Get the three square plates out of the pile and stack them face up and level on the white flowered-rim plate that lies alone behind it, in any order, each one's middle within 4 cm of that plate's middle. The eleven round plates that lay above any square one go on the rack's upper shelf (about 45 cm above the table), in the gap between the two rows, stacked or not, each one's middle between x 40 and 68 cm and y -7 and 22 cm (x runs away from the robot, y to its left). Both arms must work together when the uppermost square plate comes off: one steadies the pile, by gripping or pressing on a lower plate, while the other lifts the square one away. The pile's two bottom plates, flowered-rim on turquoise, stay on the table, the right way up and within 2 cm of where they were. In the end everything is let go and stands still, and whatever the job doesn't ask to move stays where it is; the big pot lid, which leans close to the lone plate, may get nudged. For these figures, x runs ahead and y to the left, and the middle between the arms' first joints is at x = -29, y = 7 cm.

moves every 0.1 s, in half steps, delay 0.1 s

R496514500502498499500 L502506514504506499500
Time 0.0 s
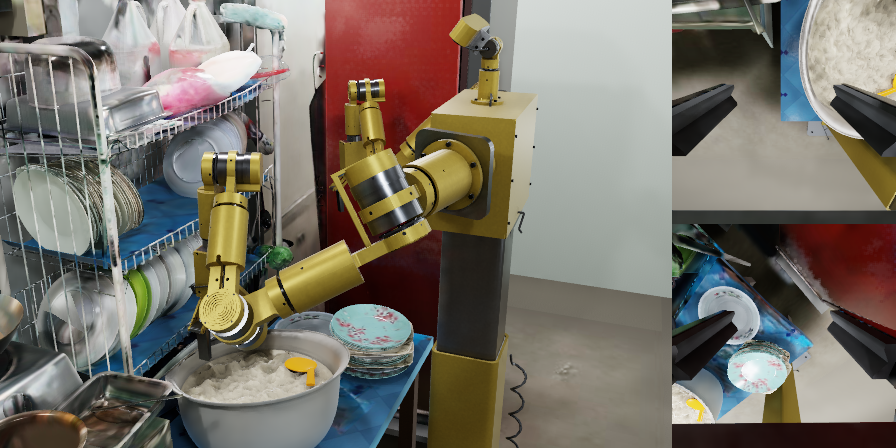C520 R516693798503600500591497542091e533646755 L442689575498600503536498593091e454644529

R492526501506494500500 L501510530508510499500
R488544498509492501500e511514448 L506516547513516499492e506494476
R485558500511490500500e517520441 L509522559516524498492e507496475
R478580489510484503500 L512526566513530499485
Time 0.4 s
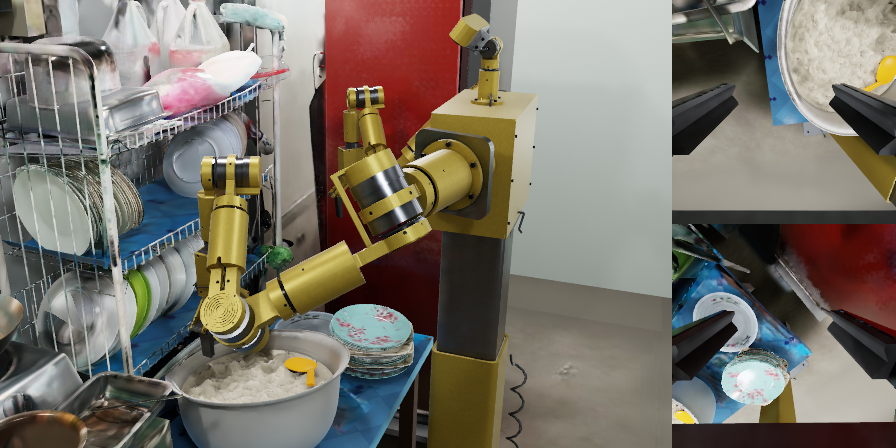C520 R513701800502600506589495545091e536650749 L443692585501599513549488587083e455645529

R477594492511482506500 L520530587513536501491
R479604491512482508500 L525528600512542502486
R480610489510480509500e585584476 L527526599506542504491
R486614486509478511500e601590488 L528524603503542507485
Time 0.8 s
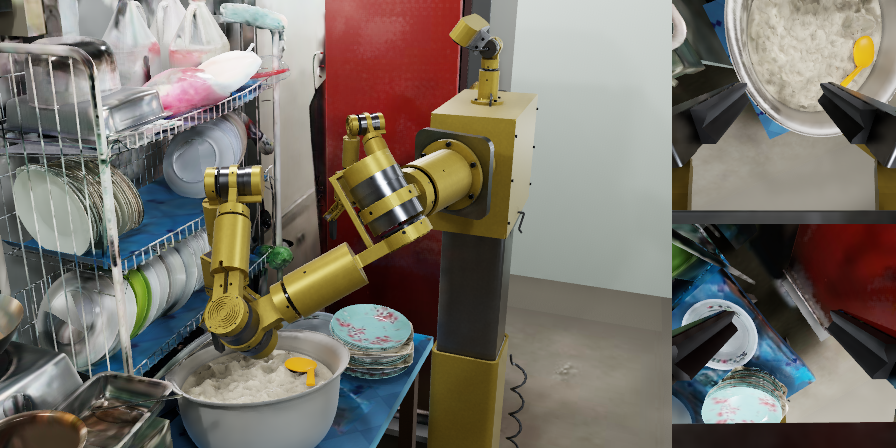C520 R506722798492599514583498556091e548662740 L448698604504598520572483567066e456648536

R488612492512478513500 L528522601503544507491
R495612487507482517495 L530522600502544510486
R493612477503478523495e631572499 L530522600503542512491
R506598472500482526495e647568512 L531520598503542514486
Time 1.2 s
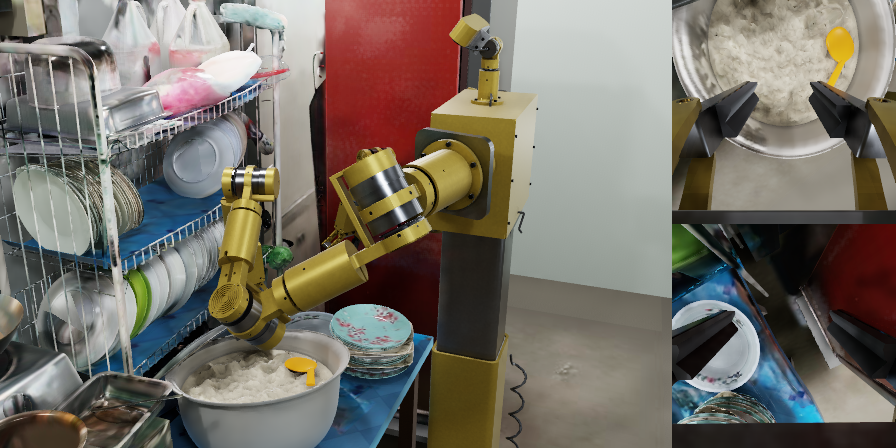C520 R500743797473595518573507568087e571677736 L454703625504598520591488540048e455650552

R521588477500484526500 L531520598504540516491
R532568468496488527500 L534518594505540517487
R540554460492492529500 L532518591507540519492
R552540453490498530500e666504500 L532518591507540519487
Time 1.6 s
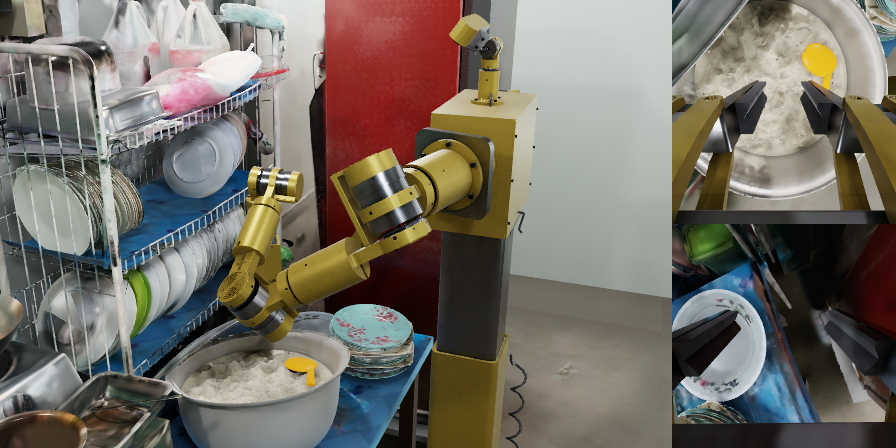C520 R501754791449585514561525575086e602684736 L460707645498597524600500510032e458651565

R560528446488500529500e673490502 L531520589507540519491e521510552
R575516435484500526500 L532520591509540518487e523512547
R581502433480504525500 L535520587509538518492
R592496429474504521495 L534520583509538518489
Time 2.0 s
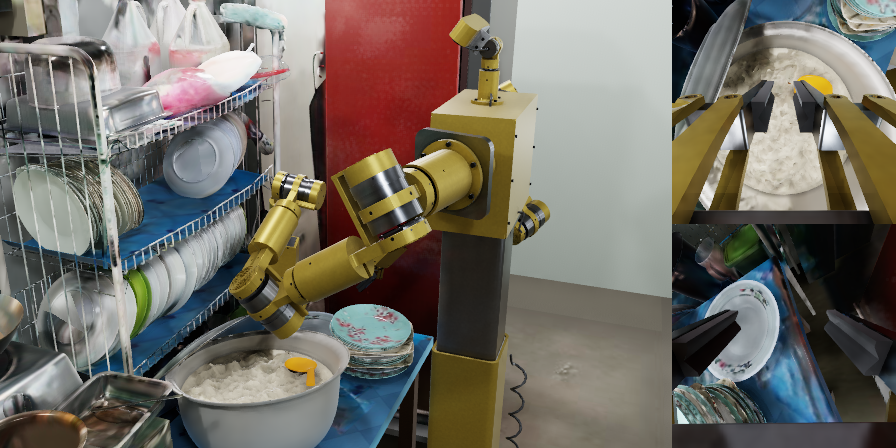C520 R512753780430571506553547570086e633680735 L467711664493595532597514480016e461652574

R594490423468502517495e636438521 L534520583509540518493
R595488430469502515500e620436525 L531520582510538520488
R599492430468500511500 L531522582510538520493
R596496429465500510500 L531524578509538518500
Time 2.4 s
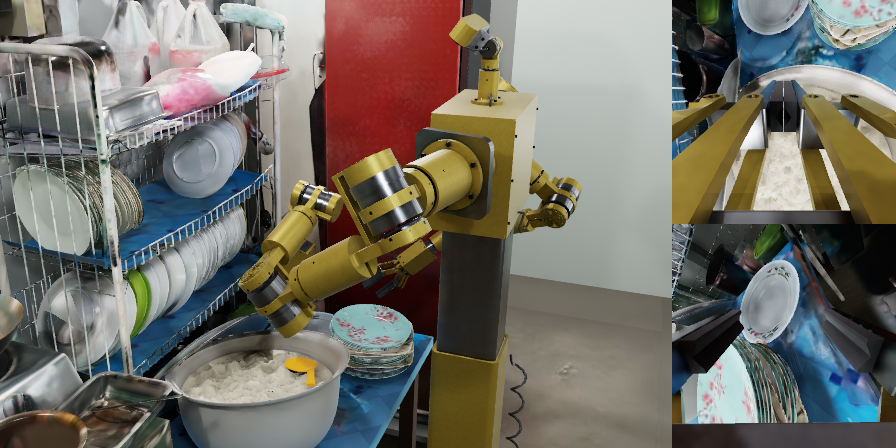C520 R529748765420559493545568557081e656668736 L474716682491590542584530454000e465653581

R592502429466500507500 L529524577511538517500
R589508426464504506500 L527528573511538517500
R584512425466504507500e509474458 L525532568509538518500
R579512419464504508500e501482461 L524538566509538518500
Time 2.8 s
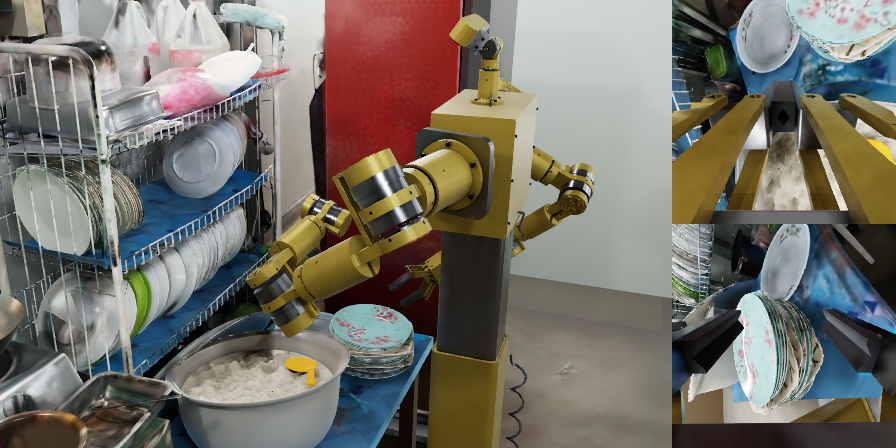C520 R547747748416549477538584539081e665660734 L480722698493585551562544435000e468653585

R572512422466504507500 L522542565507538519500
R562510419467502505500 L522546565504538520500
R552508414465502503500 L521546567504536522500
R537506420468500502500 L521542567503532523500
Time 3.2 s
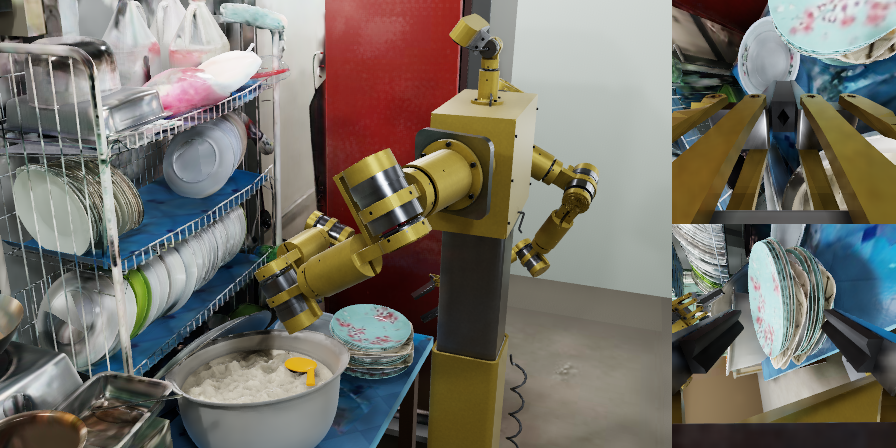C520 R560748731413538468534593517081e665658730 L485732712497582557533555423000e472653592

R527506429474500500500 L520542561498528522500
R514502443481502501500 L518530551499522518500
R507504454485502500500 L512522540500516515500
R502504462488502498500 L510516530498512512500
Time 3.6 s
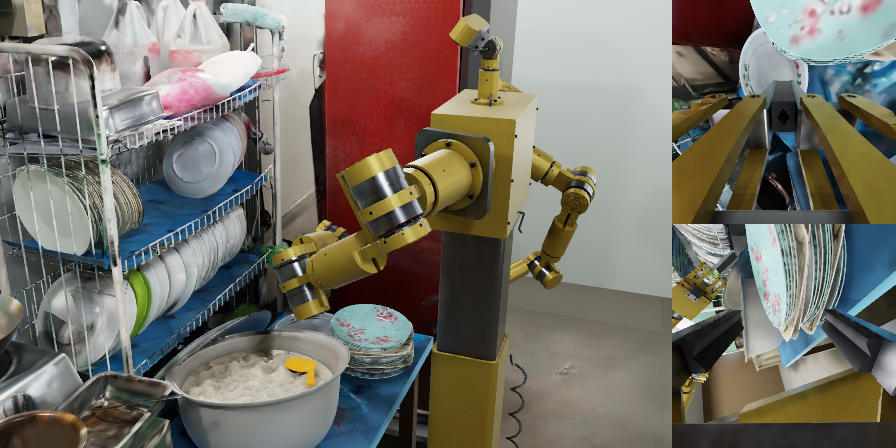C520 R564747719413531463532595503081e664658729 L489740722495582557512557419000e479650602

R501502470491502499500 L510514524497510510500
R501502480494502500500 L504504516500506506500
R501504491 L502498506
R500504496 Le495492504
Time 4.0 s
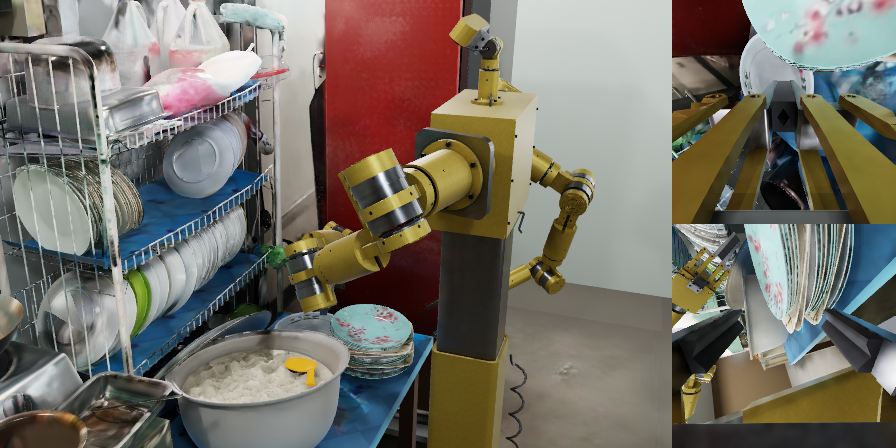C520 R563747716412529463532595499081e662659727 L491742725495583556506556418000e483649607

R501504497 Le495490504
R503504497 L494498502
R501502497 L494498502
hold
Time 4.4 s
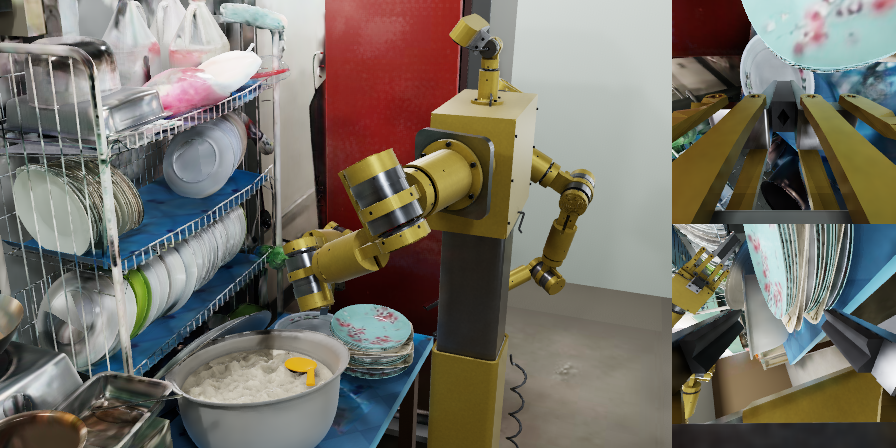C520 R564747715412529463532595499081e662659727 L491742725495583556505556418000e483648607

hold
hold
hold
hold
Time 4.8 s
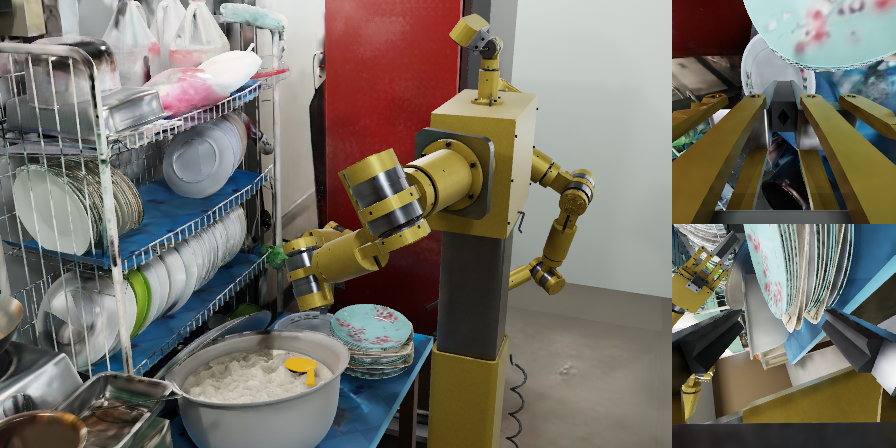C520 R564747715412529463532595499081e662659727 L491741726494582556505557418000e483649607

L499514496
L494530490
L499544487
L504552490
L519538493
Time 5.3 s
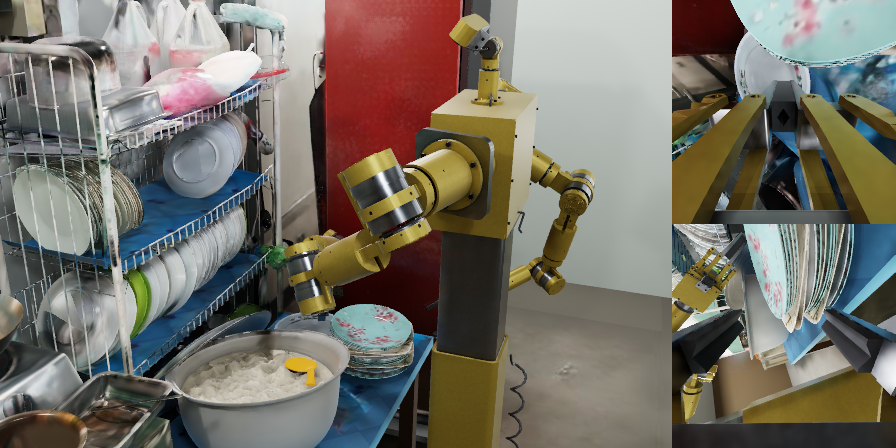C520 R564747715412529463532595499081e662659727 L489749724494582556506557418000e484651606

L528520495
L531510496
L531506496
L532506498e507498506
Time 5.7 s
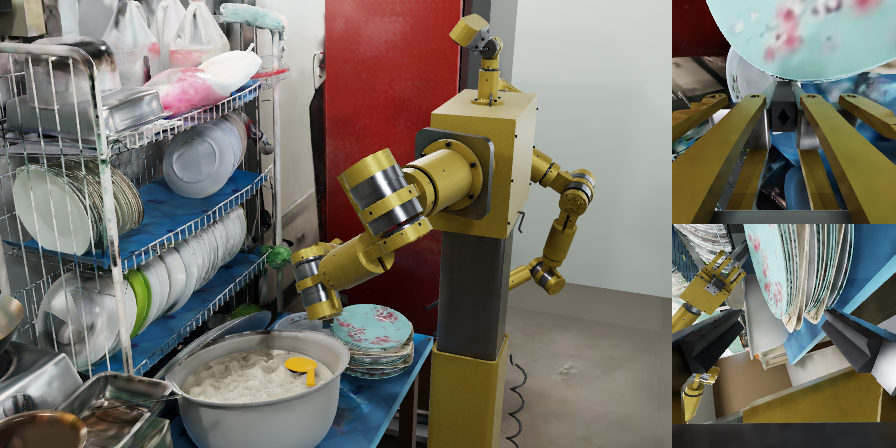C520 R564747715412529463532595499081e662659727 L494752723493583556506556418000e487653606

L532506498e506496509
L530504499
L532504498
L534504499
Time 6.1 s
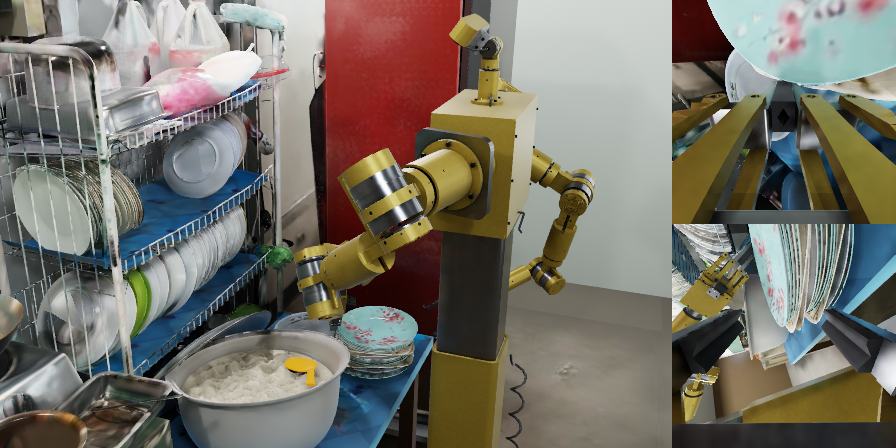C520 R564747715412529463532595499081e662659727 L499753722493583556506556418000e489654606

L536506498
L533506497
L529506497
L517502500
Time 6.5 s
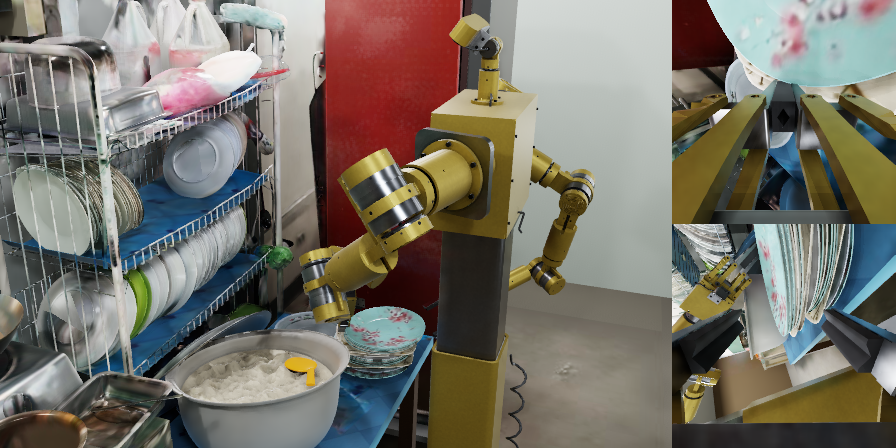C520 R564747715412529463532595499081e662659727 L505754722493582556505557418000e492655606

L509500501
L504500500
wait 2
R491504504500500500491 L504502500
R480508510500500500491 L504502500
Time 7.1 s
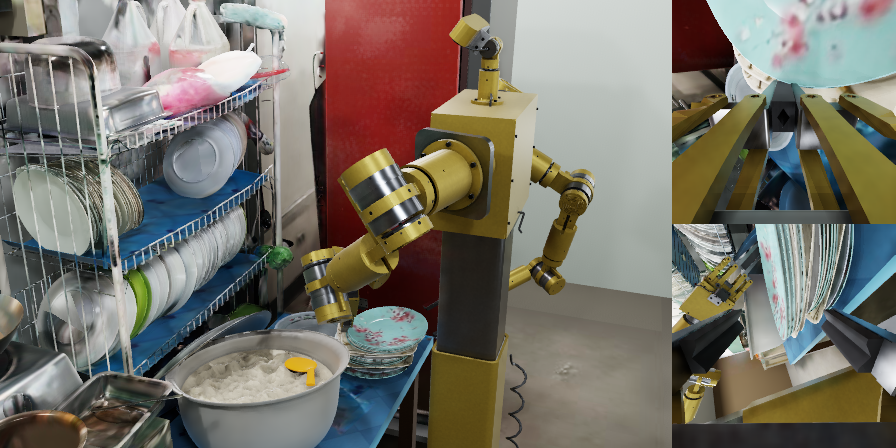C520 R563748716412529463532595498079e662660727 L506754722493582556505557418000e493656607

R472510511500500500485 L506502500
R472510511500500500491 L506502500
R477506507500500500491 L506502500
R482502503 L504502500
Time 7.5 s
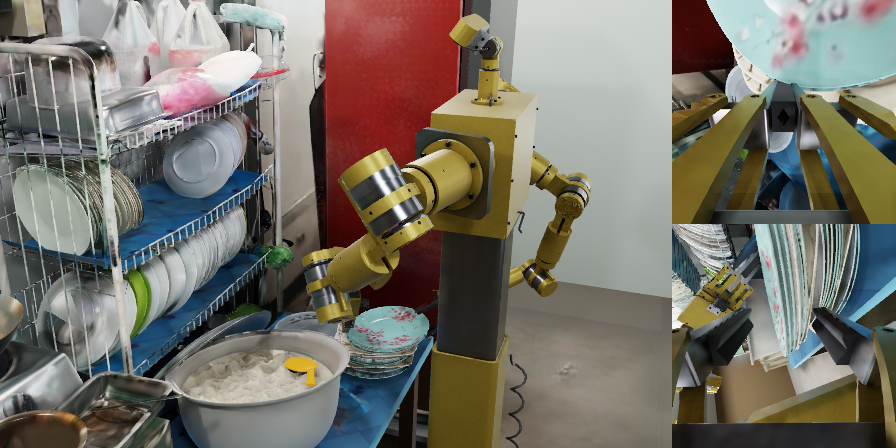C520 R557749717412529463532595497063e660662728 L507754722493582556505557418000e492656607

R494502502500500500482e506502515 L494484496
R503504503500500500484e509500518 L484468493497500499500
R511508500500498500474 L473460466492500497500e441468492
R512510502500498500483 L468452442488500498500e423464479
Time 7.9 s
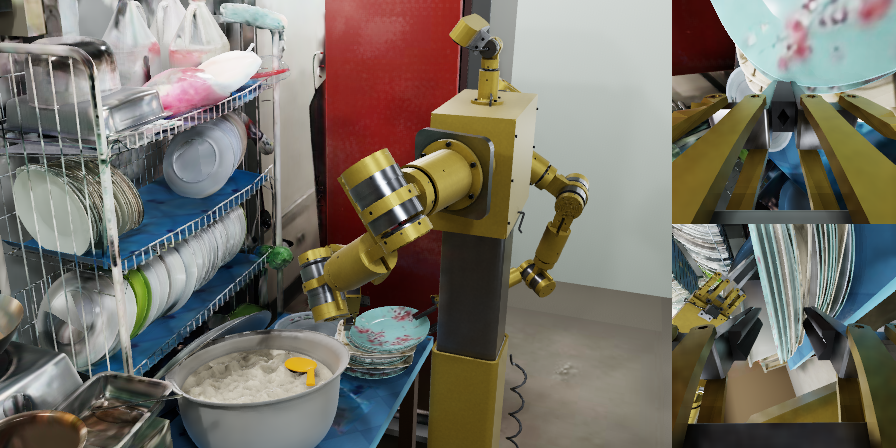C520 R558751718412530463533594498038e660662730 L508749719496584554506554416000e487654605

R512510502500500500472 L470452419489500500500
R509510501500500500482 L477454406490500497500
R504506500500500500479 L493458391485500495500
R501502502501500502484 L510458380481500497500
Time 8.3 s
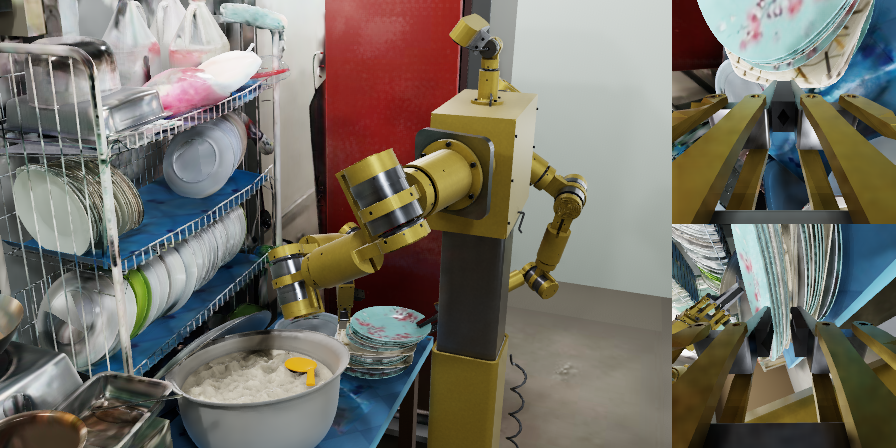C520 R560753718412530463534594498016e660663732 L504740698497590544507544411000e474649599

R500500500500500500485 L537468399481502497500
R500498500500500500485e508496510 L560478413481502495500
R500492500e512492508 L562484439485502495500
R501490497 L558488457490502496500
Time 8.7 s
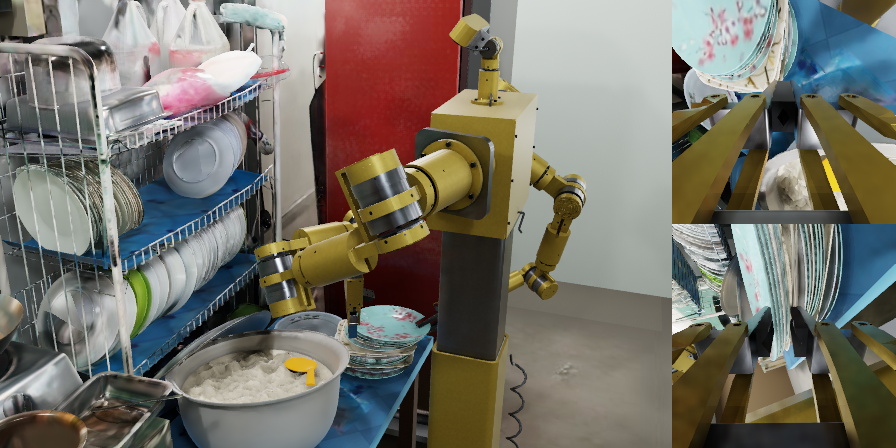C520 R559753718412530463533594497016e661663732 L514735678501595531507531405000e470646597

R500484500 L542494470492500497500
R500480500 L530496479493502499500
R500474500 L515498490
R500468500 L504498500
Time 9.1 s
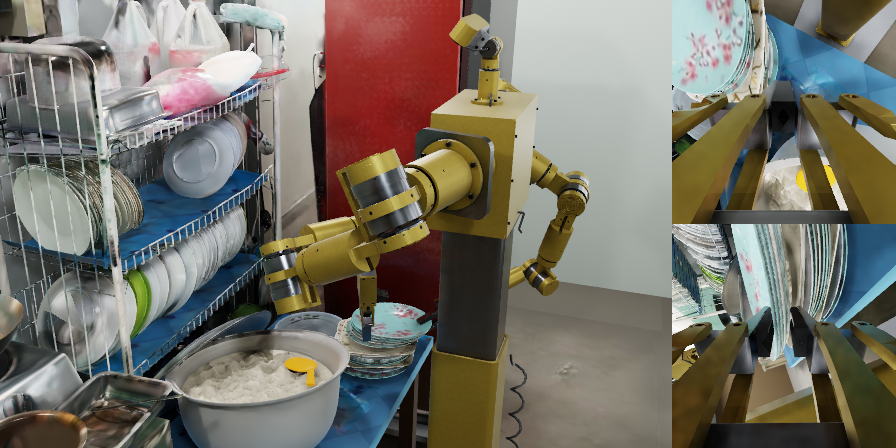C520 R560749718412531463534594498016e663660732 L521734674502596527507526404000e472646599

R500470500
R502474499
R500480500
R500486500
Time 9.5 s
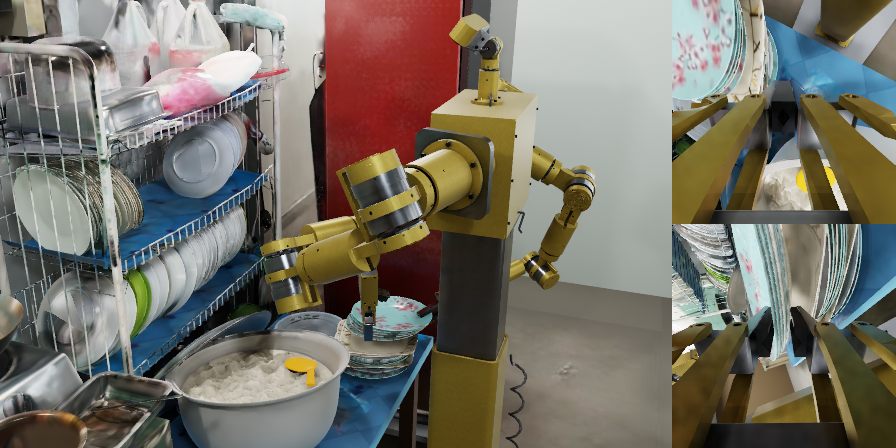C520 R560744718412531463534594498016e666657731 L521734674502596527507527404000e472646599

R500494500
hold
hold
hold
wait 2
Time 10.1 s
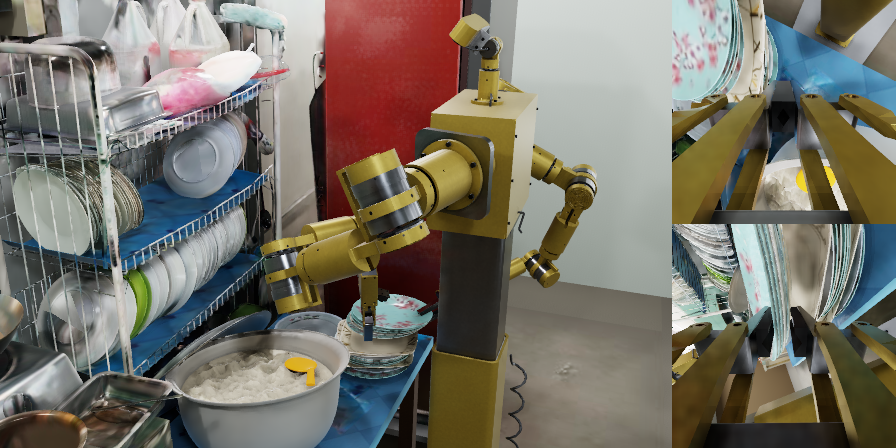C520 R560743718412531463534594498016e667656731 L521734674502596527507527404000e472646599

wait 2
R485490500
R471480499
R447464497501496502490
R428452497499494503490
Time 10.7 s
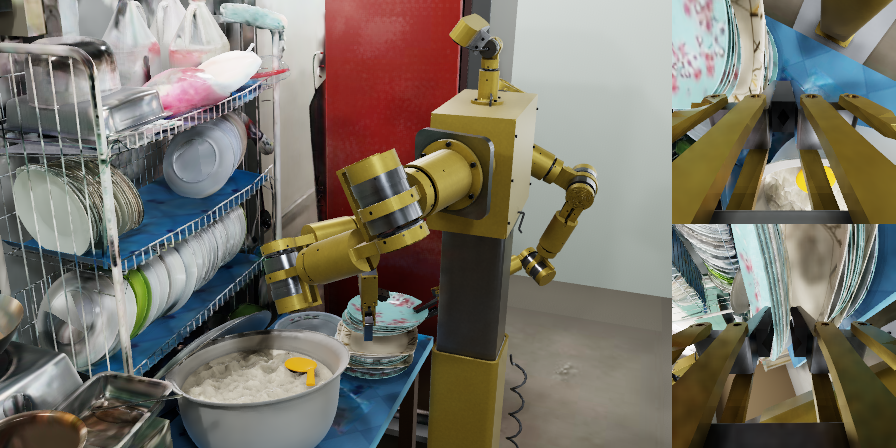C520 R554740718413531462534594498016e667656731 L521734674502596527507527404000e472646599

R408438496500494504490
R393430491501496504490
R389426480500494506490
R387428472499492507490
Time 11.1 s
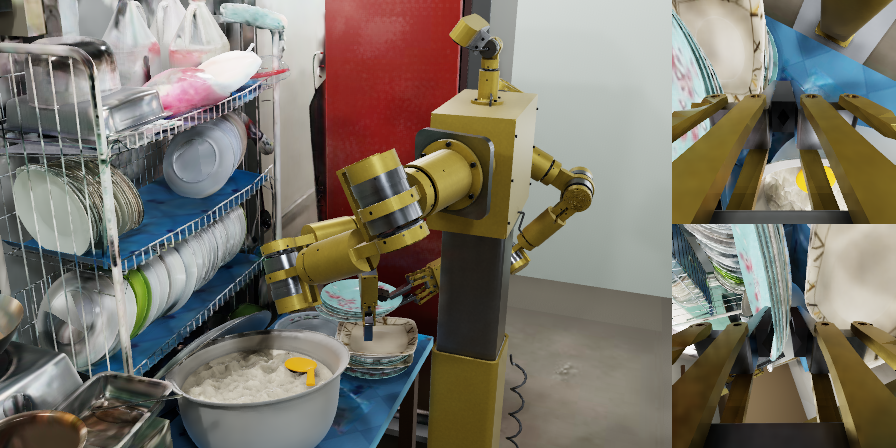C520 R533727716414529459533594498016e664660734 L521734674502596527507527404000e472646599

R387432459499488509490
R389434450499486509490e434562522
R390432447499484509490e419564519
R389430450499484509490
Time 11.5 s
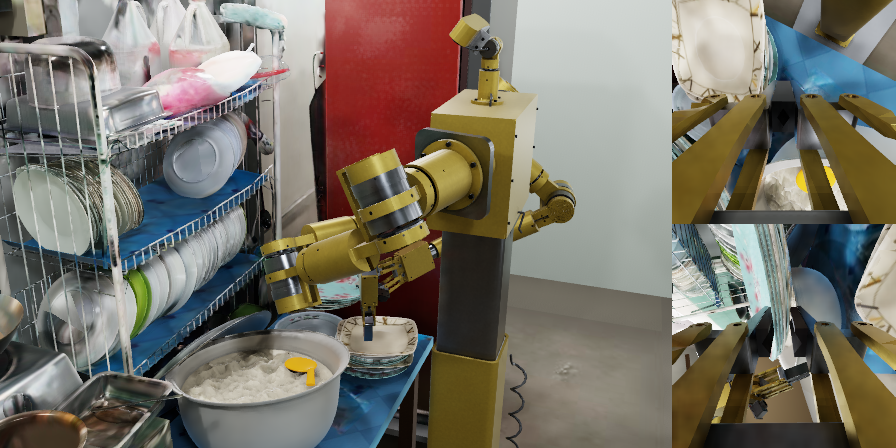C520 R510715706417525450530595499016e652671740 L521734674502596527507527404000e472646599

R390422452499486509490
R393418453499486509490
R399408459499486507490
R402400466499486507490
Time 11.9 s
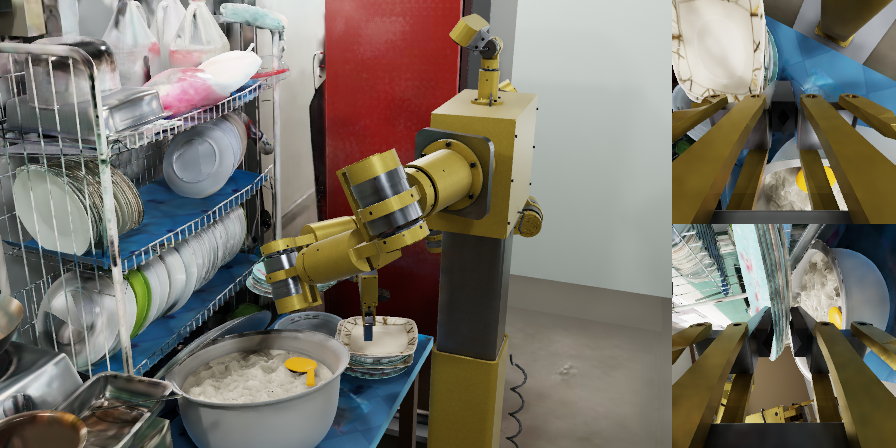C520 R489700695422522441528596499016e630682744 L521734674502596527507527404000e472646599

R408386475499484509490e359528509
R417380482499484507490e354516511
R426372499499484507490
R435366509501480508490
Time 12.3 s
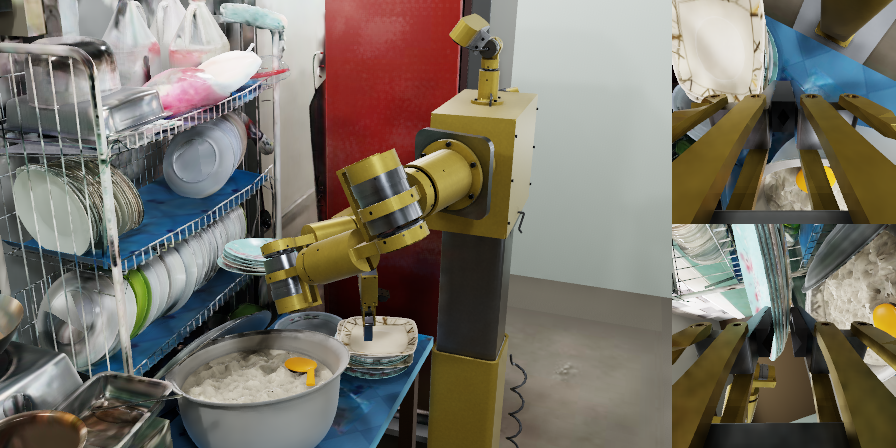C520 R474677689431519430526597500016e601686749 L521734674502596527507527404000e472646599

R429374527505488507490
R420382543506496504490
R405406558506508500490
R391430567509518496490e389448504
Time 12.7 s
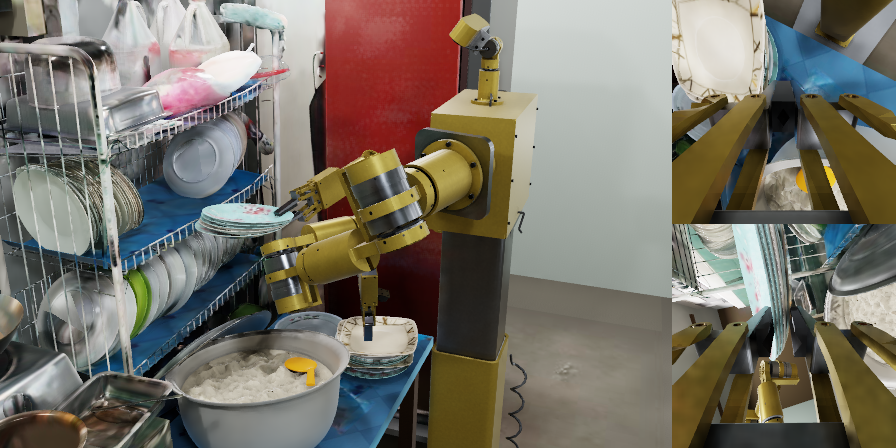C520 R458657698434522429527596505016e573680757 L521734674502596527507527404000e472646599

R389452568507524495490e410450485
R384456570505530496490
R386474565504530499490
R382478565503530501490
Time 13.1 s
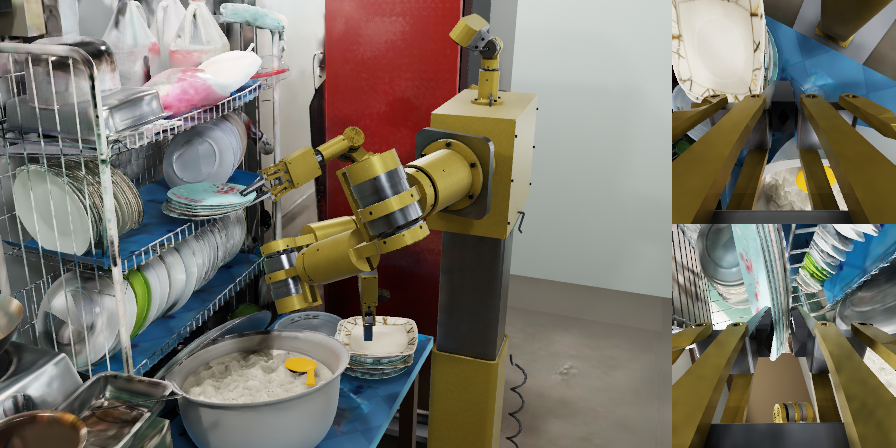C520 R434651713421529445531595504016e556671755 L521734674502596527507527404000e472646599

R381488559499528498490
R379492553499528498490e449450454
R394496543499524498490e454452456
R402494535497520499490
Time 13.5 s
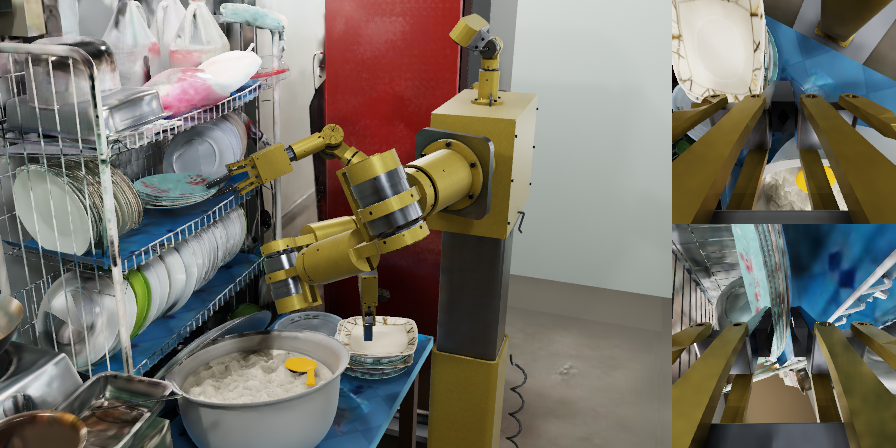C520 R409651725412531463534594498016e547663750 L521734674502596527507527404000e472646599

R424508524500512500490
R441518515500508500490
R462528507
R475530502
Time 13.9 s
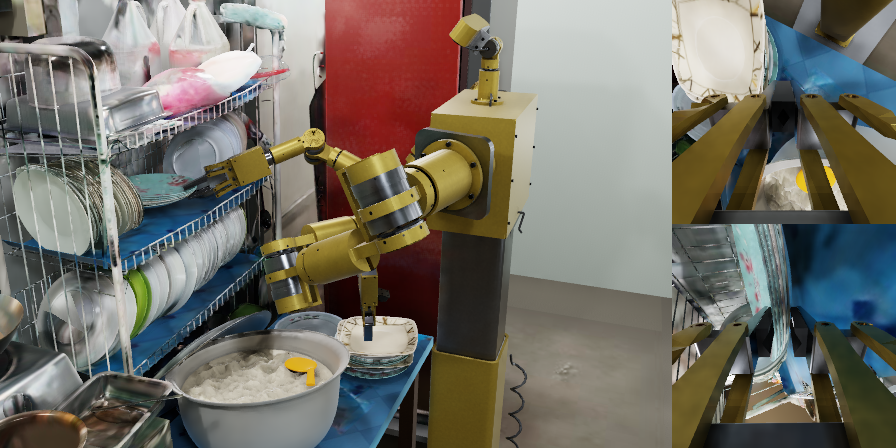C520 R396655730410531469534594496016e542657748 L521734674502596527507527404000e472646599

R481528501
R488524503
R493518503
R494514502
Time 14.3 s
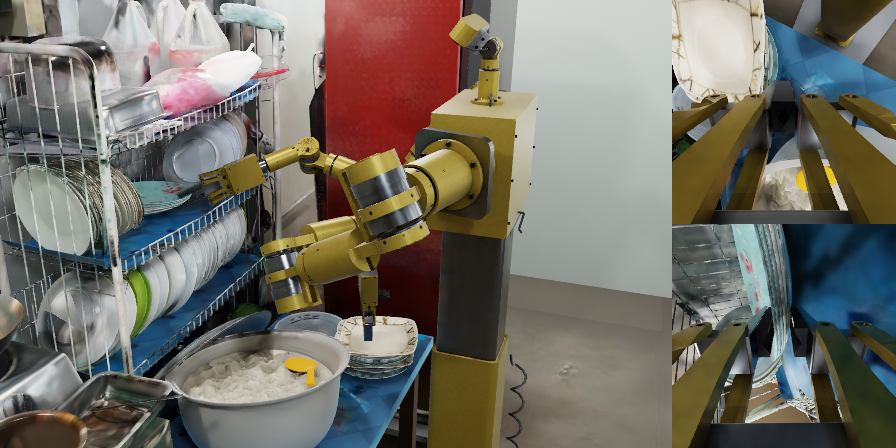C520 R393659729410530469533594495016e541656748 L521734674502596527507527404000e472646599

R498510501
R500504500
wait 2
R498504501500500496490
R498506501503502492490
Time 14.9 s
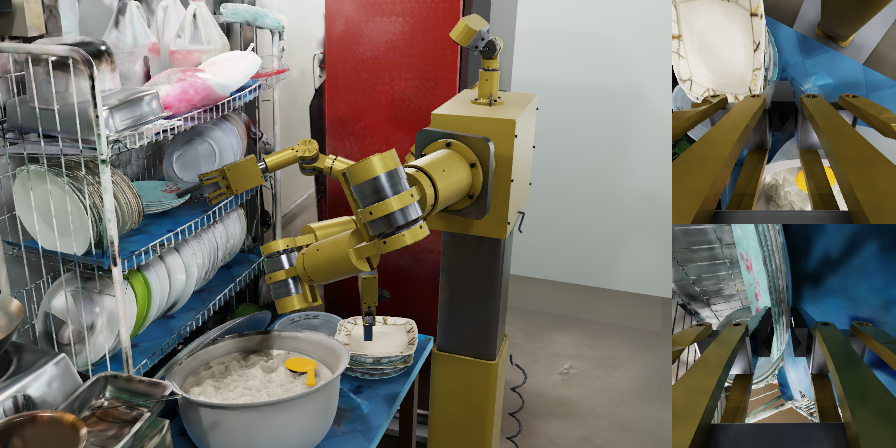C520 R393660729410530469533594496016e541655748 L521734674502596527507527404000e472646599

R496500501503502490514
R496496500503500490505
R493494499503500490513
R489492500503500490508
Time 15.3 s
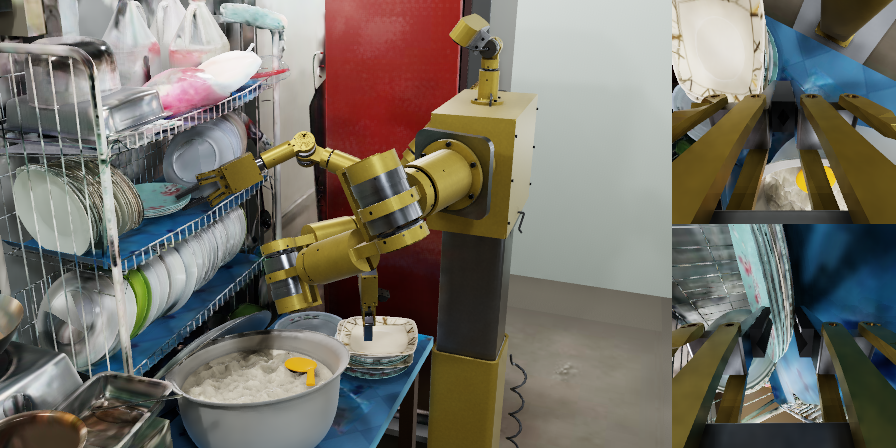C520 R392662730413539471541591499024e538651748 L521734674502596527507527404000e472646599

R489492500503500492514
R491490499502500495510
R495492498500500496508
R497494499500500496500e490484513
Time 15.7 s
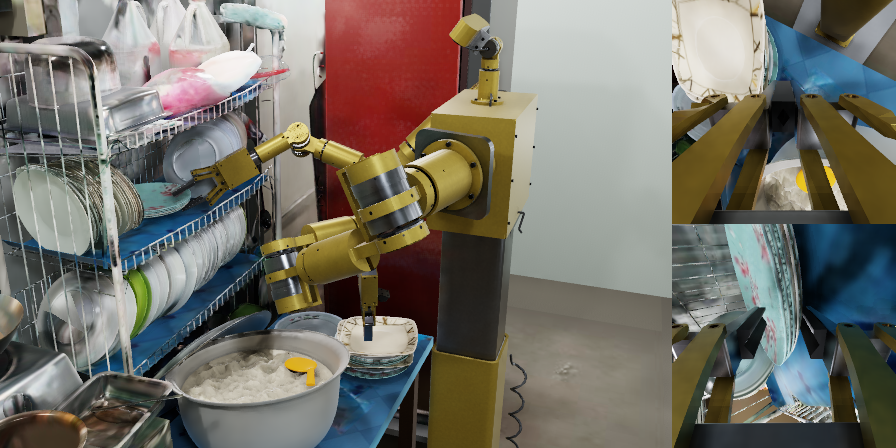C520 R391661730415544471546589501038e534646749 L521734674502596527507527404000e472646599

R506494498e496496512
R514494497501500497500
R523496499
R531492496500500496500
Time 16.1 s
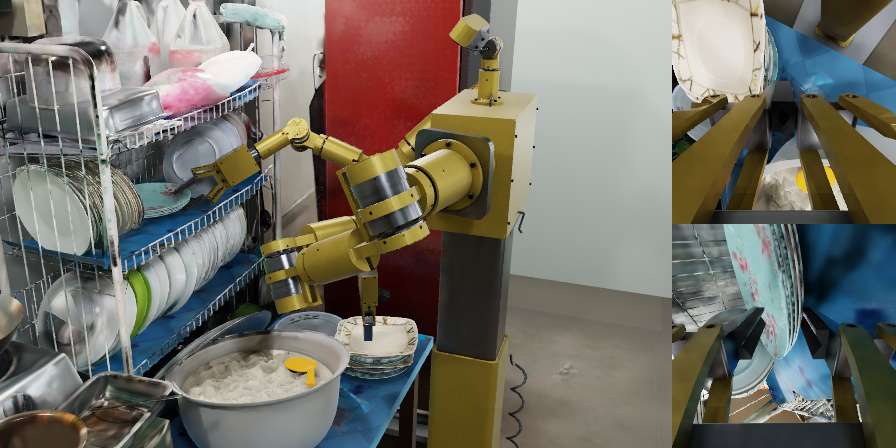C520 R394659729416546471548588501039e534646749 L521734674502596527507527404000e472646599

R539482495
R541464494
R549450493498500505505
R555440493497498508505
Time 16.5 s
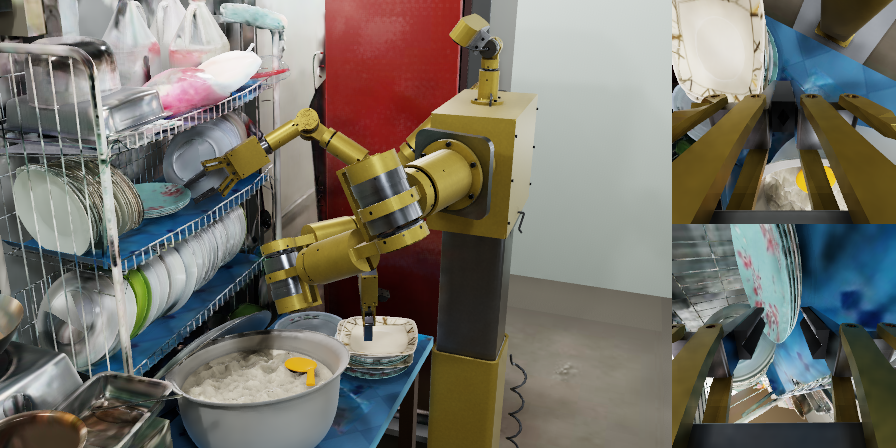C520 R403652729416546472548588501040e537650750 L521734674502596527507527404000e472646599

R589460496490486508500
R617476501487476510500
R624522515487478510500
R621554516487482510500
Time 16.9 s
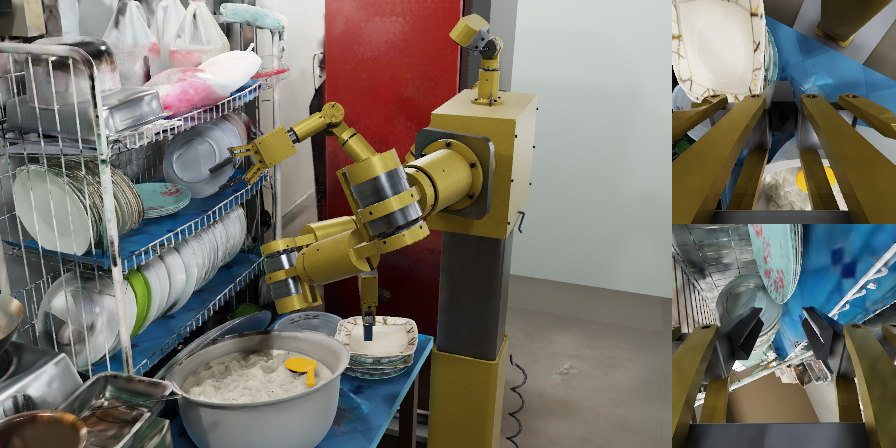C520 R425644725418535454540592499043e547662754 L521734674502596527507527404000e472646599

R622584514489484509495
R617588511489486511495 Le505510496
R618598511490490508494e636578484 Le505510496
R618598509490492508500e636562469 L504500499
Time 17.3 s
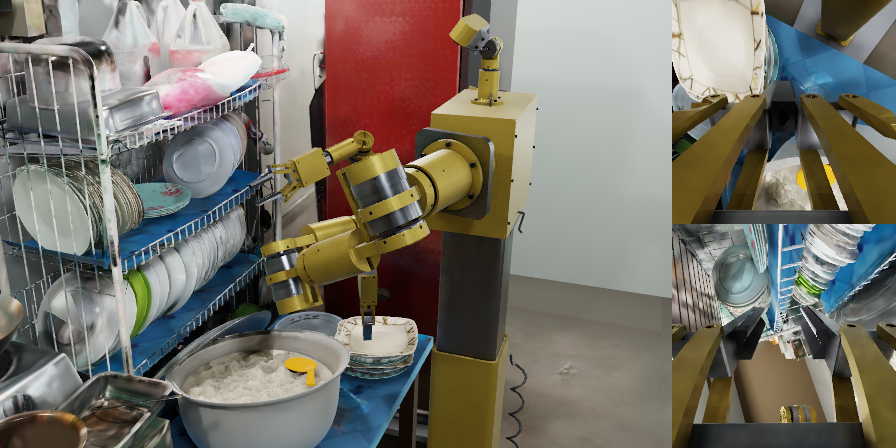C520 R450660728421524443530595498038e571679757 L521734674502596527507526404000e472647599

R617594507490496506500
R619594506491500506500
R620594503495502504500 L493502516504500499500
R621594501496504500500 L486504529505502496500
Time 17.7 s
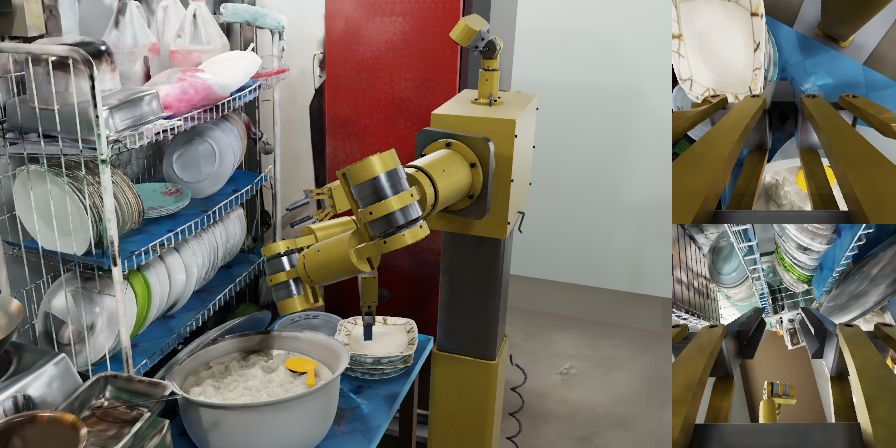C520 R474676728421515440522597495037e599687749 L521734675503596528507528404000e472647599

R624588502497506499494e631488434 L472508552508504493500
R624584502499508498494e625474430 L460512572511504491500
R623580505500510496495 L451514582519504493500
R626582503501510493500 L450516585523504493500
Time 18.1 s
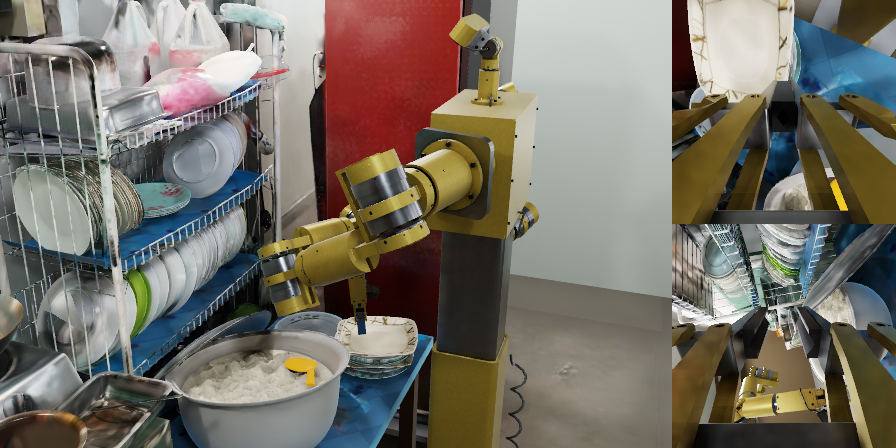C520 R499692728418514444520598495031e625683737 L515736690511592537504537407000e471648597

R626582503505510491500 L451520582525500497500
R624578504505512491500 L452522584527496502500
R624576508504508490500 L456526578521492509500
R627576511504506488500e589444490 L463528580517490510500
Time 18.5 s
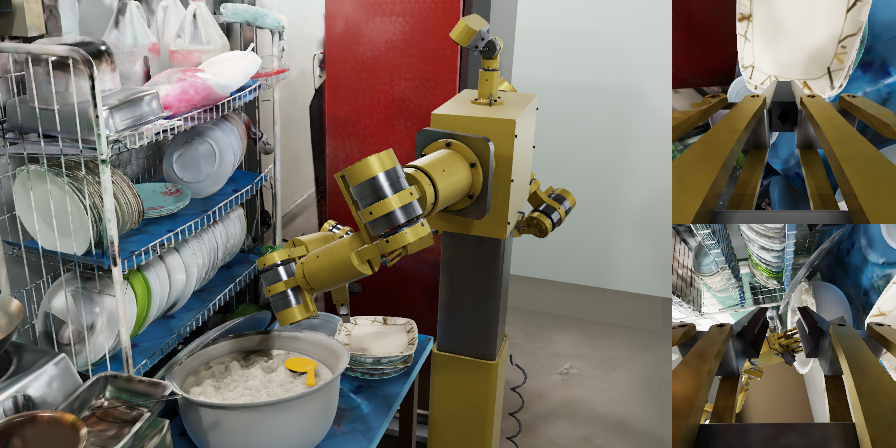C520 R524706729415519450523597499030e646673729 L503740709507584554506554416000e474651596

R623576517506504489500e578450507 L477526582507488512500
R624580519506500487500 L487526581498486512500
R614588521504500488500 L497526568497490508500
R605598520503500490500 L506530552496494506500
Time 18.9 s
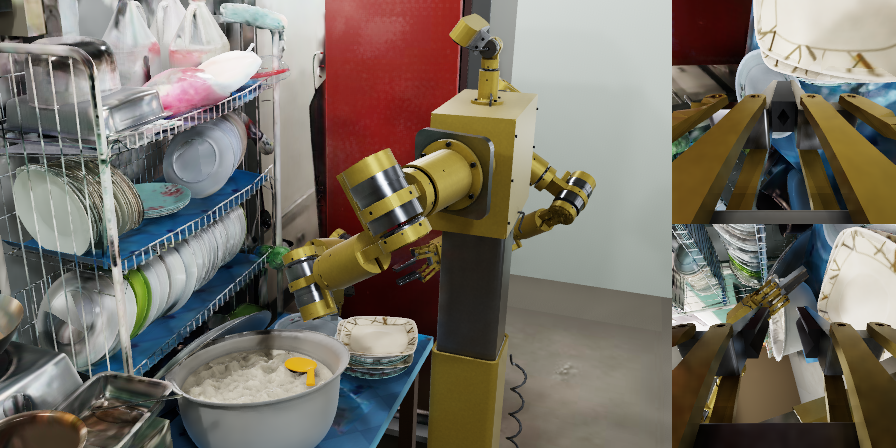C520 R549723733416527452529596504030e657666729 L499746725496583556509556418000e486652606

R574606511501502493500 L506534530
R549616504500504496500 L509534518
R523600499500504496500 L507530508
R508580499500504494500 L507524506
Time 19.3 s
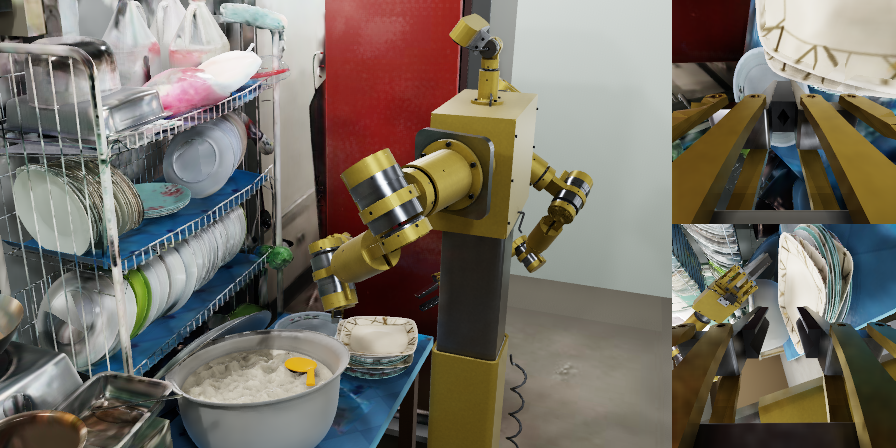C520 R562746735417532455533594505030e657668734 L498753730494583555509556417000e497651613

R504556499 L503522501e515496511
R502538499 L504520500e513494510
R500518500 L496510500
R498504501
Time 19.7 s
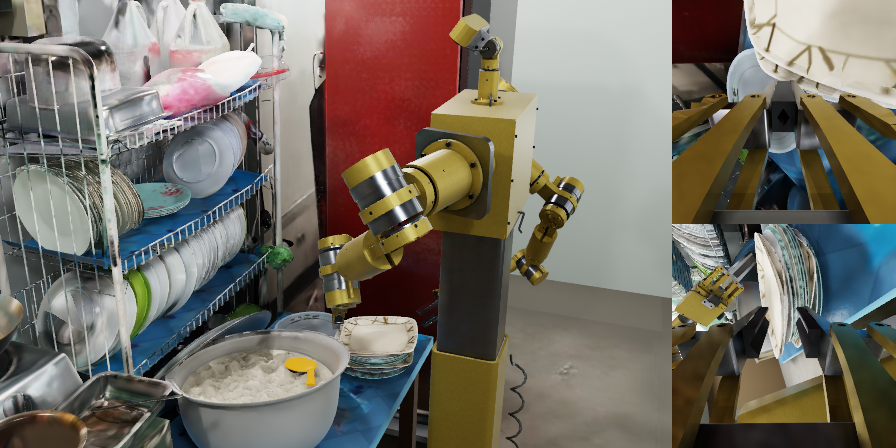C520 R562754735416533456534594505030e653671736 L500756731495583556509556418000e501650615

hold
hold
hold
R491498489500506500500
R481494475500508500500
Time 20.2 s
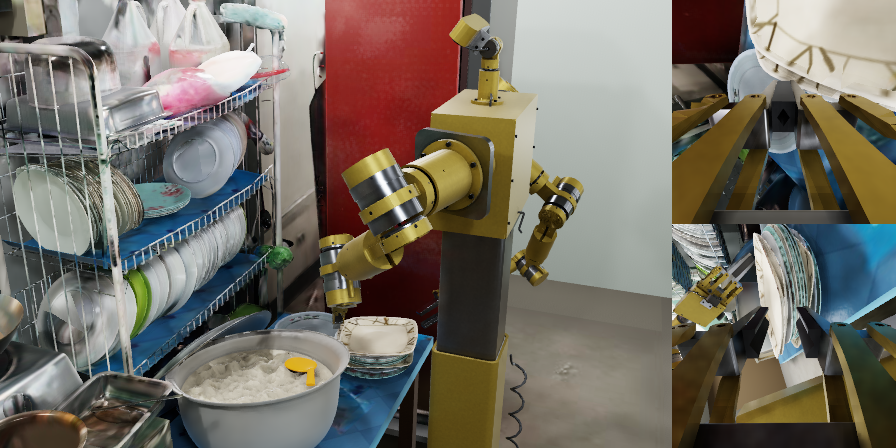C520 R561754735416533457534594505030e652671734 L500756731495583556509556418000e501650615

R477494468497510499500
R474496472497510499500
R475500480498506501492
R480504487500502500492
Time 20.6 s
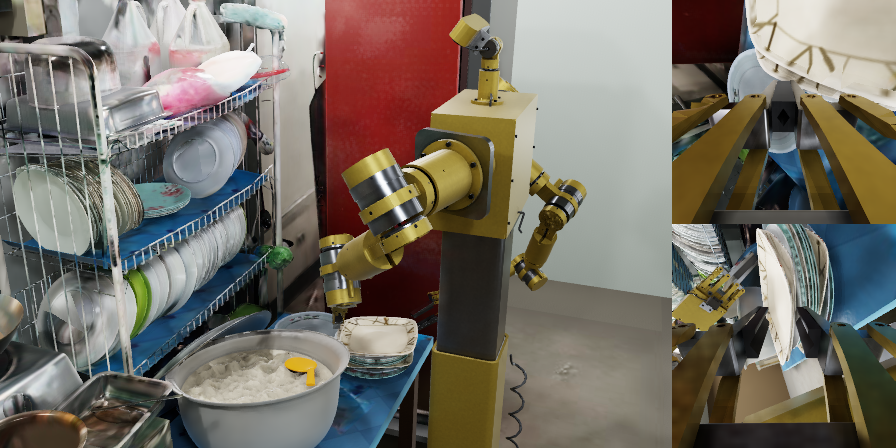C520 R556753729414532461534594502028e651670728 L500756731495583556509556418000e501650615

R491508495500502500473e508498510
R504508500500500500478e515498520
R512510497499498498489
R507506501
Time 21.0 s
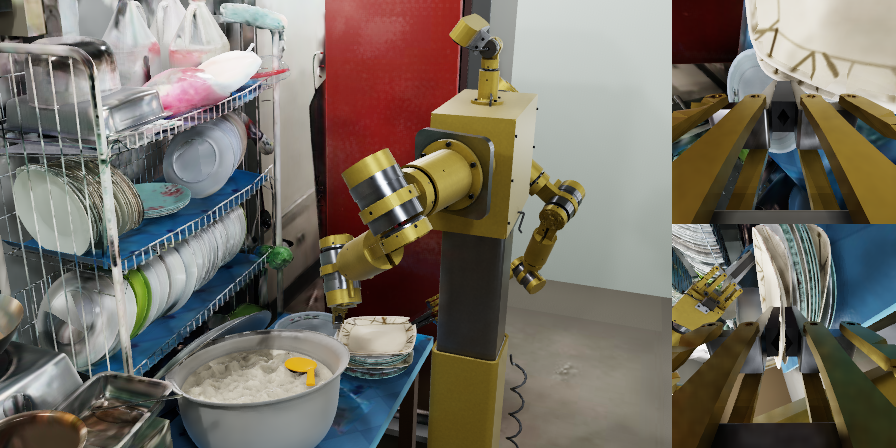C520 R555755728414533462535594502005e651669729 L500756731495583555509556417000e501650615

R503504501
hold
R500496500e515494511
R502492499e520490511
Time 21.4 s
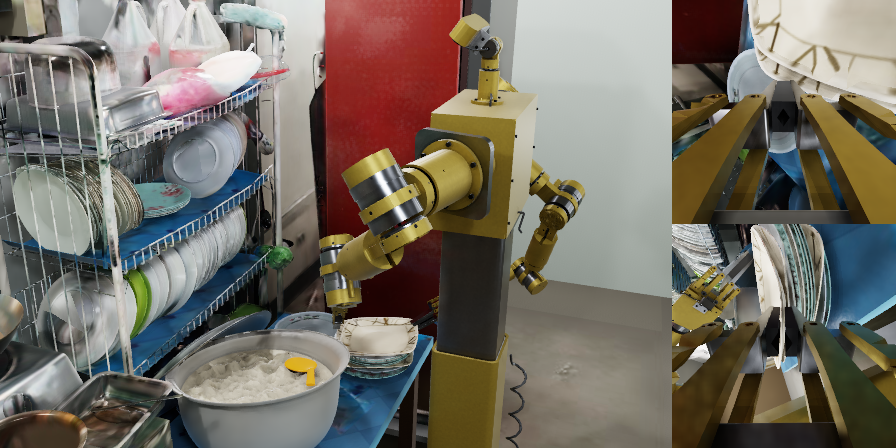C520 R555755729413533463535594501004e652669729 L500756731495583555509556417000e501650615

R506484498
R504476500
R507468501
R512462504
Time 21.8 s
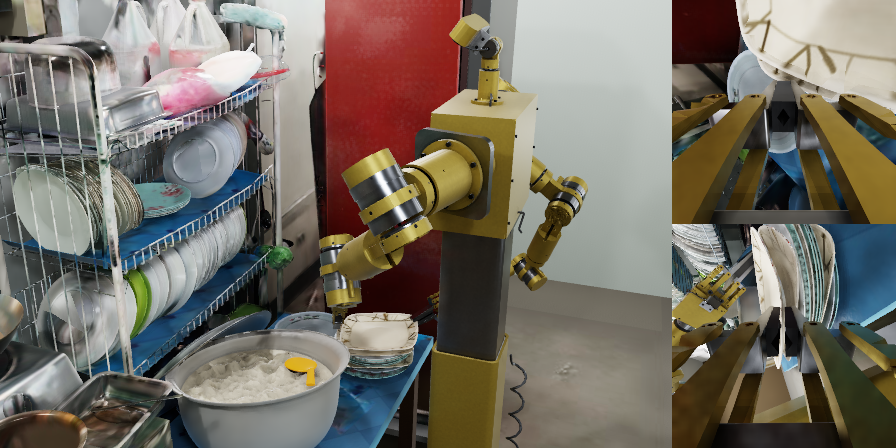C520 R556750728414533461534594502004e656666729 L500756731495583555509556417000e501650615

R515462505
R515466505
R512476504e526480507
R510486503e522484511
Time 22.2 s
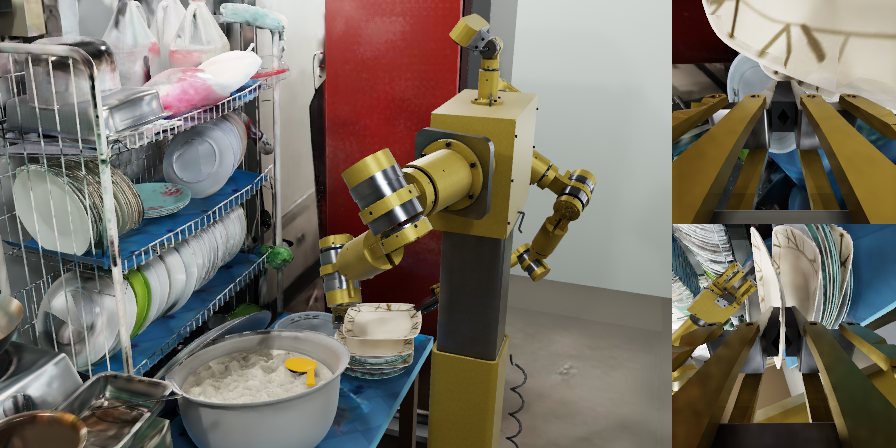C520 R558744730413533463535594502004e660662728 L500756731495583556509556417000e501650615

R507492497
hold
hold
hold
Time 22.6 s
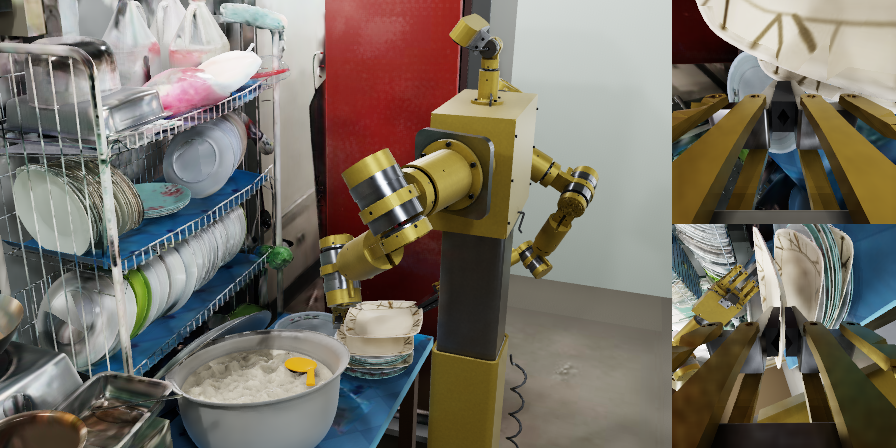C520 R559742730414533462535594502005e662660728 L500756731495583556509556417000e500650615

hold
L496480491
L494462479
L498458451
L499458429
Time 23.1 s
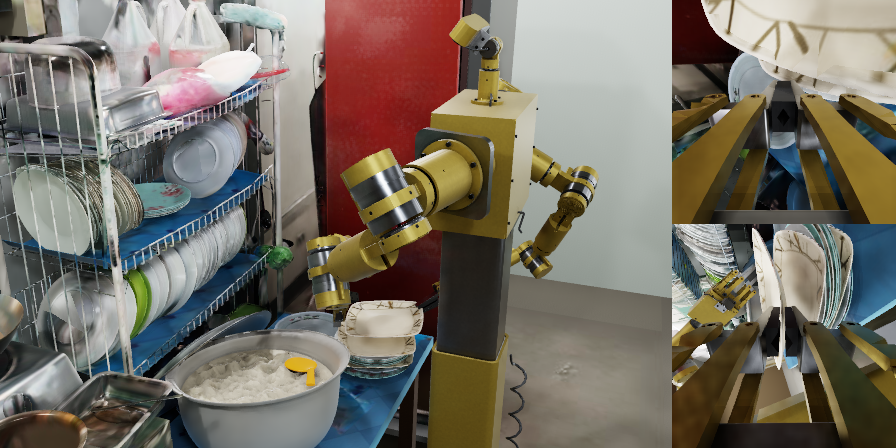C520 R559743730414533462535594502005e662660728 L501750725495583555509555417000e490651609

L507462409
L514462402
Re507498512 L514468395
Re510498513 L518470396
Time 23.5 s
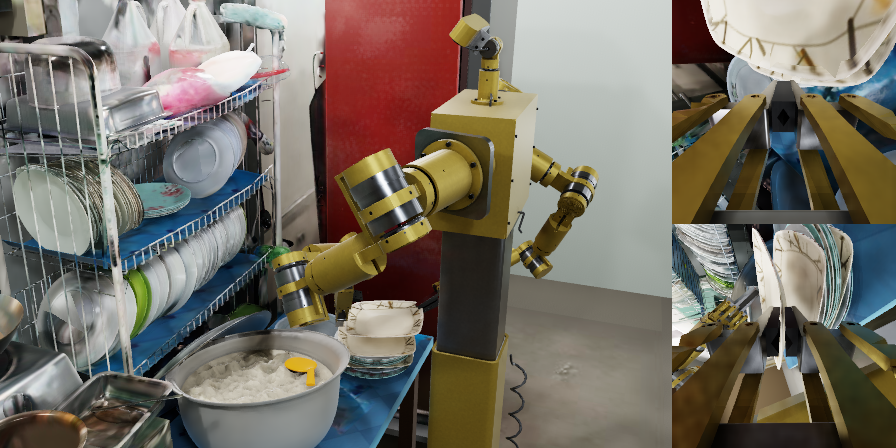C520 R559742730413533463535594501005e663660729 L503741705494583555508556417000e476654595

L517476413
L514482434
L510486449
L508488456
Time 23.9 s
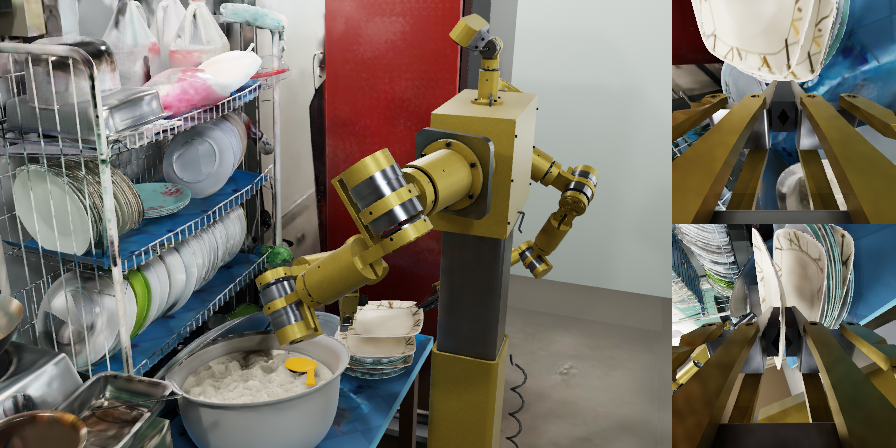C520 R559742730414533462535594501005e663660730 L506737690494583555508555417000e471657584

L503494475
L501500493
hold
hold
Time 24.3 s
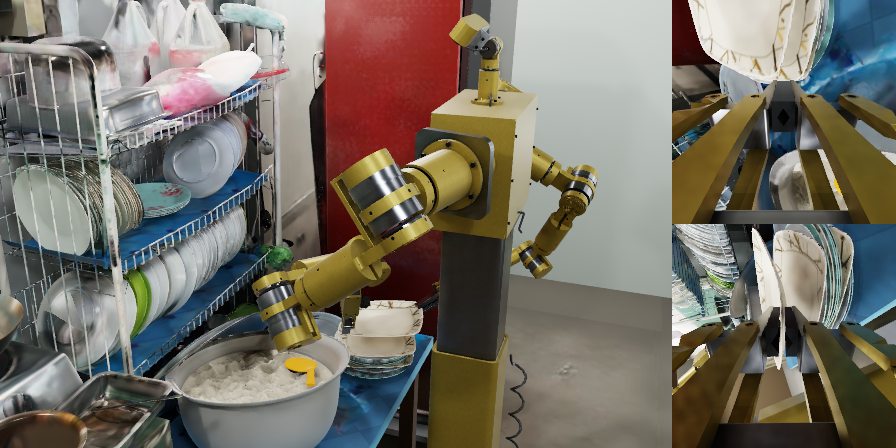C520 R559742730414533462535594501005e663661730 L506736687494583555508555417000e470658581

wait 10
R488498507500502506496
R476496516498504512496
R451498533497508514496
R429498548500510515496
R411502562500514506496
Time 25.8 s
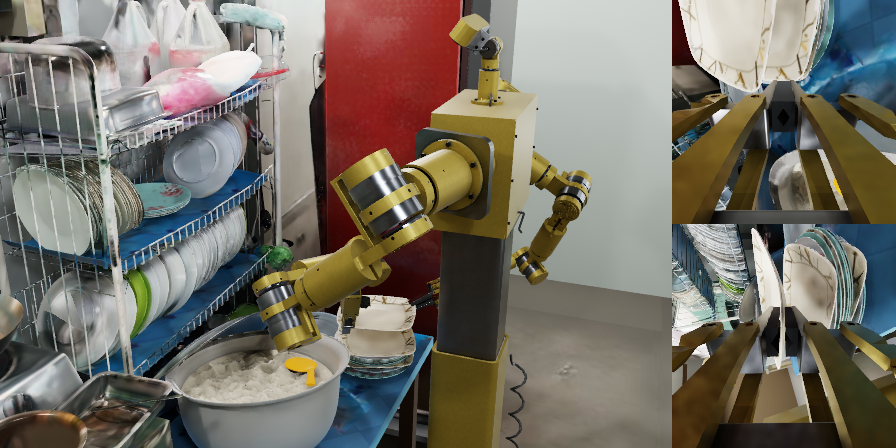C520 R551742735409524466526597499005e658666732 L506736687494583555508555417000e470658581

R400504573501518497496
R397504572502518499496
R398506569501518502496
R391506567501520502496
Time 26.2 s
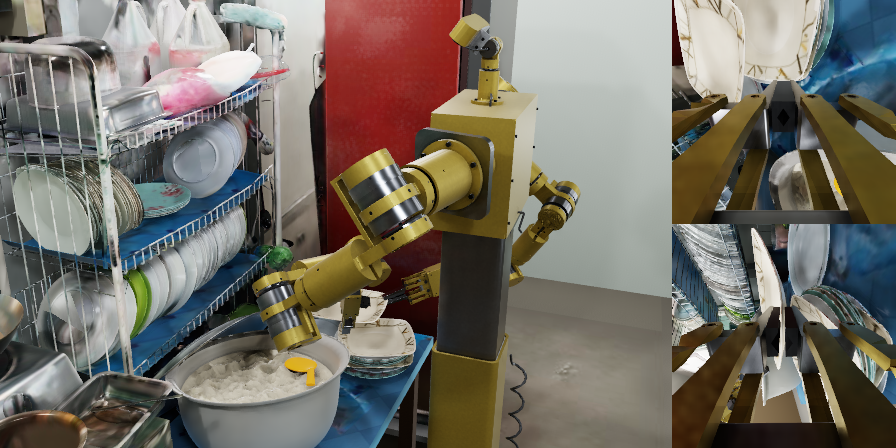C520 R531744751406526478527596497004e648673732 L506736687494583555508555417000e470658581

R392508563500522500496
R401532538500522500496
R413554514501520497496
R441564498497514497496
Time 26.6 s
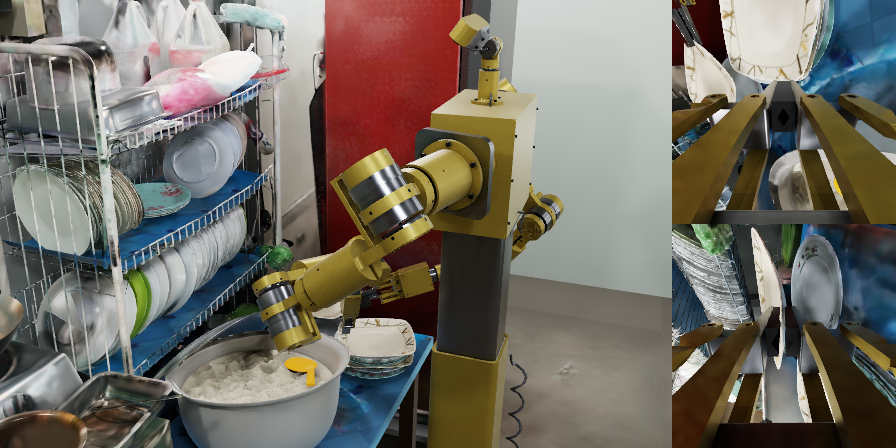C520 R511753761404529494529595493004e633679730 L506736687494583555508555417000e470658581

R463562489498508501496
R483556494
R495546498
R500538500
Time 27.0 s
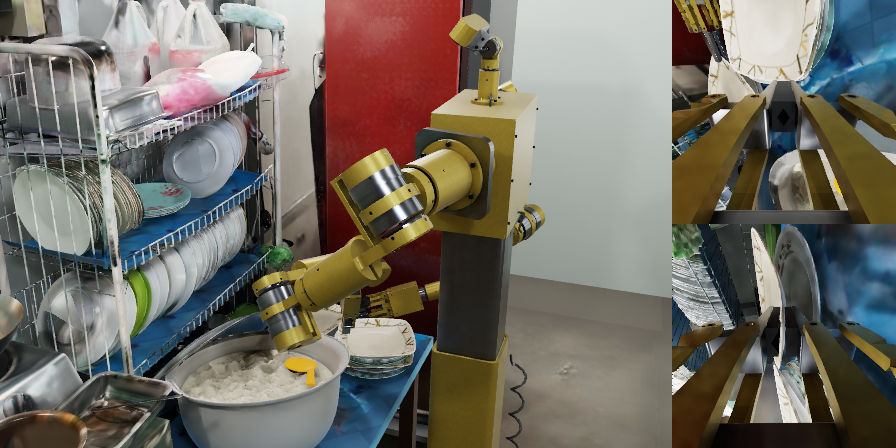C520 R507764758404528497528596492004e621682730 L506736687494583555508555417000e470658581

R500530500
R500524500
R500518500
R500508500e501502508 Le506508493
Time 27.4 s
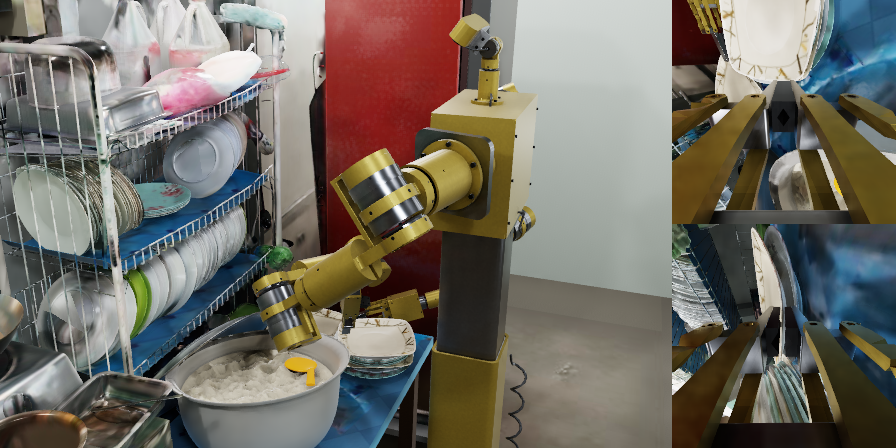C520 R507769758404527497527596491004e617684734 L506736687494583555508555417000e470658581

Re508500503 Le506508493
hold
hold
hold
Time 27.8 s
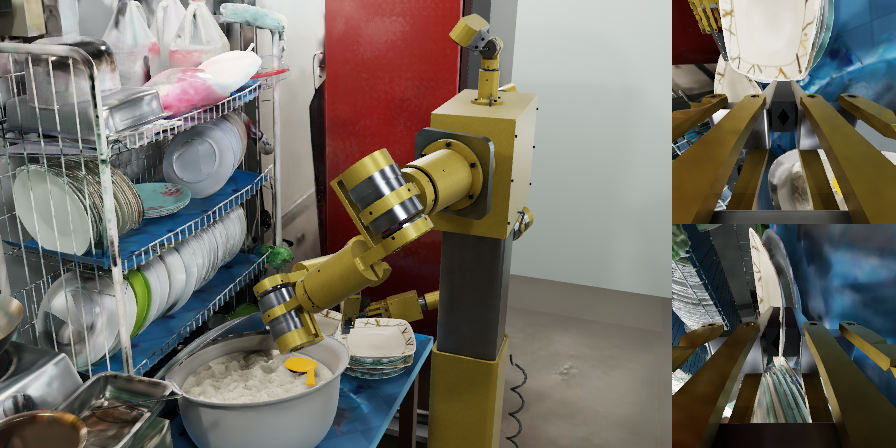C520 R507769758404527498527596491004e618684734 L506736687494583555509555417000e471659580

R496496501501500491514
R494490500500500483511
R499488498501500480517
R500490496502500478510
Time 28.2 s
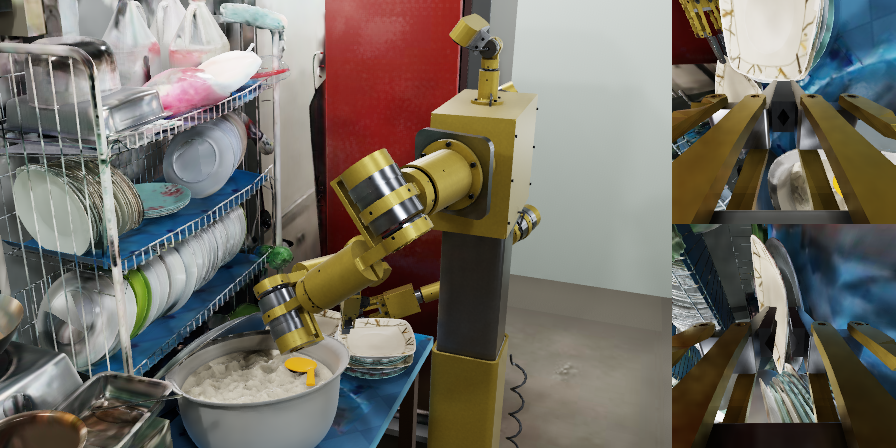C520 R505768760407537498537593491015e623682731 L506736687494583555509555417000e471659580

R499488498501500482509
R502490499501500487500e544490513
R511494500e537494517
R521496498503498501500
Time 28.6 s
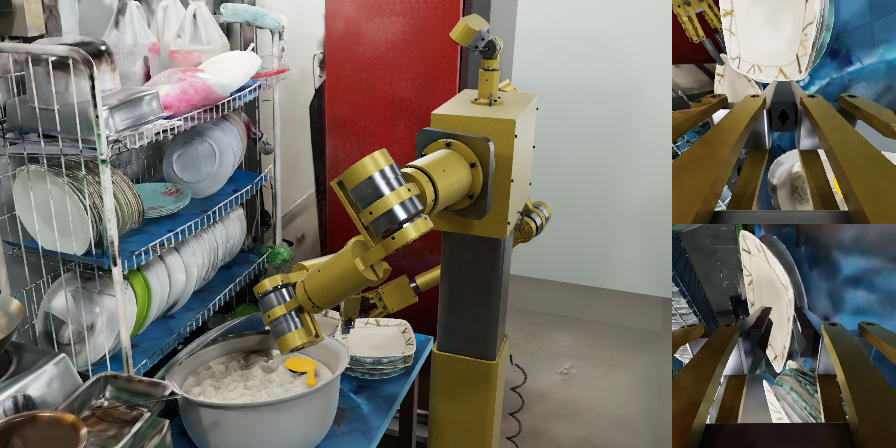C520 R506766759412547498547588491023e631679729 L506736687494583555509555417000e471659580

R524498501501498508500
R526498500500500511500
R534496504499502513500
R542490503497502519500e505504513
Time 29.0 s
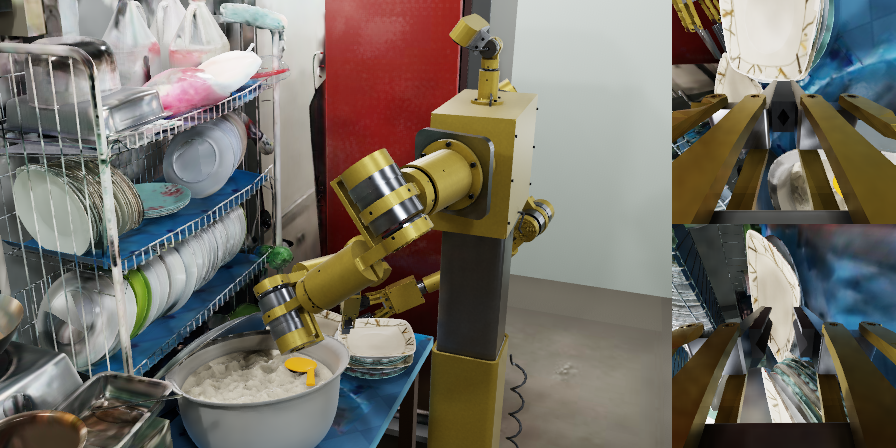C520 R511765759408539497539592493023e633679731 L506736687494583555509555417000e471659580

R555480514502494521505e519506537
R569472526508488520505
R598472514517492515500
R622472492522494511500
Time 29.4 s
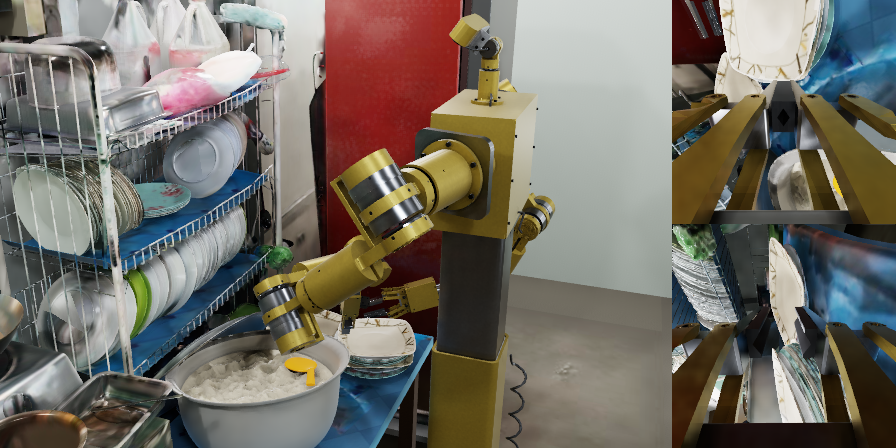C520 R526758762403524494524597501027e639678736 L506736687494583555509555417000e471659580

R622478462522482500500
R611482444522468491500
R593490447515460490500
R577502456509458490500e549482552
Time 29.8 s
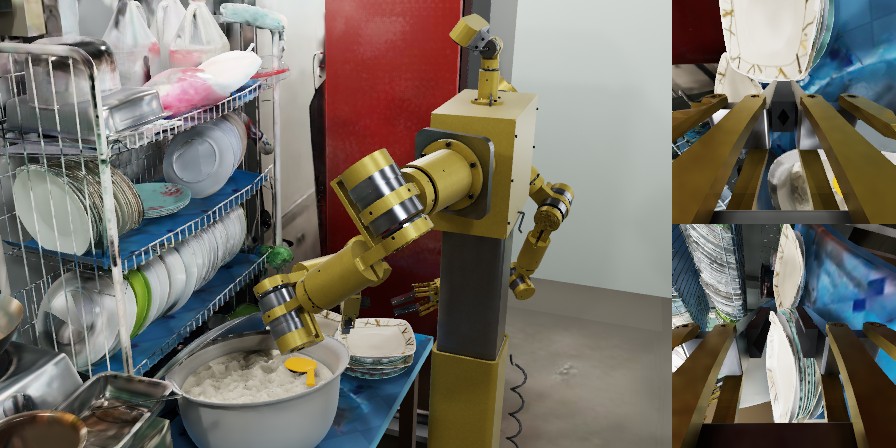C520 R549754752406528479525595519027e651673739 L506736687494583555509555417000e471659580

R548504464503464490500e524494549
R527506470496472491500
R514504475495480493500
R506502483496488495500
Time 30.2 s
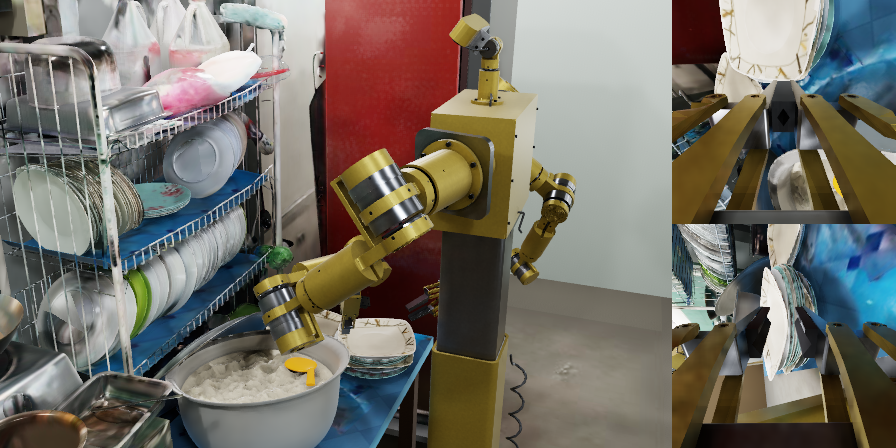C520 R555755745415533459525594523027e656671747 L506736687494583555509555417000e471659580

R501500491497494499500
hold
hold
hold
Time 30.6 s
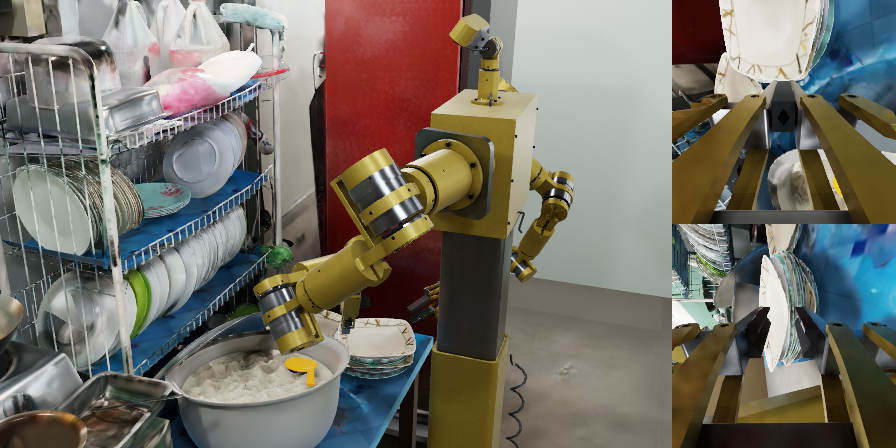C520 R555755743416533456525594523027e657671750 L506736687494583555509555417000e471659580

hold
R488504492
R478508483503500501500
R472506479
R472506479501498502500
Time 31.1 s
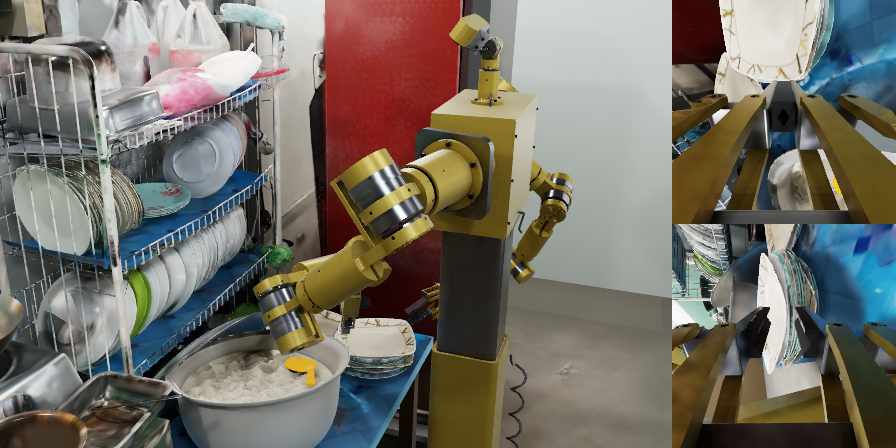C520 R553756741416534456525594524027e655672749 L506736687494583555509555417000e471659580

R475504486501498502495
R479504491501500502495
R492508497500500500474
R501510504500500500477
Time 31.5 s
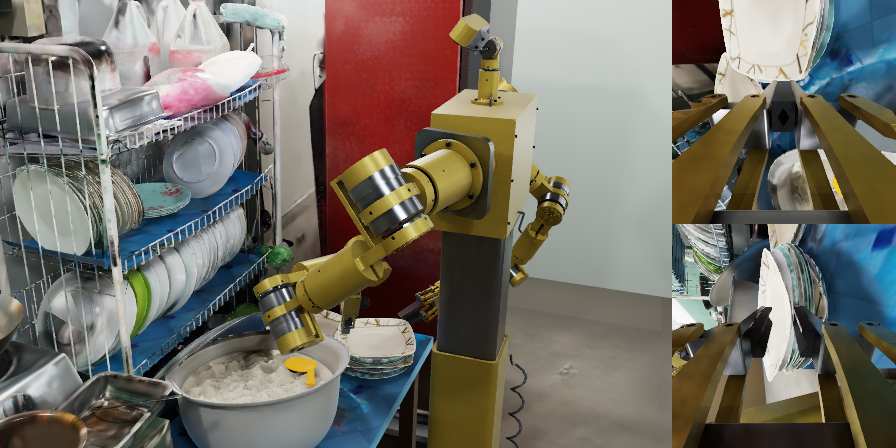C520 R548758739416533456524594524012e653674748 L506736687494583555509555417000e471659580

R504508505500500500489
R503504503
hold
hold
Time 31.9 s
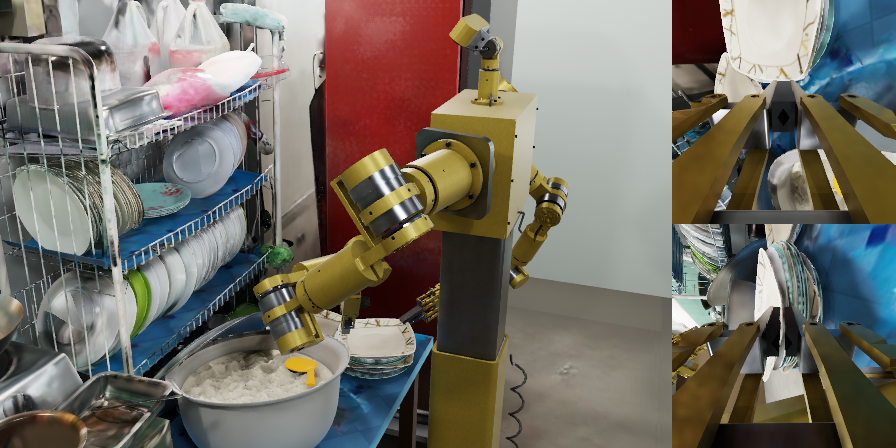C520 R549759739417533456524594525004e652674748 L506736687494583555509555417000e471659580

R500496500
R500494500
R503484501
R503476501
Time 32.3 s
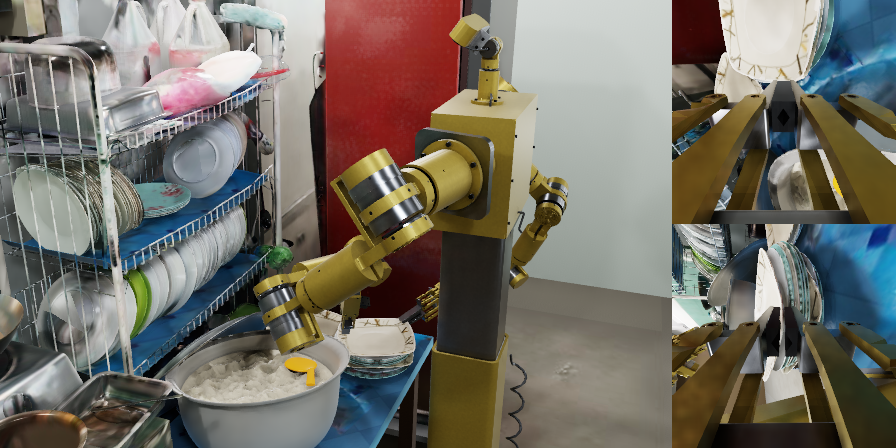C520 R549757739417533456524594524004e653673747 L506736687494583555509555417000e471659580

R507468501e519484484
R512460504e522482480
R513462506
R516464507
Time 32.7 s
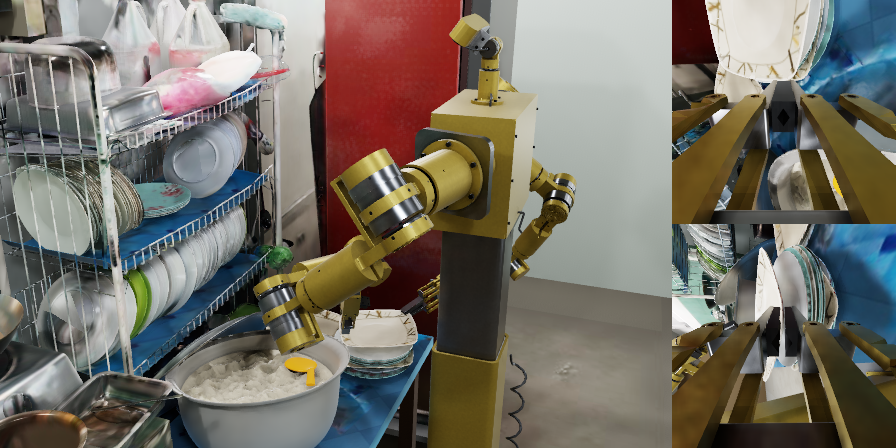C520 R551750740417533455524594525004e657670746 L506736687494583555509555417000e471659580

R512476504
R507486501
R503494501
hold
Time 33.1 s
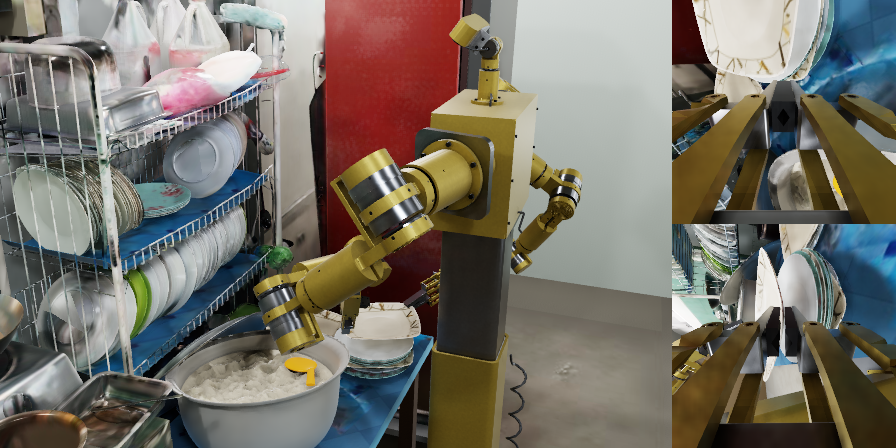C520 R552746740417533455524594525004e660668745 L506736687494583555509555417000e471659580

hold
hold
R486498508501506502497
R470500516501512504497
R443500529499520503497
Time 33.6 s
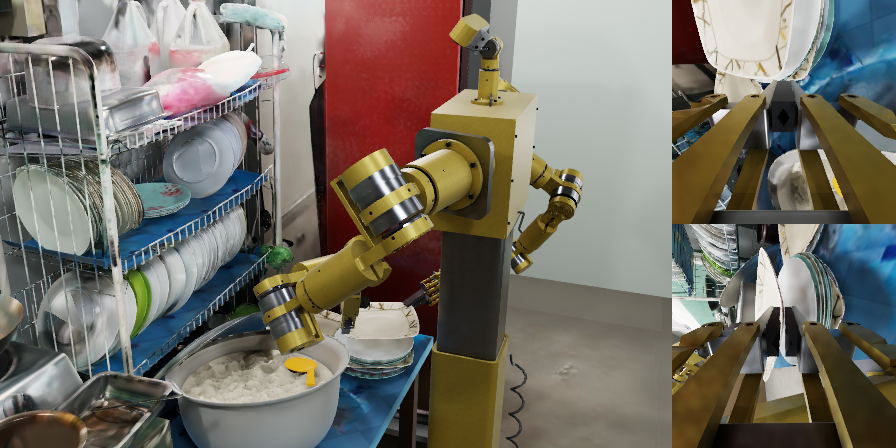C520 R550746742415533459525594525004e658668742 L506736687494583555509555417000e471659580

R423502540498528501497
R403498548501534502497e443520434
R394500553501536502497
R389498556499534503497
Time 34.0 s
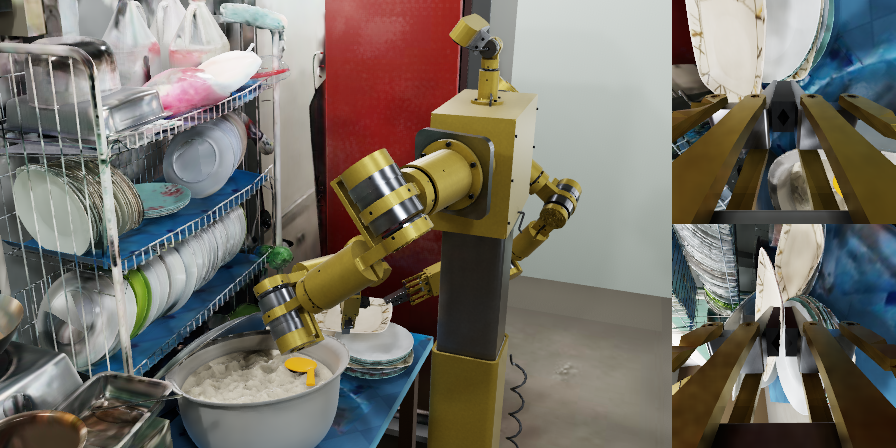C520 R532748753408534480530594519004e649672733 L506736687494583555509555417000e471659580

R386496554497530503497
R396508553500522500497
R408522550503518497497
R434536535502512495497
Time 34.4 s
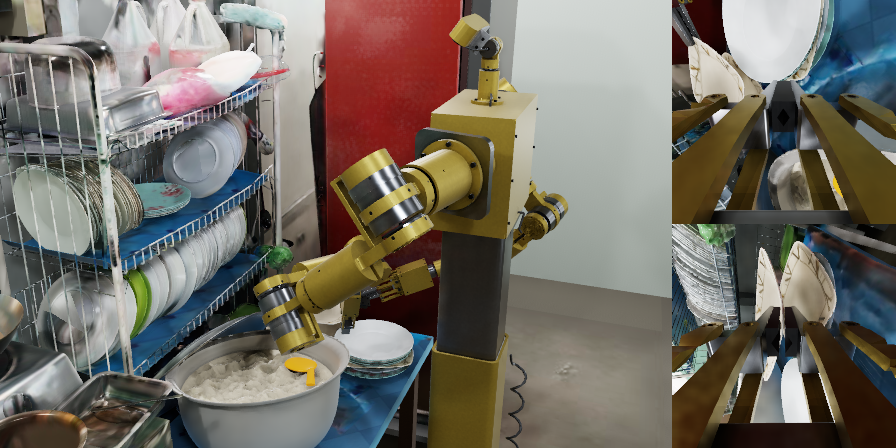C520 R511751765406535498534593514004e636677727 L506736687494583555509555417000e471659580

R460548518500506496497e461520516
R481546507e473516519
R499544496
R503536497
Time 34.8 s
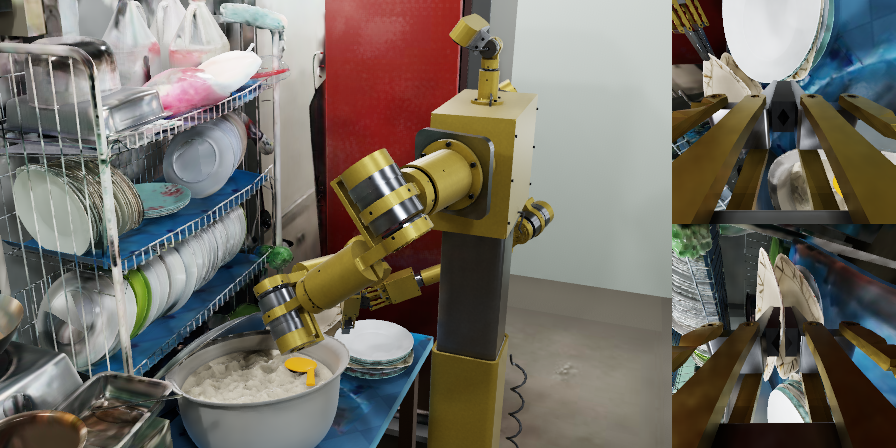C520 R507761766407537501536592513004e628680729 L506736687494583555509555417000e471659580

R501530497
R501524497
R500518500
R500510500e506502510
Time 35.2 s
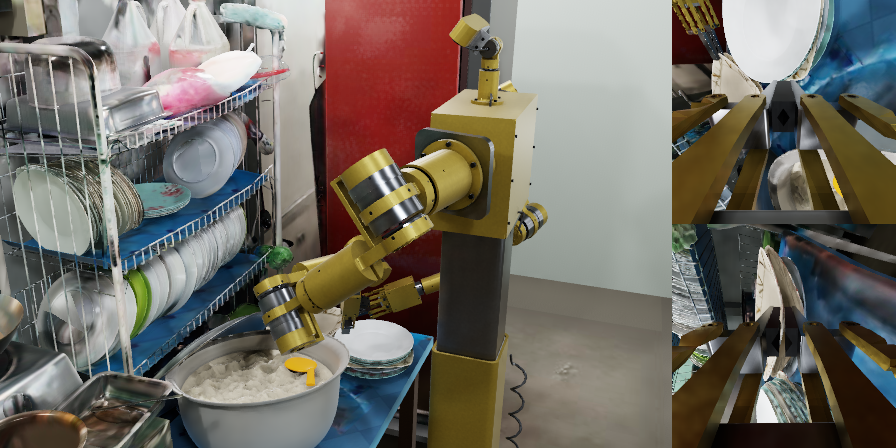C520 R507766765407536500536593512004e625681730 L506736687494583555509555417000e471659580

Re511500506
hold
hold
hold
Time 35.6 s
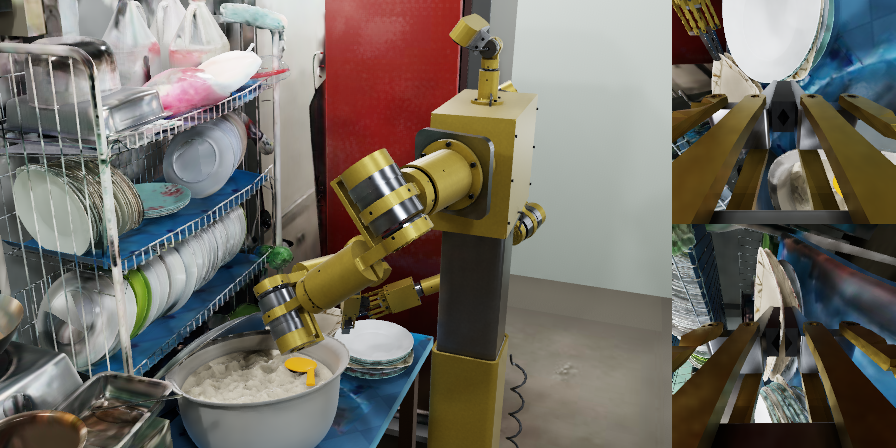C520 R507766766407536501536593512004e626681731 L506736687494583555509555417000e471659580

R497496499501500491514
R494490500501500482511
R496488500501500480516
R494488496501500480509
R499490498501500482508
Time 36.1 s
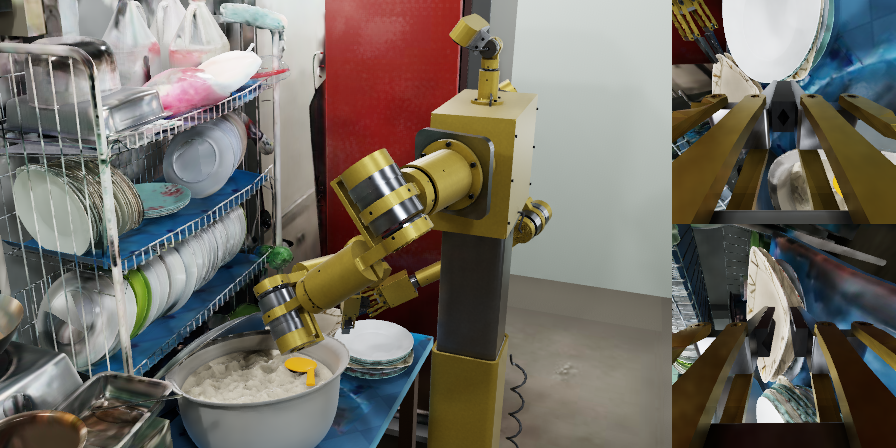C520 R505765766413550502550586510020e632680732 L506736687494583555509555417000e471659580

R504492500503498486500e547496552
R513496499503496492500e535496540
R516496498
R520498501501500502500
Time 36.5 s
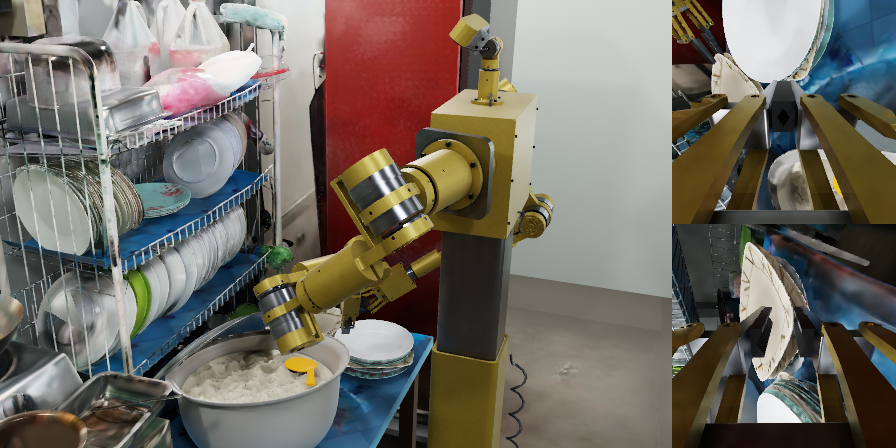C520 R507764766417555501555583513023e639679737 L506736687494583555509555417000e471659580

R523498499500500506500
R527500498497502510500 Le506508493
R526500500498502512500 Le506508493
R535490501498502516505 L508502514
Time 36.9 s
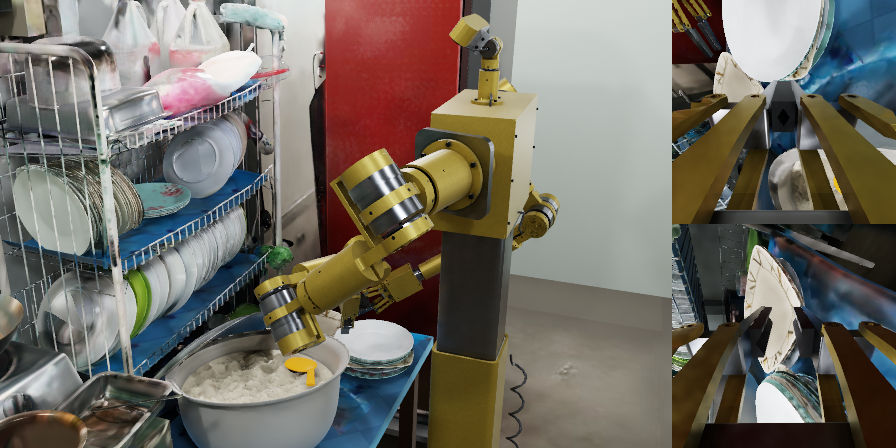C520 R511762766413549500548587514023e640677734 L506736687494583555509555417000e472660582

R546482501499502520505 L510502530499498503500
R564490498496494521508 L500512554496500506500
R577500493493486520506e519510553 L488522572495504509500
R599504479497490519513 L465528579497508510500
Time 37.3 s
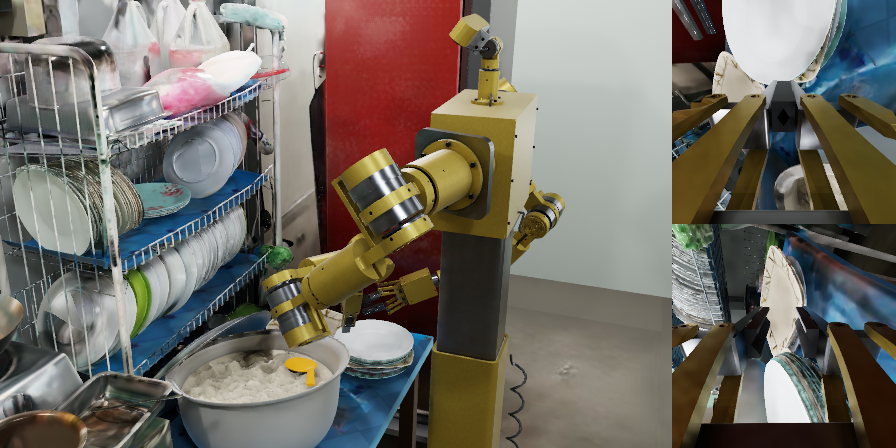C520 R523758764406533495532594513031e641676732 L505740697491585553507553416000e475658589

R616504456500496517511 L453534577497512510500
R616500436499494507516 L445536572498510512500
R609494428497488497511 L441534569498508512500
R605492417497478493513 L464534551497506508500
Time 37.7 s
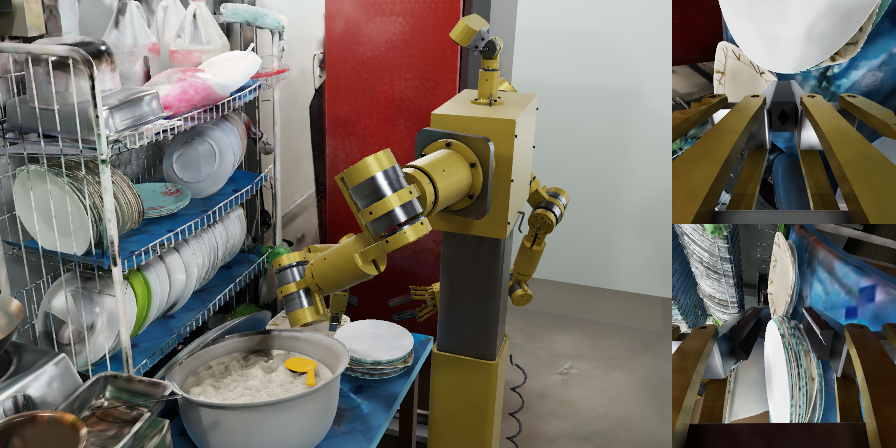C520 R547757753404526489524596515048e648674735 L495748712490585552496552415000e480653600

R600496410497472488508e555460493 L477532535498502505500
R563504410488470487505e534478504 L493534520
R527514416482472488500 L497536510
R494518431482478492500 L503534503
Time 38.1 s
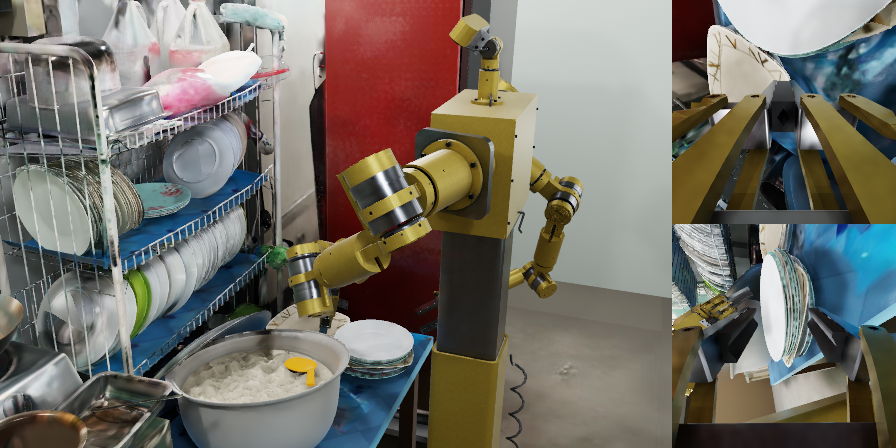C520 R561758732411532466529595512055e655669736 L490755718488585552494551414000e485652606

R477524449480486493500 L504528500
R474520467485492495500 L504522499
R479514480491494499500 L502520499
R490508491 L504512499
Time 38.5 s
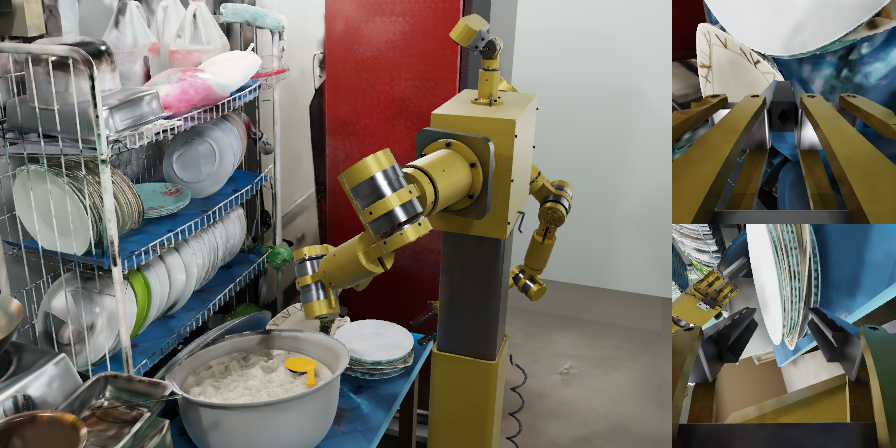C520 R557762724415530456532595504055e652672740 L490759718488585552494551414000e489653607

R495502498 L506504498
L504502499
L504504499
L504504499
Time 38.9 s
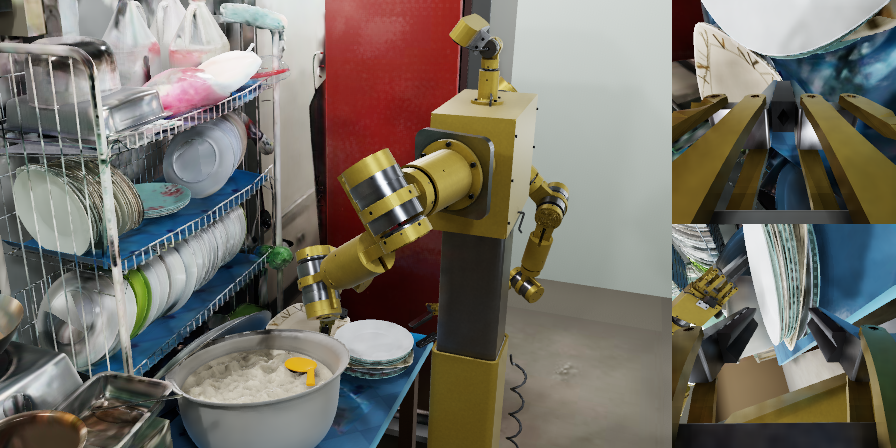C520 R556762724415530456532595503055e651674741 L490760718488585551494551414000e489654607

hold
hold
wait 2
R490498497 L509510501
R481498495 L518520501
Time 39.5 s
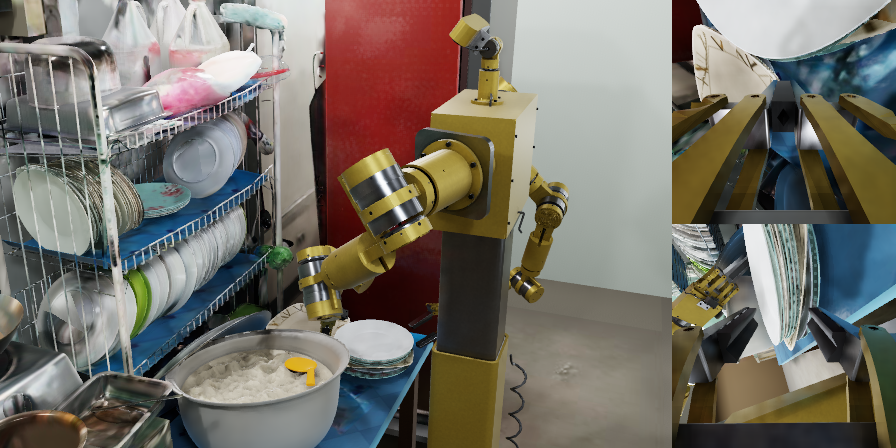C520 R556762724416530456532595503055e650674741 L491761718488585551494551414000e491654607

R479496496 L522522502
R481498497 L522520502
R490500497 L522510502
L522502502
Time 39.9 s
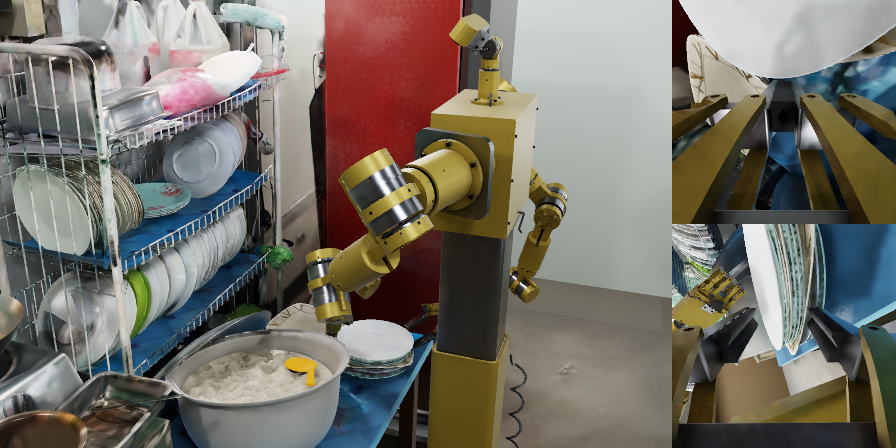C520 R552762723416530455532595504055e650674741 L495764718488585551494551414000e495656608

L522500502
L522500502
L522502502
L522504502
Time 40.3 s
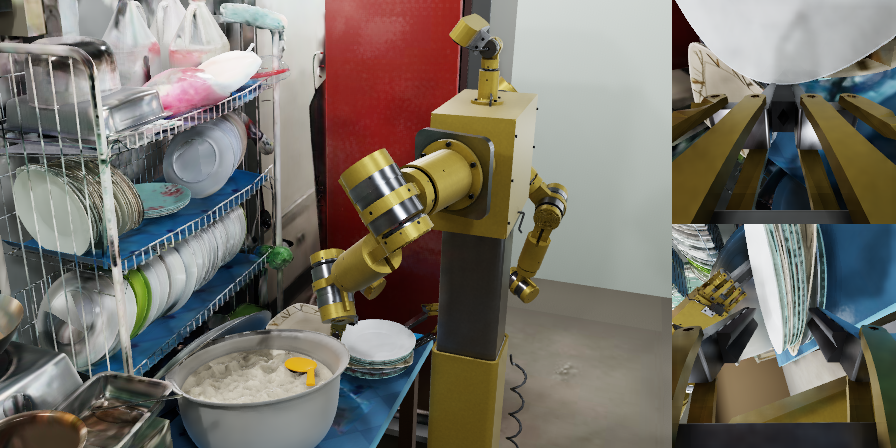C520 R552762723416530455532595504055e650674741 L498765718488585551494551414000e497656609

L520506503
L520506503e508494510
L518504501e504494509
L512502502
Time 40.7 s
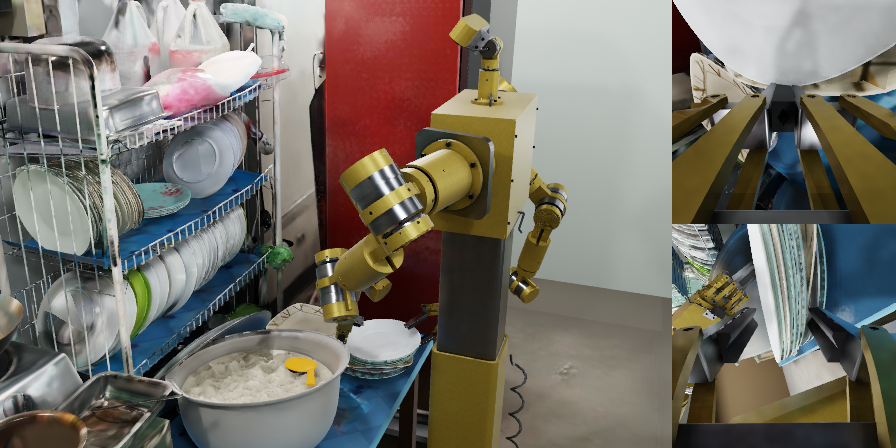C520 R552762723416530455532595504055e650674741 L502766719488585551494551414000e499656610

L510502503
L505500502
L504500500
L504500500
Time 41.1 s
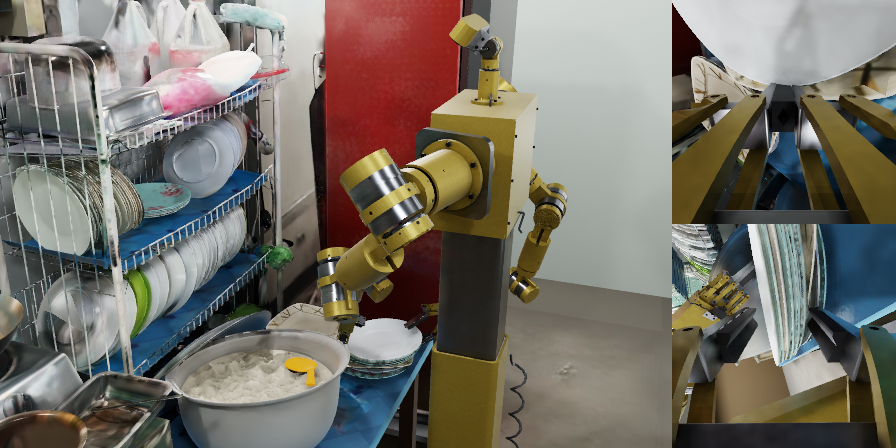C520 R553762723416530455532595504055e650674741 L503766719487585551494551414000e499656610

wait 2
R505500502500500500484 L495482498
R508502503500500500484 L485466495
R510506503499500498473 L481450480497496497500
R510508503500500500483 L481438464493494494500
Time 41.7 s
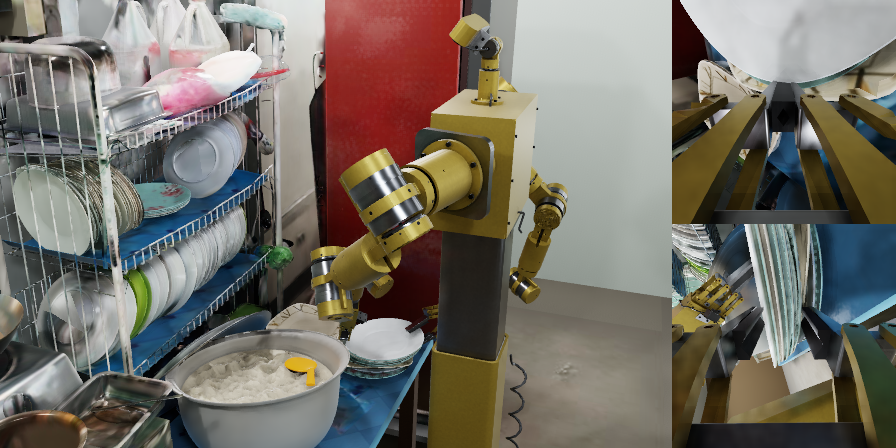C520 R554763723416531455533594503034e650674741 L503760716489586550495549413000e493654608

R505504502500500500477 L483432453494494491500
R501502502500500500484 L484428444493492492500
R501500502500500500478 L491426430493492492500
R503502501500500500479 L504424423493492492500
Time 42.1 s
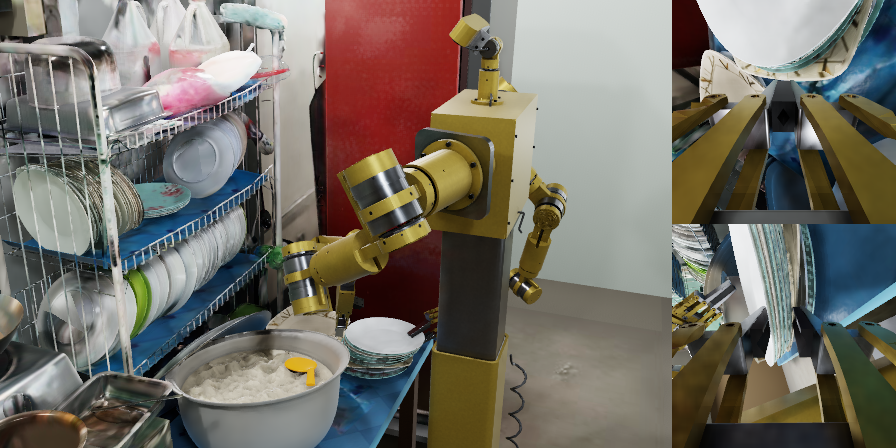C520 R555764723416531455534594502022e649674741 L503745704492589544502544410000e480649603

R500498500501500502479 L522436411489490489500
R500498500501500502479 L540448406486488486500
R500494500 L553466418486488486500
R500490500 L559482431488490487500
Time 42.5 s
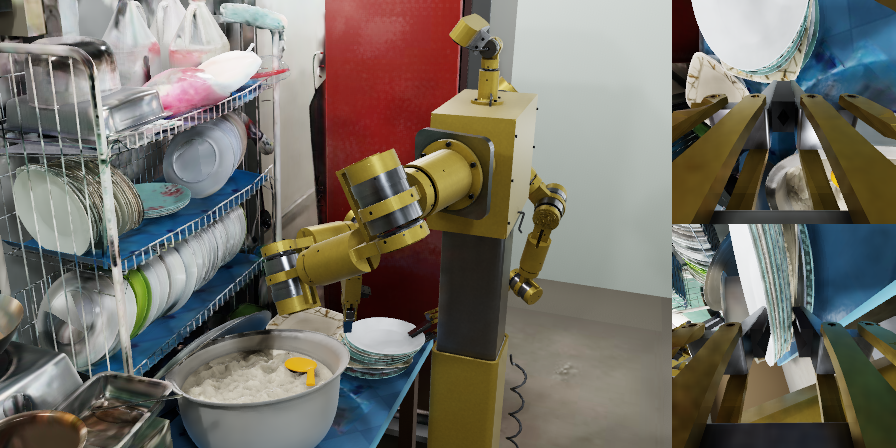C520 R555764723416531456533594503022e650674741 L510735685496594534515534407000e473647599

R500486500 L554494448491492489500
R500480500 L544500461493494492500
R502474499 L534500471493496494500
R504470499 L526500479496496495500
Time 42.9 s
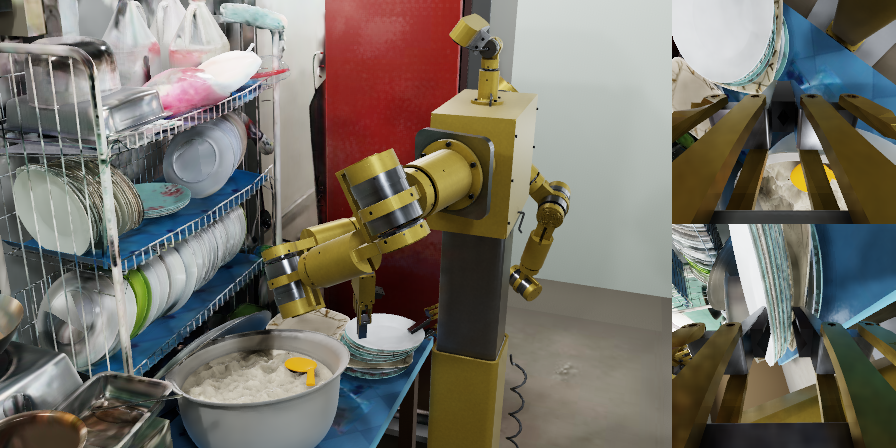C520 R555760724416531455533594503022e653672740 L519734675501596528521527406000e473649598

R504472499 L511500491
R502474499 L505500496
R502482499
R502488499
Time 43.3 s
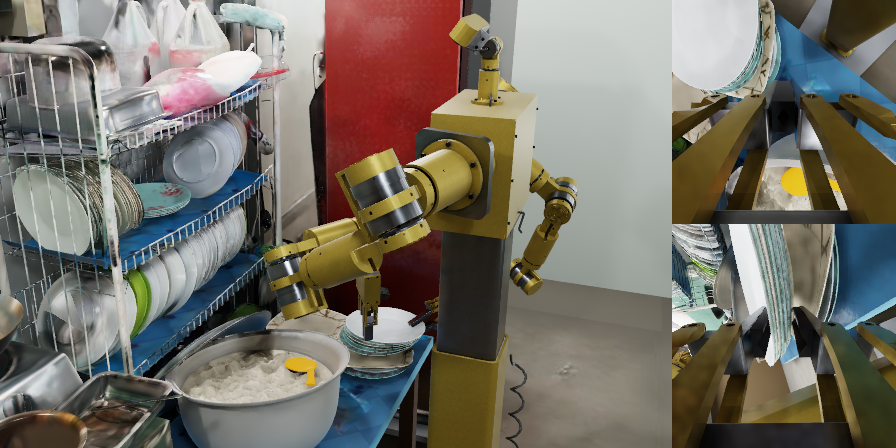C520 R555755724416531455533594503022e656669739 L521734674502596527523526406000e474649598

R502494499
hold
hold
hold
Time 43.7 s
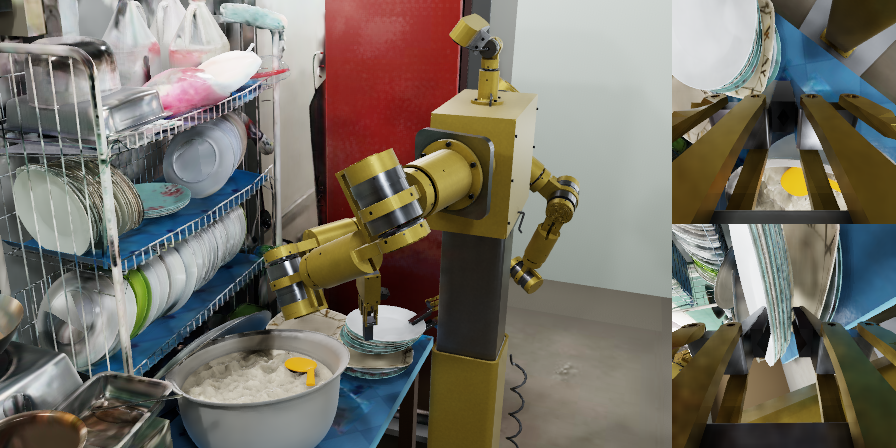C520 R555755724416531455533594504022e657668738 L521734674502596527523526406000e474649598

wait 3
R488486498
R477472496
R458450493
R444434490499498503490
R429416485498498505490
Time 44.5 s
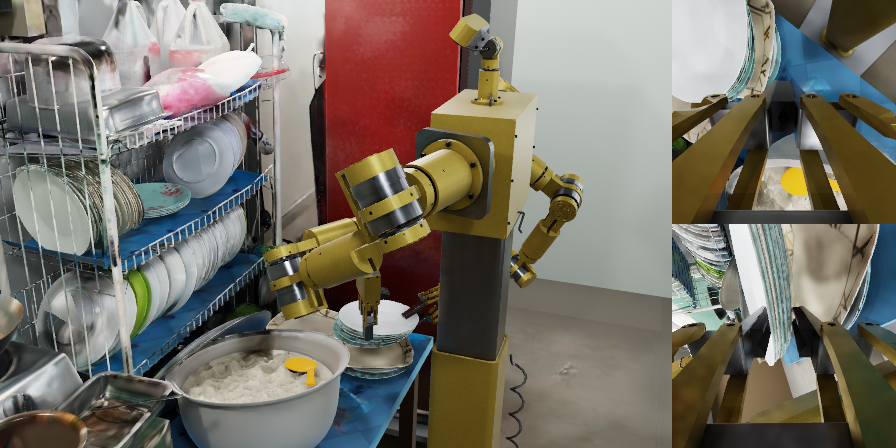C520 R547745723416531455533594503022e659666736 L521734674502596527523526406000e474649598

R415404482
R407400477500498506490
R408404475499496509490e478512489
R402414466499494507490e465528499
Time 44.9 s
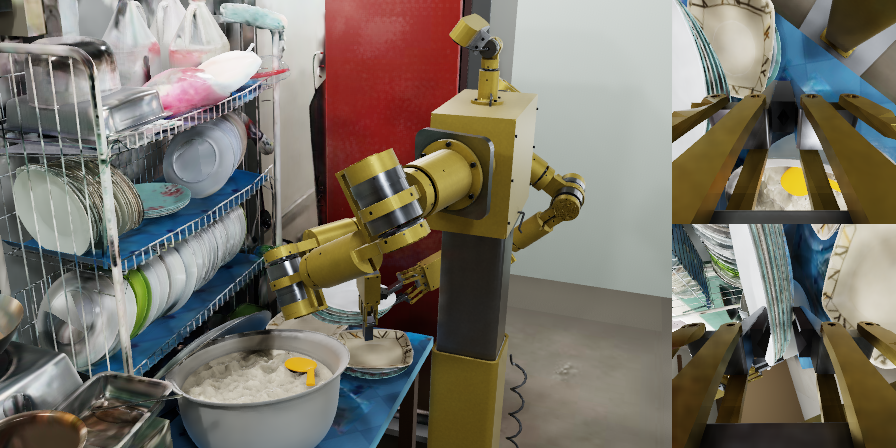C520 R529726718416528453531595502022e657667735 L521734674502596527523526406000e474649598

R392418462499492507490
R391420455499488507490
R389422454501486508490
R391418455501484508490
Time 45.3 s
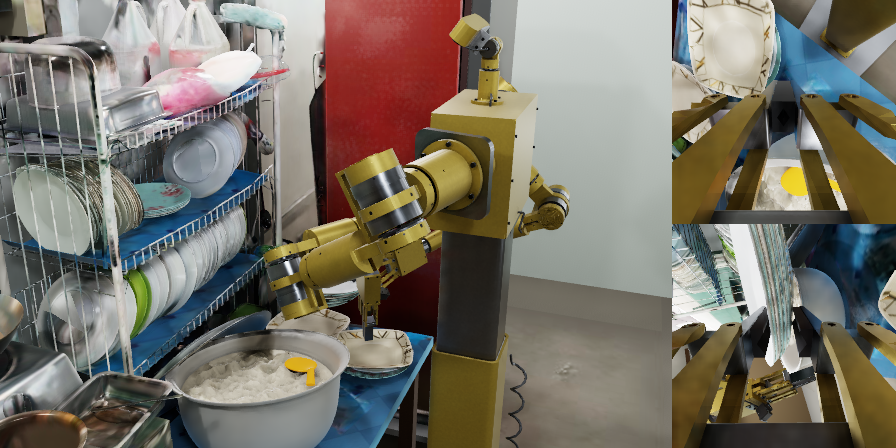C520 R507712709419525447529596501022e645675738 L521734674502596527523526406000e474649598

R394414456499484507490
R398406461499484509490e373546523
R400398465501482508490e358538523
R406384475500482506490
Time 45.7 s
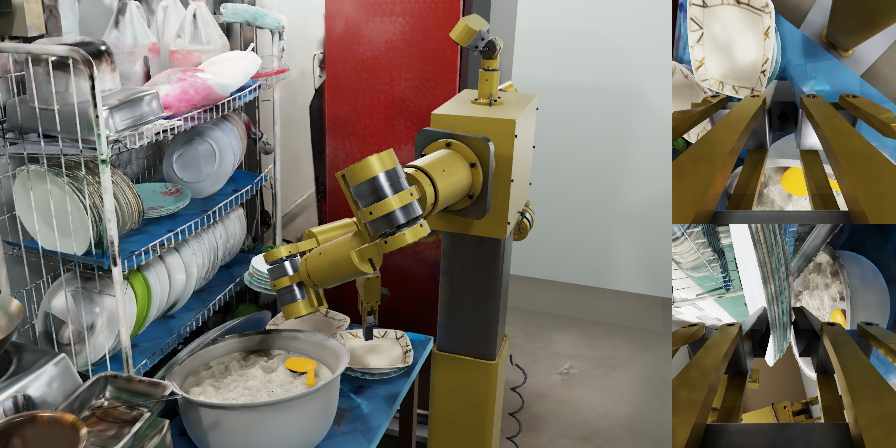C520 R487695699427523436527596503022e621684745 L521734674502596527523526406000e474649598

R415376482499482507490
R426368493501482508490
R435366500503482507490
R431366517503486507490
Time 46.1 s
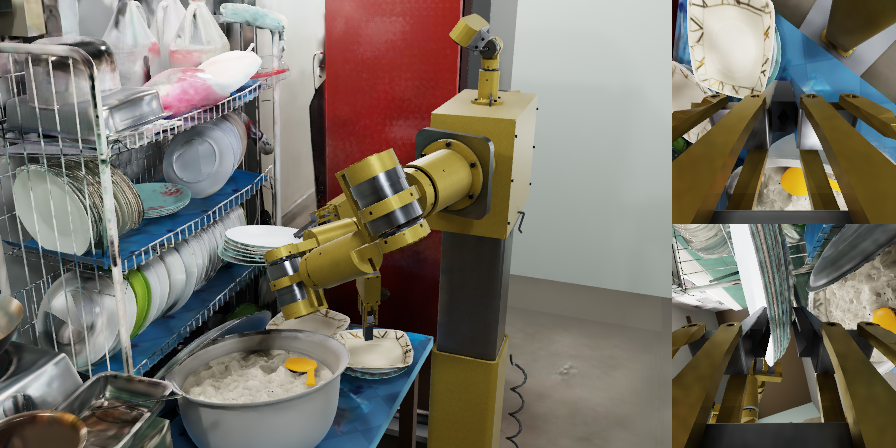C520 R473671696436521426525597506022e590685753 L521734674502596527523526406000e474649598

R427372527504492505490e350450530
R409396543506506500490e367442513
R394414551507518497490
R383438558507524497490
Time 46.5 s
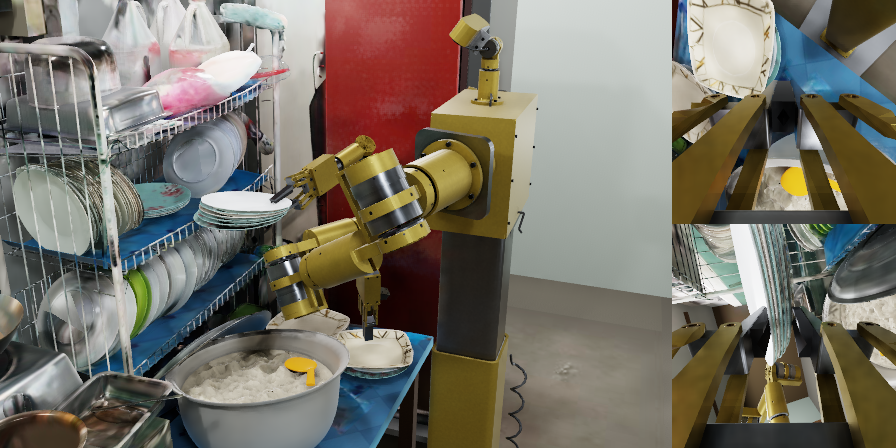C520 R455652704435526429528596509022e564676759 L521734674502596527523526406000e474649598

R379450559507528497490
R378466560505532496490
R380470555502532499490e451456457
R378478551500532500490e455456447
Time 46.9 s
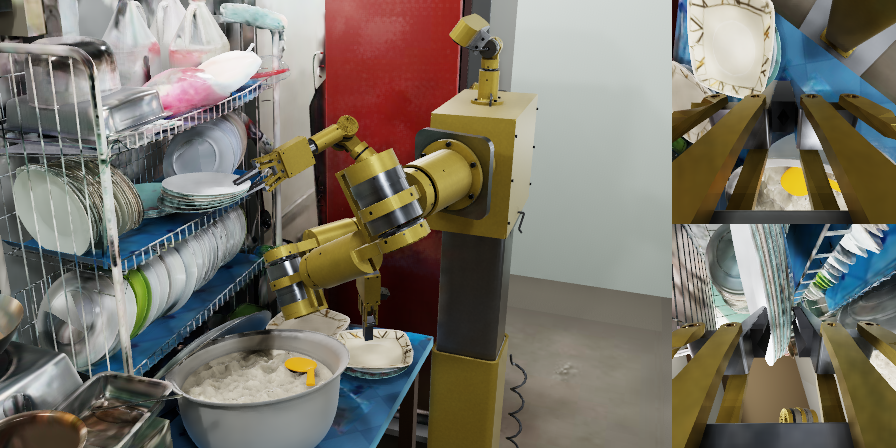C520 R429647718421532447533594507022e549665756 L521734674502596527523526406000e474649598

R381480541500530500490
R393482539500528500490
R400476536500524500490
R419492524500518500490
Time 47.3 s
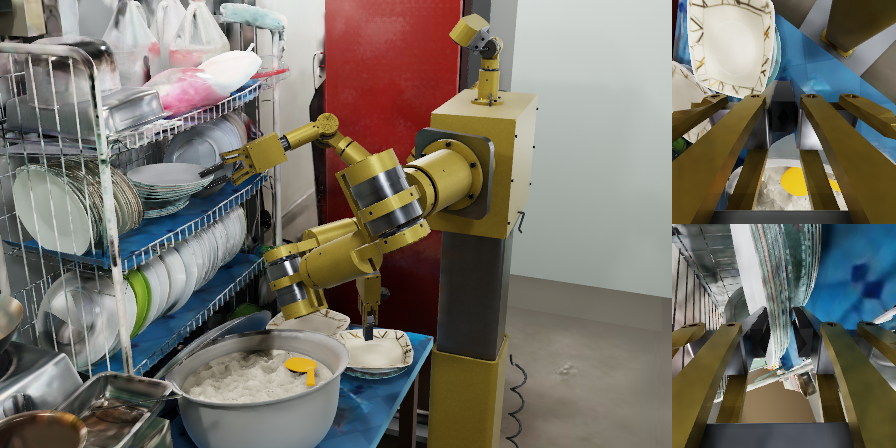C520 R405645728412533466535594500022e542657749 L521734674502596527523526406000e474649598

R435506515499512503490
R460522503
R475530502
R483528500
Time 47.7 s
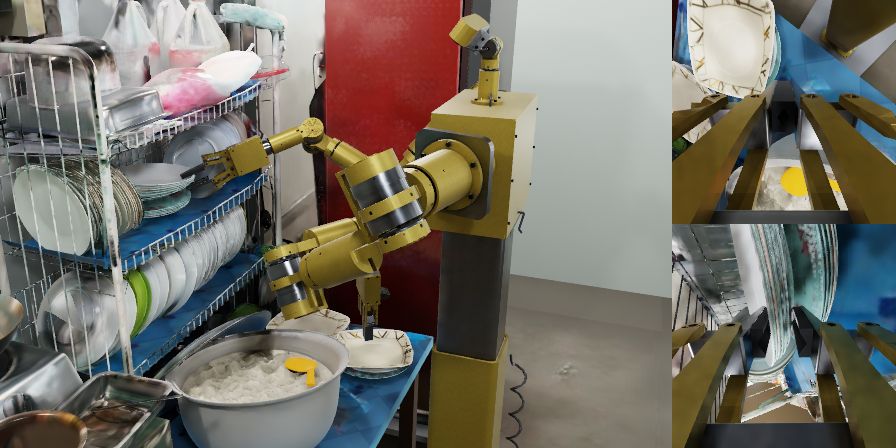C520 R396648729410531470534594498022e539653747 L521734674502596527523526406000e474649598

R490526502
R493518503
R494516502
R496508501
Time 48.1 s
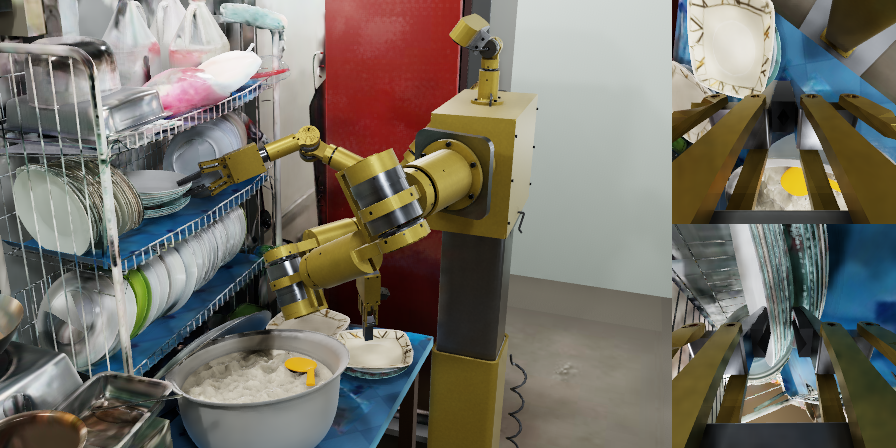C520 R394652728410531469533594497021e539654747 L521734674502596527523526406000e474649598

Re498500512
Re498500512
hold
hold
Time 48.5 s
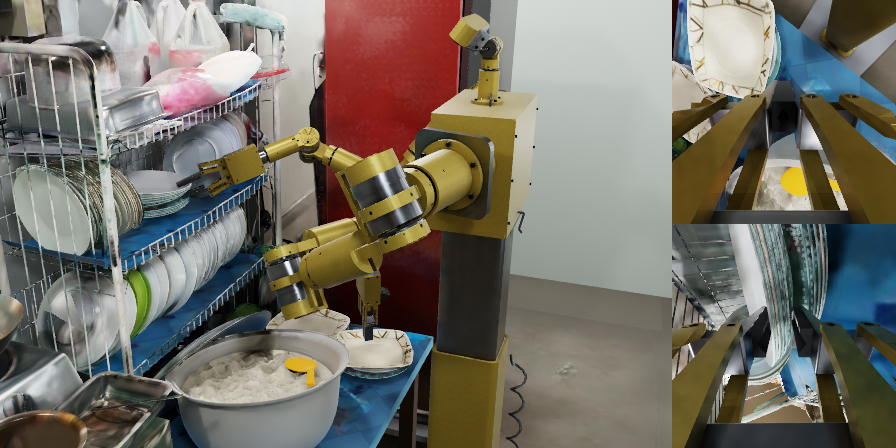C520 R394652728410531469533594498021e539654748 L521734674502596527523526406000e474649598

hold
R496498501503500492514
R494496500505500485508
R488486498506500483518
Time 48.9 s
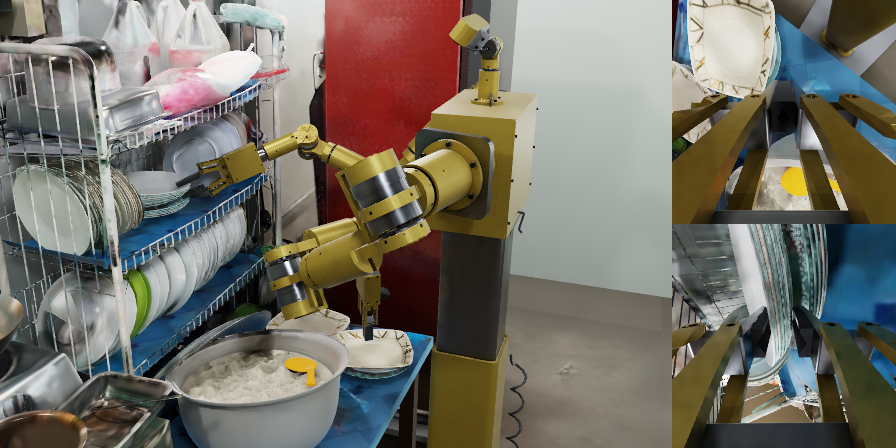C520 R393652729412536470538593499029e536649749 L521734674502596527523526406000e474649598

R486486497507500480512
R486482497508500482515
R490486497506500483509
R501488497504500490505
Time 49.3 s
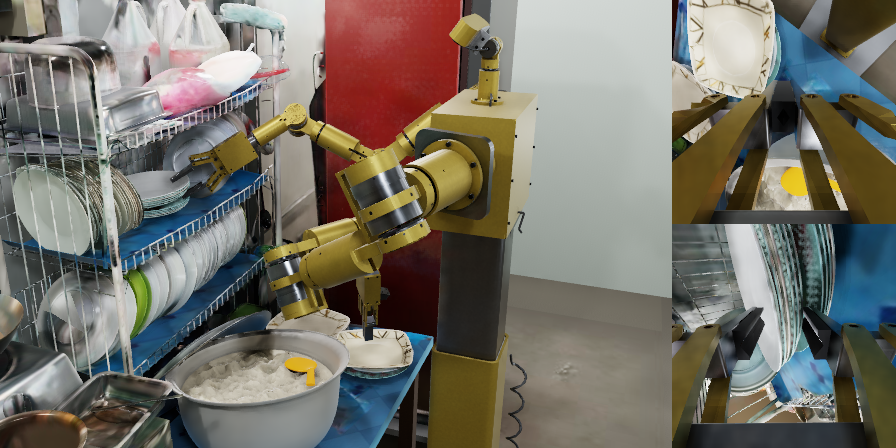C520 R391651729418550473551586504044e530638749 L521734674502596527523526406000e474649598

R512488497
R523494497
R531498496e511526506
R538488498498500505500e520542507
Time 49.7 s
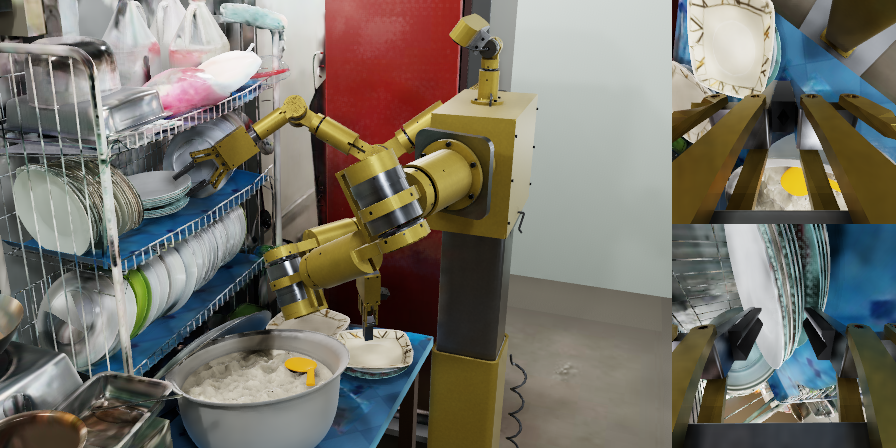C520 R396650727419552473553585504045e530638749 L521734674502596527523526406000e474649598

R546476501497500510500
R570484502493494509500
R591488500489488511500
R614516510487484512500
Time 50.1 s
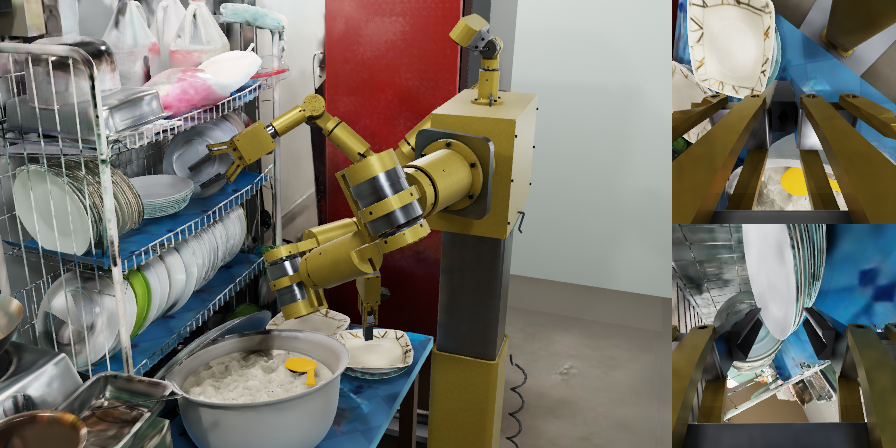C520 R410643726417543465545589502045e538651752 L521734674502596527523526406000e474649598

R631534514487478510500
R626568525490480508495
R619590528493484509495e609598519
R617602522494486507495e621590501
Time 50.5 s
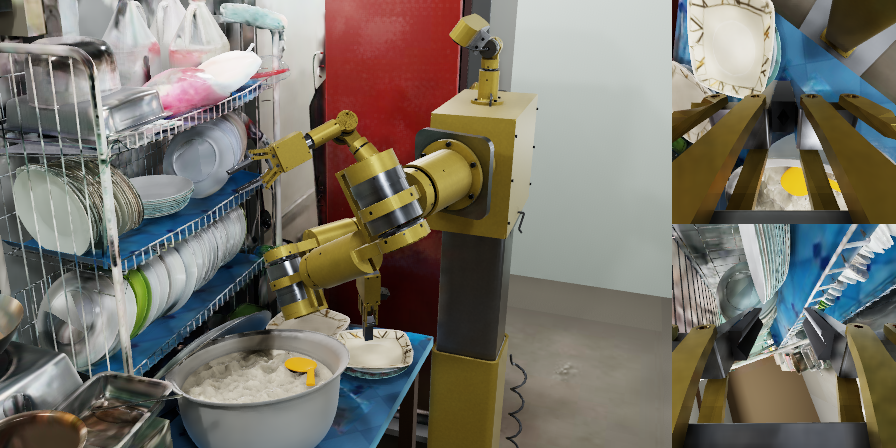C520 R436651729420531449535594502041e556670758 L521734674502596527523526406000e474649598

R611610524494490507500
R608614521495494509500
R610618522496498506500
R611618520499500503495
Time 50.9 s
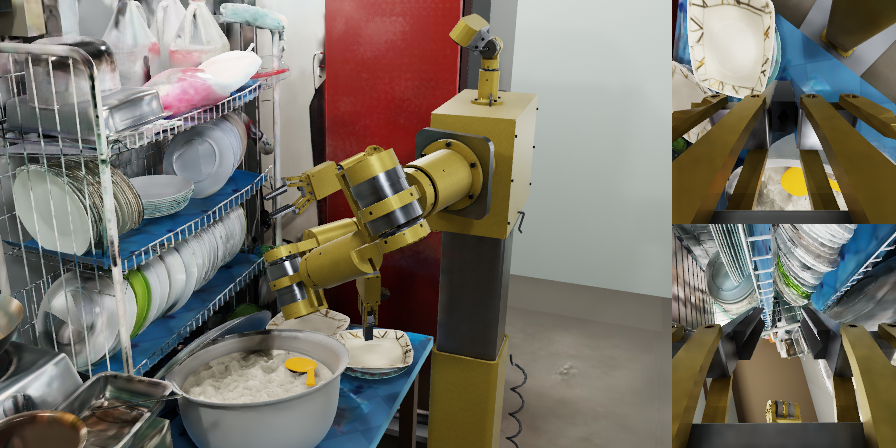C520 R459671733421523443527596501040e582684757 L521734674502596527523526406000e474649598

R611614518501502504495
R609612519501506504495e628510444
R611608518501508502500e618498435
R612606515502510499500
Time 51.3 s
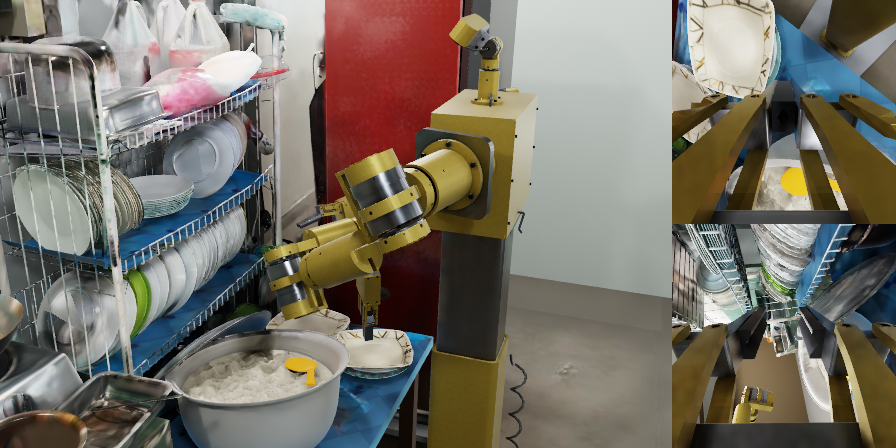C520 R481692737418519446520598505034e610687749 L521734674502596527523526406000e474649598

R612606515504510499500
R612604515506510498495
R613606517506512498495
R614602515506514498500
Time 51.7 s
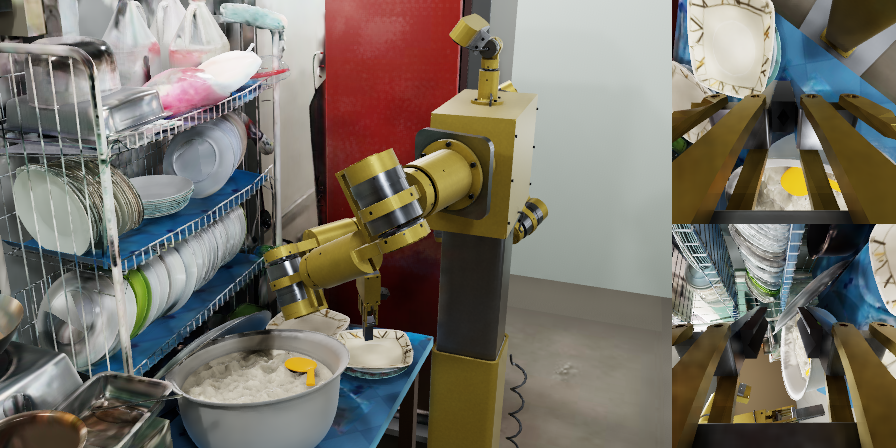C520 R503712741414521453518598510030e630682738 L521734674502596527523526406000e474649598

R612600515505514496500
R614600515507512495500
R612600515509512494500
R609602514509508494500
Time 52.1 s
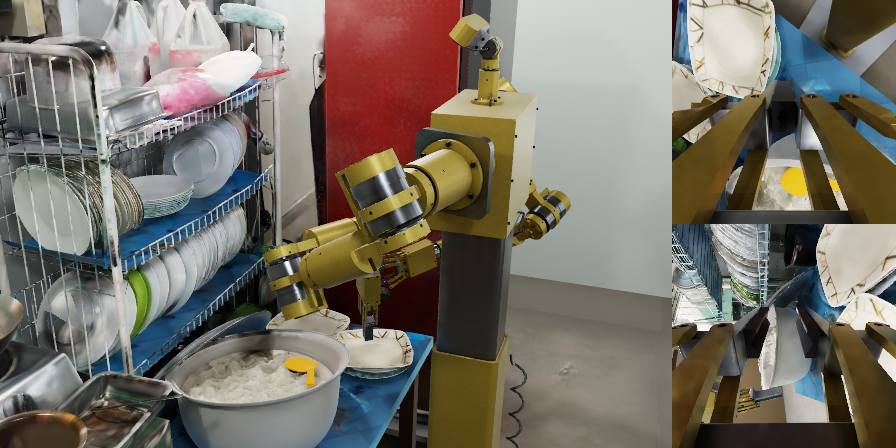C520 R526733745410525463520597516029e640677732 L521734674502596527523526406000e474649598

R607602513509504494500
R600598512506498493500
R596598509504494494500e510512556
R569588500504494494500
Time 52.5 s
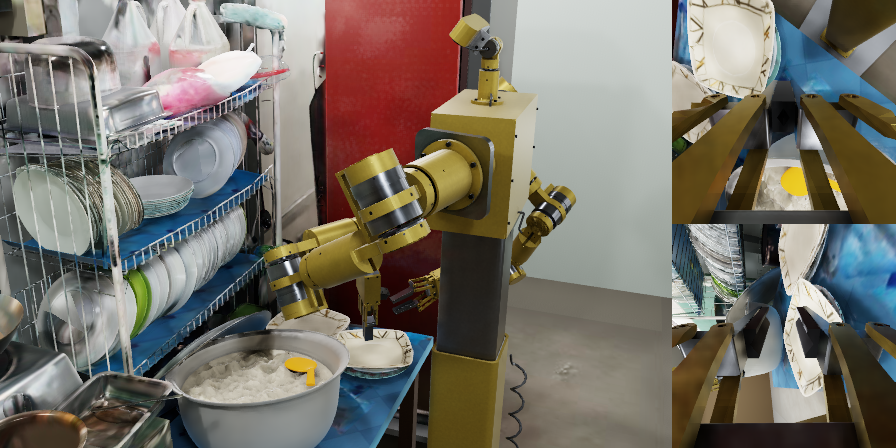C520 R548754747411530465523595521029e644677736 L521734674502596527523526406000e474649598

R544576491501494493500
R525554488500496496500
R514536492
R505518496
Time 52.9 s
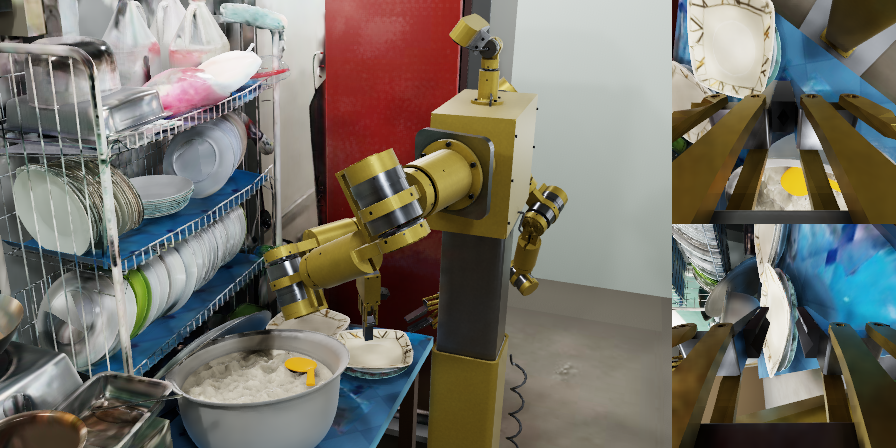C520 R554766745413533463525594523029e642679743 L521734674502596527523526406000e474649598

R500506500
hold
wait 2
R487500490
R471502481503498501500
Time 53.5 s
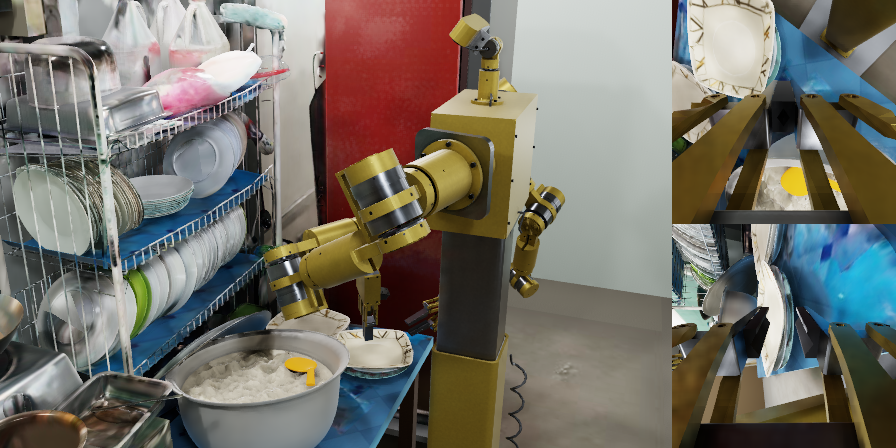C520 R554767745413533463525594524029e640680743 L521734674502596527523526406000e474649598

R465502484
R465502484501498502500
R473502487501500502493
R477504490501500502493
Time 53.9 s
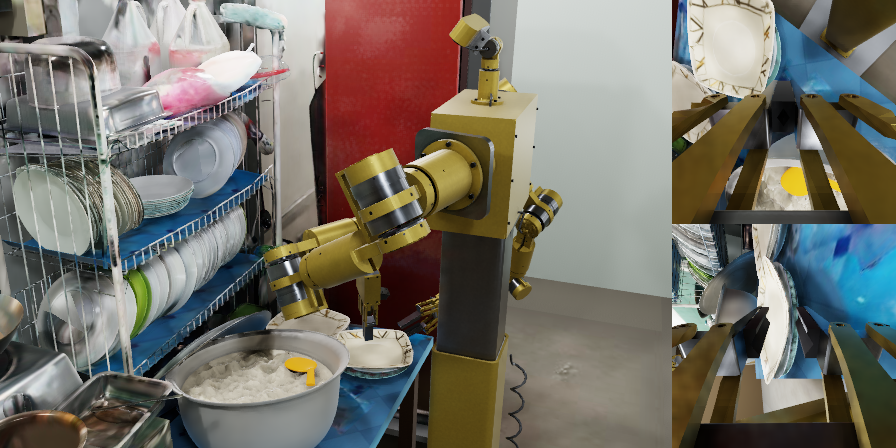C520 R547767742413533462524594525027e638681742 L521734674502596527523526406000e474649598

R490506496500500500473
R501508504500500500477
R504508505500500500489
R501506504
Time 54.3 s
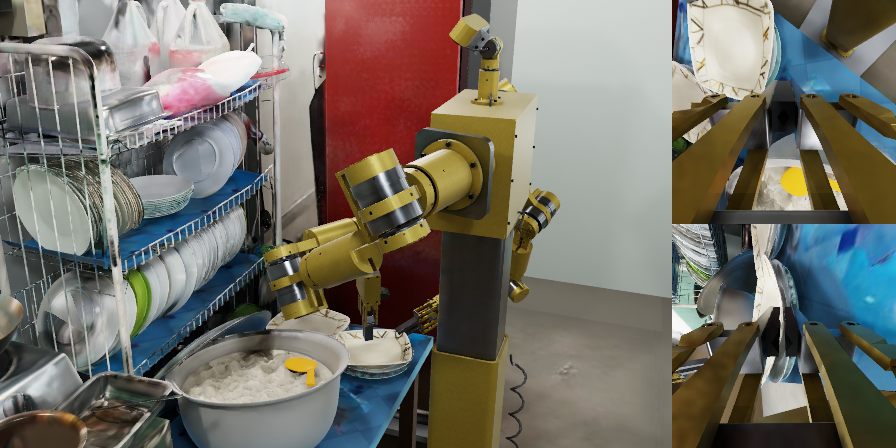C520 R547769740414533462524594526004e636681742 L521734674502596527523526406000e474649598

hold
R501500502
R501496502
R503492501
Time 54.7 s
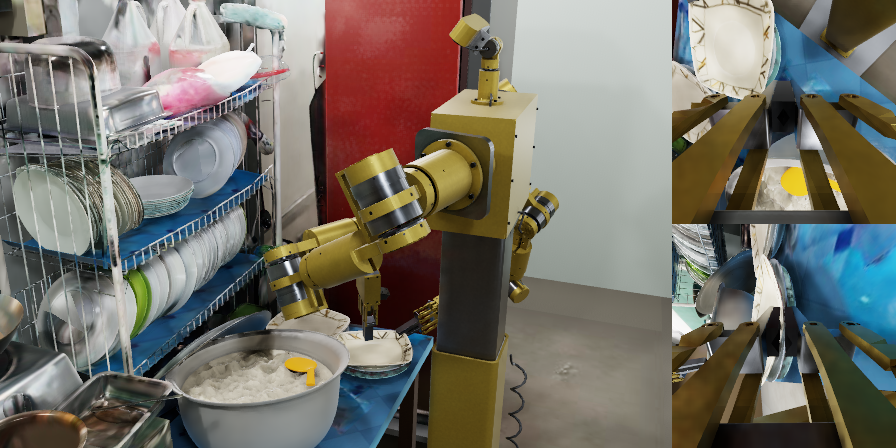C520 R546769741414533462524594525004e636681742 L521734674502596527523526406000e474649598

R502484499
R503478501
R507468501
R512460504
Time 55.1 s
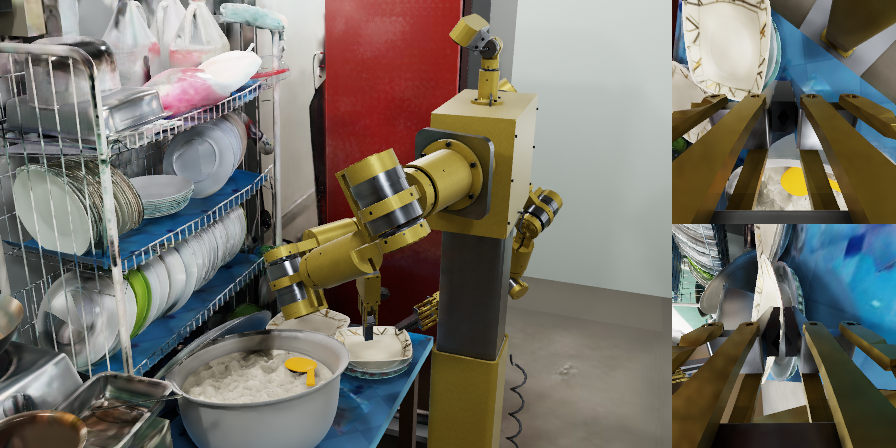C520 R547764741414532461524594525004e640680740 L521734674502596527523526406000e474649598

R516460502
R517464504
R512478504
R510486503
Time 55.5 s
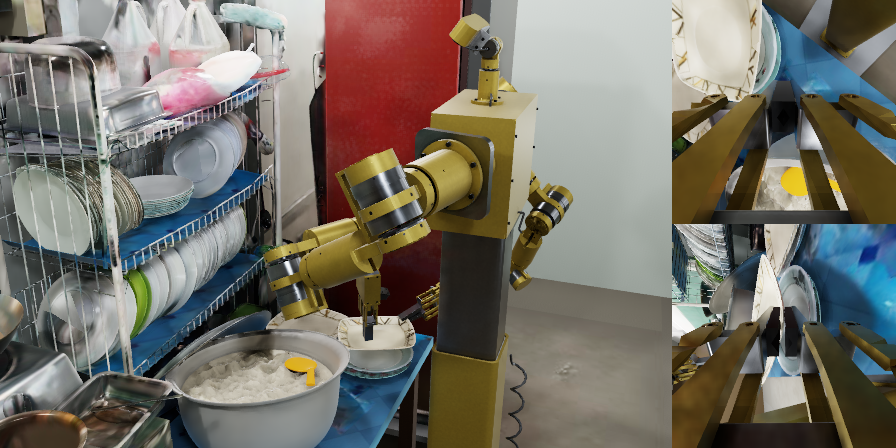C520 R549757742414533461524594526004e644677737 L521734674502596527523526406000e474649598

R504494500
hold
hold
hold
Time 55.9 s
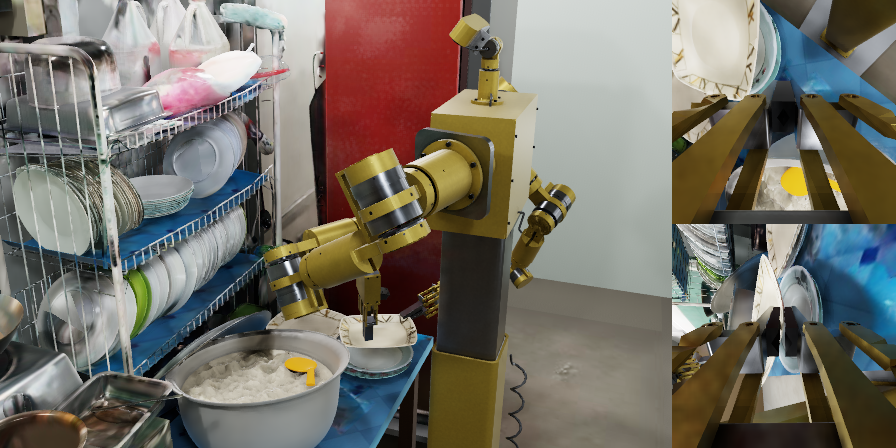C520 R550756742414533461524594526004e645676736 L521734674502596527523526406000e474649598

R487498510505502502497
R473496518510504504497
R446494532508508503497
R427492544504512500497
R408488556503516501497
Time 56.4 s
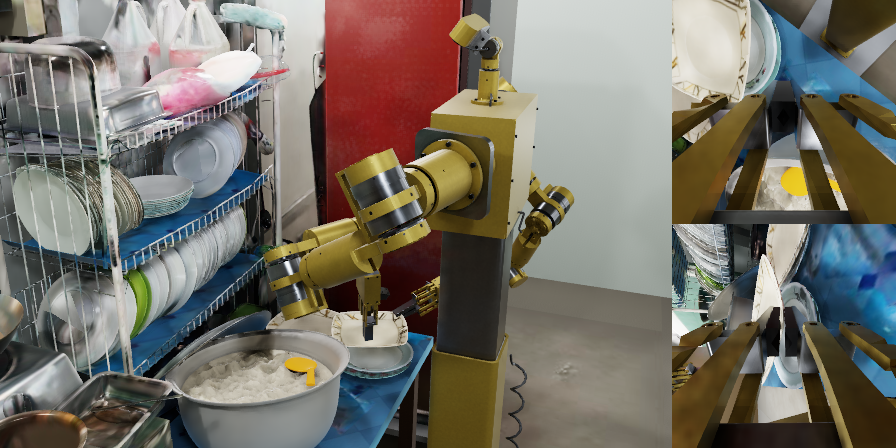C520 R540756749412534468525592529004e641677734 L521734674502596527523526406000e474649598

R399486560501518502497
R394482562501518502497
R392482563501518504497
R399482560503516501497
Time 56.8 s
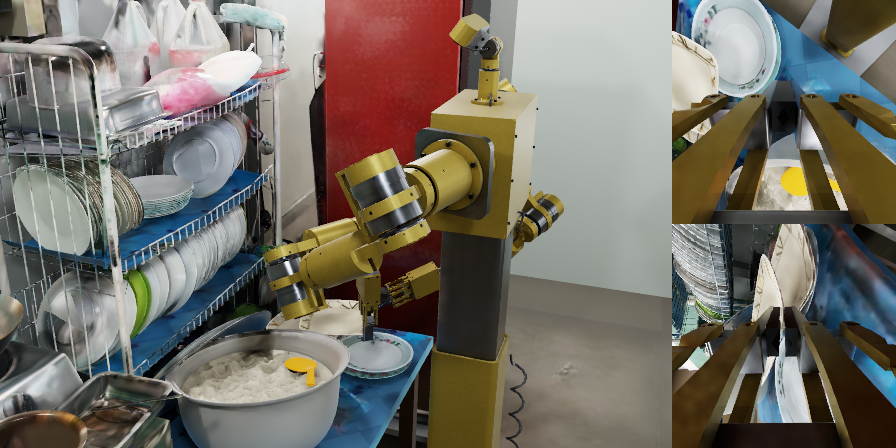C520 R519754762408534481529592527004e632681733 L521734674502596527523526406000e474649598

R407482557503514497497
R431502543505510496497
R451522528505506496497
R478536511
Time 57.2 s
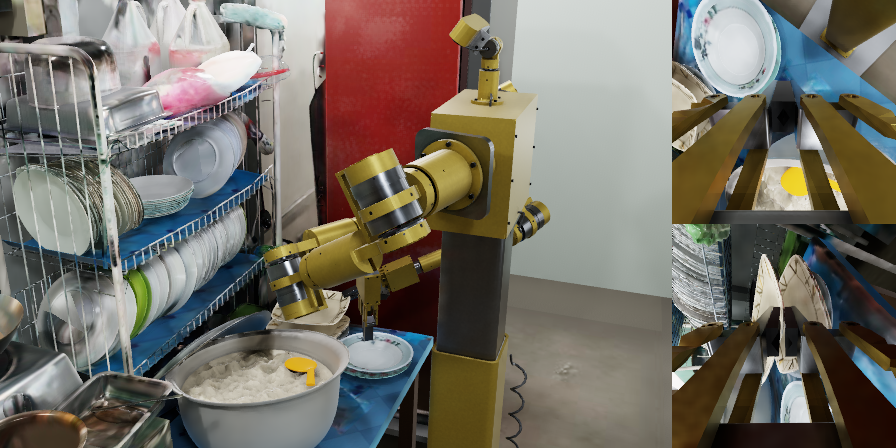C520 R505755772408538490534590526004e623683734 L521734674502596527523526406000e474649598

R497540499
R503534497e496504517
R503530497e500504517
R503526497
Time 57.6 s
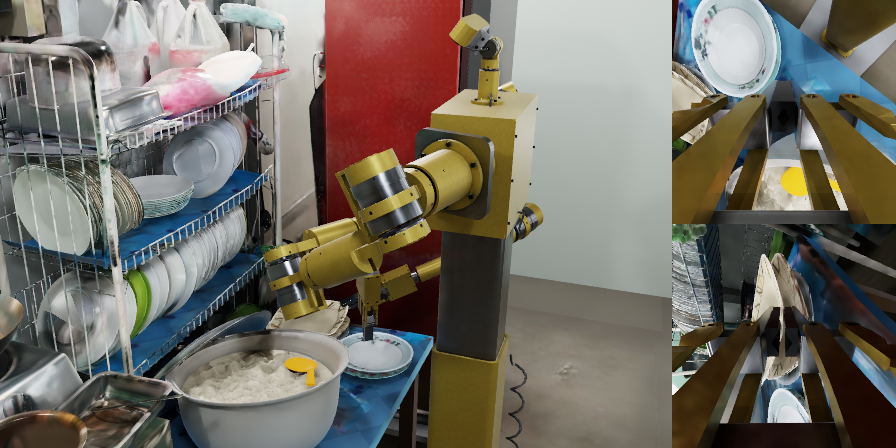C520 R505763772408538491534590526004e620684736 L521734674502596527523526406000e474649598

R500518500
R500508500
hold
hold
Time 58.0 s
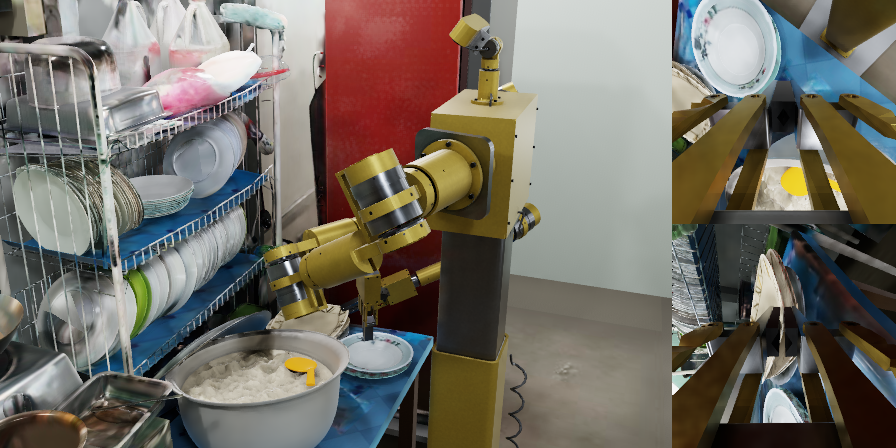C520 R505765771408538490534590525004e620685737 L521734674502596527523526406000e474649598

hold
R497496499501500491514 L500500500500500500514
R494492496501500482511 L500500500500500500507
R497490497504498479516 L500500500500500500508
R496492495504498479509
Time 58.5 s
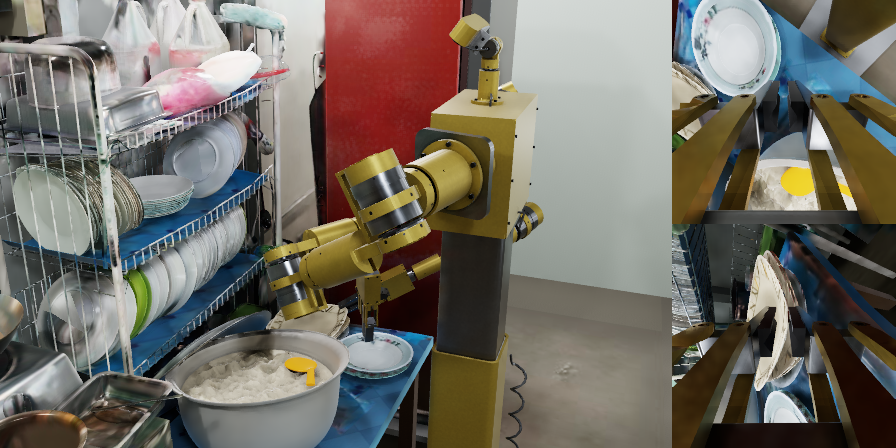C520 R504763772412547490544586526016e622684736 L521734674502596527523526406007e474649598

R500492500504500483508 L500500500500500500505
R502492499504500488500e529496512 L500500500500500500505
R511496500503500492500e533496517 L500500500500500500507
R519496499 L500500500500500500506
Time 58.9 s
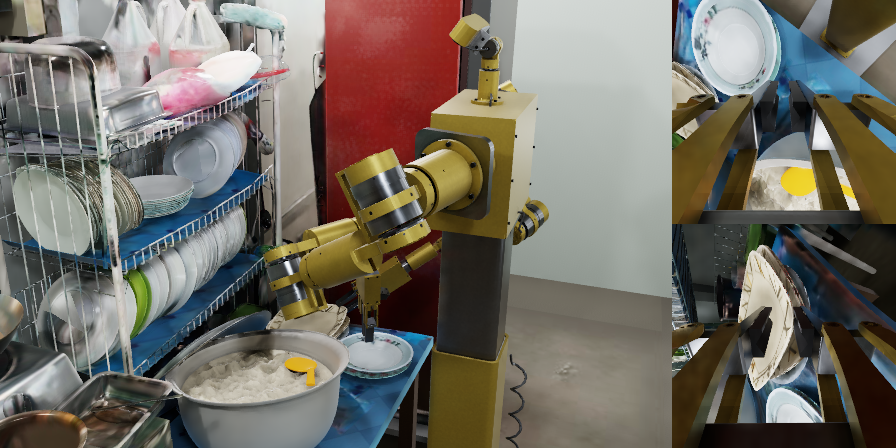C520 R504762771417556492552581527023e627683735 L521734674502596527523526406012e474649598

R523498504500498504500 L500500500500500500508
R525498503499500509500 L500500500500500500506
R532500504498502512500 L500500500500500500508
R533496502495500515500 L500500500500500500506
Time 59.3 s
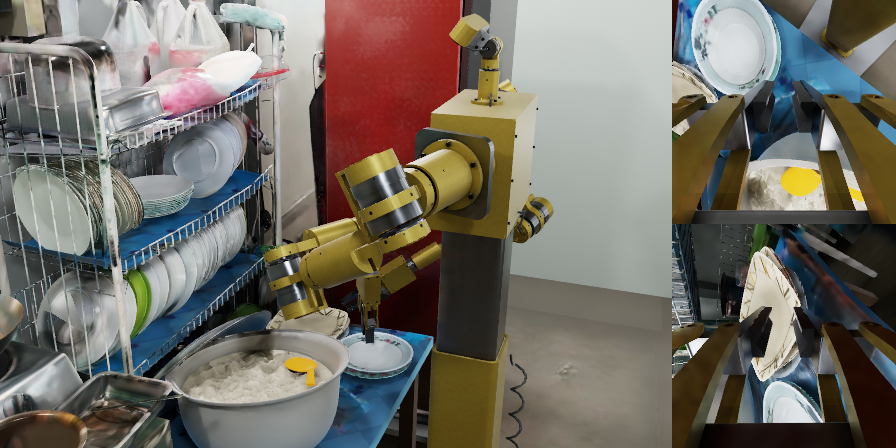C520 R508760772414550491546584529023e632682736 L521734674502596527523526406020e474649598

R547482505496500517506e526492507 L500500500500500500508
R559466508496502521506 L500500500500500500506
R552454507498500512516 L500500500500500500508
R535444507498500501514 L500500500500500500506
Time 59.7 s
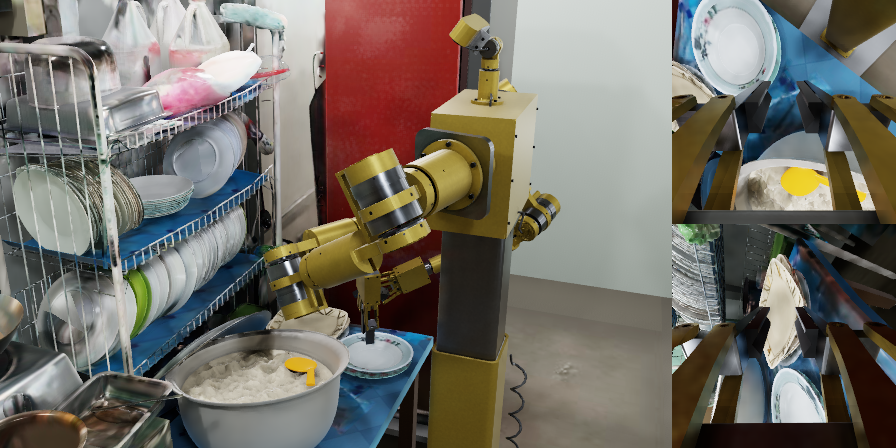C520 R518753772408539490535590525032e637680736 L521734674502596527523526406029e474649598

R520452503500500500513 L500500500500500500508
R513468501502500499507 L500500500500500500505
R506484500
R504496499
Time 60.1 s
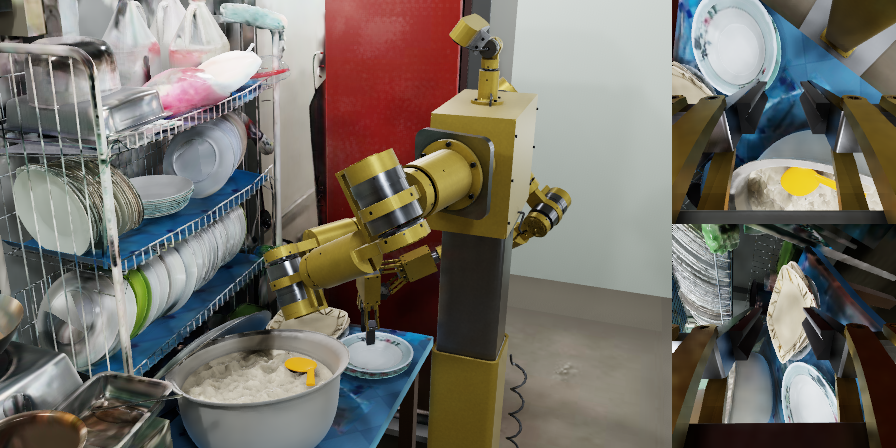C520 R520745773408539490535590526044e643677735 L521734674502596527523526406035e474649598

hold
hold
hold
hold
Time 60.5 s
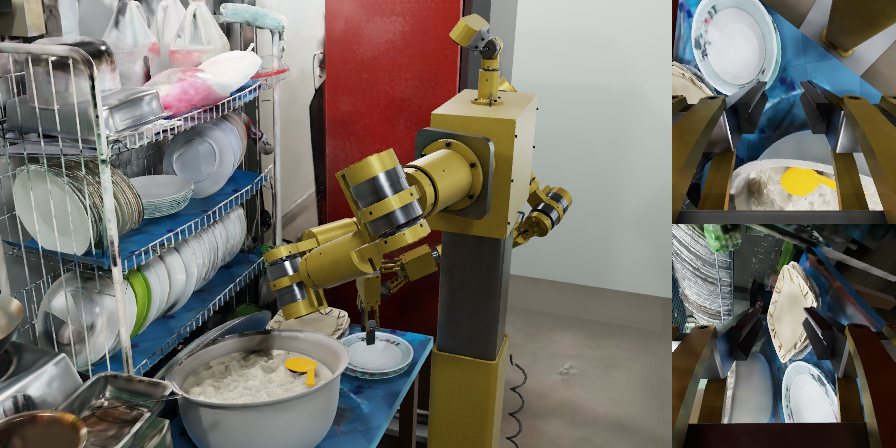C520 R521745773408539490535590526044e643677735 L521734674502596527523526406035e474649598

hold
hold
hold
hold
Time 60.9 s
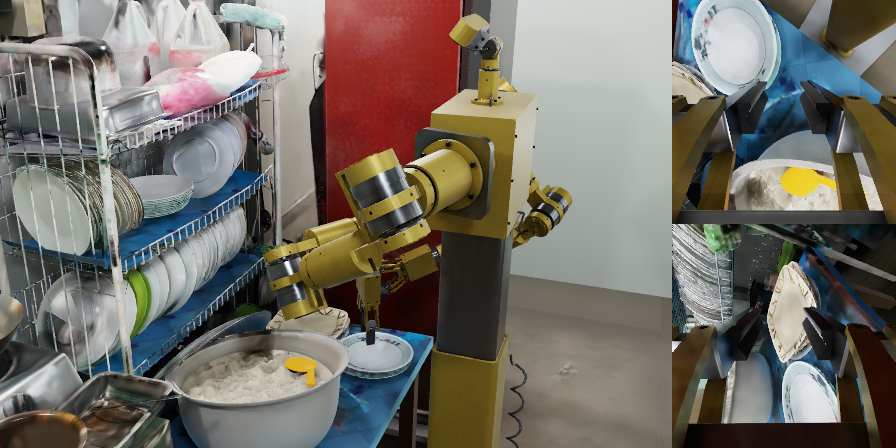C520 R521745773408539490535590526044e643677735 L521734674502596527523526406035e474649598

hold
hold
hold
hold
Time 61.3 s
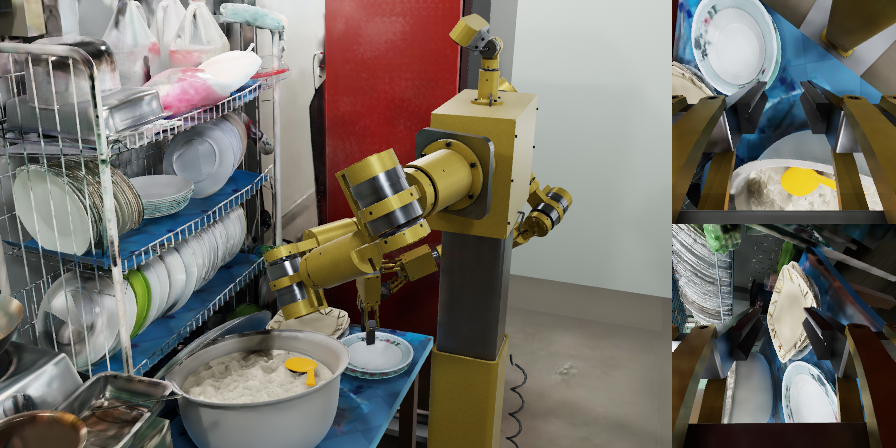C520 R521745773408539490535590526044e643677735 L521734674502596527523526406035e474649598

done
